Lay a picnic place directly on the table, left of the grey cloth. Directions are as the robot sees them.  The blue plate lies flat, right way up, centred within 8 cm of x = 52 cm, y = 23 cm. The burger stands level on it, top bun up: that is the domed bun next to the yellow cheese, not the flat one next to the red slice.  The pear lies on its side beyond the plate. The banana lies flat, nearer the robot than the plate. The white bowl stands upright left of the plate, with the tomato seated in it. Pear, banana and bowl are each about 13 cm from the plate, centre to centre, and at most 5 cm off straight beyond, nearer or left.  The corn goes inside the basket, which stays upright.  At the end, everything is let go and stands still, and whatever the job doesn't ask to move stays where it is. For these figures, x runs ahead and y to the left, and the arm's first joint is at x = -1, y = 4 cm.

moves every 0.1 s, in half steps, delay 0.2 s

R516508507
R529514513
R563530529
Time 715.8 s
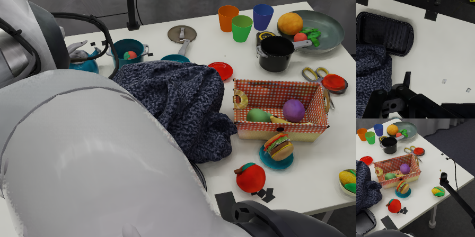C549 R447648367504600507412507452089e507566260

R590540544500498502500
R624556559500498502500
R643566568498498502500
R655572570498496502500
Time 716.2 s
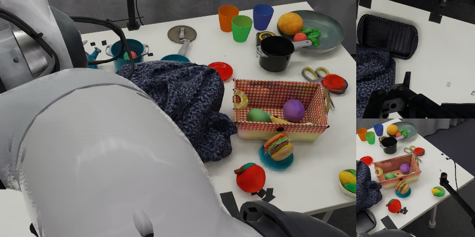C549 R455652369504600506412506453089e507566261

R657576572496496502500
R657576572496496502500
R657578574496496502500
R657578576496494502500
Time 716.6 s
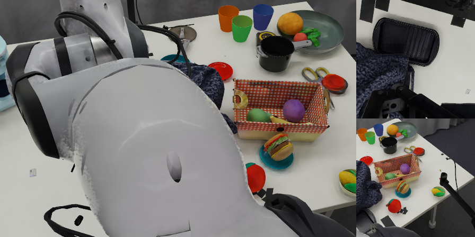C549 R476662378502600504412503453089e506564265

R657578576496494502500
R659576579496494500500
R663574583498494498500
R665574587504496494500
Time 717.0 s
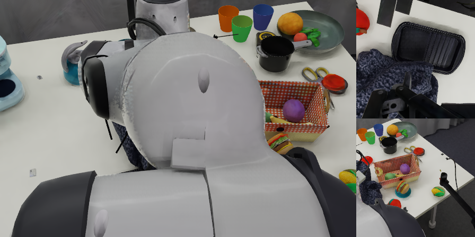C549 R498673387498600502412499452089e505560277

R667576587508496492500
R667578587514496491500
R667578585516496491500
R665578585520498491500
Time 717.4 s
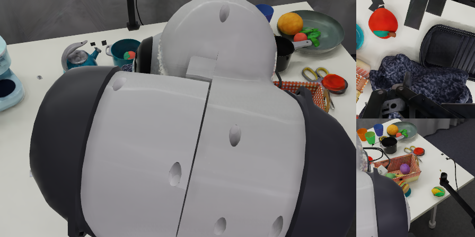C549 R521684397499600504413501451089e505558294

R667576585522498491500
R667578585522498489500
R669578585520498489500
R661574581516498489500
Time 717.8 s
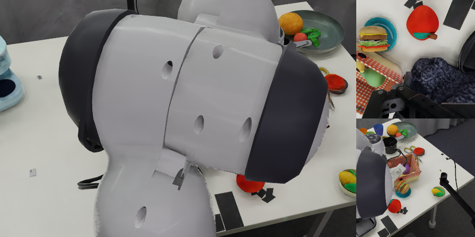C549 R543695407501599516413509451089e505561312

R647570578514498491500
R623562571512498492500
R605552564510498494500
R580538555508500496500
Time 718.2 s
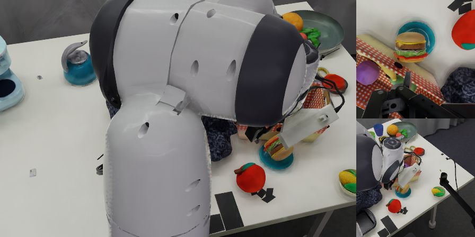C549 R564705416505597524413516453089e507568331

R562526547508500496500
R541514538506500498500
R525504529506498498500
R517498523506498498500
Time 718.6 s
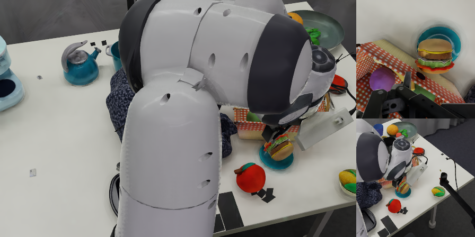C549 R575711421506596526413518453089e512574340

R511496518
R511496514
R512496512
R512496510
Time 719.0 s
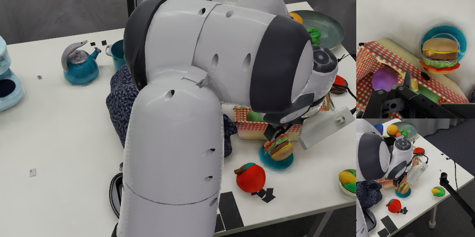C549 R576712422506596526414519453089e513576342

R508498506
R504500504
hold
hold
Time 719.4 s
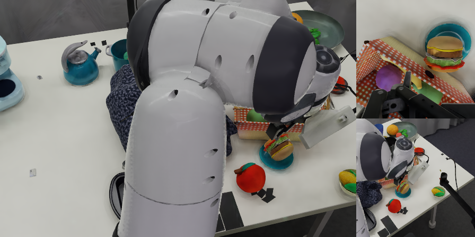C549 R578711424507596528414520453089e514576342

hold
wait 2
R500520500
R502540500
R502568500
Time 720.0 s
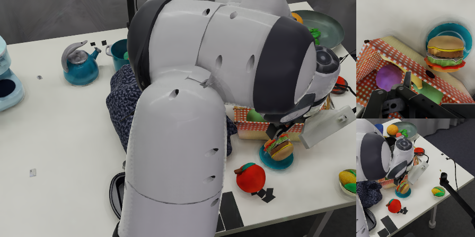C549 R578712424507596528414520453089e514576342

R506590500498498500500
R506594500
R508592502
R508582506
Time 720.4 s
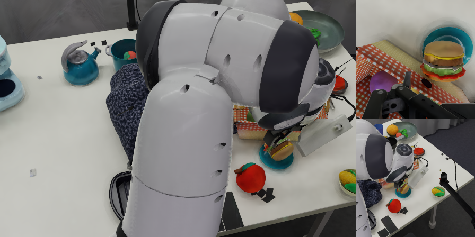C549 R577720423506596528414520453089e517580346

R508574508
R506560510
R506548508
R506528508
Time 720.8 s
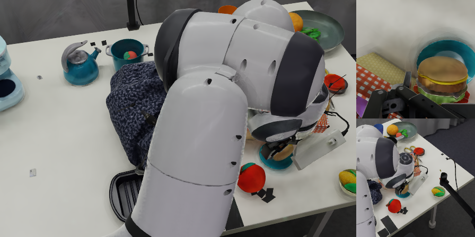C549 R577733423506596527414519452089e522587351

R506514508
R504502508
R502498506
R502496504
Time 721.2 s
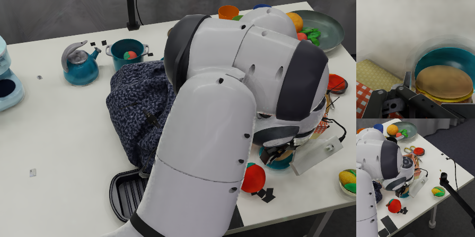C549 R578738423506596527414519452089e524591353

hold
hold
hold
R500498500500500500460
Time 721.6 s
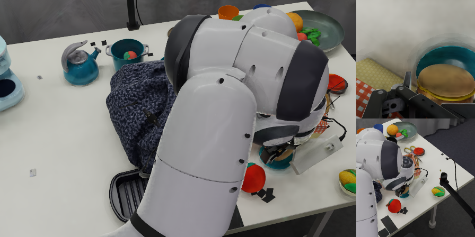C549 R578738424506596528414520452089e525591353

R500498500500500500460
R498500500500500500460
R498500500500500500460
R498486498500500500460
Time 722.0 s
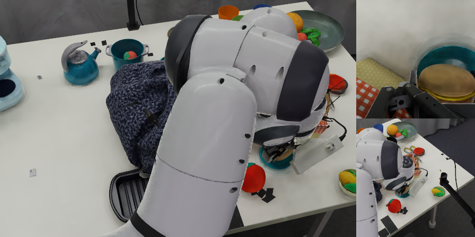C549 R578738424507596528414520452072e525591353

R498472498500500500460
R498450498500500500460
R498432496
R496430494
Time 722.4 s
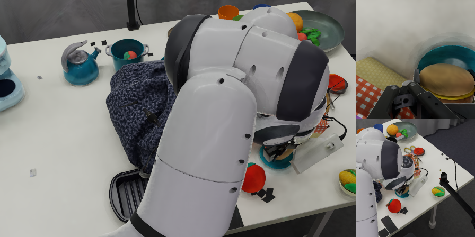C549 R578737425507596528414520452067e524591353

R486436487
R481454483496500504490
R479470481494500506490
R481480479494500506490
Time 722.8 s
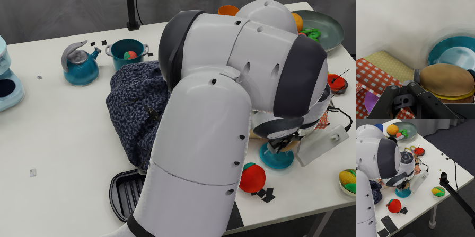C549 R580730426509595531415523453067e523588351

R483486479494500506490
R485488479494500506490
R485488481494500506490
R487486483
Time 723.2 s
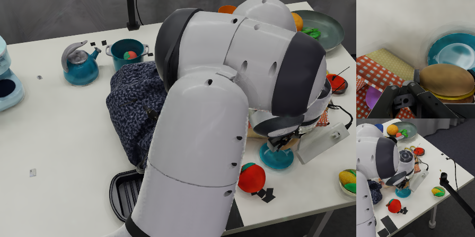C549 R580728426508595530415523453067e521586350

R488488490
R492492494
R496498498
hold
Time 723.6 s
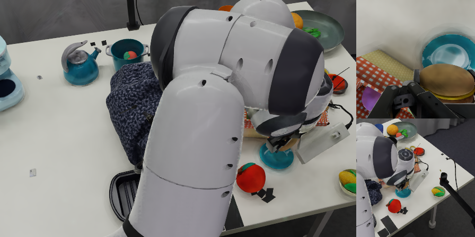C549 R578726424506596528414520452067e520584349

R504504502
R504504502
R504504504
R504504504
R504504504
R504504504
R504504504
R504504504
R488494496
R475484487
R441464468496502500490
R410444448494502500490
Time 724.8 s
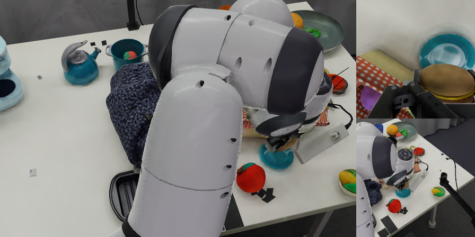C549 R577726423506596528414519452067e519583348

R375420427490504502490
R347404412486506503490
R330402401484508505490
R318406395484510509490
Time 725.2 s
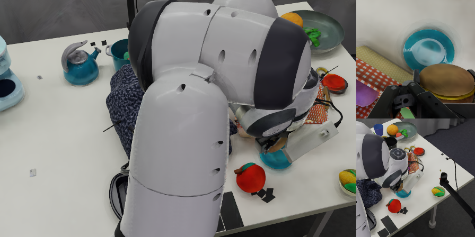C549 R567721419507597523414518452067e512577344

R310418394484512511490
R308428394483512513490
R312438402485514513490
R315446410487514514490
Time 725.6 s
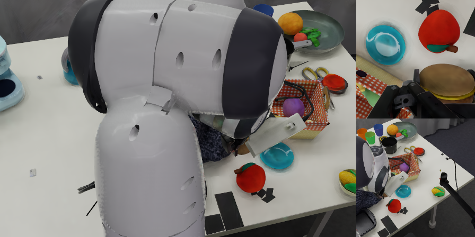C549 R544710408507599512412512453067e502566328

R333456425490512512490
R344464436492512510490
R368472449492510506490
R386478457490508504490
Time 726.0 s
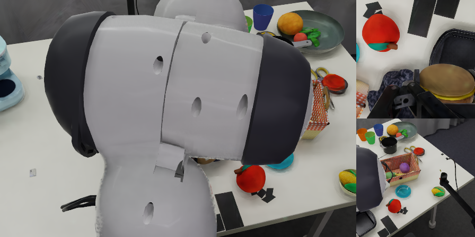C549 R518704396503600503409504458067e502560311

R391484462484508499490
R389486465480508495490
R387488469476508493490
R389488477474508491490
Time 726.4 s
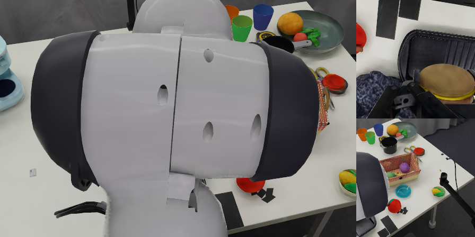C549 R501703390503600495407501462067e501559305

R381492479466508489490
R371500481460510488490
R343508480445512484490
R321516481435512481490
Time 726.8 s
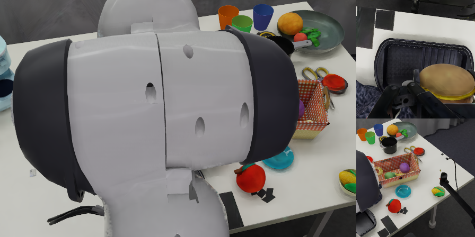C549 R486701384508598482406501465067e497559308

R302526484425512479490
R292538490419512479490
R294554494419512479490
R296564496421512481490
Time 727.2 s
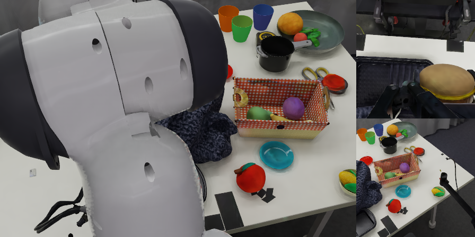C549 R464700377516587453405501470067e484565322

R316576501431510485490
R332580503438510489490
R360582506450508492490
R382580507460508496490
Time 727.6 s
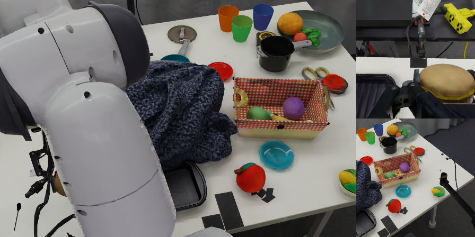C549 R439707374522563425404503474067e466585345

R406586508468506499490
R424592507472506501490
R442584508480506503490
R452576506486506503490
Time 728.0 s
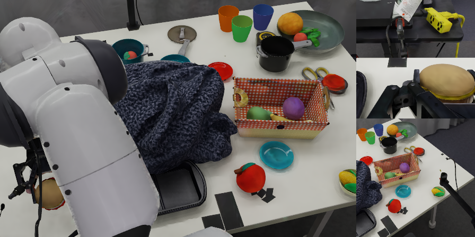C549 R426719374524547415403503475067e457608357

R460558504490508506490
R462540502494508506490
R464520503494508508490
R464506501496508508490
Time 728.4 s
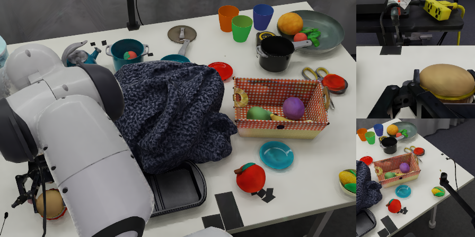C549 R424731374525542413404504474067e454622361

R464508501496508508490
R466508499496508508490
R466508497496508508490
R466506497496508508490
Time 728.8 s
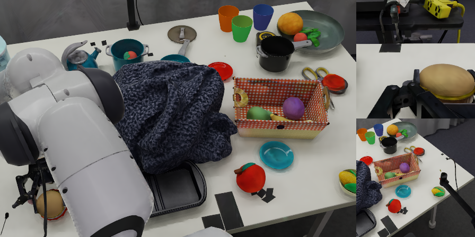C549 R424732375525542413404504474067e454625362

R472508497496508506490
R480508497498506504490
R490506498
R492508498
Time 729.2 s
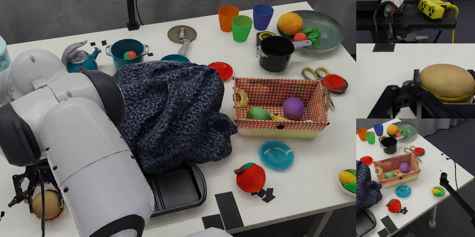C549 R421732375522541411403501476067e455627362

R494508498
R494508498
R496508498
R498508498
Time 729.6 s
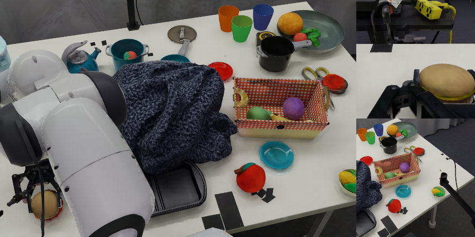C549 R420732375521540411403500477067e455627362

R498508500
R498508500
R498506500
R498506500
R498506500
R498506500
R498506500
R500506500
R500502500
R500500500
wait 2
R500498500502500500521
R500498500502500500521
R500498500502500500521
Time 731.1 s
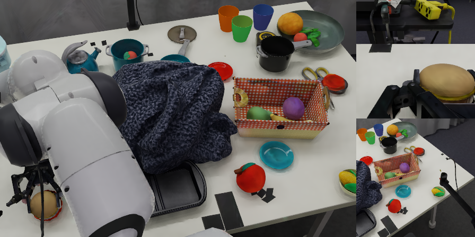C549 R420732375521540411403500478067e455627362

R502492496500498500514
R506466498498498498506
R506444498
R510412500502500500500
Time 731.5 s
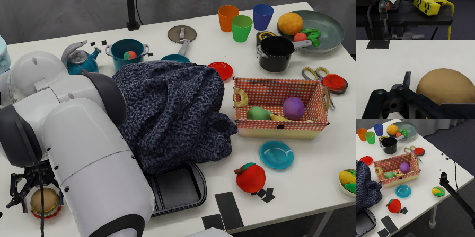C549 R419734375520541411402500478088e455627362

R516380499506500500500
R536368495510502500500
R554370494516504501500
R586384495524508503500
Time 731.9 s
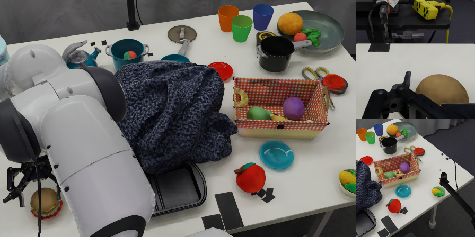C549 R418727376520544412402499478088e456622361

R614400497532510505500
R654412496546512508500
R684420497558514510500
R706428494568514509500
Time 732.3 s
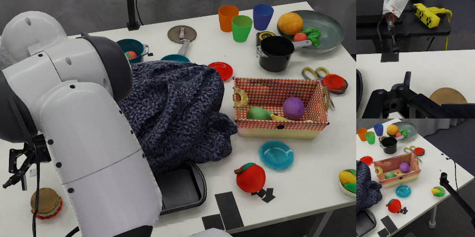C549 R425714380514555417401501484088e461602355

R715434487574516509500
R717446481578516507500
R711456479580516505500
R697466480574516503500
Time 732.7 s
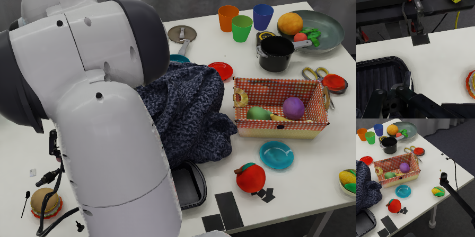C549 R451707387504580440400502496088e475577340

R681472481568516503500
R657480484558514500500
R639484490548512498500
R626488495540510496500
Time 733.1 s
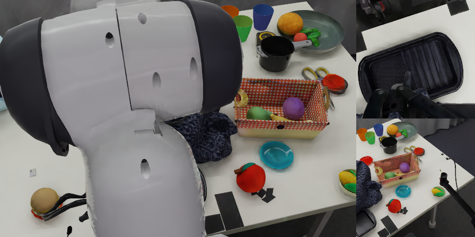C549 R479704391499596473400501509088e491563320

R622492503534510495500
R614496507524510495500
R608500508516510497500
R615506515510510496500
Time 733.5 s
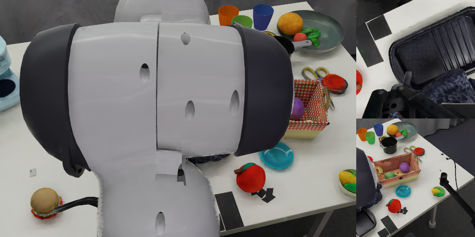C549 R498704393499600494402500519088e499560310

R631512523506510498500
R653528536502512498500
R668540551498514498500
R676556563496514498500
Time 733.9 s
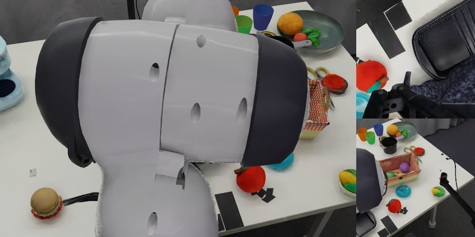C549 R515704396499600501404499529088e501560312

R675570571496514496500
R673582577494510496500
R669592579494508498500
R653594576494504498500
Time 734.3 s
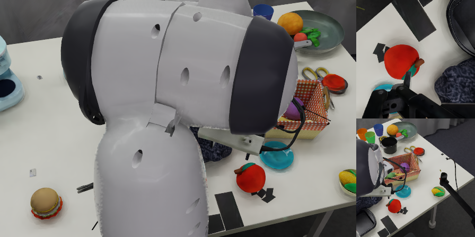C549 R539710404499600502409498541088e503565326

R635594574494502500500
R608584562494498502500
R588572558496494504500
R562554545496492506500
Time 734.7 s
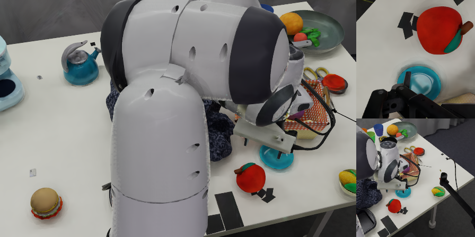C549 R562722413503600502412501547088e507577344

R545538534498492508500
R525520523498492508500
R511508514498492508500
R502500508498492508500
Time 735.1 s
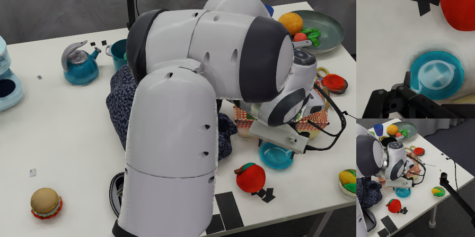C549 R572730419504600501412503548088e512586353

R496498504498492508500
R496496500498492508500
R496498498498492508500
R498498498498492506500
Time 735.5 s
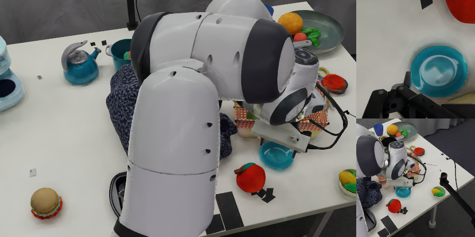C549 R573731421503600501412502548088e513588355

R500498500498496504500
hold
hold
hold
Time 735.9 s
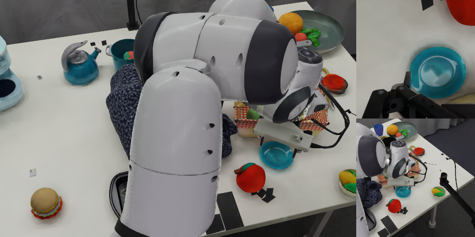C549 R573731420500600500411500545088e514588354

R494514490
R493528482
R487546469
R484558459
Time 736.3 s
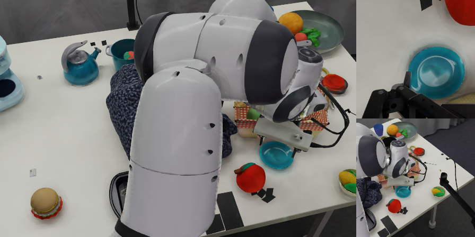C549 R572731420500600500411500545088e514588355

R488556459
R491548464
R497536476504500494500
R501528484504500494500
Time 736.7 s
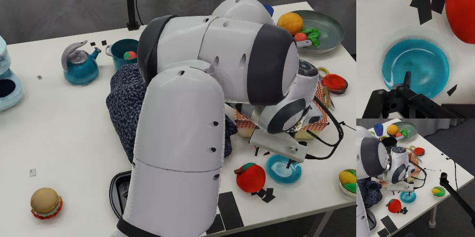C549 R569739416498600498411499545088e515591356

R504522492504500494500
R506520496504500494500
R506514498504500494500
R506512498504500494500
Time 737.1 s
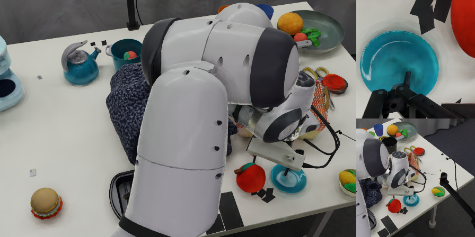C549 R568743414498600498411499545088e516593358

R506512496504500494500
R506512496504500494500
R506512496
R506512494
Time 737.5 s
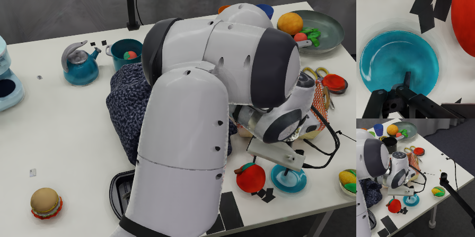C549 R569743414498600499411499545088e517593358

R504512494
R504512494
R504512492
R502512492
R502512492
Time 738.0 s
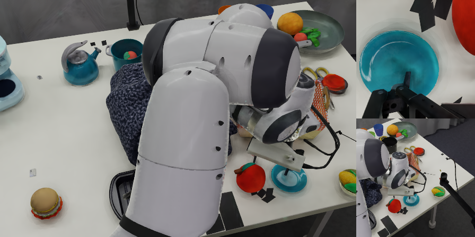C549 R569744415499600500411499545088e517593357

R502512492
R502512492
R502496492
R502480492
R512456494
R520432495
R546418496
R566412497
R574422495
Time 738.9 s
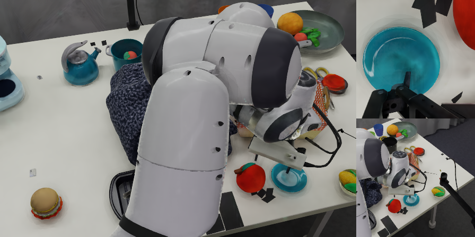C549 R571741416499600501411499545088e517592357

R574436495
R560452494
R548464494494498500500
R528474495494498500500
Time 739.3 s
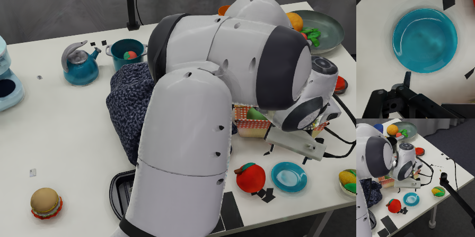C549 R581732417500600503411499546088e519589354

R516480495494498500500
R508486492494498498500
R506488492494498498500
R506488490494498498500
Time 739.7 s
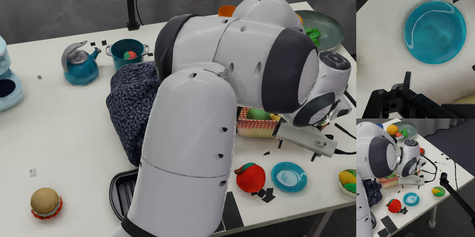C549 R585730417499600503411498546088e521589353

R506488490494498498500
R506490492
R504490494
R500492498
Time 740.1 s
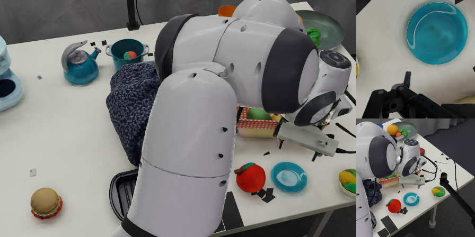C549 R585729416499600501410499544088e521589353

R496494500
R494496500
R494496500
R496496498
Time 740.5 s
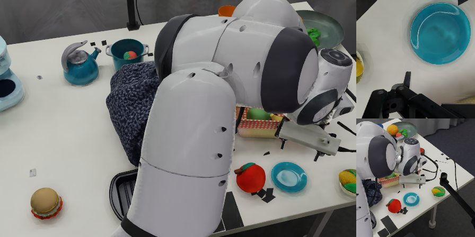C549 R586729416500600500411500545088e520589353

R498498496
R498498496
R498500496
R498500496
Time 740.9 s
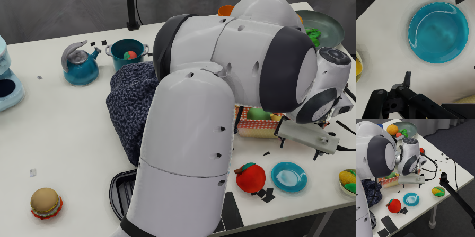C549 R586728416500600500411500545088e520588353

R498500496
R498500496
hold
hold
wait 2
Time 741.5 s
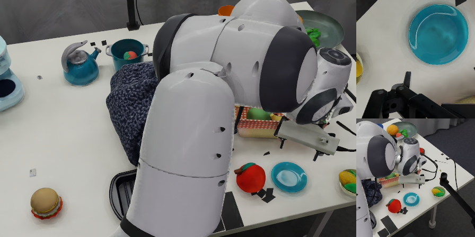C549 R585728416500600500411500545088e520588353

hold
R502518504
R502536504
R504556508
R506576512
R509578516
R513572521
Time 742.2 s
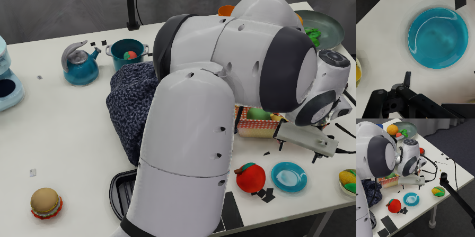C549 R584730414499600499411500545088e520589353

R515562523
R515552525506500498500
R515546525506500498500
R513544523508500498500
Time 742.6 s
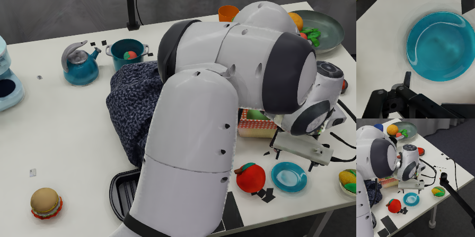C549 R584738413499600497411501545088e522593356

R513536523508502498500
R513532525508502498500
R513526525508502500500
R511522524508500500500
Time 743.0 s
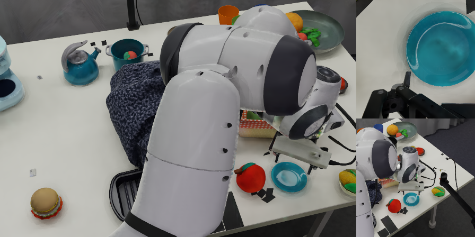C549 R584741413500600497411501545088e522595357

R511522524508500500500
R511522524508500500500
R511520520
R509516514
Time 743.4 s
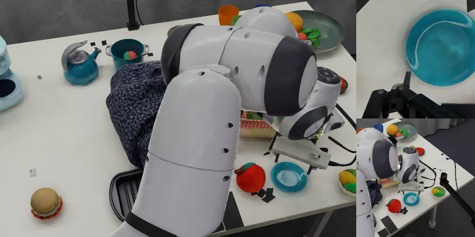C549 R584742414500600498411501545088e523596357

R506510508
R502502504
hold
R498494500
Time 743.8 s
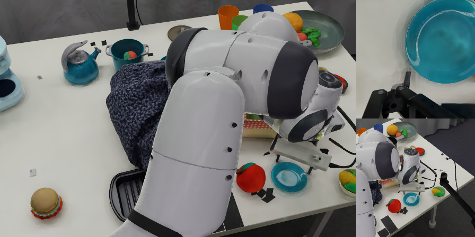C549 R586744416500600500411500545088e524598358

R498494498
R496496496
R496496496
R496496496
R496496496
R496496496
R496496496
R492496488
R487494477
R483494469
R479492465
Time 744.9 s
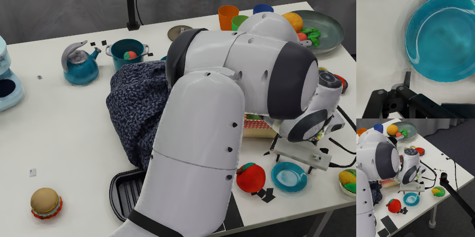C549 R586745416500600500411500545088e524598358

R479492465
R479492467
R481492469
R481492473
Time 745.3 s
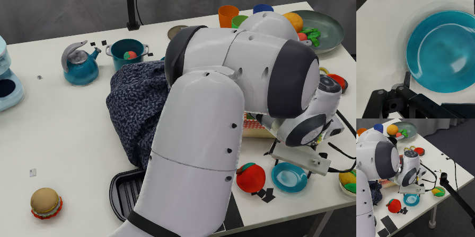C549 R584745412500600500411500545088e524596357

R483492475
R485494477
R489494484500500500460
R490494490500500500460
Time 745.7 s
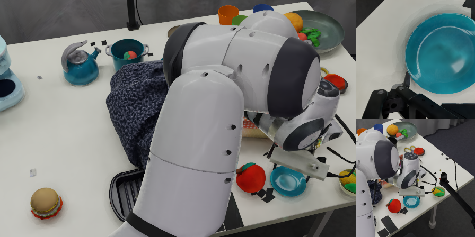C549 R582744409500600500411500545088e523594356

R492494492500500500460
R494496494500500500460
R494480496500500498460
R496466496
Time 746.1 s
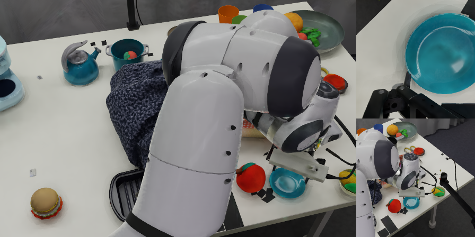C549 R582744408500600500411500545087e523593356

R496446498
R496432496
R496434490
R495444486
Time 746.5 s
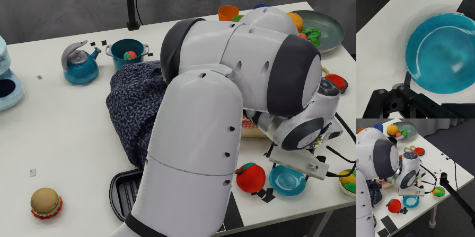C549 R581740409500600501411499545087e522591354

R495462482494500502490
R495478480492500502490
R497490480492502502490
R497496482492500502490
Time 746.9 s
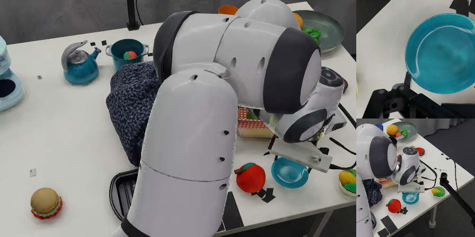C549 R581733409501600504411499545087e520587351

R497496484492500502490
R499496486492500502490
R498494488494502500490
R500494494
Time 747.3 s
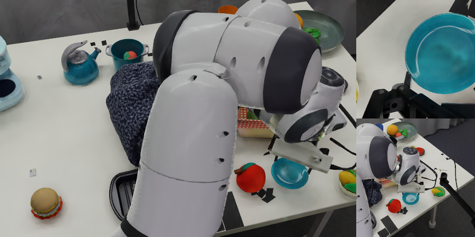C549 R581733408500600502410499544087e520586351

R498496498
hold
hold
hold
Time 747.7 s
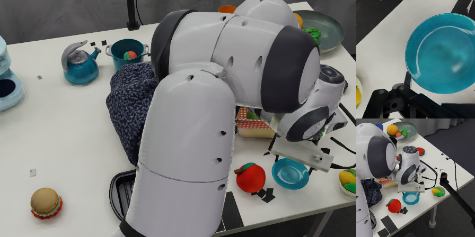C549 R581732407500600500411500545087e520586351

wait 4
R492484504
R482468505500496500490
R460434508500494500490
R439404512500492502490
R413374513500488502490
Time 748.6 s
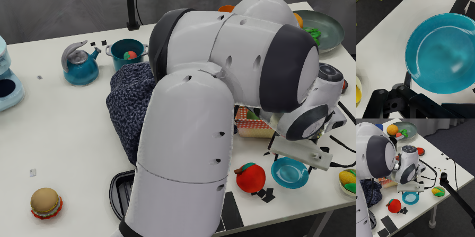C549 R580730408501600500410501544087e518584349

R395354514500486502490
R379346511502484502490
R371346511502482502490
R364356508502478502490
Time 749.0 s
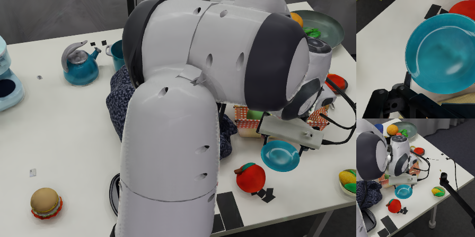C549 R569714411501600499408501539087e511575341

R360364508502476502490
R351380510502474502490
R343394512502474502490
R345416514502474500490
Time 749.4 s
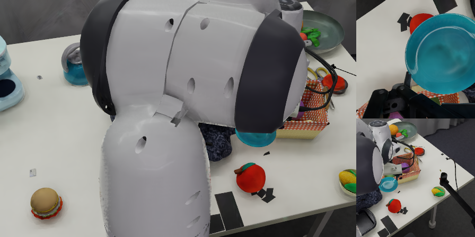C549 R550693414501600499404501528087e505564324

R349434516502476500490
R367456515502478500490
R385472513500480500490
R391486514500480500490
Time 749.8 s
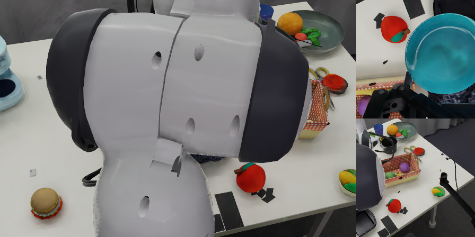C549 R527680416500600500401500515087e502560313

R389494516500480500490
R395500516500482500490
R401504516500484500490
R405510516500484500490
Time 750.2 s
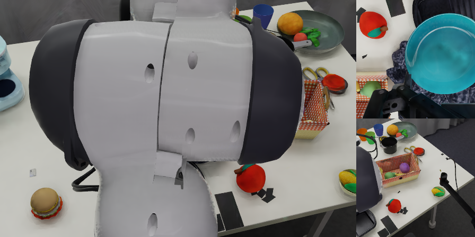C549 R510677417500600500400500505087e500560310

R405516518500484500490
R393526522502482500490
R381536525502480500490
R369548531502480500490
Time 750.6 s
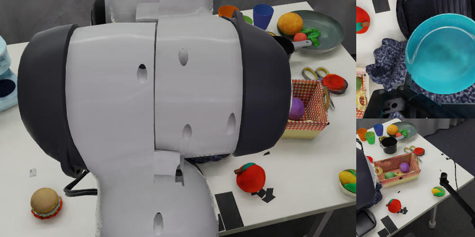C549 R496678417500600499400500497087e497560311

R362558536504478502490
R356570542504478502490
R350578546504478502490
R338590549502478504490
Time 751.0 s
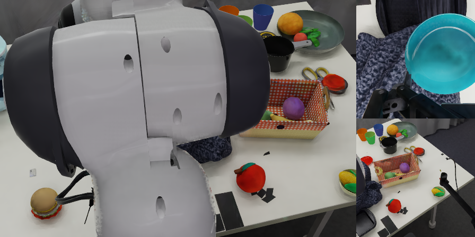C549 R478683417501600499401501485087e493561314

R330600551502478504490
R328614551502478504490
R328626551502480506490
R336640549502482506490
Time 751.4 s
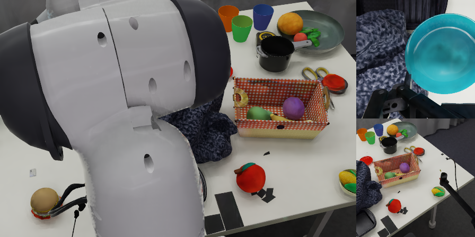C549 R457694418502600499404502473087e486565323

R344650548502484506490
R364658547500488504490
R380662545502490504490
R410654542502494504490
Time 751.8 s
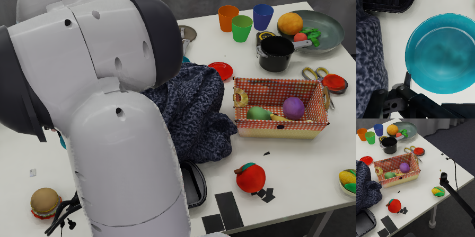C549 R436711420502600499407501464087e476573336

R432646539
R454622536
R467600533
R473576529
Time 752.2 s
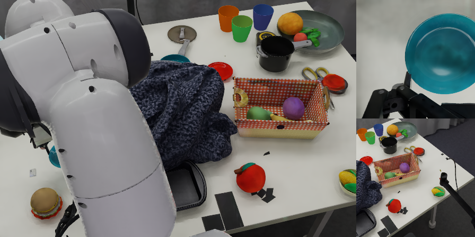C549 R425730422502600498408501460087e467585347

R475562527504502504490
R477544523504502504490
R479532523504500504490
R479524521
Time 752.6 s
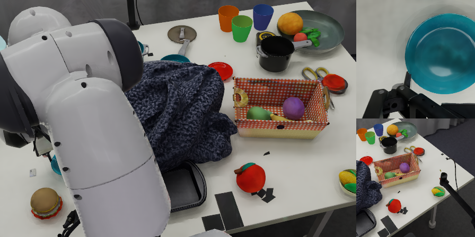C549 R424740423502600498408501460087e464592351

R479522519504500504490
R481520517
R481522517
R483520513
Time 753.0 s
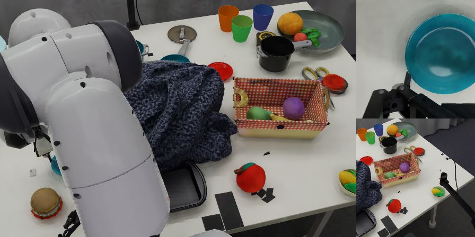C549 R424741424502600499408501460087e464593352

R486516509
R492510506
R496502504
hold
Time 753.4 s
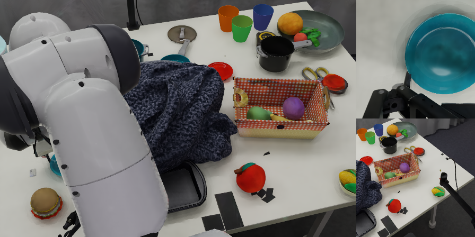C549 R422743425501600500408501460087e463596354

R502494500
R504496498
R504496496
R504496496
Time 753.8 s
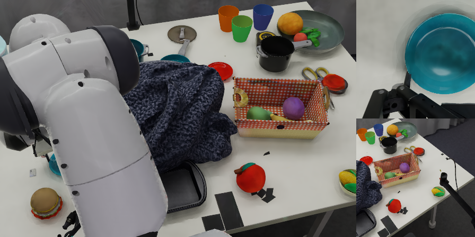C549 R421744426500600500408501460087e463597354

R502496494
R502496494
R502496494
R502496494
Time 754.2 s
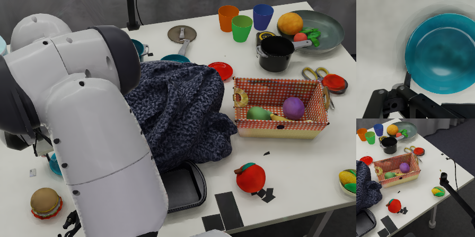C549 R421744426500600500408500461087e463597354

R502496494
R502496494500500500514
R502496494
R502496496
R502496496
R500482504
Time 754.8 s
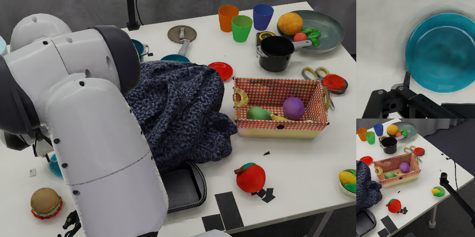C549 R421744426500600500408500461089e463596354

R496468512
R492452498500494500500
R491440480498490500500
R491432434496472498500
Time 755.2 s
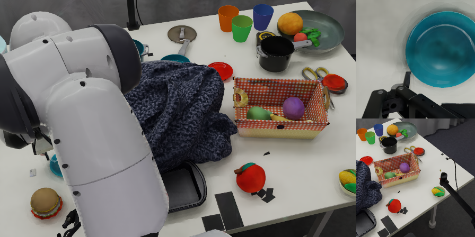C549 R421741427500600501408500461089e464595353

R494426396496456498500
R498424362496438496500
R500422342498426496500
R506430342500428498500
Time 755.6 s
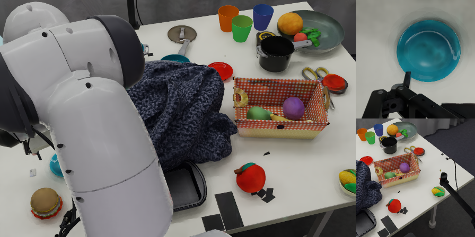C549 R418733419499600501414499449089e466587348

R508438350500432498500
R513454374502448500500
R512468396504462500500
R511478426504476502500
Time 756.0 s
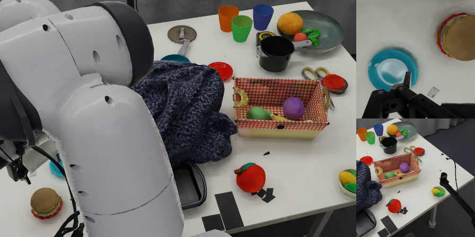C549 R416723396500600498436499424089e470576336

R506486448504484502500
R503490476504490502500
R498492494504492502500
R496494504504494502500
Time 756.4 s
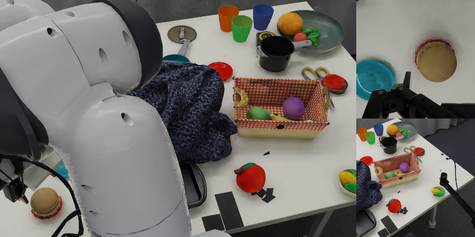C549 R418720383501600498445499417089e473570329

R492496510
R492498510
R492498510
R492498510
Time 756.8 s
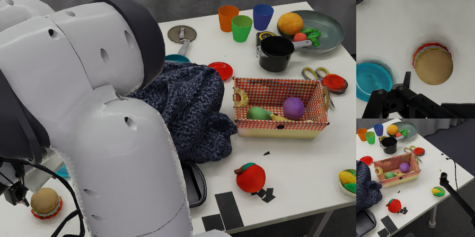C549 R419720382500600499446499416089e474569327

R494500508
R498500506
R500500506
R500500506
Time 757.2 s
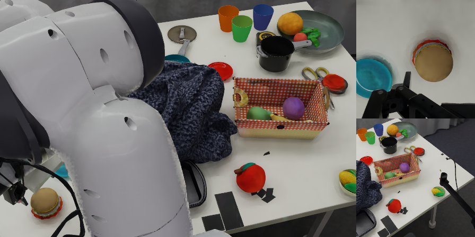C549 R418720382499600500447500415089e474569327

R500500506
R498500504
hold
hold
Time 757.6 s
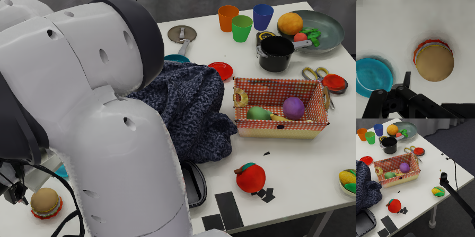C549 R418720383500600500448500415089e473569327

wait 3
R500518500
R500534502
R500556504
R496574506
R494580506
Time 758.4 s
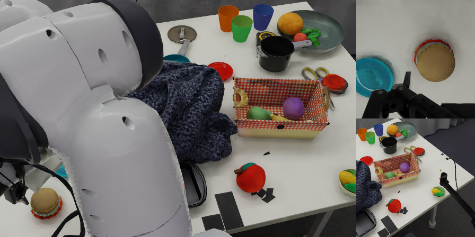C549 R418721383500600500448500414089e473570328

R492582506
R490574504
R490568504
R490556504
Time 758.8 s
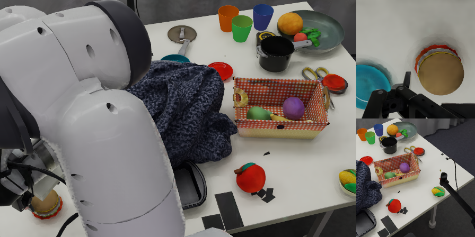C549 R419730383500600500449500414089e469574334

R490548504
R492532504
R492520504
R492512504
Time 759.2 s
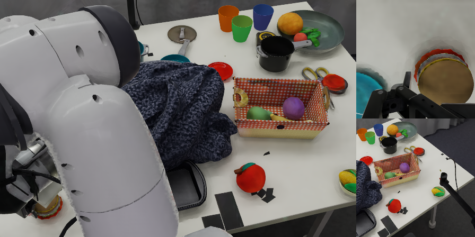C549 R419737383500600500449500414089e466579338

R492508502
R494508502
R496508500
R498506500
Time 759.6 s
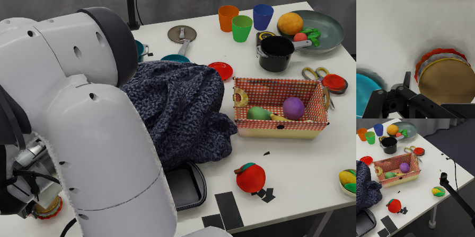C549 R418739384500600500449500414089e465580339

hold
hold
hold
hold
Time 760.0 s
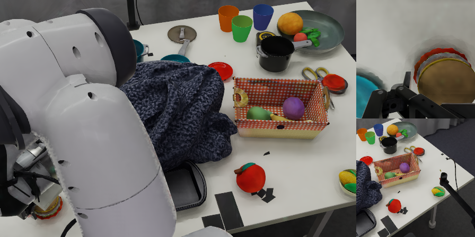C549 R418740384500600500447500415089e464581340

R500498500500500500460
R500498500500500500460
R500498500500500500460
R500498500500500500460
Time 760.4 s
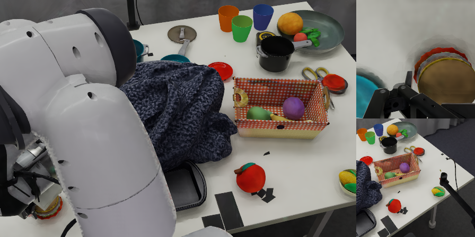C549 R417740384500600500447500415080e464581340

R502486498498500500460
R502470498498500500460
R502450498498500500460
R502430496
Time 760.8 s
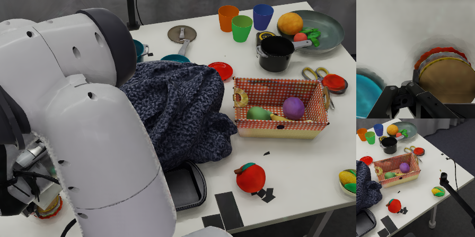C549 R417739384499600500447500415069e464580340

R506428492
R511430486
R515448483
R517466477494500498490
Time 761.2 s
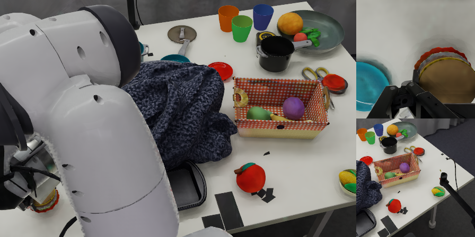C549 R416734387499600502447501415069e466578337

R517478475494500498490
R515484475494500498490
R513484477494500498490
R513484479494500498490
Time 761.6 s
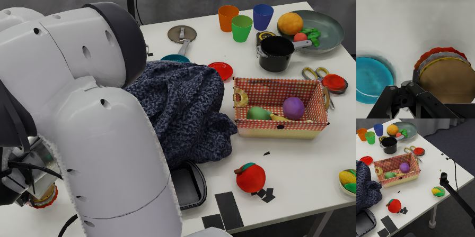C549 R416730387499600503448502415069e468576335

R511482482
R508486488
R506490494
R504496498
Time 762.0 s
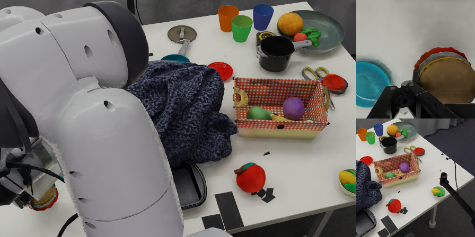C549 R417729384500600501447501415069e469575334

hold
R498504502
R496506502
R496504502
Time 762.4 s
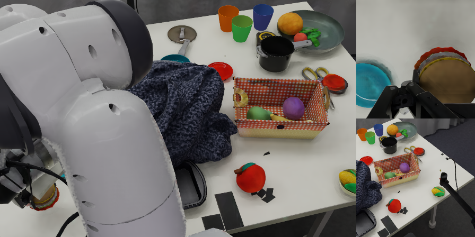C549 R418728384500600500448500415069e470573333

R496504502
R496504502
R496504504
R496504504
R496504504
R499502520500502500490
R505498536500504500490
R508494558500506500490
R513492575500508500490
R516496591500512500490
R520502601500516500490
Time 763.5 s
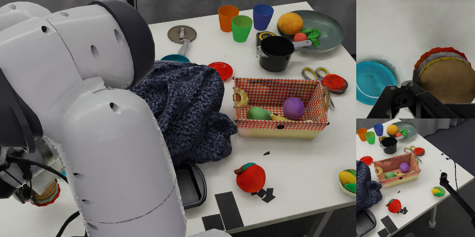C549 R418727388500600500446500416069e471574334

R523514617498518500490
R525524631498520498490
R521536625498518498490
R517544617500514498490
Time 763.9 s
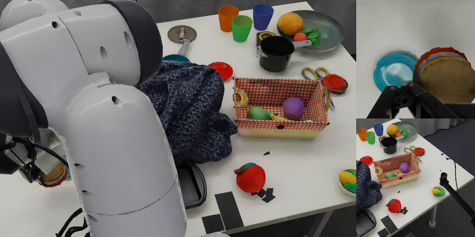C549 R422725401499600500439500421069e472576338

R509554582500508498490
R504558554
R501554532
R499548520
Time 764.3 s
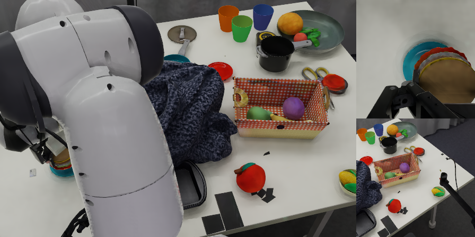C549 R425730415499600500434500425069e471583346

R499532518
R499520518
R499510520
R501506518
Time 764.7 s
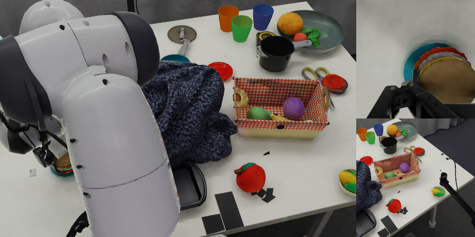C549 R425736416500600498433499426069e470587350

R501504516
R500504510
R498504504
hold
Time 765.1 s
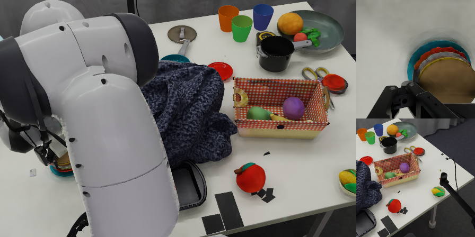C549 R425737418500600499433499426069e470588351

hold
hold
hold
hold
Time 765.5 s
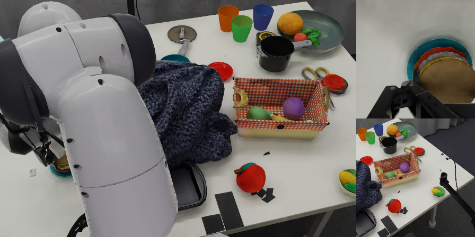C549 R424737419500600500434500425069e469589351

hold
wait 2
R502498500500502500519
R502498500500502500519
R502498500500502500519
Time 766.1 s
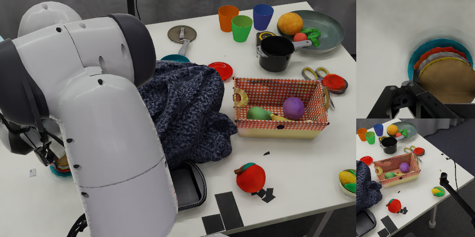C549 R425737419500600500434500425069e469589351

R500498500500502500512
R500480500
R500460500
R502422498
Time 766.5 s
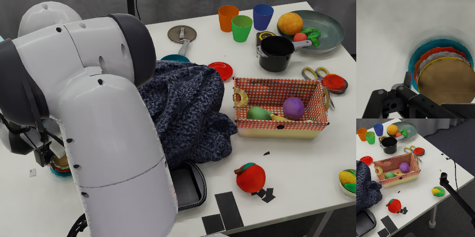C549 R425737419500600500434500425088e469588351

R506390494
R520372491496498500500
R535364483494498500500
R563362483492494500489
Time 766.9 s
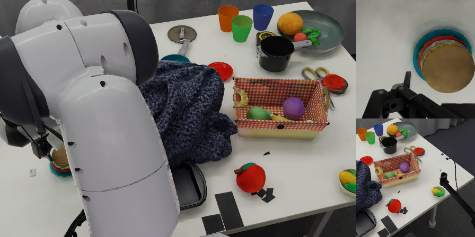C549 R424729422500600503433502425088e471585348

R585364483490492500489
R610366490490490502492
R626368495490488502500
R638378498492486504500
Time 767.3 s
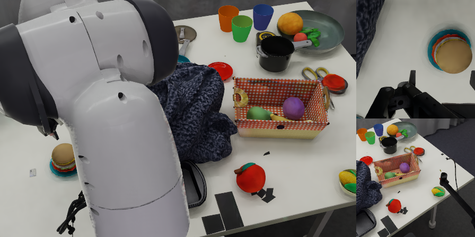C549 R432710426501600504434504425077e477575340

R644388500492484504500
R640406500492484504500
R634420499492484504500
R626434501492484506500
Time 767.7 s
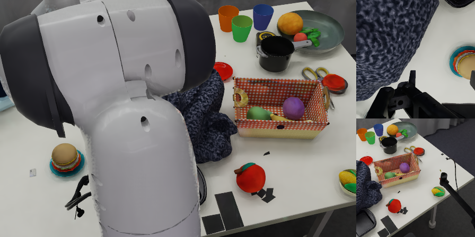C549 R454692432502600504438504422077e486568332

R620442503492484506500
R612450507492484508500
R604456512492484508500
R584466511492486508500
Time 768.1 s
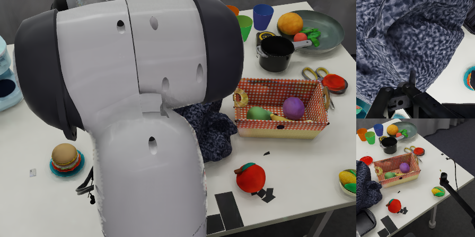C549 R476682435503600503443505418077e492565327

R568474511492486508500
R562480511492488510500
R563486515492488510500
R575492519490486510500
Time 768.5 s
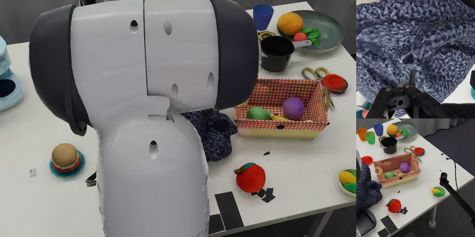C549 R492677438504600503447504415077e495565327

R583500525490486512500
R593510532488486512500
R601518538487486514500
R618534545485484513500
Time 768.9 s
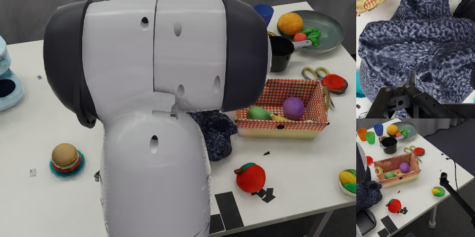C549 R506675441503600501451503413077e498566329

R632546551483484515500
R638566556483484515500
R640580560483484517500
R634596563483484517500
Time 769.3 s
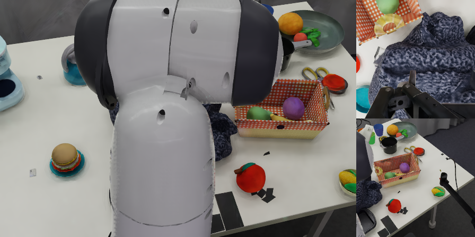C549 R527679445502600496456497410077e503572338

R627606565483484517500
R614608563487486516500
R600608562489488516500
R578594555491490516500
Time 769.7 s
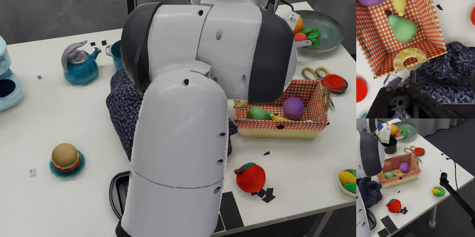C549 R551692451500599489460490409077e513585352

R562580551493492514500
R538560544497494514500
R523542537499494514500
R503524528499496514500
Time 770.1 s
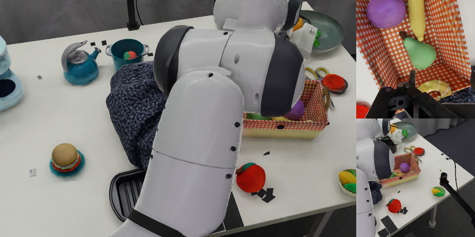C549 R566706456499599484463485408077e521601362

R491510522499496514500
R483502515499496514500
R480500511502496512500
R480500509502496512500
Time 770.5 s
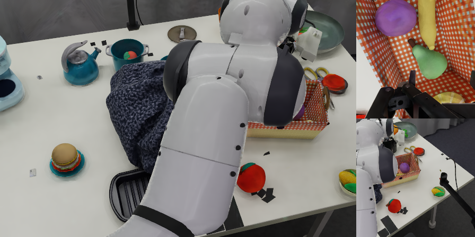C549 R570710459499599483463484408077e524609365

R478502507501496514500
R482502505500496512500
R490502504500498508500
R496504502
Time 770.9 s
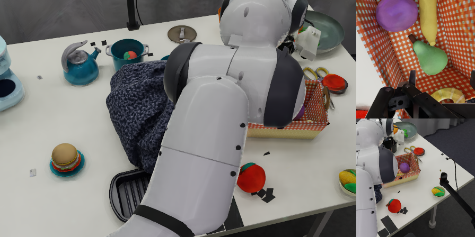C549 R569709460496599484465483408077e524611365

hold
hold
hold
hold
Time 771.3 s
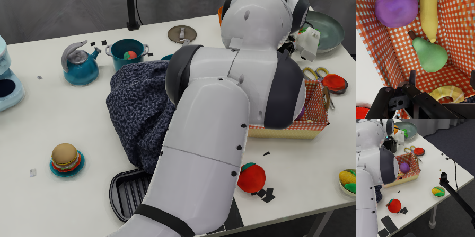C549 R568710460494598483466482408077e525612365

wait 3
R502514498502502502500
R504530498502502506500
R504558496506504510500
R506584496507506514500
R504596498508504510500
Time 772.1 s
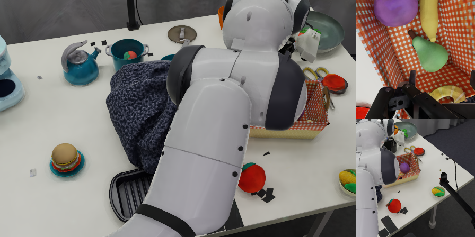C549 R568712460491598484466482408077e526613365

R500600498508504506500
R496592500506502502500
R490582502
R490570502
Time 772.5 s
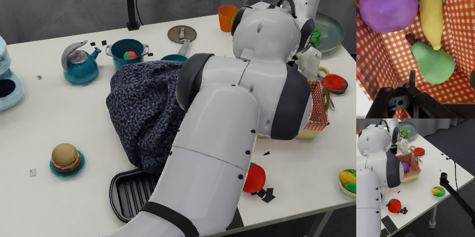C549 R568724458485598485464480409077e529618366

R492562502
R494552500
R496544500
R496530500
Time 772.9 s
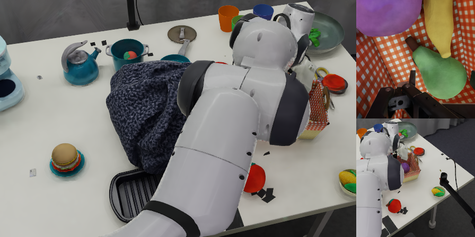C549 R566734457484598485464480409077e529623367

R498520502
R500512502
R500508504
R500508502
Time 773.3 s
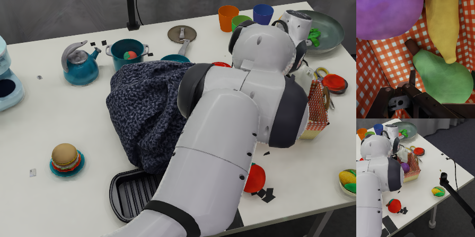C549 R566737457484598485464480409077e529624367

R500508502
R498506500
R498502498
R496498498
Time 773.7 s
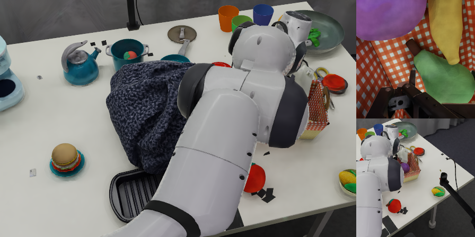C549 R566738457484598487464482409077e529624367

R496494498
R498492498
R500492498
R502494496
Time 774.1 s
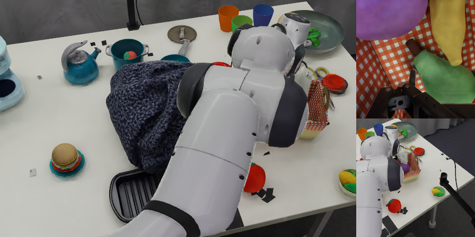C549 R566739457485598487464483408077e529624367

R502498496
R502502496
R504502498
R504502498
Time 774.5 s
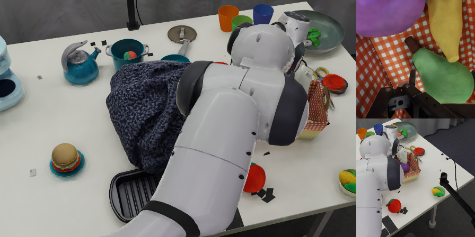C549 R565738457485598487464483408077e529623367

hold
hold
hold
hold
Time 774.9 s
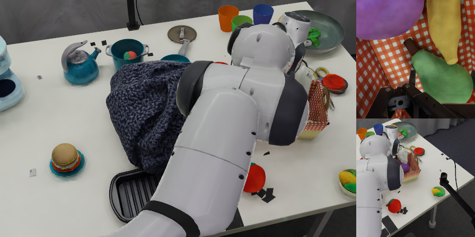C549 R566738457485598487464482408077e529623367

R500500502500500500460
R500500502500500500460
R500500502500500500460
R500502502500500500460
R504486504500500500460
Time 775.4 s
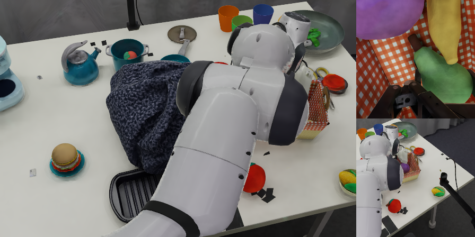C549 R566738457485598487464482408062e529623367

R506470506500500500460
R510438510500500500460
R514410513
R514388511
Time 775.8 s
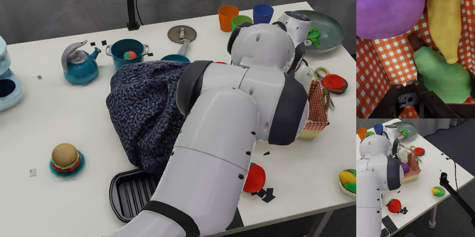C549 R566737457485598488464483408059e529622367

R516378509
R514388507
R514404505
R512430500
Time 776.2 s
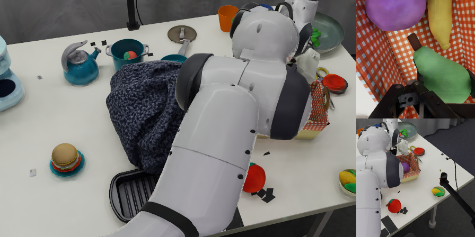C549 R568722460486598489464484408059e528617366

R512450498
R510472496
R508486494
R508492494
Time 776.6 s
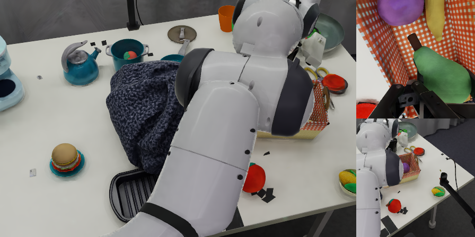C549 R569712462485598489465484408059e528614365

R506494494
R508494494
R508494494
R508496496
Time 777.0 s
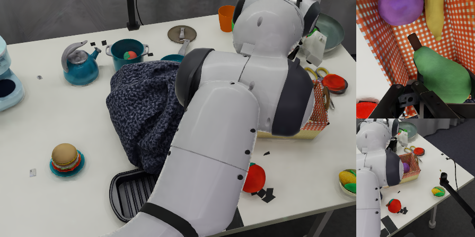C549 R569711461485598488465484408059e528614365

R506500498
R504504502
R502506504
R500506504
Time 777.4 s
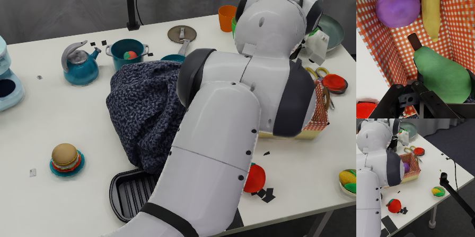C549 R570709460484598487464483408059e529614364

R500504502
R500502502
hold
hold
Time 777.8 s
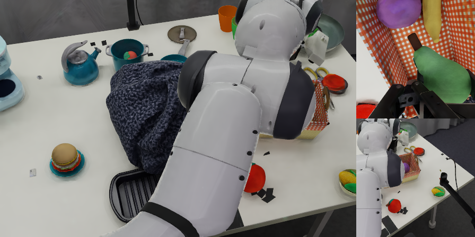C549 R570710461485598487464482408059e529616365

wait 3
R484486497
R470472497
R442444494502502496490
R418416489502504494490
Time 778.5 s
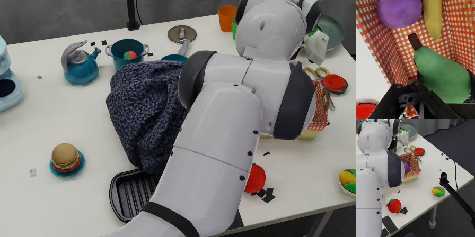C549 R570710461485598487464483408059e529615365

R385390479502504492490
R363374474506506490490
R349374468508508488490
R344380458509510486490
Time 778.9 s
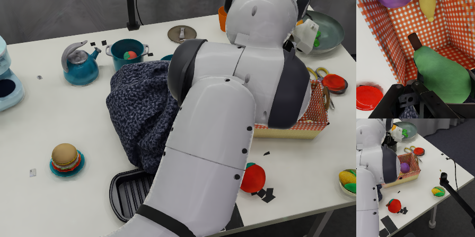C549 R559700464485598489462484409058e524607363

R338394451509512486490
R336408447509514486490
R334426449511514486490
R336440449511514486490
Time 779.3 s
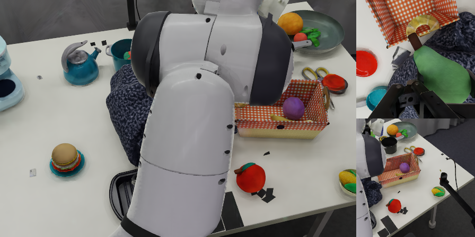C549 R535681464490599492458489410058e512589356

R348460452510514488490
R362476456510512488490
R378492459508512490490
R389504463508512492490
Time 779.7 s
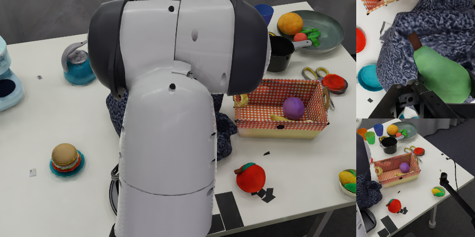C549 R509671461496600496452494413058e502578347

R403512468506510494490
R417516473506510496490
R433516477506508498490
R447516480506508500490
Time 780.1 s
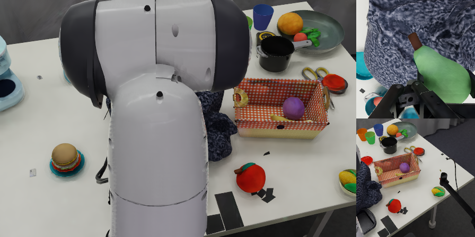C549 R490671458499600497448497415058e496575344

R439520480504508500490
R427526479504508502490
R403540478504510504490
R387552481502510504490
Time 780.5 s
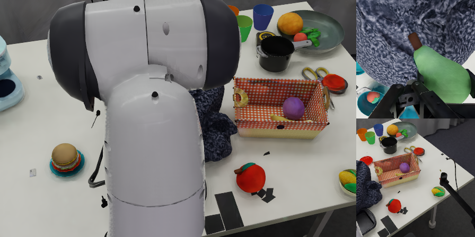C549 R479673457499600497445497417058e493575344

R379566483502512506490
R379574485500512508490
R374586487500512512490
R370594489499512514490
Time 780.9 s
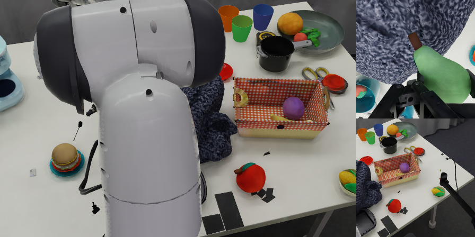C549 R462679454497600496442495419058e489577345

R362608490497512516490
R358620492497514516490
R362632496497514516490
R368644499497512516490
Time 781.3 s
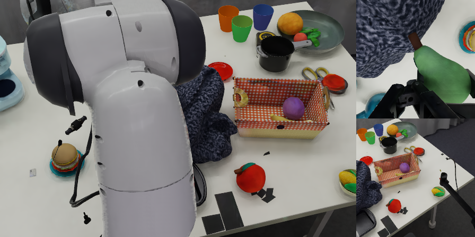C549 R443692451493600494439491421058e483582350

R388650503499510516490
R406652506499510514490
R436642509500508512490
R457630512502506510490
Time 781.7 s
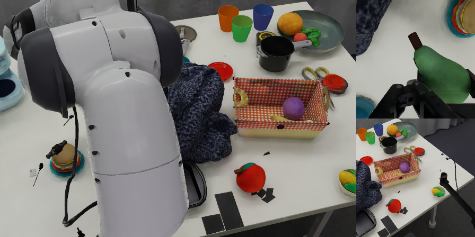C549 R424712449487599492437486424058e477592357

R475602515502506508490
R485580513504504506490
R490558512504504504490
R492544510504502504490
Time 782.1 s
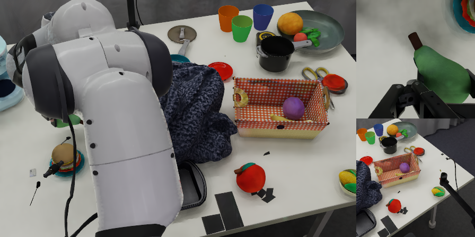C549 R418731449484598491436483425058e474604363

R492528508
R494516508
R494510506
R496506504
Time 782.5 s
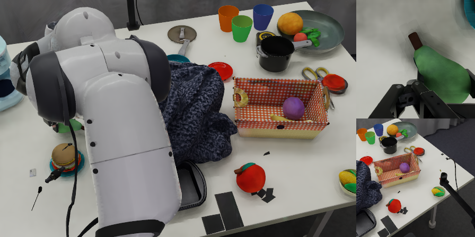C549 R418737449483598491435482426058e473609365

R496506502
R496506502
R498506500
R502506498
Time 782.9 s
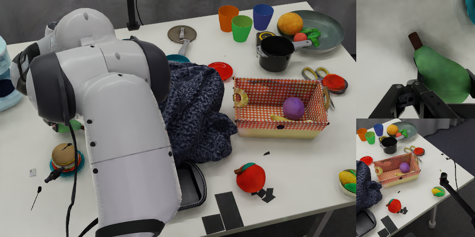C549 R417737450482598491435482426058e473609366

R506504498
R508502496
R506500496
R504498496
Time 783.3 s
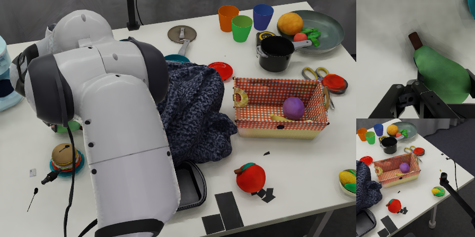C549 R416738451481598493435482426058e472610366

R504496496
R502494496
R502494496
R502494496500500500519
R502494498500500500519
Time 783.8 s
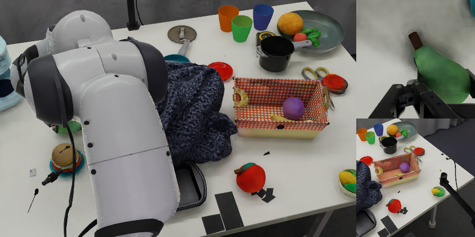C549 R417739450482598493435483426058e472610365

R502494498500500500519
R500496498500500500512
R500478498
R500460498
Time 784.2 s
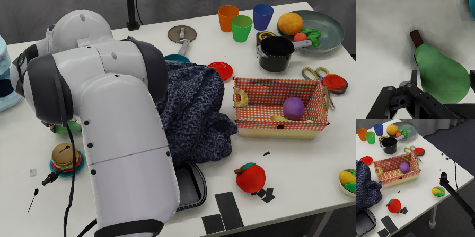C549 R417738450482598493435483426075e472609365

R504424498
R506394496
R524378493496498496500
R540372490496496494500
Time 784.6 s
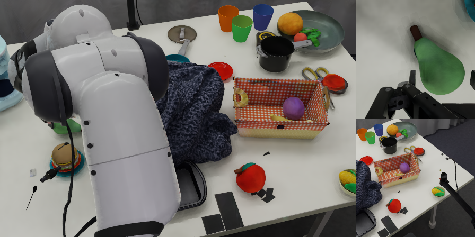C549 R416732451481598495435484425077e473605364

R577370489496494492472
R604370490496490490472
R636376492499486486476
R656378494499484484485
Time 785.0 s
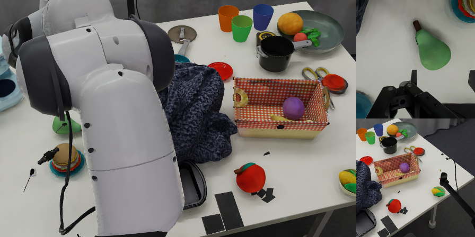C549 R421713453483598496436486424069e476595358

R670390495501480482494
R674400495503478482500
R668418495503478482500
R660432494503478482500
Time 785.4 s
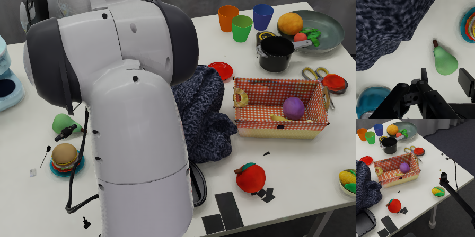C549 R442695455488599497441490420049e483584351

R656444494501478484500
R654450496501478484500
R650458500501478486500
R644464500501478486500
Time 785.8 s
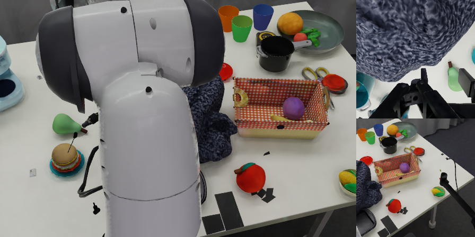C549 R465684456493600500449496414049e490577345

R636472500496480488500
R628478499494480490500
R610486500492482490500
R596490504490486490500
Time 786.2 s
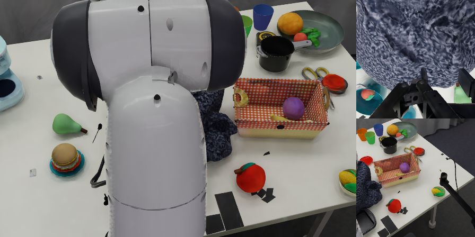C549 R486679456497600501457500410049e495574342

R586494507490486490500
R582494511488488490500
R601502516486486487500
R621510521483484487500
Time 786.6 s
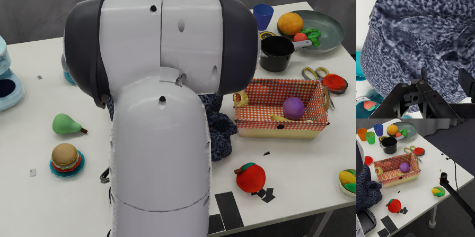C549 R500678455499600499462499407049e498574342

R653528526479482483500
R675542531475482481500
R687562536473482479500
R691578538471482477500
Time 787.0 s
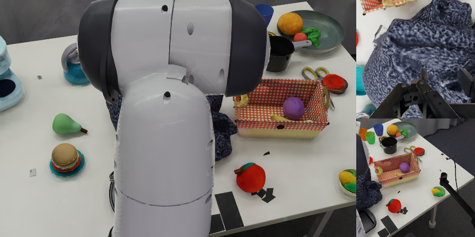C549 R516678454504600493469495405049e502576345

R687594540471484477500
R683604539473486475500
R667606537475490477500
R655604534479492479500
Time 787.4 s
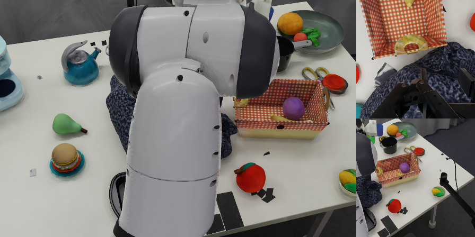C549 R543688455514597482476486404049e508587355

R631592533483496483500
R613580531487498485500
R589562526490498488500
R569546523492500490500
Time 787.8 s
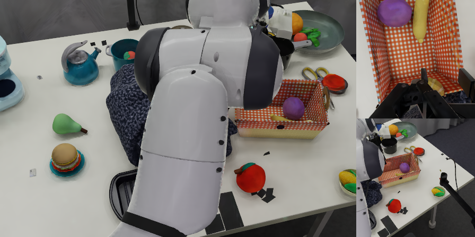C549 R563702457522594475479479405049e514603364

R547528518492500492500
R533514513494500494500
R526508511494500494500
R522506507494500494500
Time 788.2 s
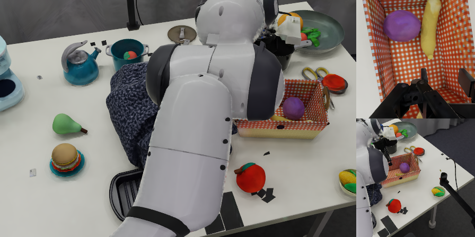C549 R570708459524593473479478405049e517612368

R522506505494500494500
R522508503496500494500
R518506509
R513500515
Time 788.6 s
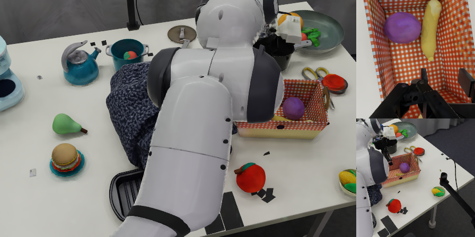C549 R571709459525592471479476405049e517615369

R505488520
R501480520
R497480516
R496486508
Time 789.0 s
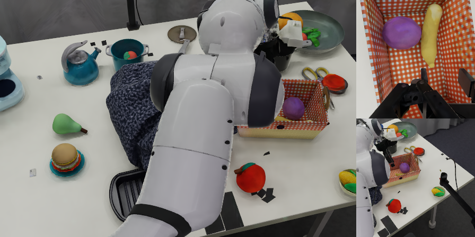C549 R574711459527591470479475406049e518618369

R496496502
R496500496
R498502496
R498502494
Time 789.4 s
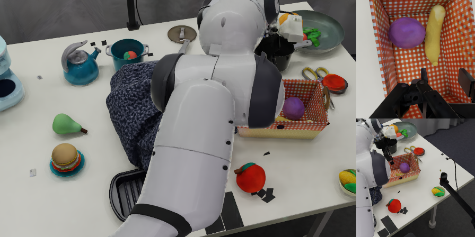C549 R573709461527592472479477405049e518619369

R498502494
R498502494
R498500496
hold
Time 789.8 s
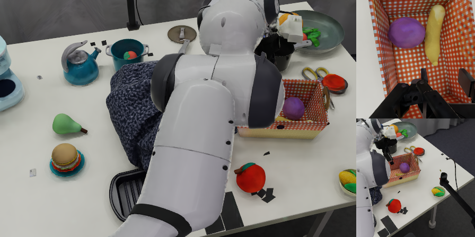C549 R573709461527592471478477405049e518619369

hold
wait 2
R502512494
R506528490
R515554487500502500500
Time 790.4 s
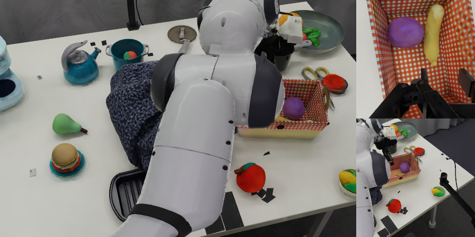C549 R573710460527592471478476405049e519618369

R523574483
R527588483
R531596485
R529592487
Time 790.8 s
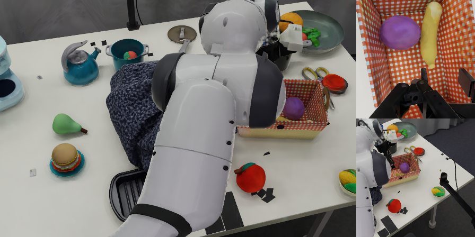C549 R574716457526592469477475406049e519618369

R526584491
R526574495
R524566497
R524556499
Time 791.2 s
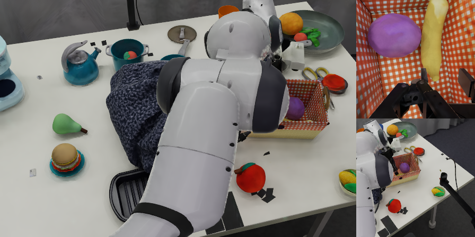C549 R577728453525592469477474406049e521621369

R522550501
R520536505
R516524509
R514516511
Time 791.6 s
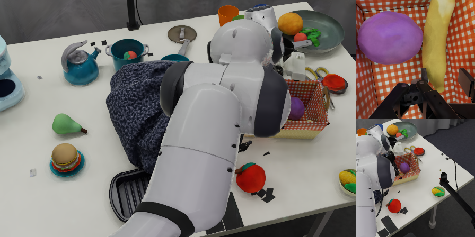C549 R579734451525592469477474406049e522623370

R514512513
R514512513
R514512513
R512512510
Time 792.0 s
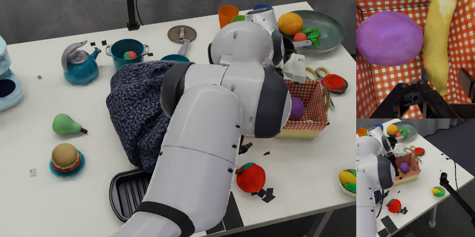C549 R579735451525592469477474406049e522624370

R510510508
R508506506
R506502506
R504498506
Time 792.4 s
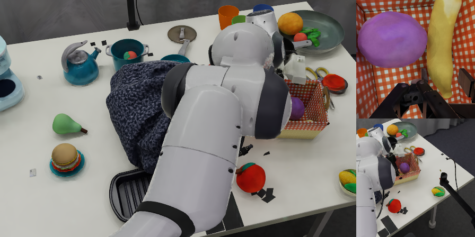C549 R580737451526592470477476406049e523625370

R502498504
hold
hold
hold
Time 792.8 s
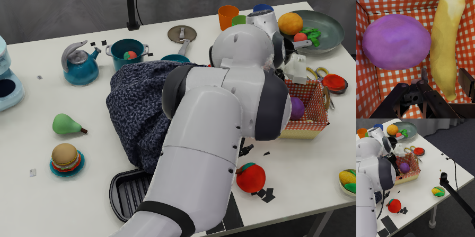C549 R581737452526592471477477405049e523626370

R498498496
R498498496
R498498496
R498498498
R498498498
R498498498
R498498496
R498498496498502502460
R498498496500502502460
R498498498500502502460
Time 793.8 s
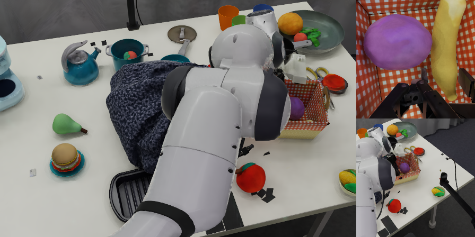C549 R581737452527592471477477405047e523626370

R498500500500502502464
R494484504500502502473
R490470510500502502476
R479440519502502502476
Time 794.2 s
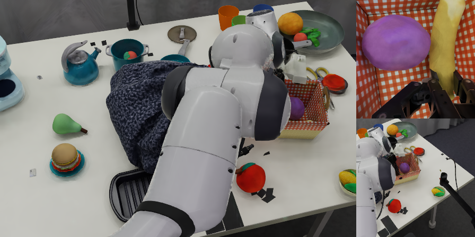C549 R581737452526592470477476406024e523626370

R471416529502500502476
R463394533
R459382534
R459392530
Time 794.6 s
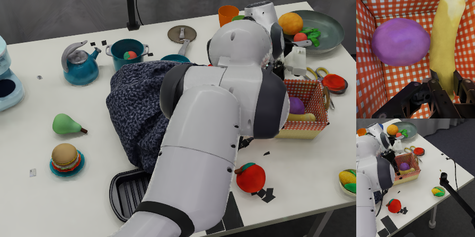C549 R580730455527592470477476406024e522625370

R463408525
R469434519
R477454513500500506490
R484476507500500506490
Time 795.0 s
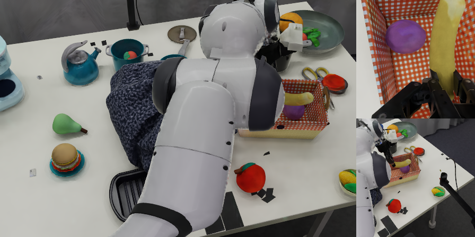C549 R575714460528591470476477406024e519621370

R488488506500500506490
R490498504502498506490
R490502504502498506490
R490504504502498506490
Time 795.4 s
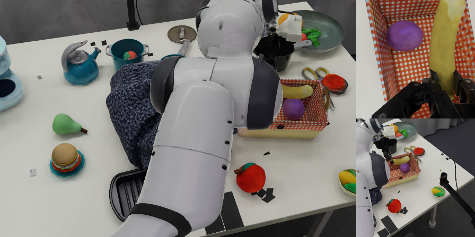C549 R574709460528591469475476406024e518620370

R490504504502498506490
R492504504502498506490
R496502502
hold
hold
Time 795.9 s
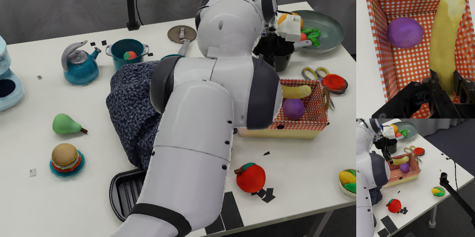C549 R573709461527591470476476406024e518620370

hold
hold
hold
hold
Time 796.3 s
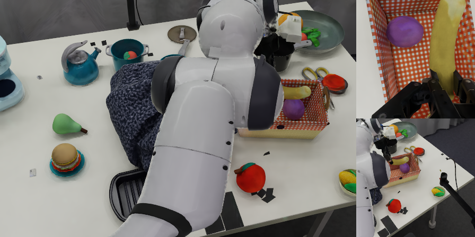C549 R573709461526592470477476406024e519620370

hold
R486484497502502500490
R474472491504504502490
R447444476506510504490
R424422459508514506490
R392398438510522508490
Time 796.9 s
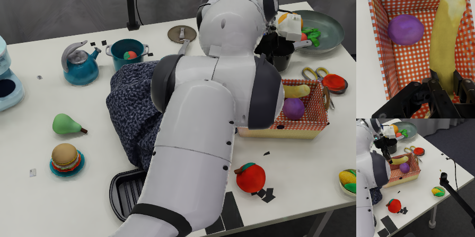C549 R571708461525593471477477406024e518617369

R369384421512528508490
R352382404516534511490
R346388394520540511490
R341402385522544511490
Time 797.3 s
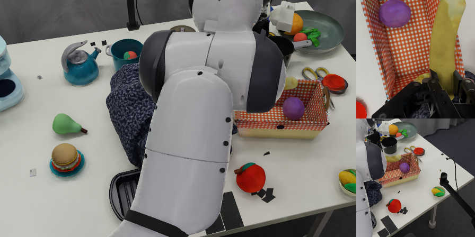C549 R558694459517595475470481407024e514601363

R341416379524548511490
R343436378524550509490
R347452380524550507490
R362470388520548505490
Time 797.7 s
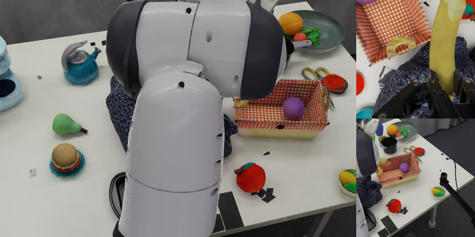C549 R534677449506599484453489412024e507579347

R378484399516544503490
R405496416512538500490
R427504431510532500490
R436508441510530498490
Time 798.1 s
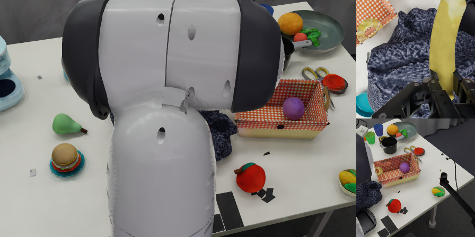C549 R513671437500600493436495423024e501566329

R438510447508530498490
R422514445508534496490
R406518438510538494490
R395526434513540486490
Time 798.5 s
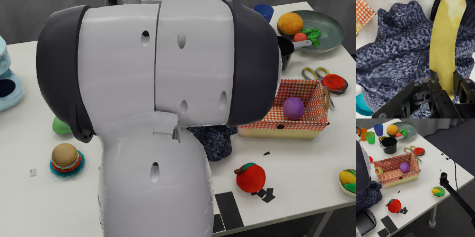C549 R502672431500600498426498432024e498562320

R391530430513542481490
R389540425515544469490
R389546425518546461490
R387556427518544453490
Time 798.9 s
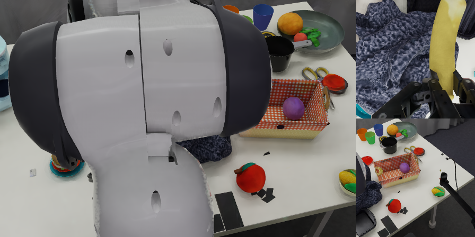C549 R484675423504600502415504447024e494561314

R387562431518544449490
R385576433518544443490
R382590437515546437490
R382606447511544432490
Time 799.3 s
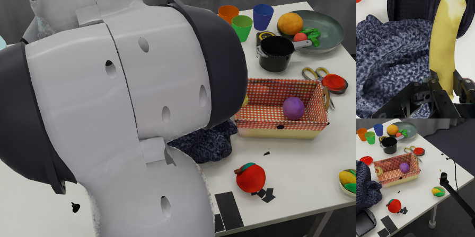C549 R465683412526596506410527467024e489561313

R377616461509540430490
R385632475505536432490
R393646484503532436490
R416654497502524444490
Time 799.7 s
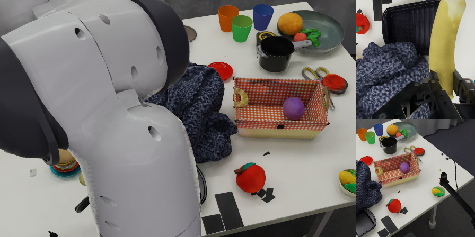C549 R446696398555584503418555485024e477569327

R440654508504518452490
R469640521506512462490
R489624528505508470490
R501594532507504478490
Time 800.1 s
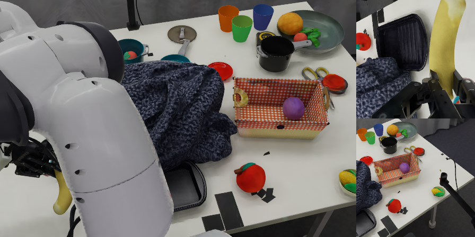C549 R432717392572569495430571492024e459590346

R505570530509502484490
R507548528509500486490
R507536524508498488490
R507522522508498488490
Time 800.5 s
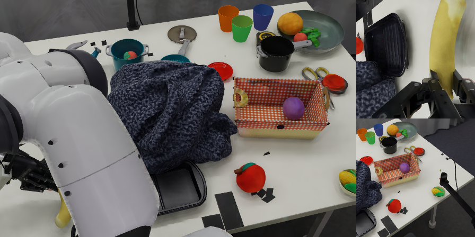C549 R430733392576565492435575493024e452605352

R509512522510498488490
R509506520510498488490
R511502520510498488490
R511500520508498488490
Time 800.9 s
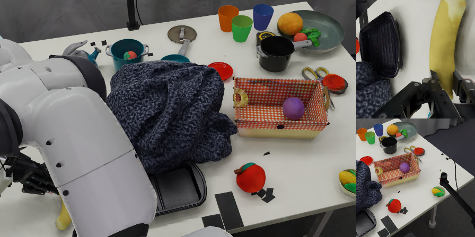C549 R430736393576565491435575493024e450608353

R513500519508498488490
R511500514506498490490
R508502508504498492490
R504502504
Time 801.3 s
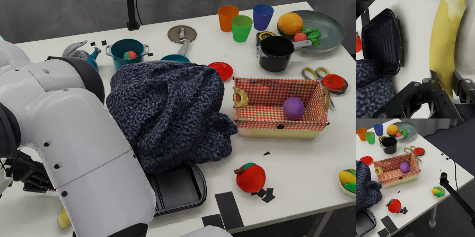C549 R430736395577563493437577494024e450609353

hold
hold
hold
hold
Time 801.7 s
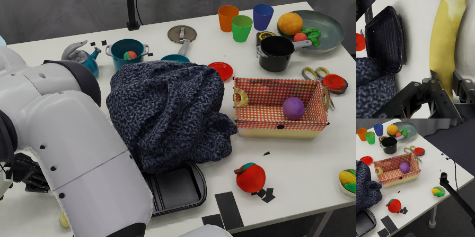C549 R431736395579561495439579495024e448611352

hold
hold
R500498498500500502516
R500498498500500502516
R500498498500500502516
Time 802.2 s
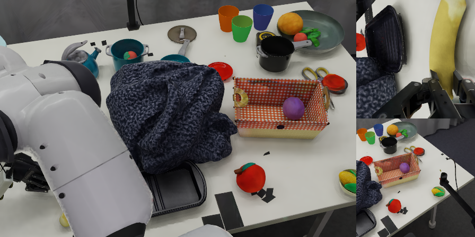C549 R431736396579561495439579495024e448611352

R500498498500500502509
R486486499
R470474501
R448456502
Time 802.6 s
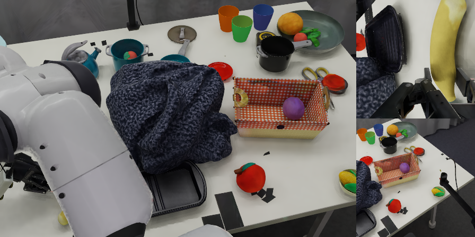C549 R431736396579561495439579495040e448611352

R432438501500500504500
R436432497498500506500
R448432492496500508500
R478424491494500510540
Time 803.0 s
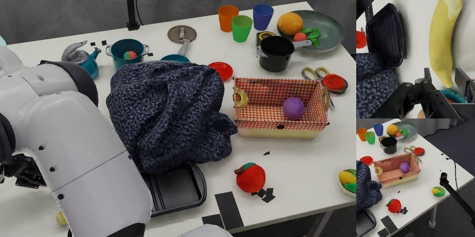C549 R425732398578562497438578497040e447610351

R504414490493502514540
R551402488493500522540
R591392484495500530537
R633396481494498542528
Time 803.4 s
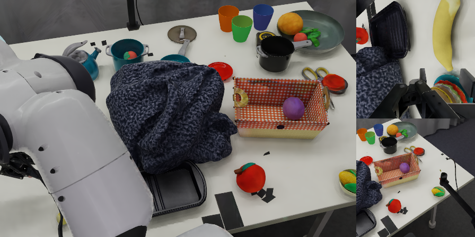C549 R420722399576565498435576497056e449604349

R663398475496498552519
R685410467498496558510
R696420460500496560500
R698432454502494560500
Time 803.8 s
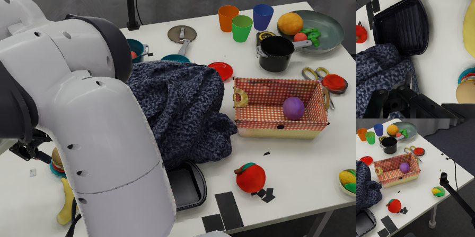C549 R435708403563578497422563497088e465584342

R694440454504492560500
R690450460504492558500
R684458465506492558500
R679468473506492554500
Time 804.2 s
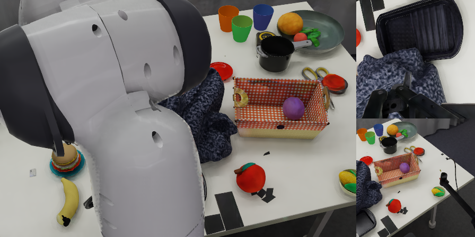C549 R464699402539592497408538495088e485565324

R675476481508490550500
R671488489506490542500
R664496495507490536500
R650508500505490524500
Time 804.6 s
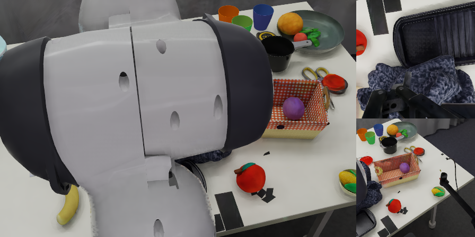C549 R493695400514599497401513492088e495559308

R640514506503492516500
R626522511500492508500
R617528519496492506500
R609532524494494504500
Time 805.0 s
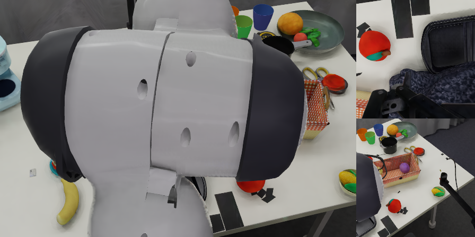C549 R517695398502600497401502488088e500559307

R607536526492494502500
R601536524492496502500
R595534522490496502500
R591532520490496502500
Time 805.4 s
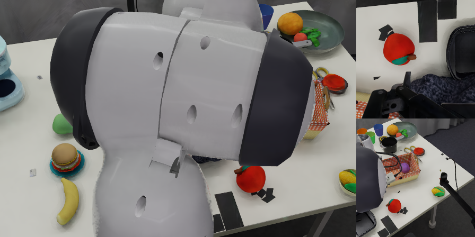C549 R534698399502600495401501485088e503561314

R587530518488496502500
R585530517488496502500
R583530515488496502500
R575528515490496502500
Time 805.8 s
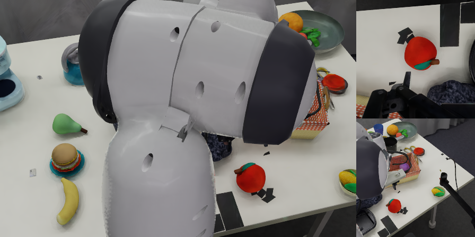C549 R547703401503599490401502484088e506564322

R569526515490496502500
R577528515490496502500
R591532516488496502500
R602534514486496501500
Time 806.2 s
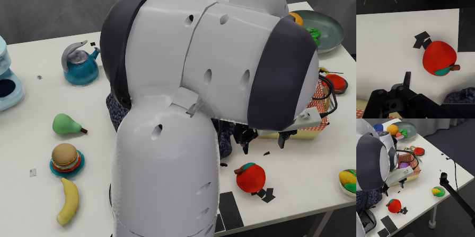C549 R557706402504599486402501482088e510568330

R606536514486496501500
R607538516486496499500
R607538518486496499500
R611538519486496499500
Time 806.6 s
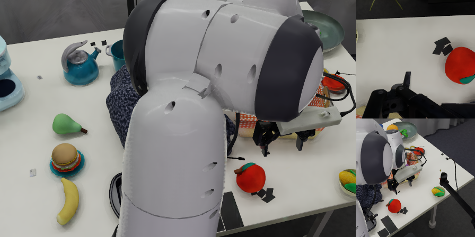C549 R570710402505598481402501480088e514573337

R615538519484496499500
R625536517484496499500
R633536517484496497500
R643534518486496497500
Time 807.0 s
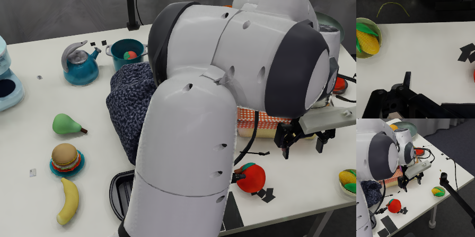C549 R585715404506597475402500479088e520581345

R649534518486496497500
R641528518488496498500
R629524517488496500500
R601518516492496500500
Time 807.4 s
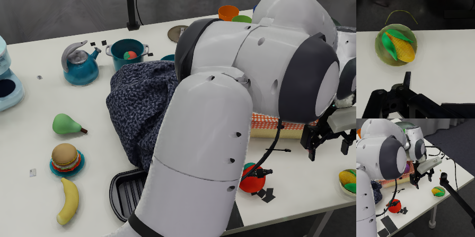C549 R603719404507595469402500479088e528591352

R577514517494496500500
R549510514
R529506513
R516504511
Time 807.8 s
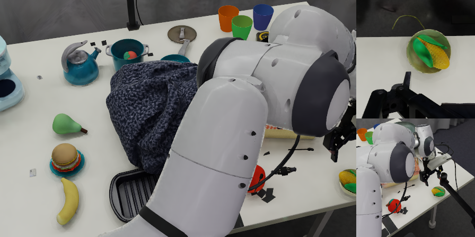C549 R617721405508594466402500478088e535601355

R512502506
R510502504
R508502502
R508502502
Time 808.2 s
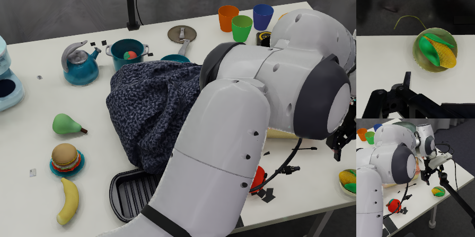C549 R619721406508594466402500478088e536604356

R506502502
R504502502
hold
hold
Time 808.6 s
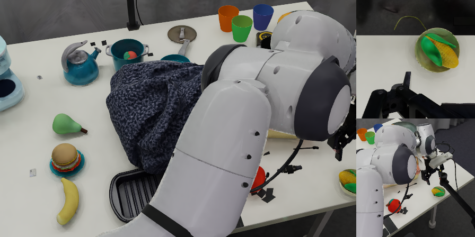C549 R620721407508593465403500477088e537605356

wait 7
R498514494
R498532488
R501558478
R501582472
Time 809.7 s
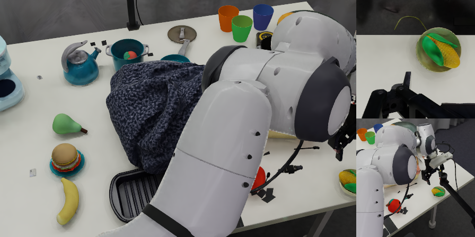C549 R620722407508593465403500477088e537606356

R505590468
R507590468
R511568464
R512546460
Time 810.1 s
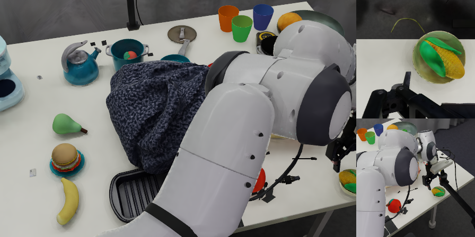C549 R620731402507593463403498477088e539609357

R512526462
R511516464
R507508476
R503502484
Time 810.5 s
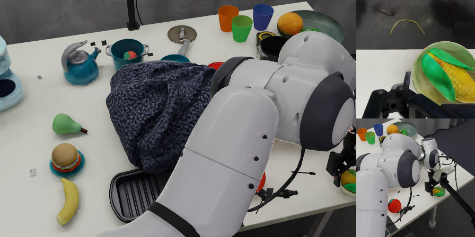C549 R621739397506593463403498478088e541612357

R500498492
R498496496
R498496496
R498496496
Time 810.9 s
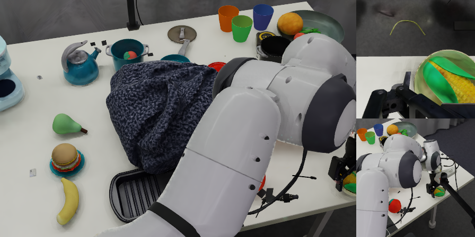C549 R622740395506593463402498478088e541611356

R496494494
R494494494
R496494494
R496496498
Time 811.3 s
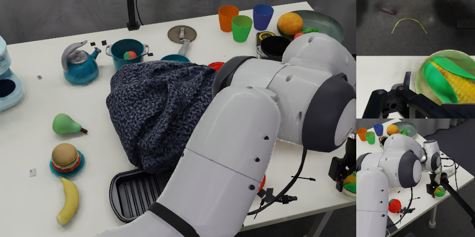C549 R623740395507594465403499477088e541610356

hold
hold
hold
R504502500
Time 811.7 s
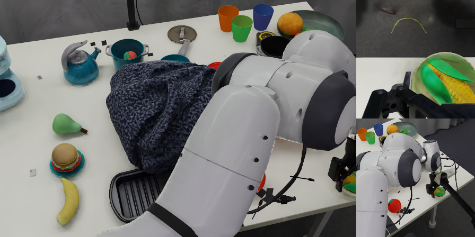C549 R622739394507594466403499477088e541609355

R504502498
R506502498
R504502498498502498460
R504502500498502498460
R504502500498502498460
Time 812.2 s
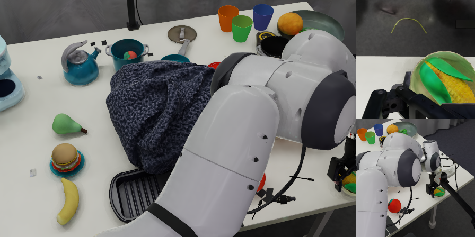C549 R621739394507594466403499477087e540609355

R504504500498502498460
R502488506498502498460
R500472512498502500460
R497452520
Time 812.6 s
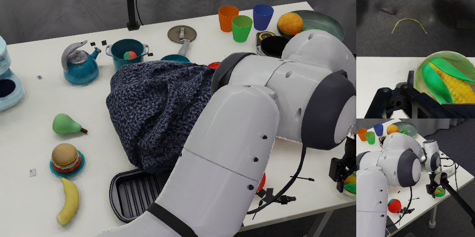C549 R622739394508594466403500477081e540608355

R495432526
R491430524
R489434518
R490454510
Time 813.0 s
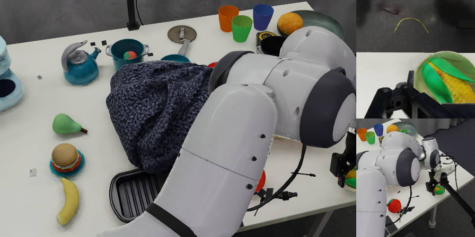C549 R622735397509594466403501476081e539607355

R492472502
R494484498
R494488496
R494488498
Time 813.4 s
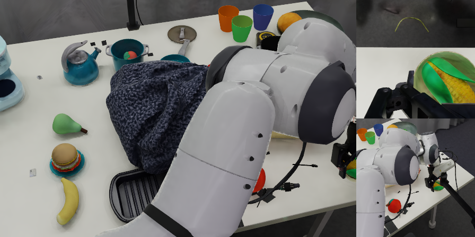C549 R622730399509594466403501477081e538605355

R496488500
R498490502
R498494502
hold
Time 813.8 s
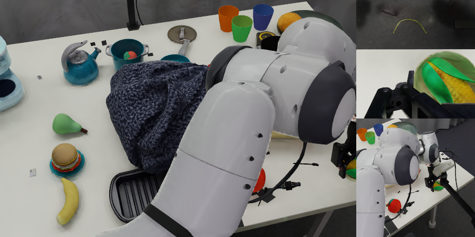C549 R621729398508593465403500477081e538605355

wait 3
R482488501502498500490
R468476503
R434450505502496500490
R404430504500494500490
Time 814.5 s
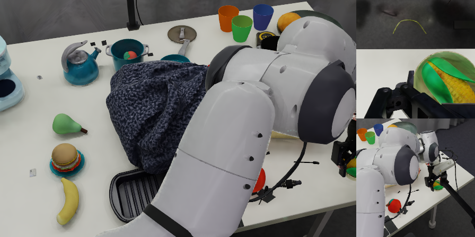C549 R621727399508593465403499477081e537604355

R370406503500492500490
R346392498500490502490
R330386493502490502490
R322386487502488502490
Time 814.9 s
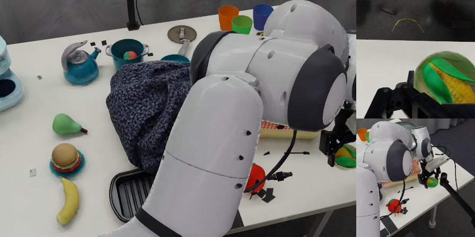C549 R610718403510593465403500474081e531595353

R320394485502486502490
R319400483502486502490
R316410485504484502490
R314418486504484502490
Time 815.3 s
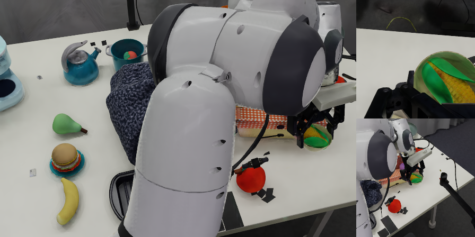C549 R586702405512593465405500468081e518580345

R312428488504482502490
R312436488502482502490
R312446490502480502490
R314454492502480502490
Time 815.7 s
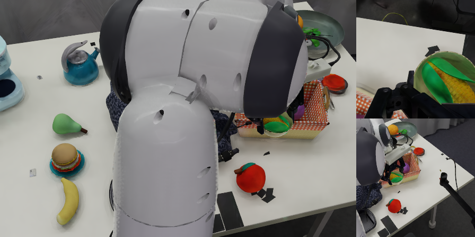C549 R559689406515593466408500460081e507569333

R326466493502480500490
R338476491502482500490
R362488492502484500490
R382494491502486502490
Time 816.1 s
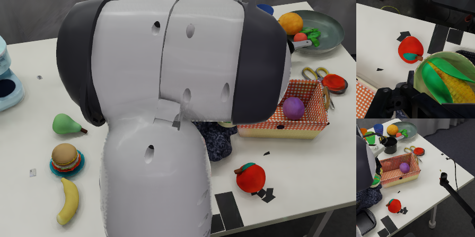C549 R531682408518593468413500451081e501564325

R408500492502490502490
R424502493502492502490
R424504495502494504490
R416506495502492504490
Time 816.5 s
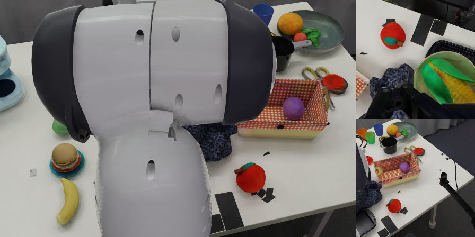C549 R513680408521593469417501445081e497563322

R394510496502490504490
R376512497500490506490
R360518496500488506490
R352524498500488506490
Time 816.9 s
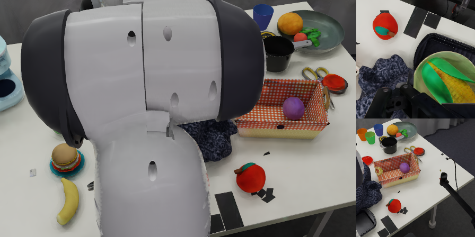C549 R502681408524593471420502441081e494563321

R342534502498488506490
R332542505498488506490
R321552513498488508490
R315558517498486508490
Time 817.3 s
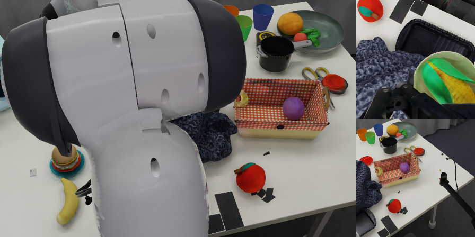C549 R481682407526593474425503434081e490563322

R309568518498486508490
R305574520498488508490
R303584522498488508490
R305590524498490508490
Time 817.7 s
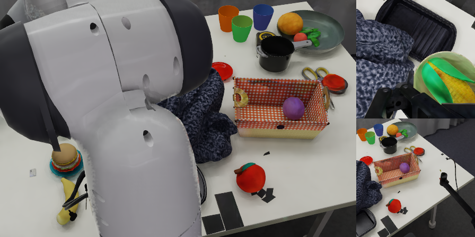C549 R456688406529593476431503428081e483567328

R307600526498490508490
R311606526498490506490
R319618527498490506490
R325628527498492504490
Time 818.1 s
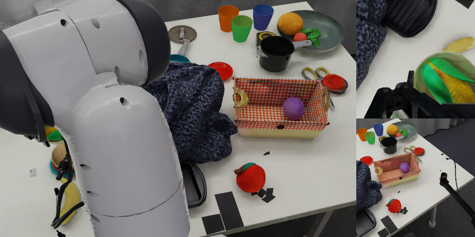C549 R430698406529593478436502423081e473576338

R347636526498494504490
R365642525
R399640524
R427636523
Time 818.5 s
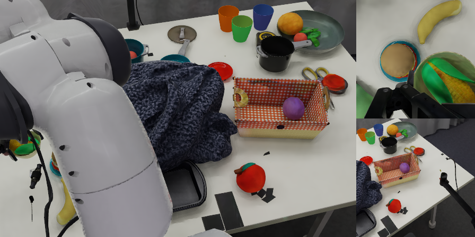C549 R407713407530593479440501420081e461590347

R453616522
R469598523
R475578523
R479564519504500504490
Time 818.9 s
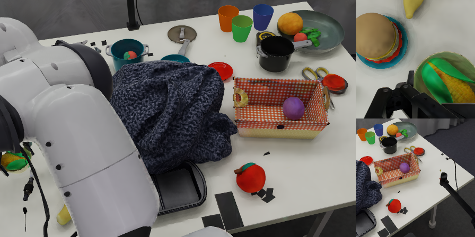C549 R398730407530592477440500420081e453605353

R481546517504498504490
R483534515504498504490
R483524513504498504490
R483522513504498504490
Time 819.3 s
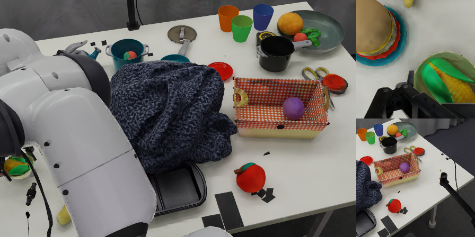C549 R397736408530592476440500420081e452610355

R486520511504498504490
R488520510
R494516506
R496510504
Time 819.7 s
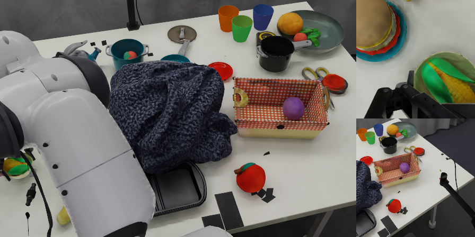C549 R396738409530593478440500420081e451611355

hold
hold
R500496500
R502496498
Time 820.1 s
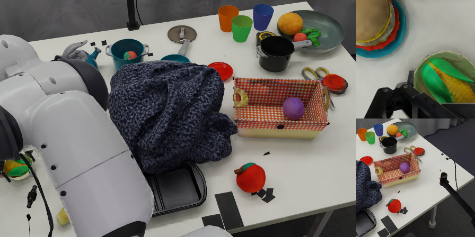C549 R395740410529593479440501420081e450613355

R502496496
R502498496
R502498496
R502498496
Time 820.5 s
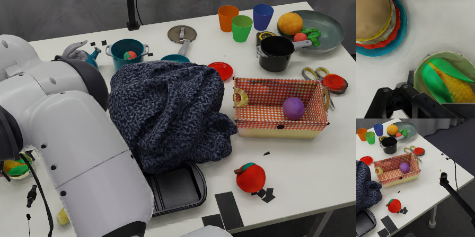C549 R395740410529593479440500420081e450613355

R502498496
R502498496
R502496496498502500514
R502496496498502500508
R502496496498502500508
R502498496
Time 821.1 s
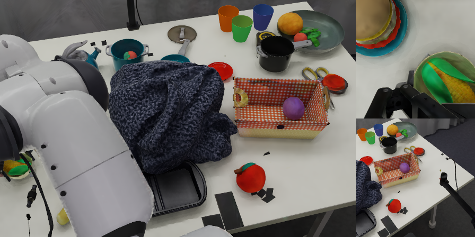C549 R395740410529593479441500420083e450613355

R502480496
R502462496
R502440496
R504422494
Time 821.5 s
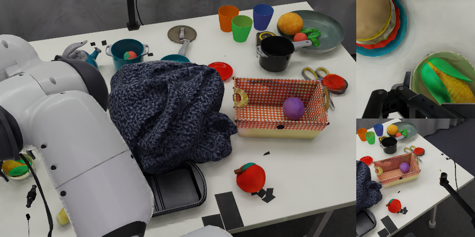C549 R395739410529593479440500420088e450613355

R506430492500494502500
R508442488502488504500
R511460484502480506500
R509472484504474510500
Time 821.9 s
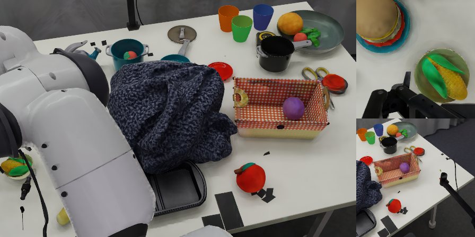C549 R394731412528594480441500419088e451608354

R504476490507460516500
R504476494511450520500
R504472494513438527469
R504466492513432531469
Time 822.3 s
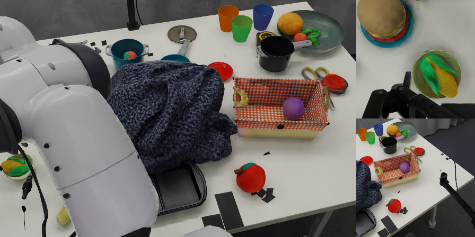C549 R394726411525596484452498412088e454602351

R506466490511432530473
R508464488509436528482
R508468488507446524492
R504470488507452522500
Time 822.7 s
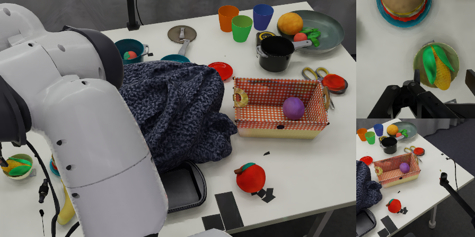C549 R392723412513599495481497402062e459594349

R500472490505464518500
R498474490505472516500
R496480492504482510500
R496486492504488506500
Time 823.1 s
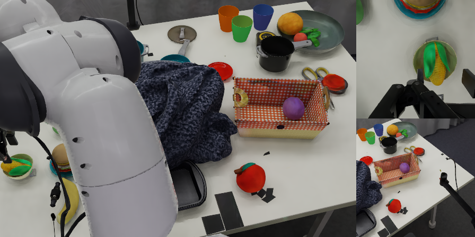C549 R393720412504600498502498400058e465588349

R496490492504492504500
R494492492504494504500
R494492492504496504500
R494492494504496504500
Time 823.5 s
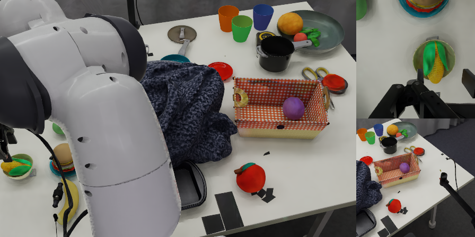C549 R393718412502600498506498400058e467587348

R498492496
R502494498
R502498500
hold
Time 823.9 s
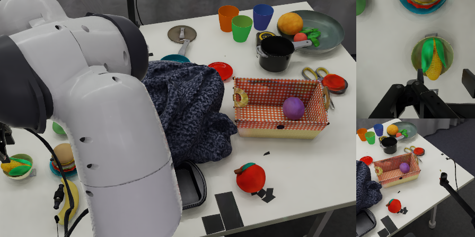C549 R392718411500600499508499400058e468586348

hold
hold
hold
hold
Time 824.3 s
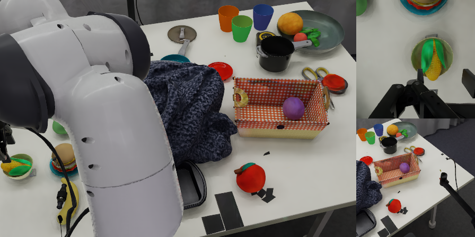C549 R393717410500600500509500400058e468586348

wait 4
R498518504500504500500
R498534506500508500500
R500556508500510500500
R500576510500512500500
R500582512500510500500
R496578512500506498500
R494564512
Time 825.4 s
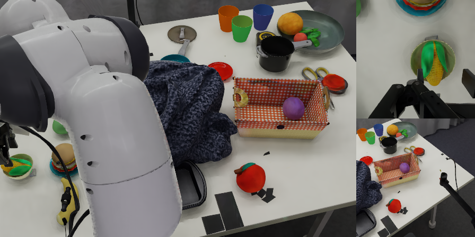C549 R393723410499600500505500400058e468588350

R489552514
R489534516
R489522516
R491514516
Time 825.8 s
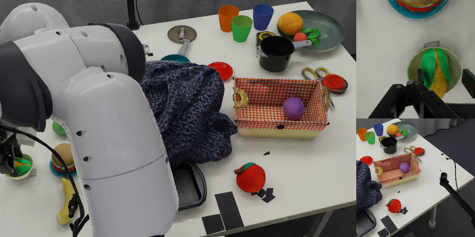C549 R394731410499600499503499400058e466592353

R493510516
R494510512
R496508508
R498506504
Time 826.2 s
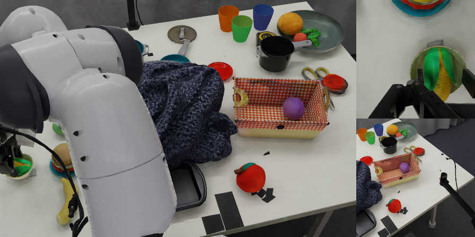C549 R393733411500600500503500400058e465594353

hold
hold
R504498498
R504496496
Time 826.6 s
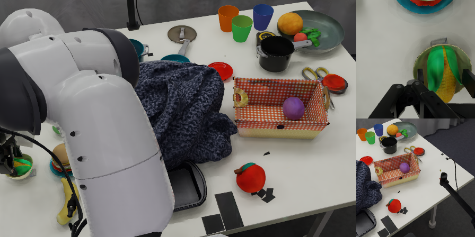C549 R392734412500600500503500400058e463595353

R504496496
R504496496
R504496496
R504496496
R504496496
R504496496498500500460
R504496496498500500460
R504496496498500500460
R504496496498500500460
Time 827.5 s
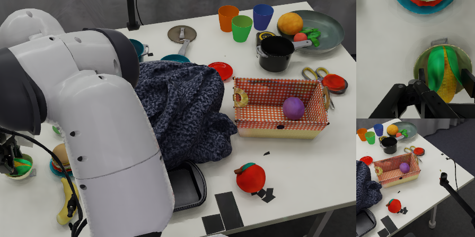C549 R392734412500600500502500400050e463595353

R504476496500500500464
R502454496500500500470
R502426496500500500470
R502404492498500500470
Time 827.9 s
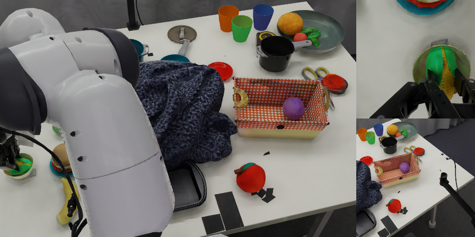C549 R393733412500600500502500400031e464595353

R502410488
R503424484
R503454482
R503480482496500504490
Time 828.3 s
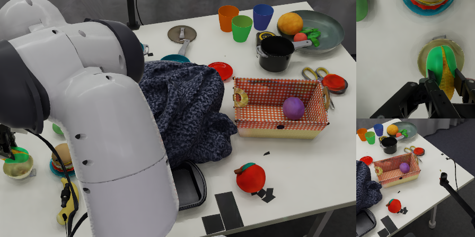C549 R392722414501600502502502400031e466589350

R501496484496498504490
R501502484494498504490
R496500488496498506490
R496498490496498506490
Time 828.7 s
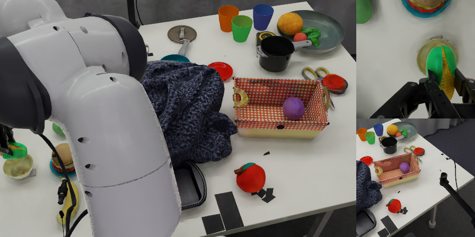C549 R393718413502600502502502400031e467586348

R496498492
R496498496
R496498498
R496498500
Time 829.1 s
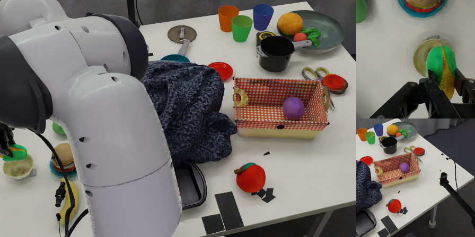C549 R393718412501600500502500400031e468586348

R496500502
hold
hold
hold
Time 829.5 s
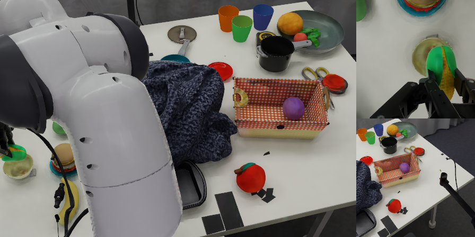C549 R393717412500600500503500400031e468586348

hold
R514488505
R528476507500502500490
R557450514500504500490
R581428519
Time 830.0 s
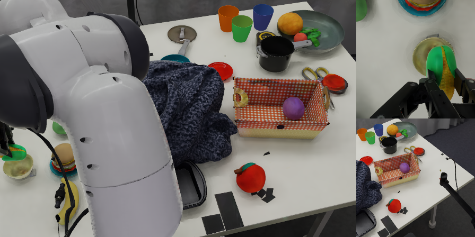C549 R393717412499600500503500400031e469585347

R611404523500506498490
R633388523498508496490
R649382520498510494490
R657382518496512494490
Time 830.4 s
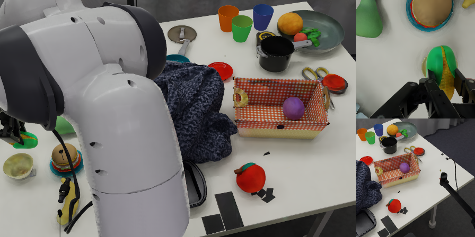C549 R404708417498600501500501400031e475579344

R659388516496512496490
R662396515496512496490
R663404519496514496490
R665412521496514496490
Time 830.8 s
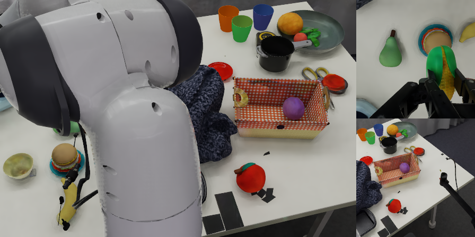C549 R426692423498600501493501400031e484570334

R667422523496516496490
R669428527496516498490
R669440529496516498490
R669450531496516498490
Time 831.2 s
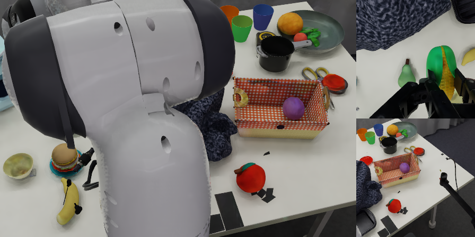C549 R451679429499600502486502401031e490565326

R661462531494516500490
R649472532494516500490
R633480533494514500490
R619486535494512500490
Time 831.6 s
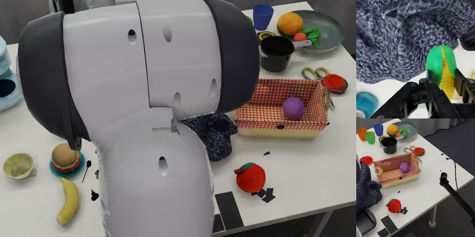C549 R478673434500600502477502403031e494563322

R601492534494510502490
R591498536494508502490
R581504535494508502490
R573506535492508502490
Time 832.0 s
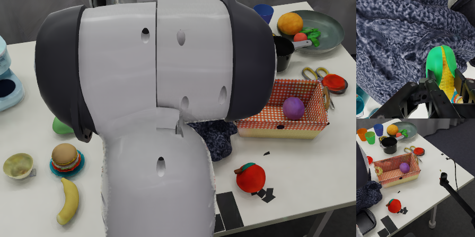C549 R497671437500600503471503404031e498563323

R585510537492508502490
R596514542492508502490
R626522549494512502490
R650528556494514502490
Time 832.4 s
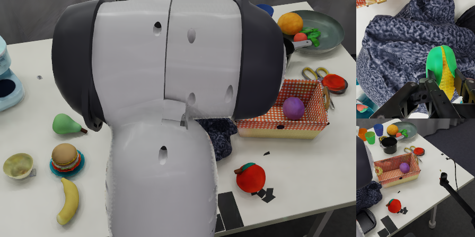C549 R509671440500600503467503406031e501565326

R666540561494514502490
R672548565492514502490
R669560567492512502490
R665570569492512502490
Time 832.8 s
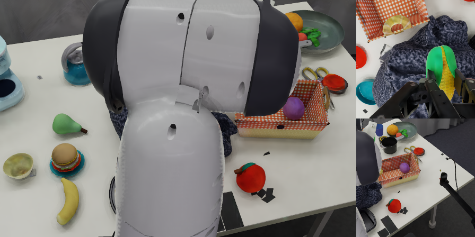C549 R531675445501600503460503408031e507569333

R655582568494510502490
R645590566494508504490
R622594559494506504490
R602596554494504502490
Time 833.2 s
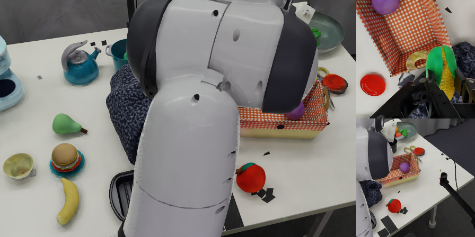C549 R556683451501600503454503411031e516578343

R572588545494502502490
R548578538
R533574533
R525574529
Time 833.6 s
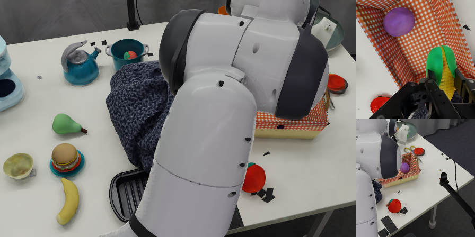C549 R571696455500600502452501412031e523589352

R519586527
R515600525
R511612522
R509618522
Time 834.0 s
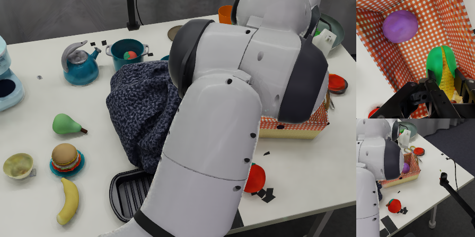C549 R574706456499600500452500412031e526596356

R509614522
R509608522
R509588522
R509574522
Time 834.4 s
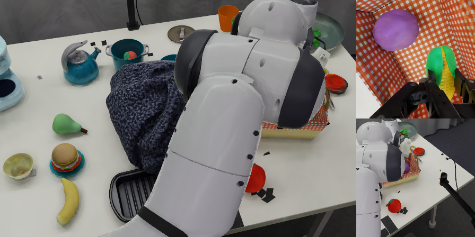C549 R574721456499600500452499412031e528603359

R507558522
R507550522
R507536520
R505526520
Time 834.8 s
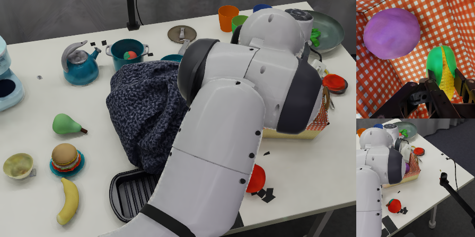C549 R574731456499600500452499412031e529608362

R505520518
R505516518
R505516518
R503514516
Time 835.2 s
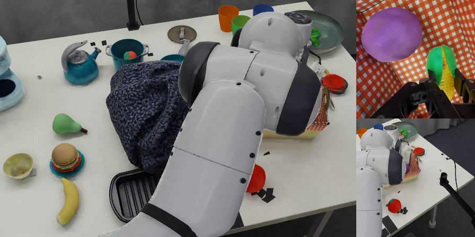C549 R574733457499600500452499412031e530610363

R502510512
R500504508
hold
R500496498
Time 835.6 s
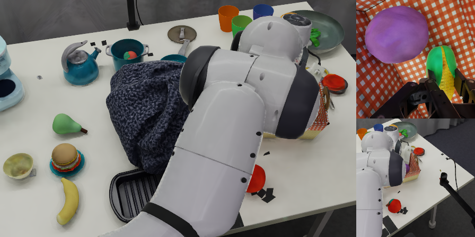C549 R575735459499600501452500412031e530613363

R500494494
R500496492
R500496492
R498496492
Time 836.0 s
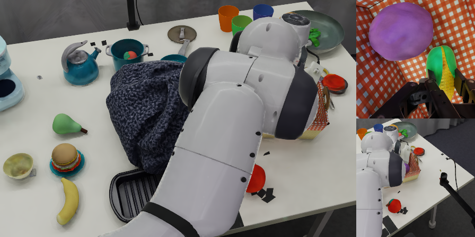C549 R575735460499600501452501412031e530614364

R498496494
R498496496
R498496496
R498496498
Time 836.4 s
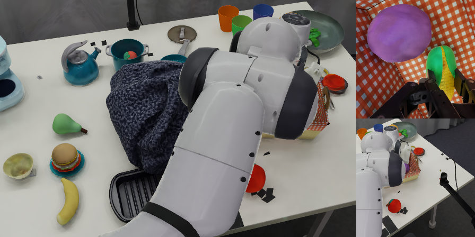C549 R575735459500600500452500412031e530614364

R500496498500500500525
R500496498500500500525
R500496498500500500525
R498498498500500500517
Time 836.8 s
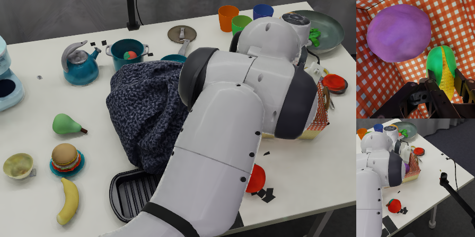C549 R575735459499600500452500412035e530614364

R498482496500500500509
R498464496
R498430496
R498404494
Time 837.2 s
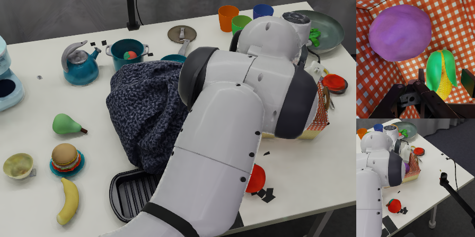C549 R575734460500600500452500412056e530613364

R496392492
R494390488
R487414465
R480440445
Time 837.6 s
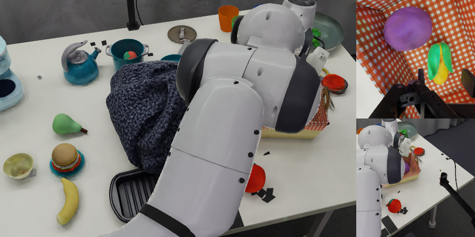C549 R576721461500600501452500412056e528607361

R466468407498504500500
R453486374
R442496346500506498532
R433500325504508498532
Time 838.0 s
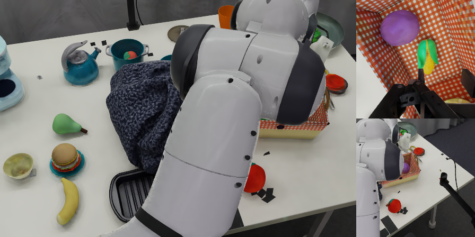C549 R573711455499600499452499412056e526597356

R428504313504510498529
R424504307506510498520
R427508321506510498511
R433512335508508498500
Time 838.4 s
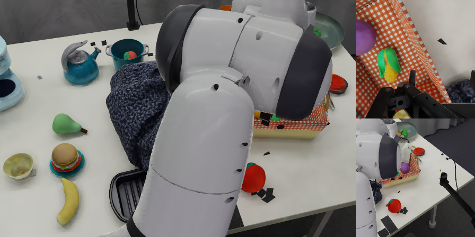C549 R566712433499600497450497413081e521582346

R443512364508506498500
R453512388508506496500
R465508419508504496500
R476504443508504496500
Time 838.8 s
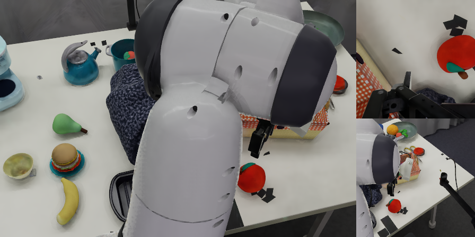C549 R557715410498600496448496415088e517572335

R487498469508502496500
R494496488508502496500
R500494500508502496500
R502494506508502496500
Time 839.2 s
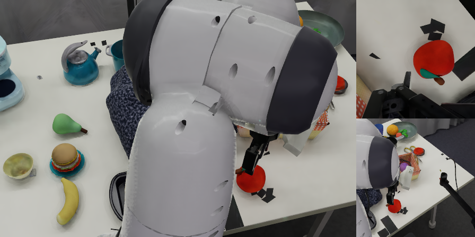C549 R553717400498600496447496415088e515569330

R504496506508502496500
R504496506508502496500
R502496504506502498500
R500498502
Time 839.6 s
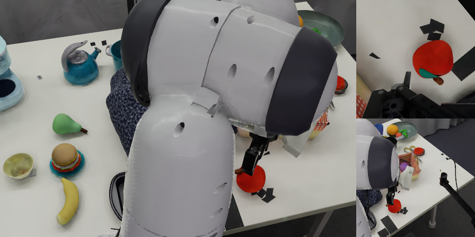C549 R553716400499600498447497415088e514568329

R496498504
R496498504
R496500504
hold
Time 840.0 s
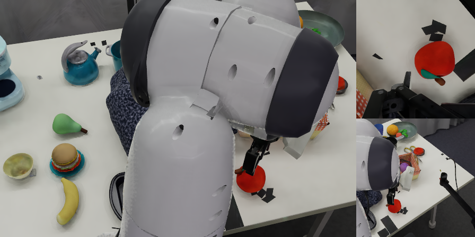C549 R554716400500600500446500416088e514568329

hold
hold
hold
R500518500
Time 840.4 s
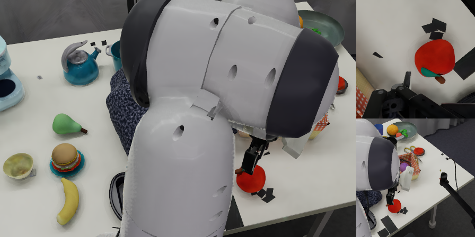C549 R553716401500600500446500416088e514568329

R500532502500502500500
R498558502
R498578504500504500500
R500588504
R502590506
R504582508
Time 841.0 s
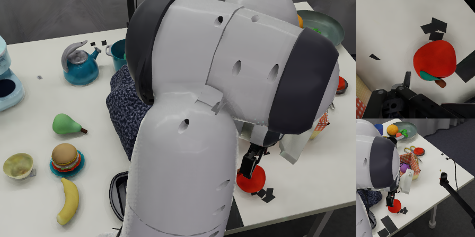C549 R552721400500600501445500416088e516570332

R506574512
R507562514
R509552516
R509538516
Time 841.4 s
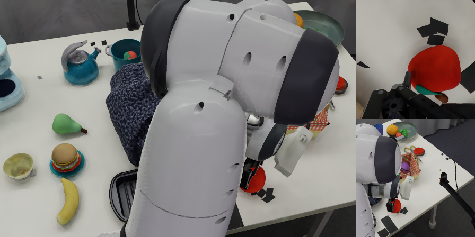C549 R552731399500600500445500417088e519574338

R509528516
R507520514
R507516514
R508514512
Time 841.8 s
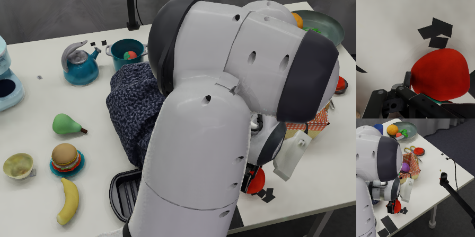C549 R552735399500600500444500417088e520577341

R508514512
R506514510
R504512508
R502508504
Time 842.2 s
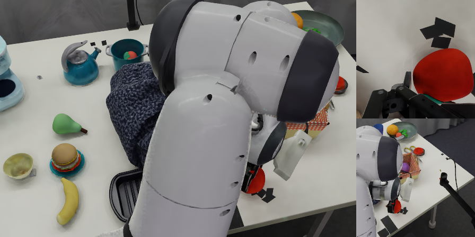C549 R552735400500600500444500417088e521578341

hold
hold
R500496498
R500494498
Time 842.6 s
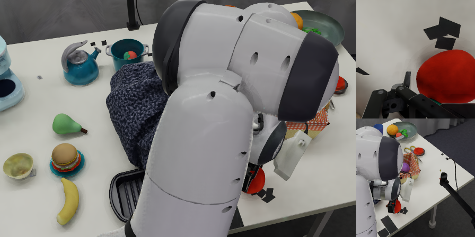C549 R553737401500600500444500417088e521579343

R498496498
R498496498
R498496498
R498496498
R498496498
R498496498
R498494498500500500460
R500494498500500500460
R500496498500500500460
R498496496500500500460
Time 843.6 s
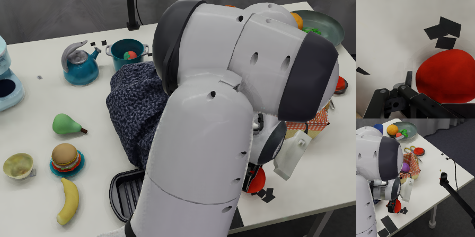C549 R553737401500600500444500417080e521579343

R498482494498500500460
R498466494498500500460
R498444494498500500460
R496428492
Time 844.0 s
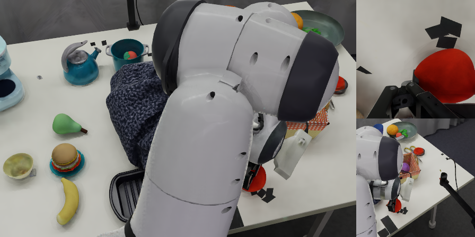C549 R553736402500600501444501417069e521578342

R494430488
R495438486
R495460484
R495480484
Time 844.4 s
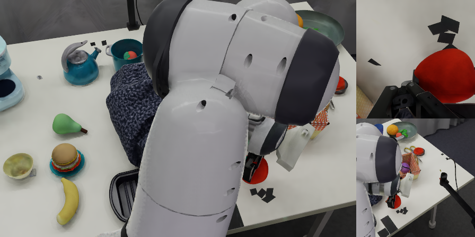C549 R553728403500600502444502417069e519574338

R497492484
R497500486494500502490
R498500488
R498498490
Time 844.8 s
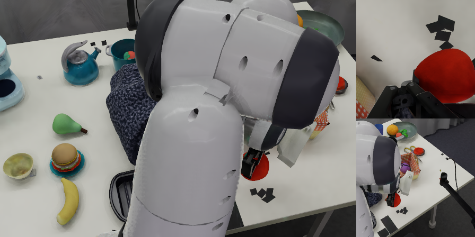C549 R553724402500600502445502417069e517572335

R500498492
R502496496
R504498498
R504498500
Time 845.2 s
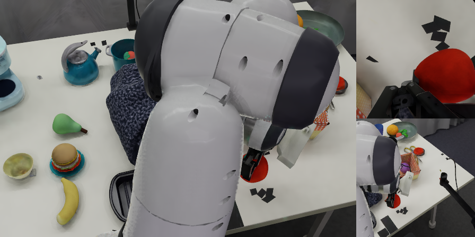C549 R552724401499600500444500417069e517572334

hold
hold
hold
hold
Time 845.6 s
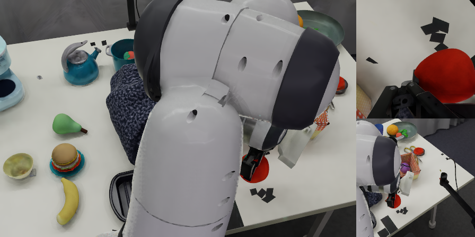C549 R553724401499600500444499417069e517572334

hold
hold
hold
hold
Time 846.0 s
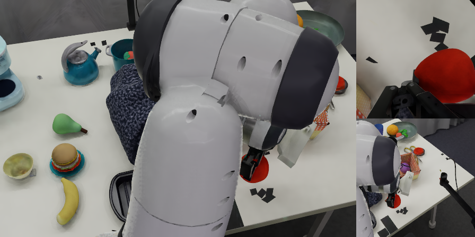C549 R553724401500600500445500417069e516571334

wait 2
R484492493
R468484489500502500490
R451474480
R437464471500504500490
R431460465
R430458461502504500490
R432460461502504500490
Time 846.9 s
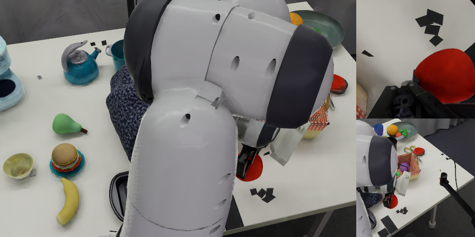C549 R547722400499600499443499418069e514570332

R434462461502506500490
R435466463
R437468465
R427468465502504500490
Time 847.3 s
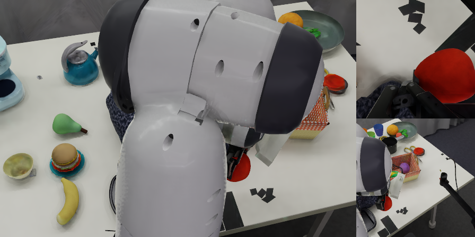C549 R538717397499600499441499419069e509566326

R417466463502506500490
R417466465502506500490
R421468467502506498490
R427470467502506498490
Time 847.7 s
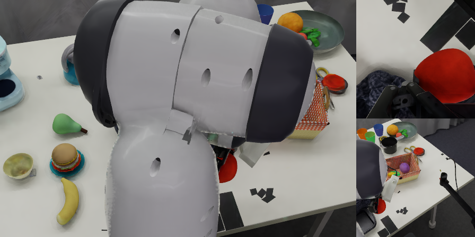C549 R529714394499600499439499420069e505563320

R431472469502506498490
R433476471502506500490
R435478473502506500490
R433478473502508500490
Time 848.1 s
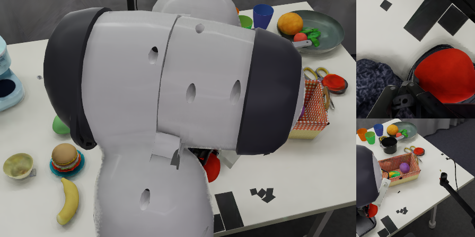C549 R518710391500600499437499422069e501561314

R431480475502508500490
R425480477502508500490
R419480477502510500490
R411480478502510502490
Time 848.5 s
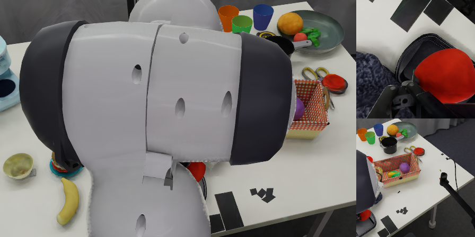C549 R509708389500600499435499424069e498559309

R407482478502512502490
R399482480504512502490
R395484482504514502490
R385486485502516502490
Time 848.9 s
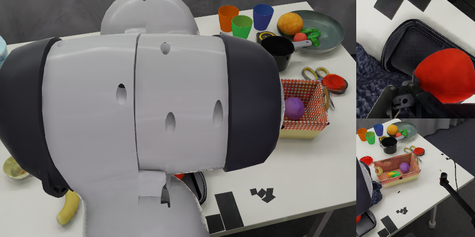C549 R497705388501600499432500427069e495559305

R378488489502516502490
R370492497502516502490
R362492506502518504490
R351498520500520504490
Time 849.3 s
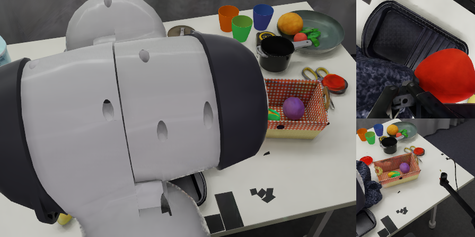C549 R480704387502600500427501431069e492559303

R341504530498520506490
R330516545498520506490
R324524557496520504490
R319534571496520504490
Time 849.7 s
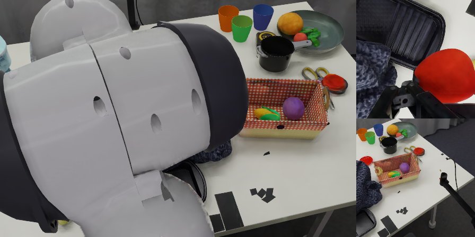C549 R460702389501600502421502438069e489559305

R315540581494520504490
R314546593494518506490
R316552601492516506490
R332554605492514504490
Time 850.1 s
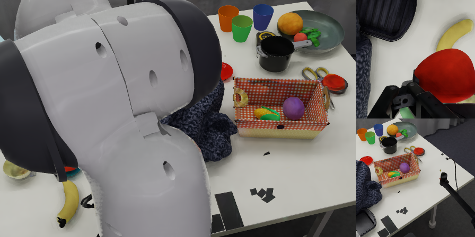C549 R435703397502600503416503446069e485563320

R346554606494512504490
R370552597494508504490
R388548588494504502490
R415540569
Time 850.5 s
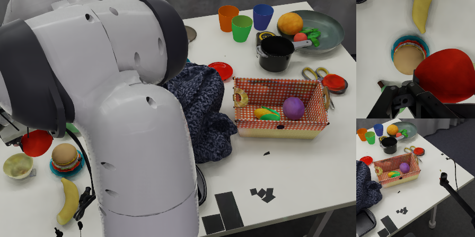C549 R412707410501600502413502452069e479573338

R432534553
R453526534
R469520519
R480516509
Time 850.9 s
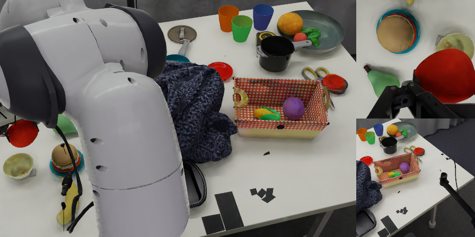C549 R402710420501600501412501453069e473583347

R486512503
R488510500
R488512500
R488512498
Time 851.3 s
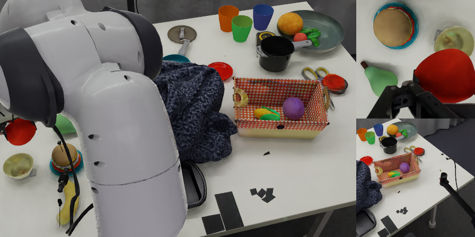C549 R400711422501600500412501453069e472585349

R490510500
R494506500
hold
hold
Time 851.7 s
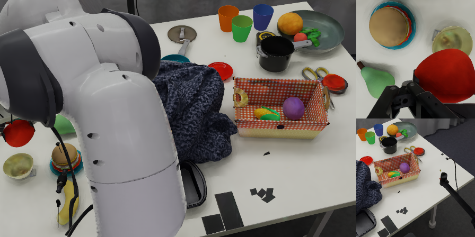C549 R398713421501600500412500453069e471586350

R502496500
R502496500
R502496498
R502498498
R502498498
R502498498
R502498498
R502498498
R496508488
R493520478
R484542461
R476562447
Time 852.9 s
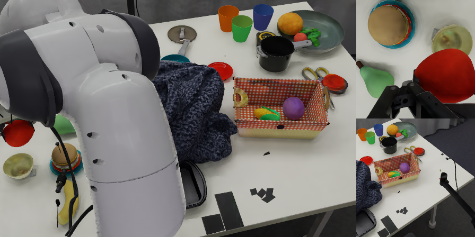C549 R398713422500600500412500453068e471587350

R474576449
R474582457
R483574475506502504490
R490566490506502504490
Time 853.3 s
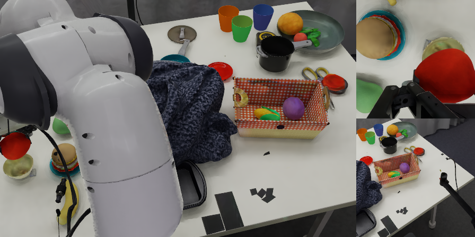C549 R395720414502600497412500452068e468588350

R494552500506502504490
R496544504506502504490
R494530504506502504490
R492520504506502504490
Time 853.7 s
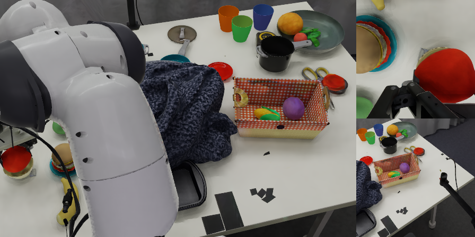C549 R395728412502600498412500452068e466592352

R490512504504502504490
R490508504504502504490
R490508504
R490508504
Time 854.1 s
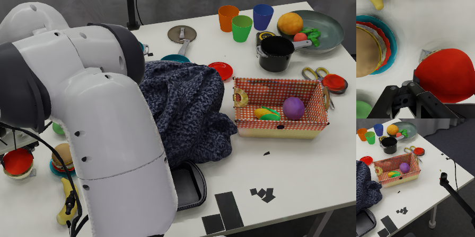C549 R395730412501600498412500452068e465593353

R492508502
R494508500
R498506498
hold
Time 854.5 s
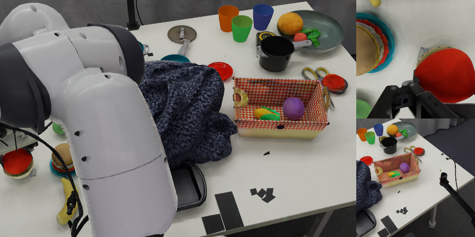C549 R394731412500600499412500453068e465593353

hold
hold
hold
hold
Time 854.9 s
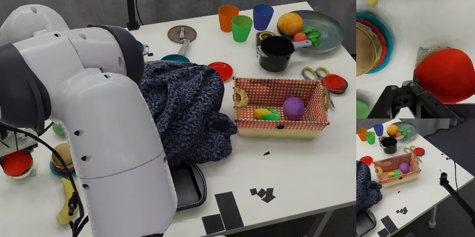C549 R394732412500600500412499453068e465594353

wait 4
R502496500500500500521
R502496500500500500521
R502496500500500500521
R502496500500500500514
R502478500500500500505
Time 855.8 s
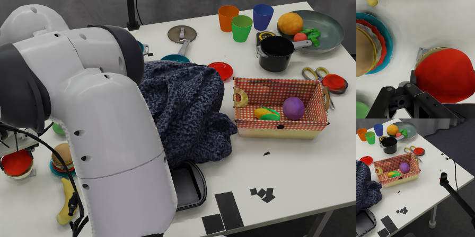C549 R394732412500600499412499453079e465594353

R502462500
R502430498
R506404494
R531384487
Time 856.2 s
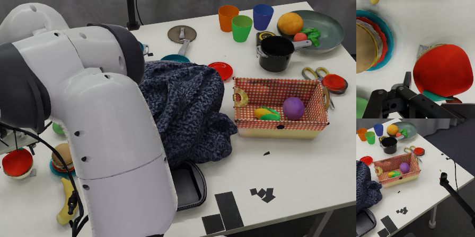C549 R393729413499600501412500453088e466592352

R555370480494500498500
R577374475492498498500
R589380472492498498500
R583398469492498498500
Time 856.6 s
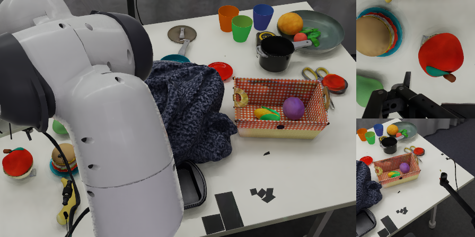C549 R396714415499600503411501454088e470584347

R573414469492496498500
R553438468490496500500
R539454470490496500500
R521472473490496502500
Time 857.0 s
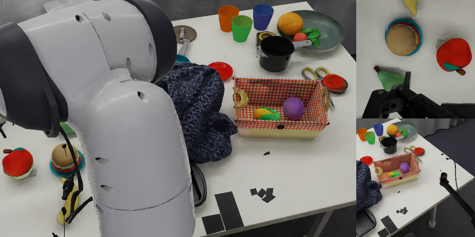C549 R407699415500600504411502454088e477574338

R509484476490496502500
R503492480490496502500
R499494482492496502500
R497496484492496502500
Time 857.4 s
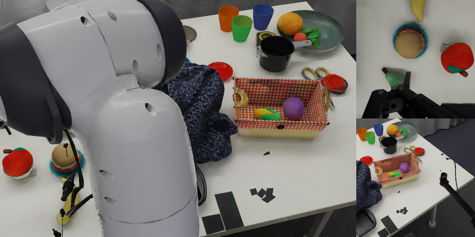C549 R411695413501600504411502454088e479571333

R497494484492498502500
R498494488492498502500
R498494494
R498496500
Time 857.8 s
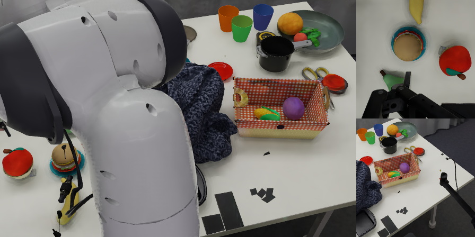C549 R411695412500600502412501453088e479570333

R498498502
R496500504
R496500504
R496500504
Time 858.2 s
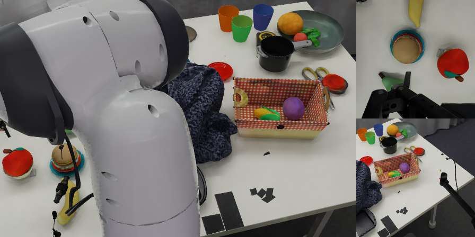C549 R411695411500600500412500453088e480570333

R496500504
R498502504
R498502502
R498504502
R498504502
R498504502
R498504502
R498504502
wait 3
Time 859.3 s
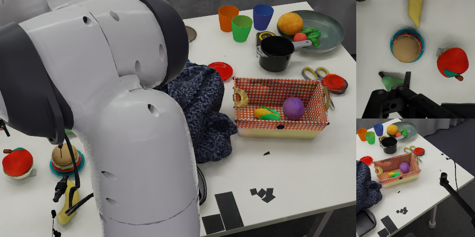C549 R411695411500600500412500453088e480570333

hold
hold
hold
hold
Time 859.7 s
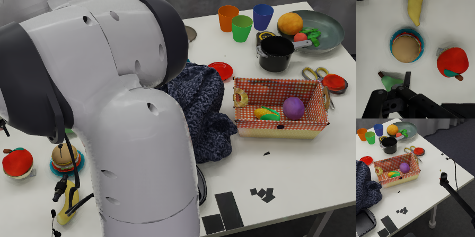C549 R411695411500600499412499453088e480570333

done
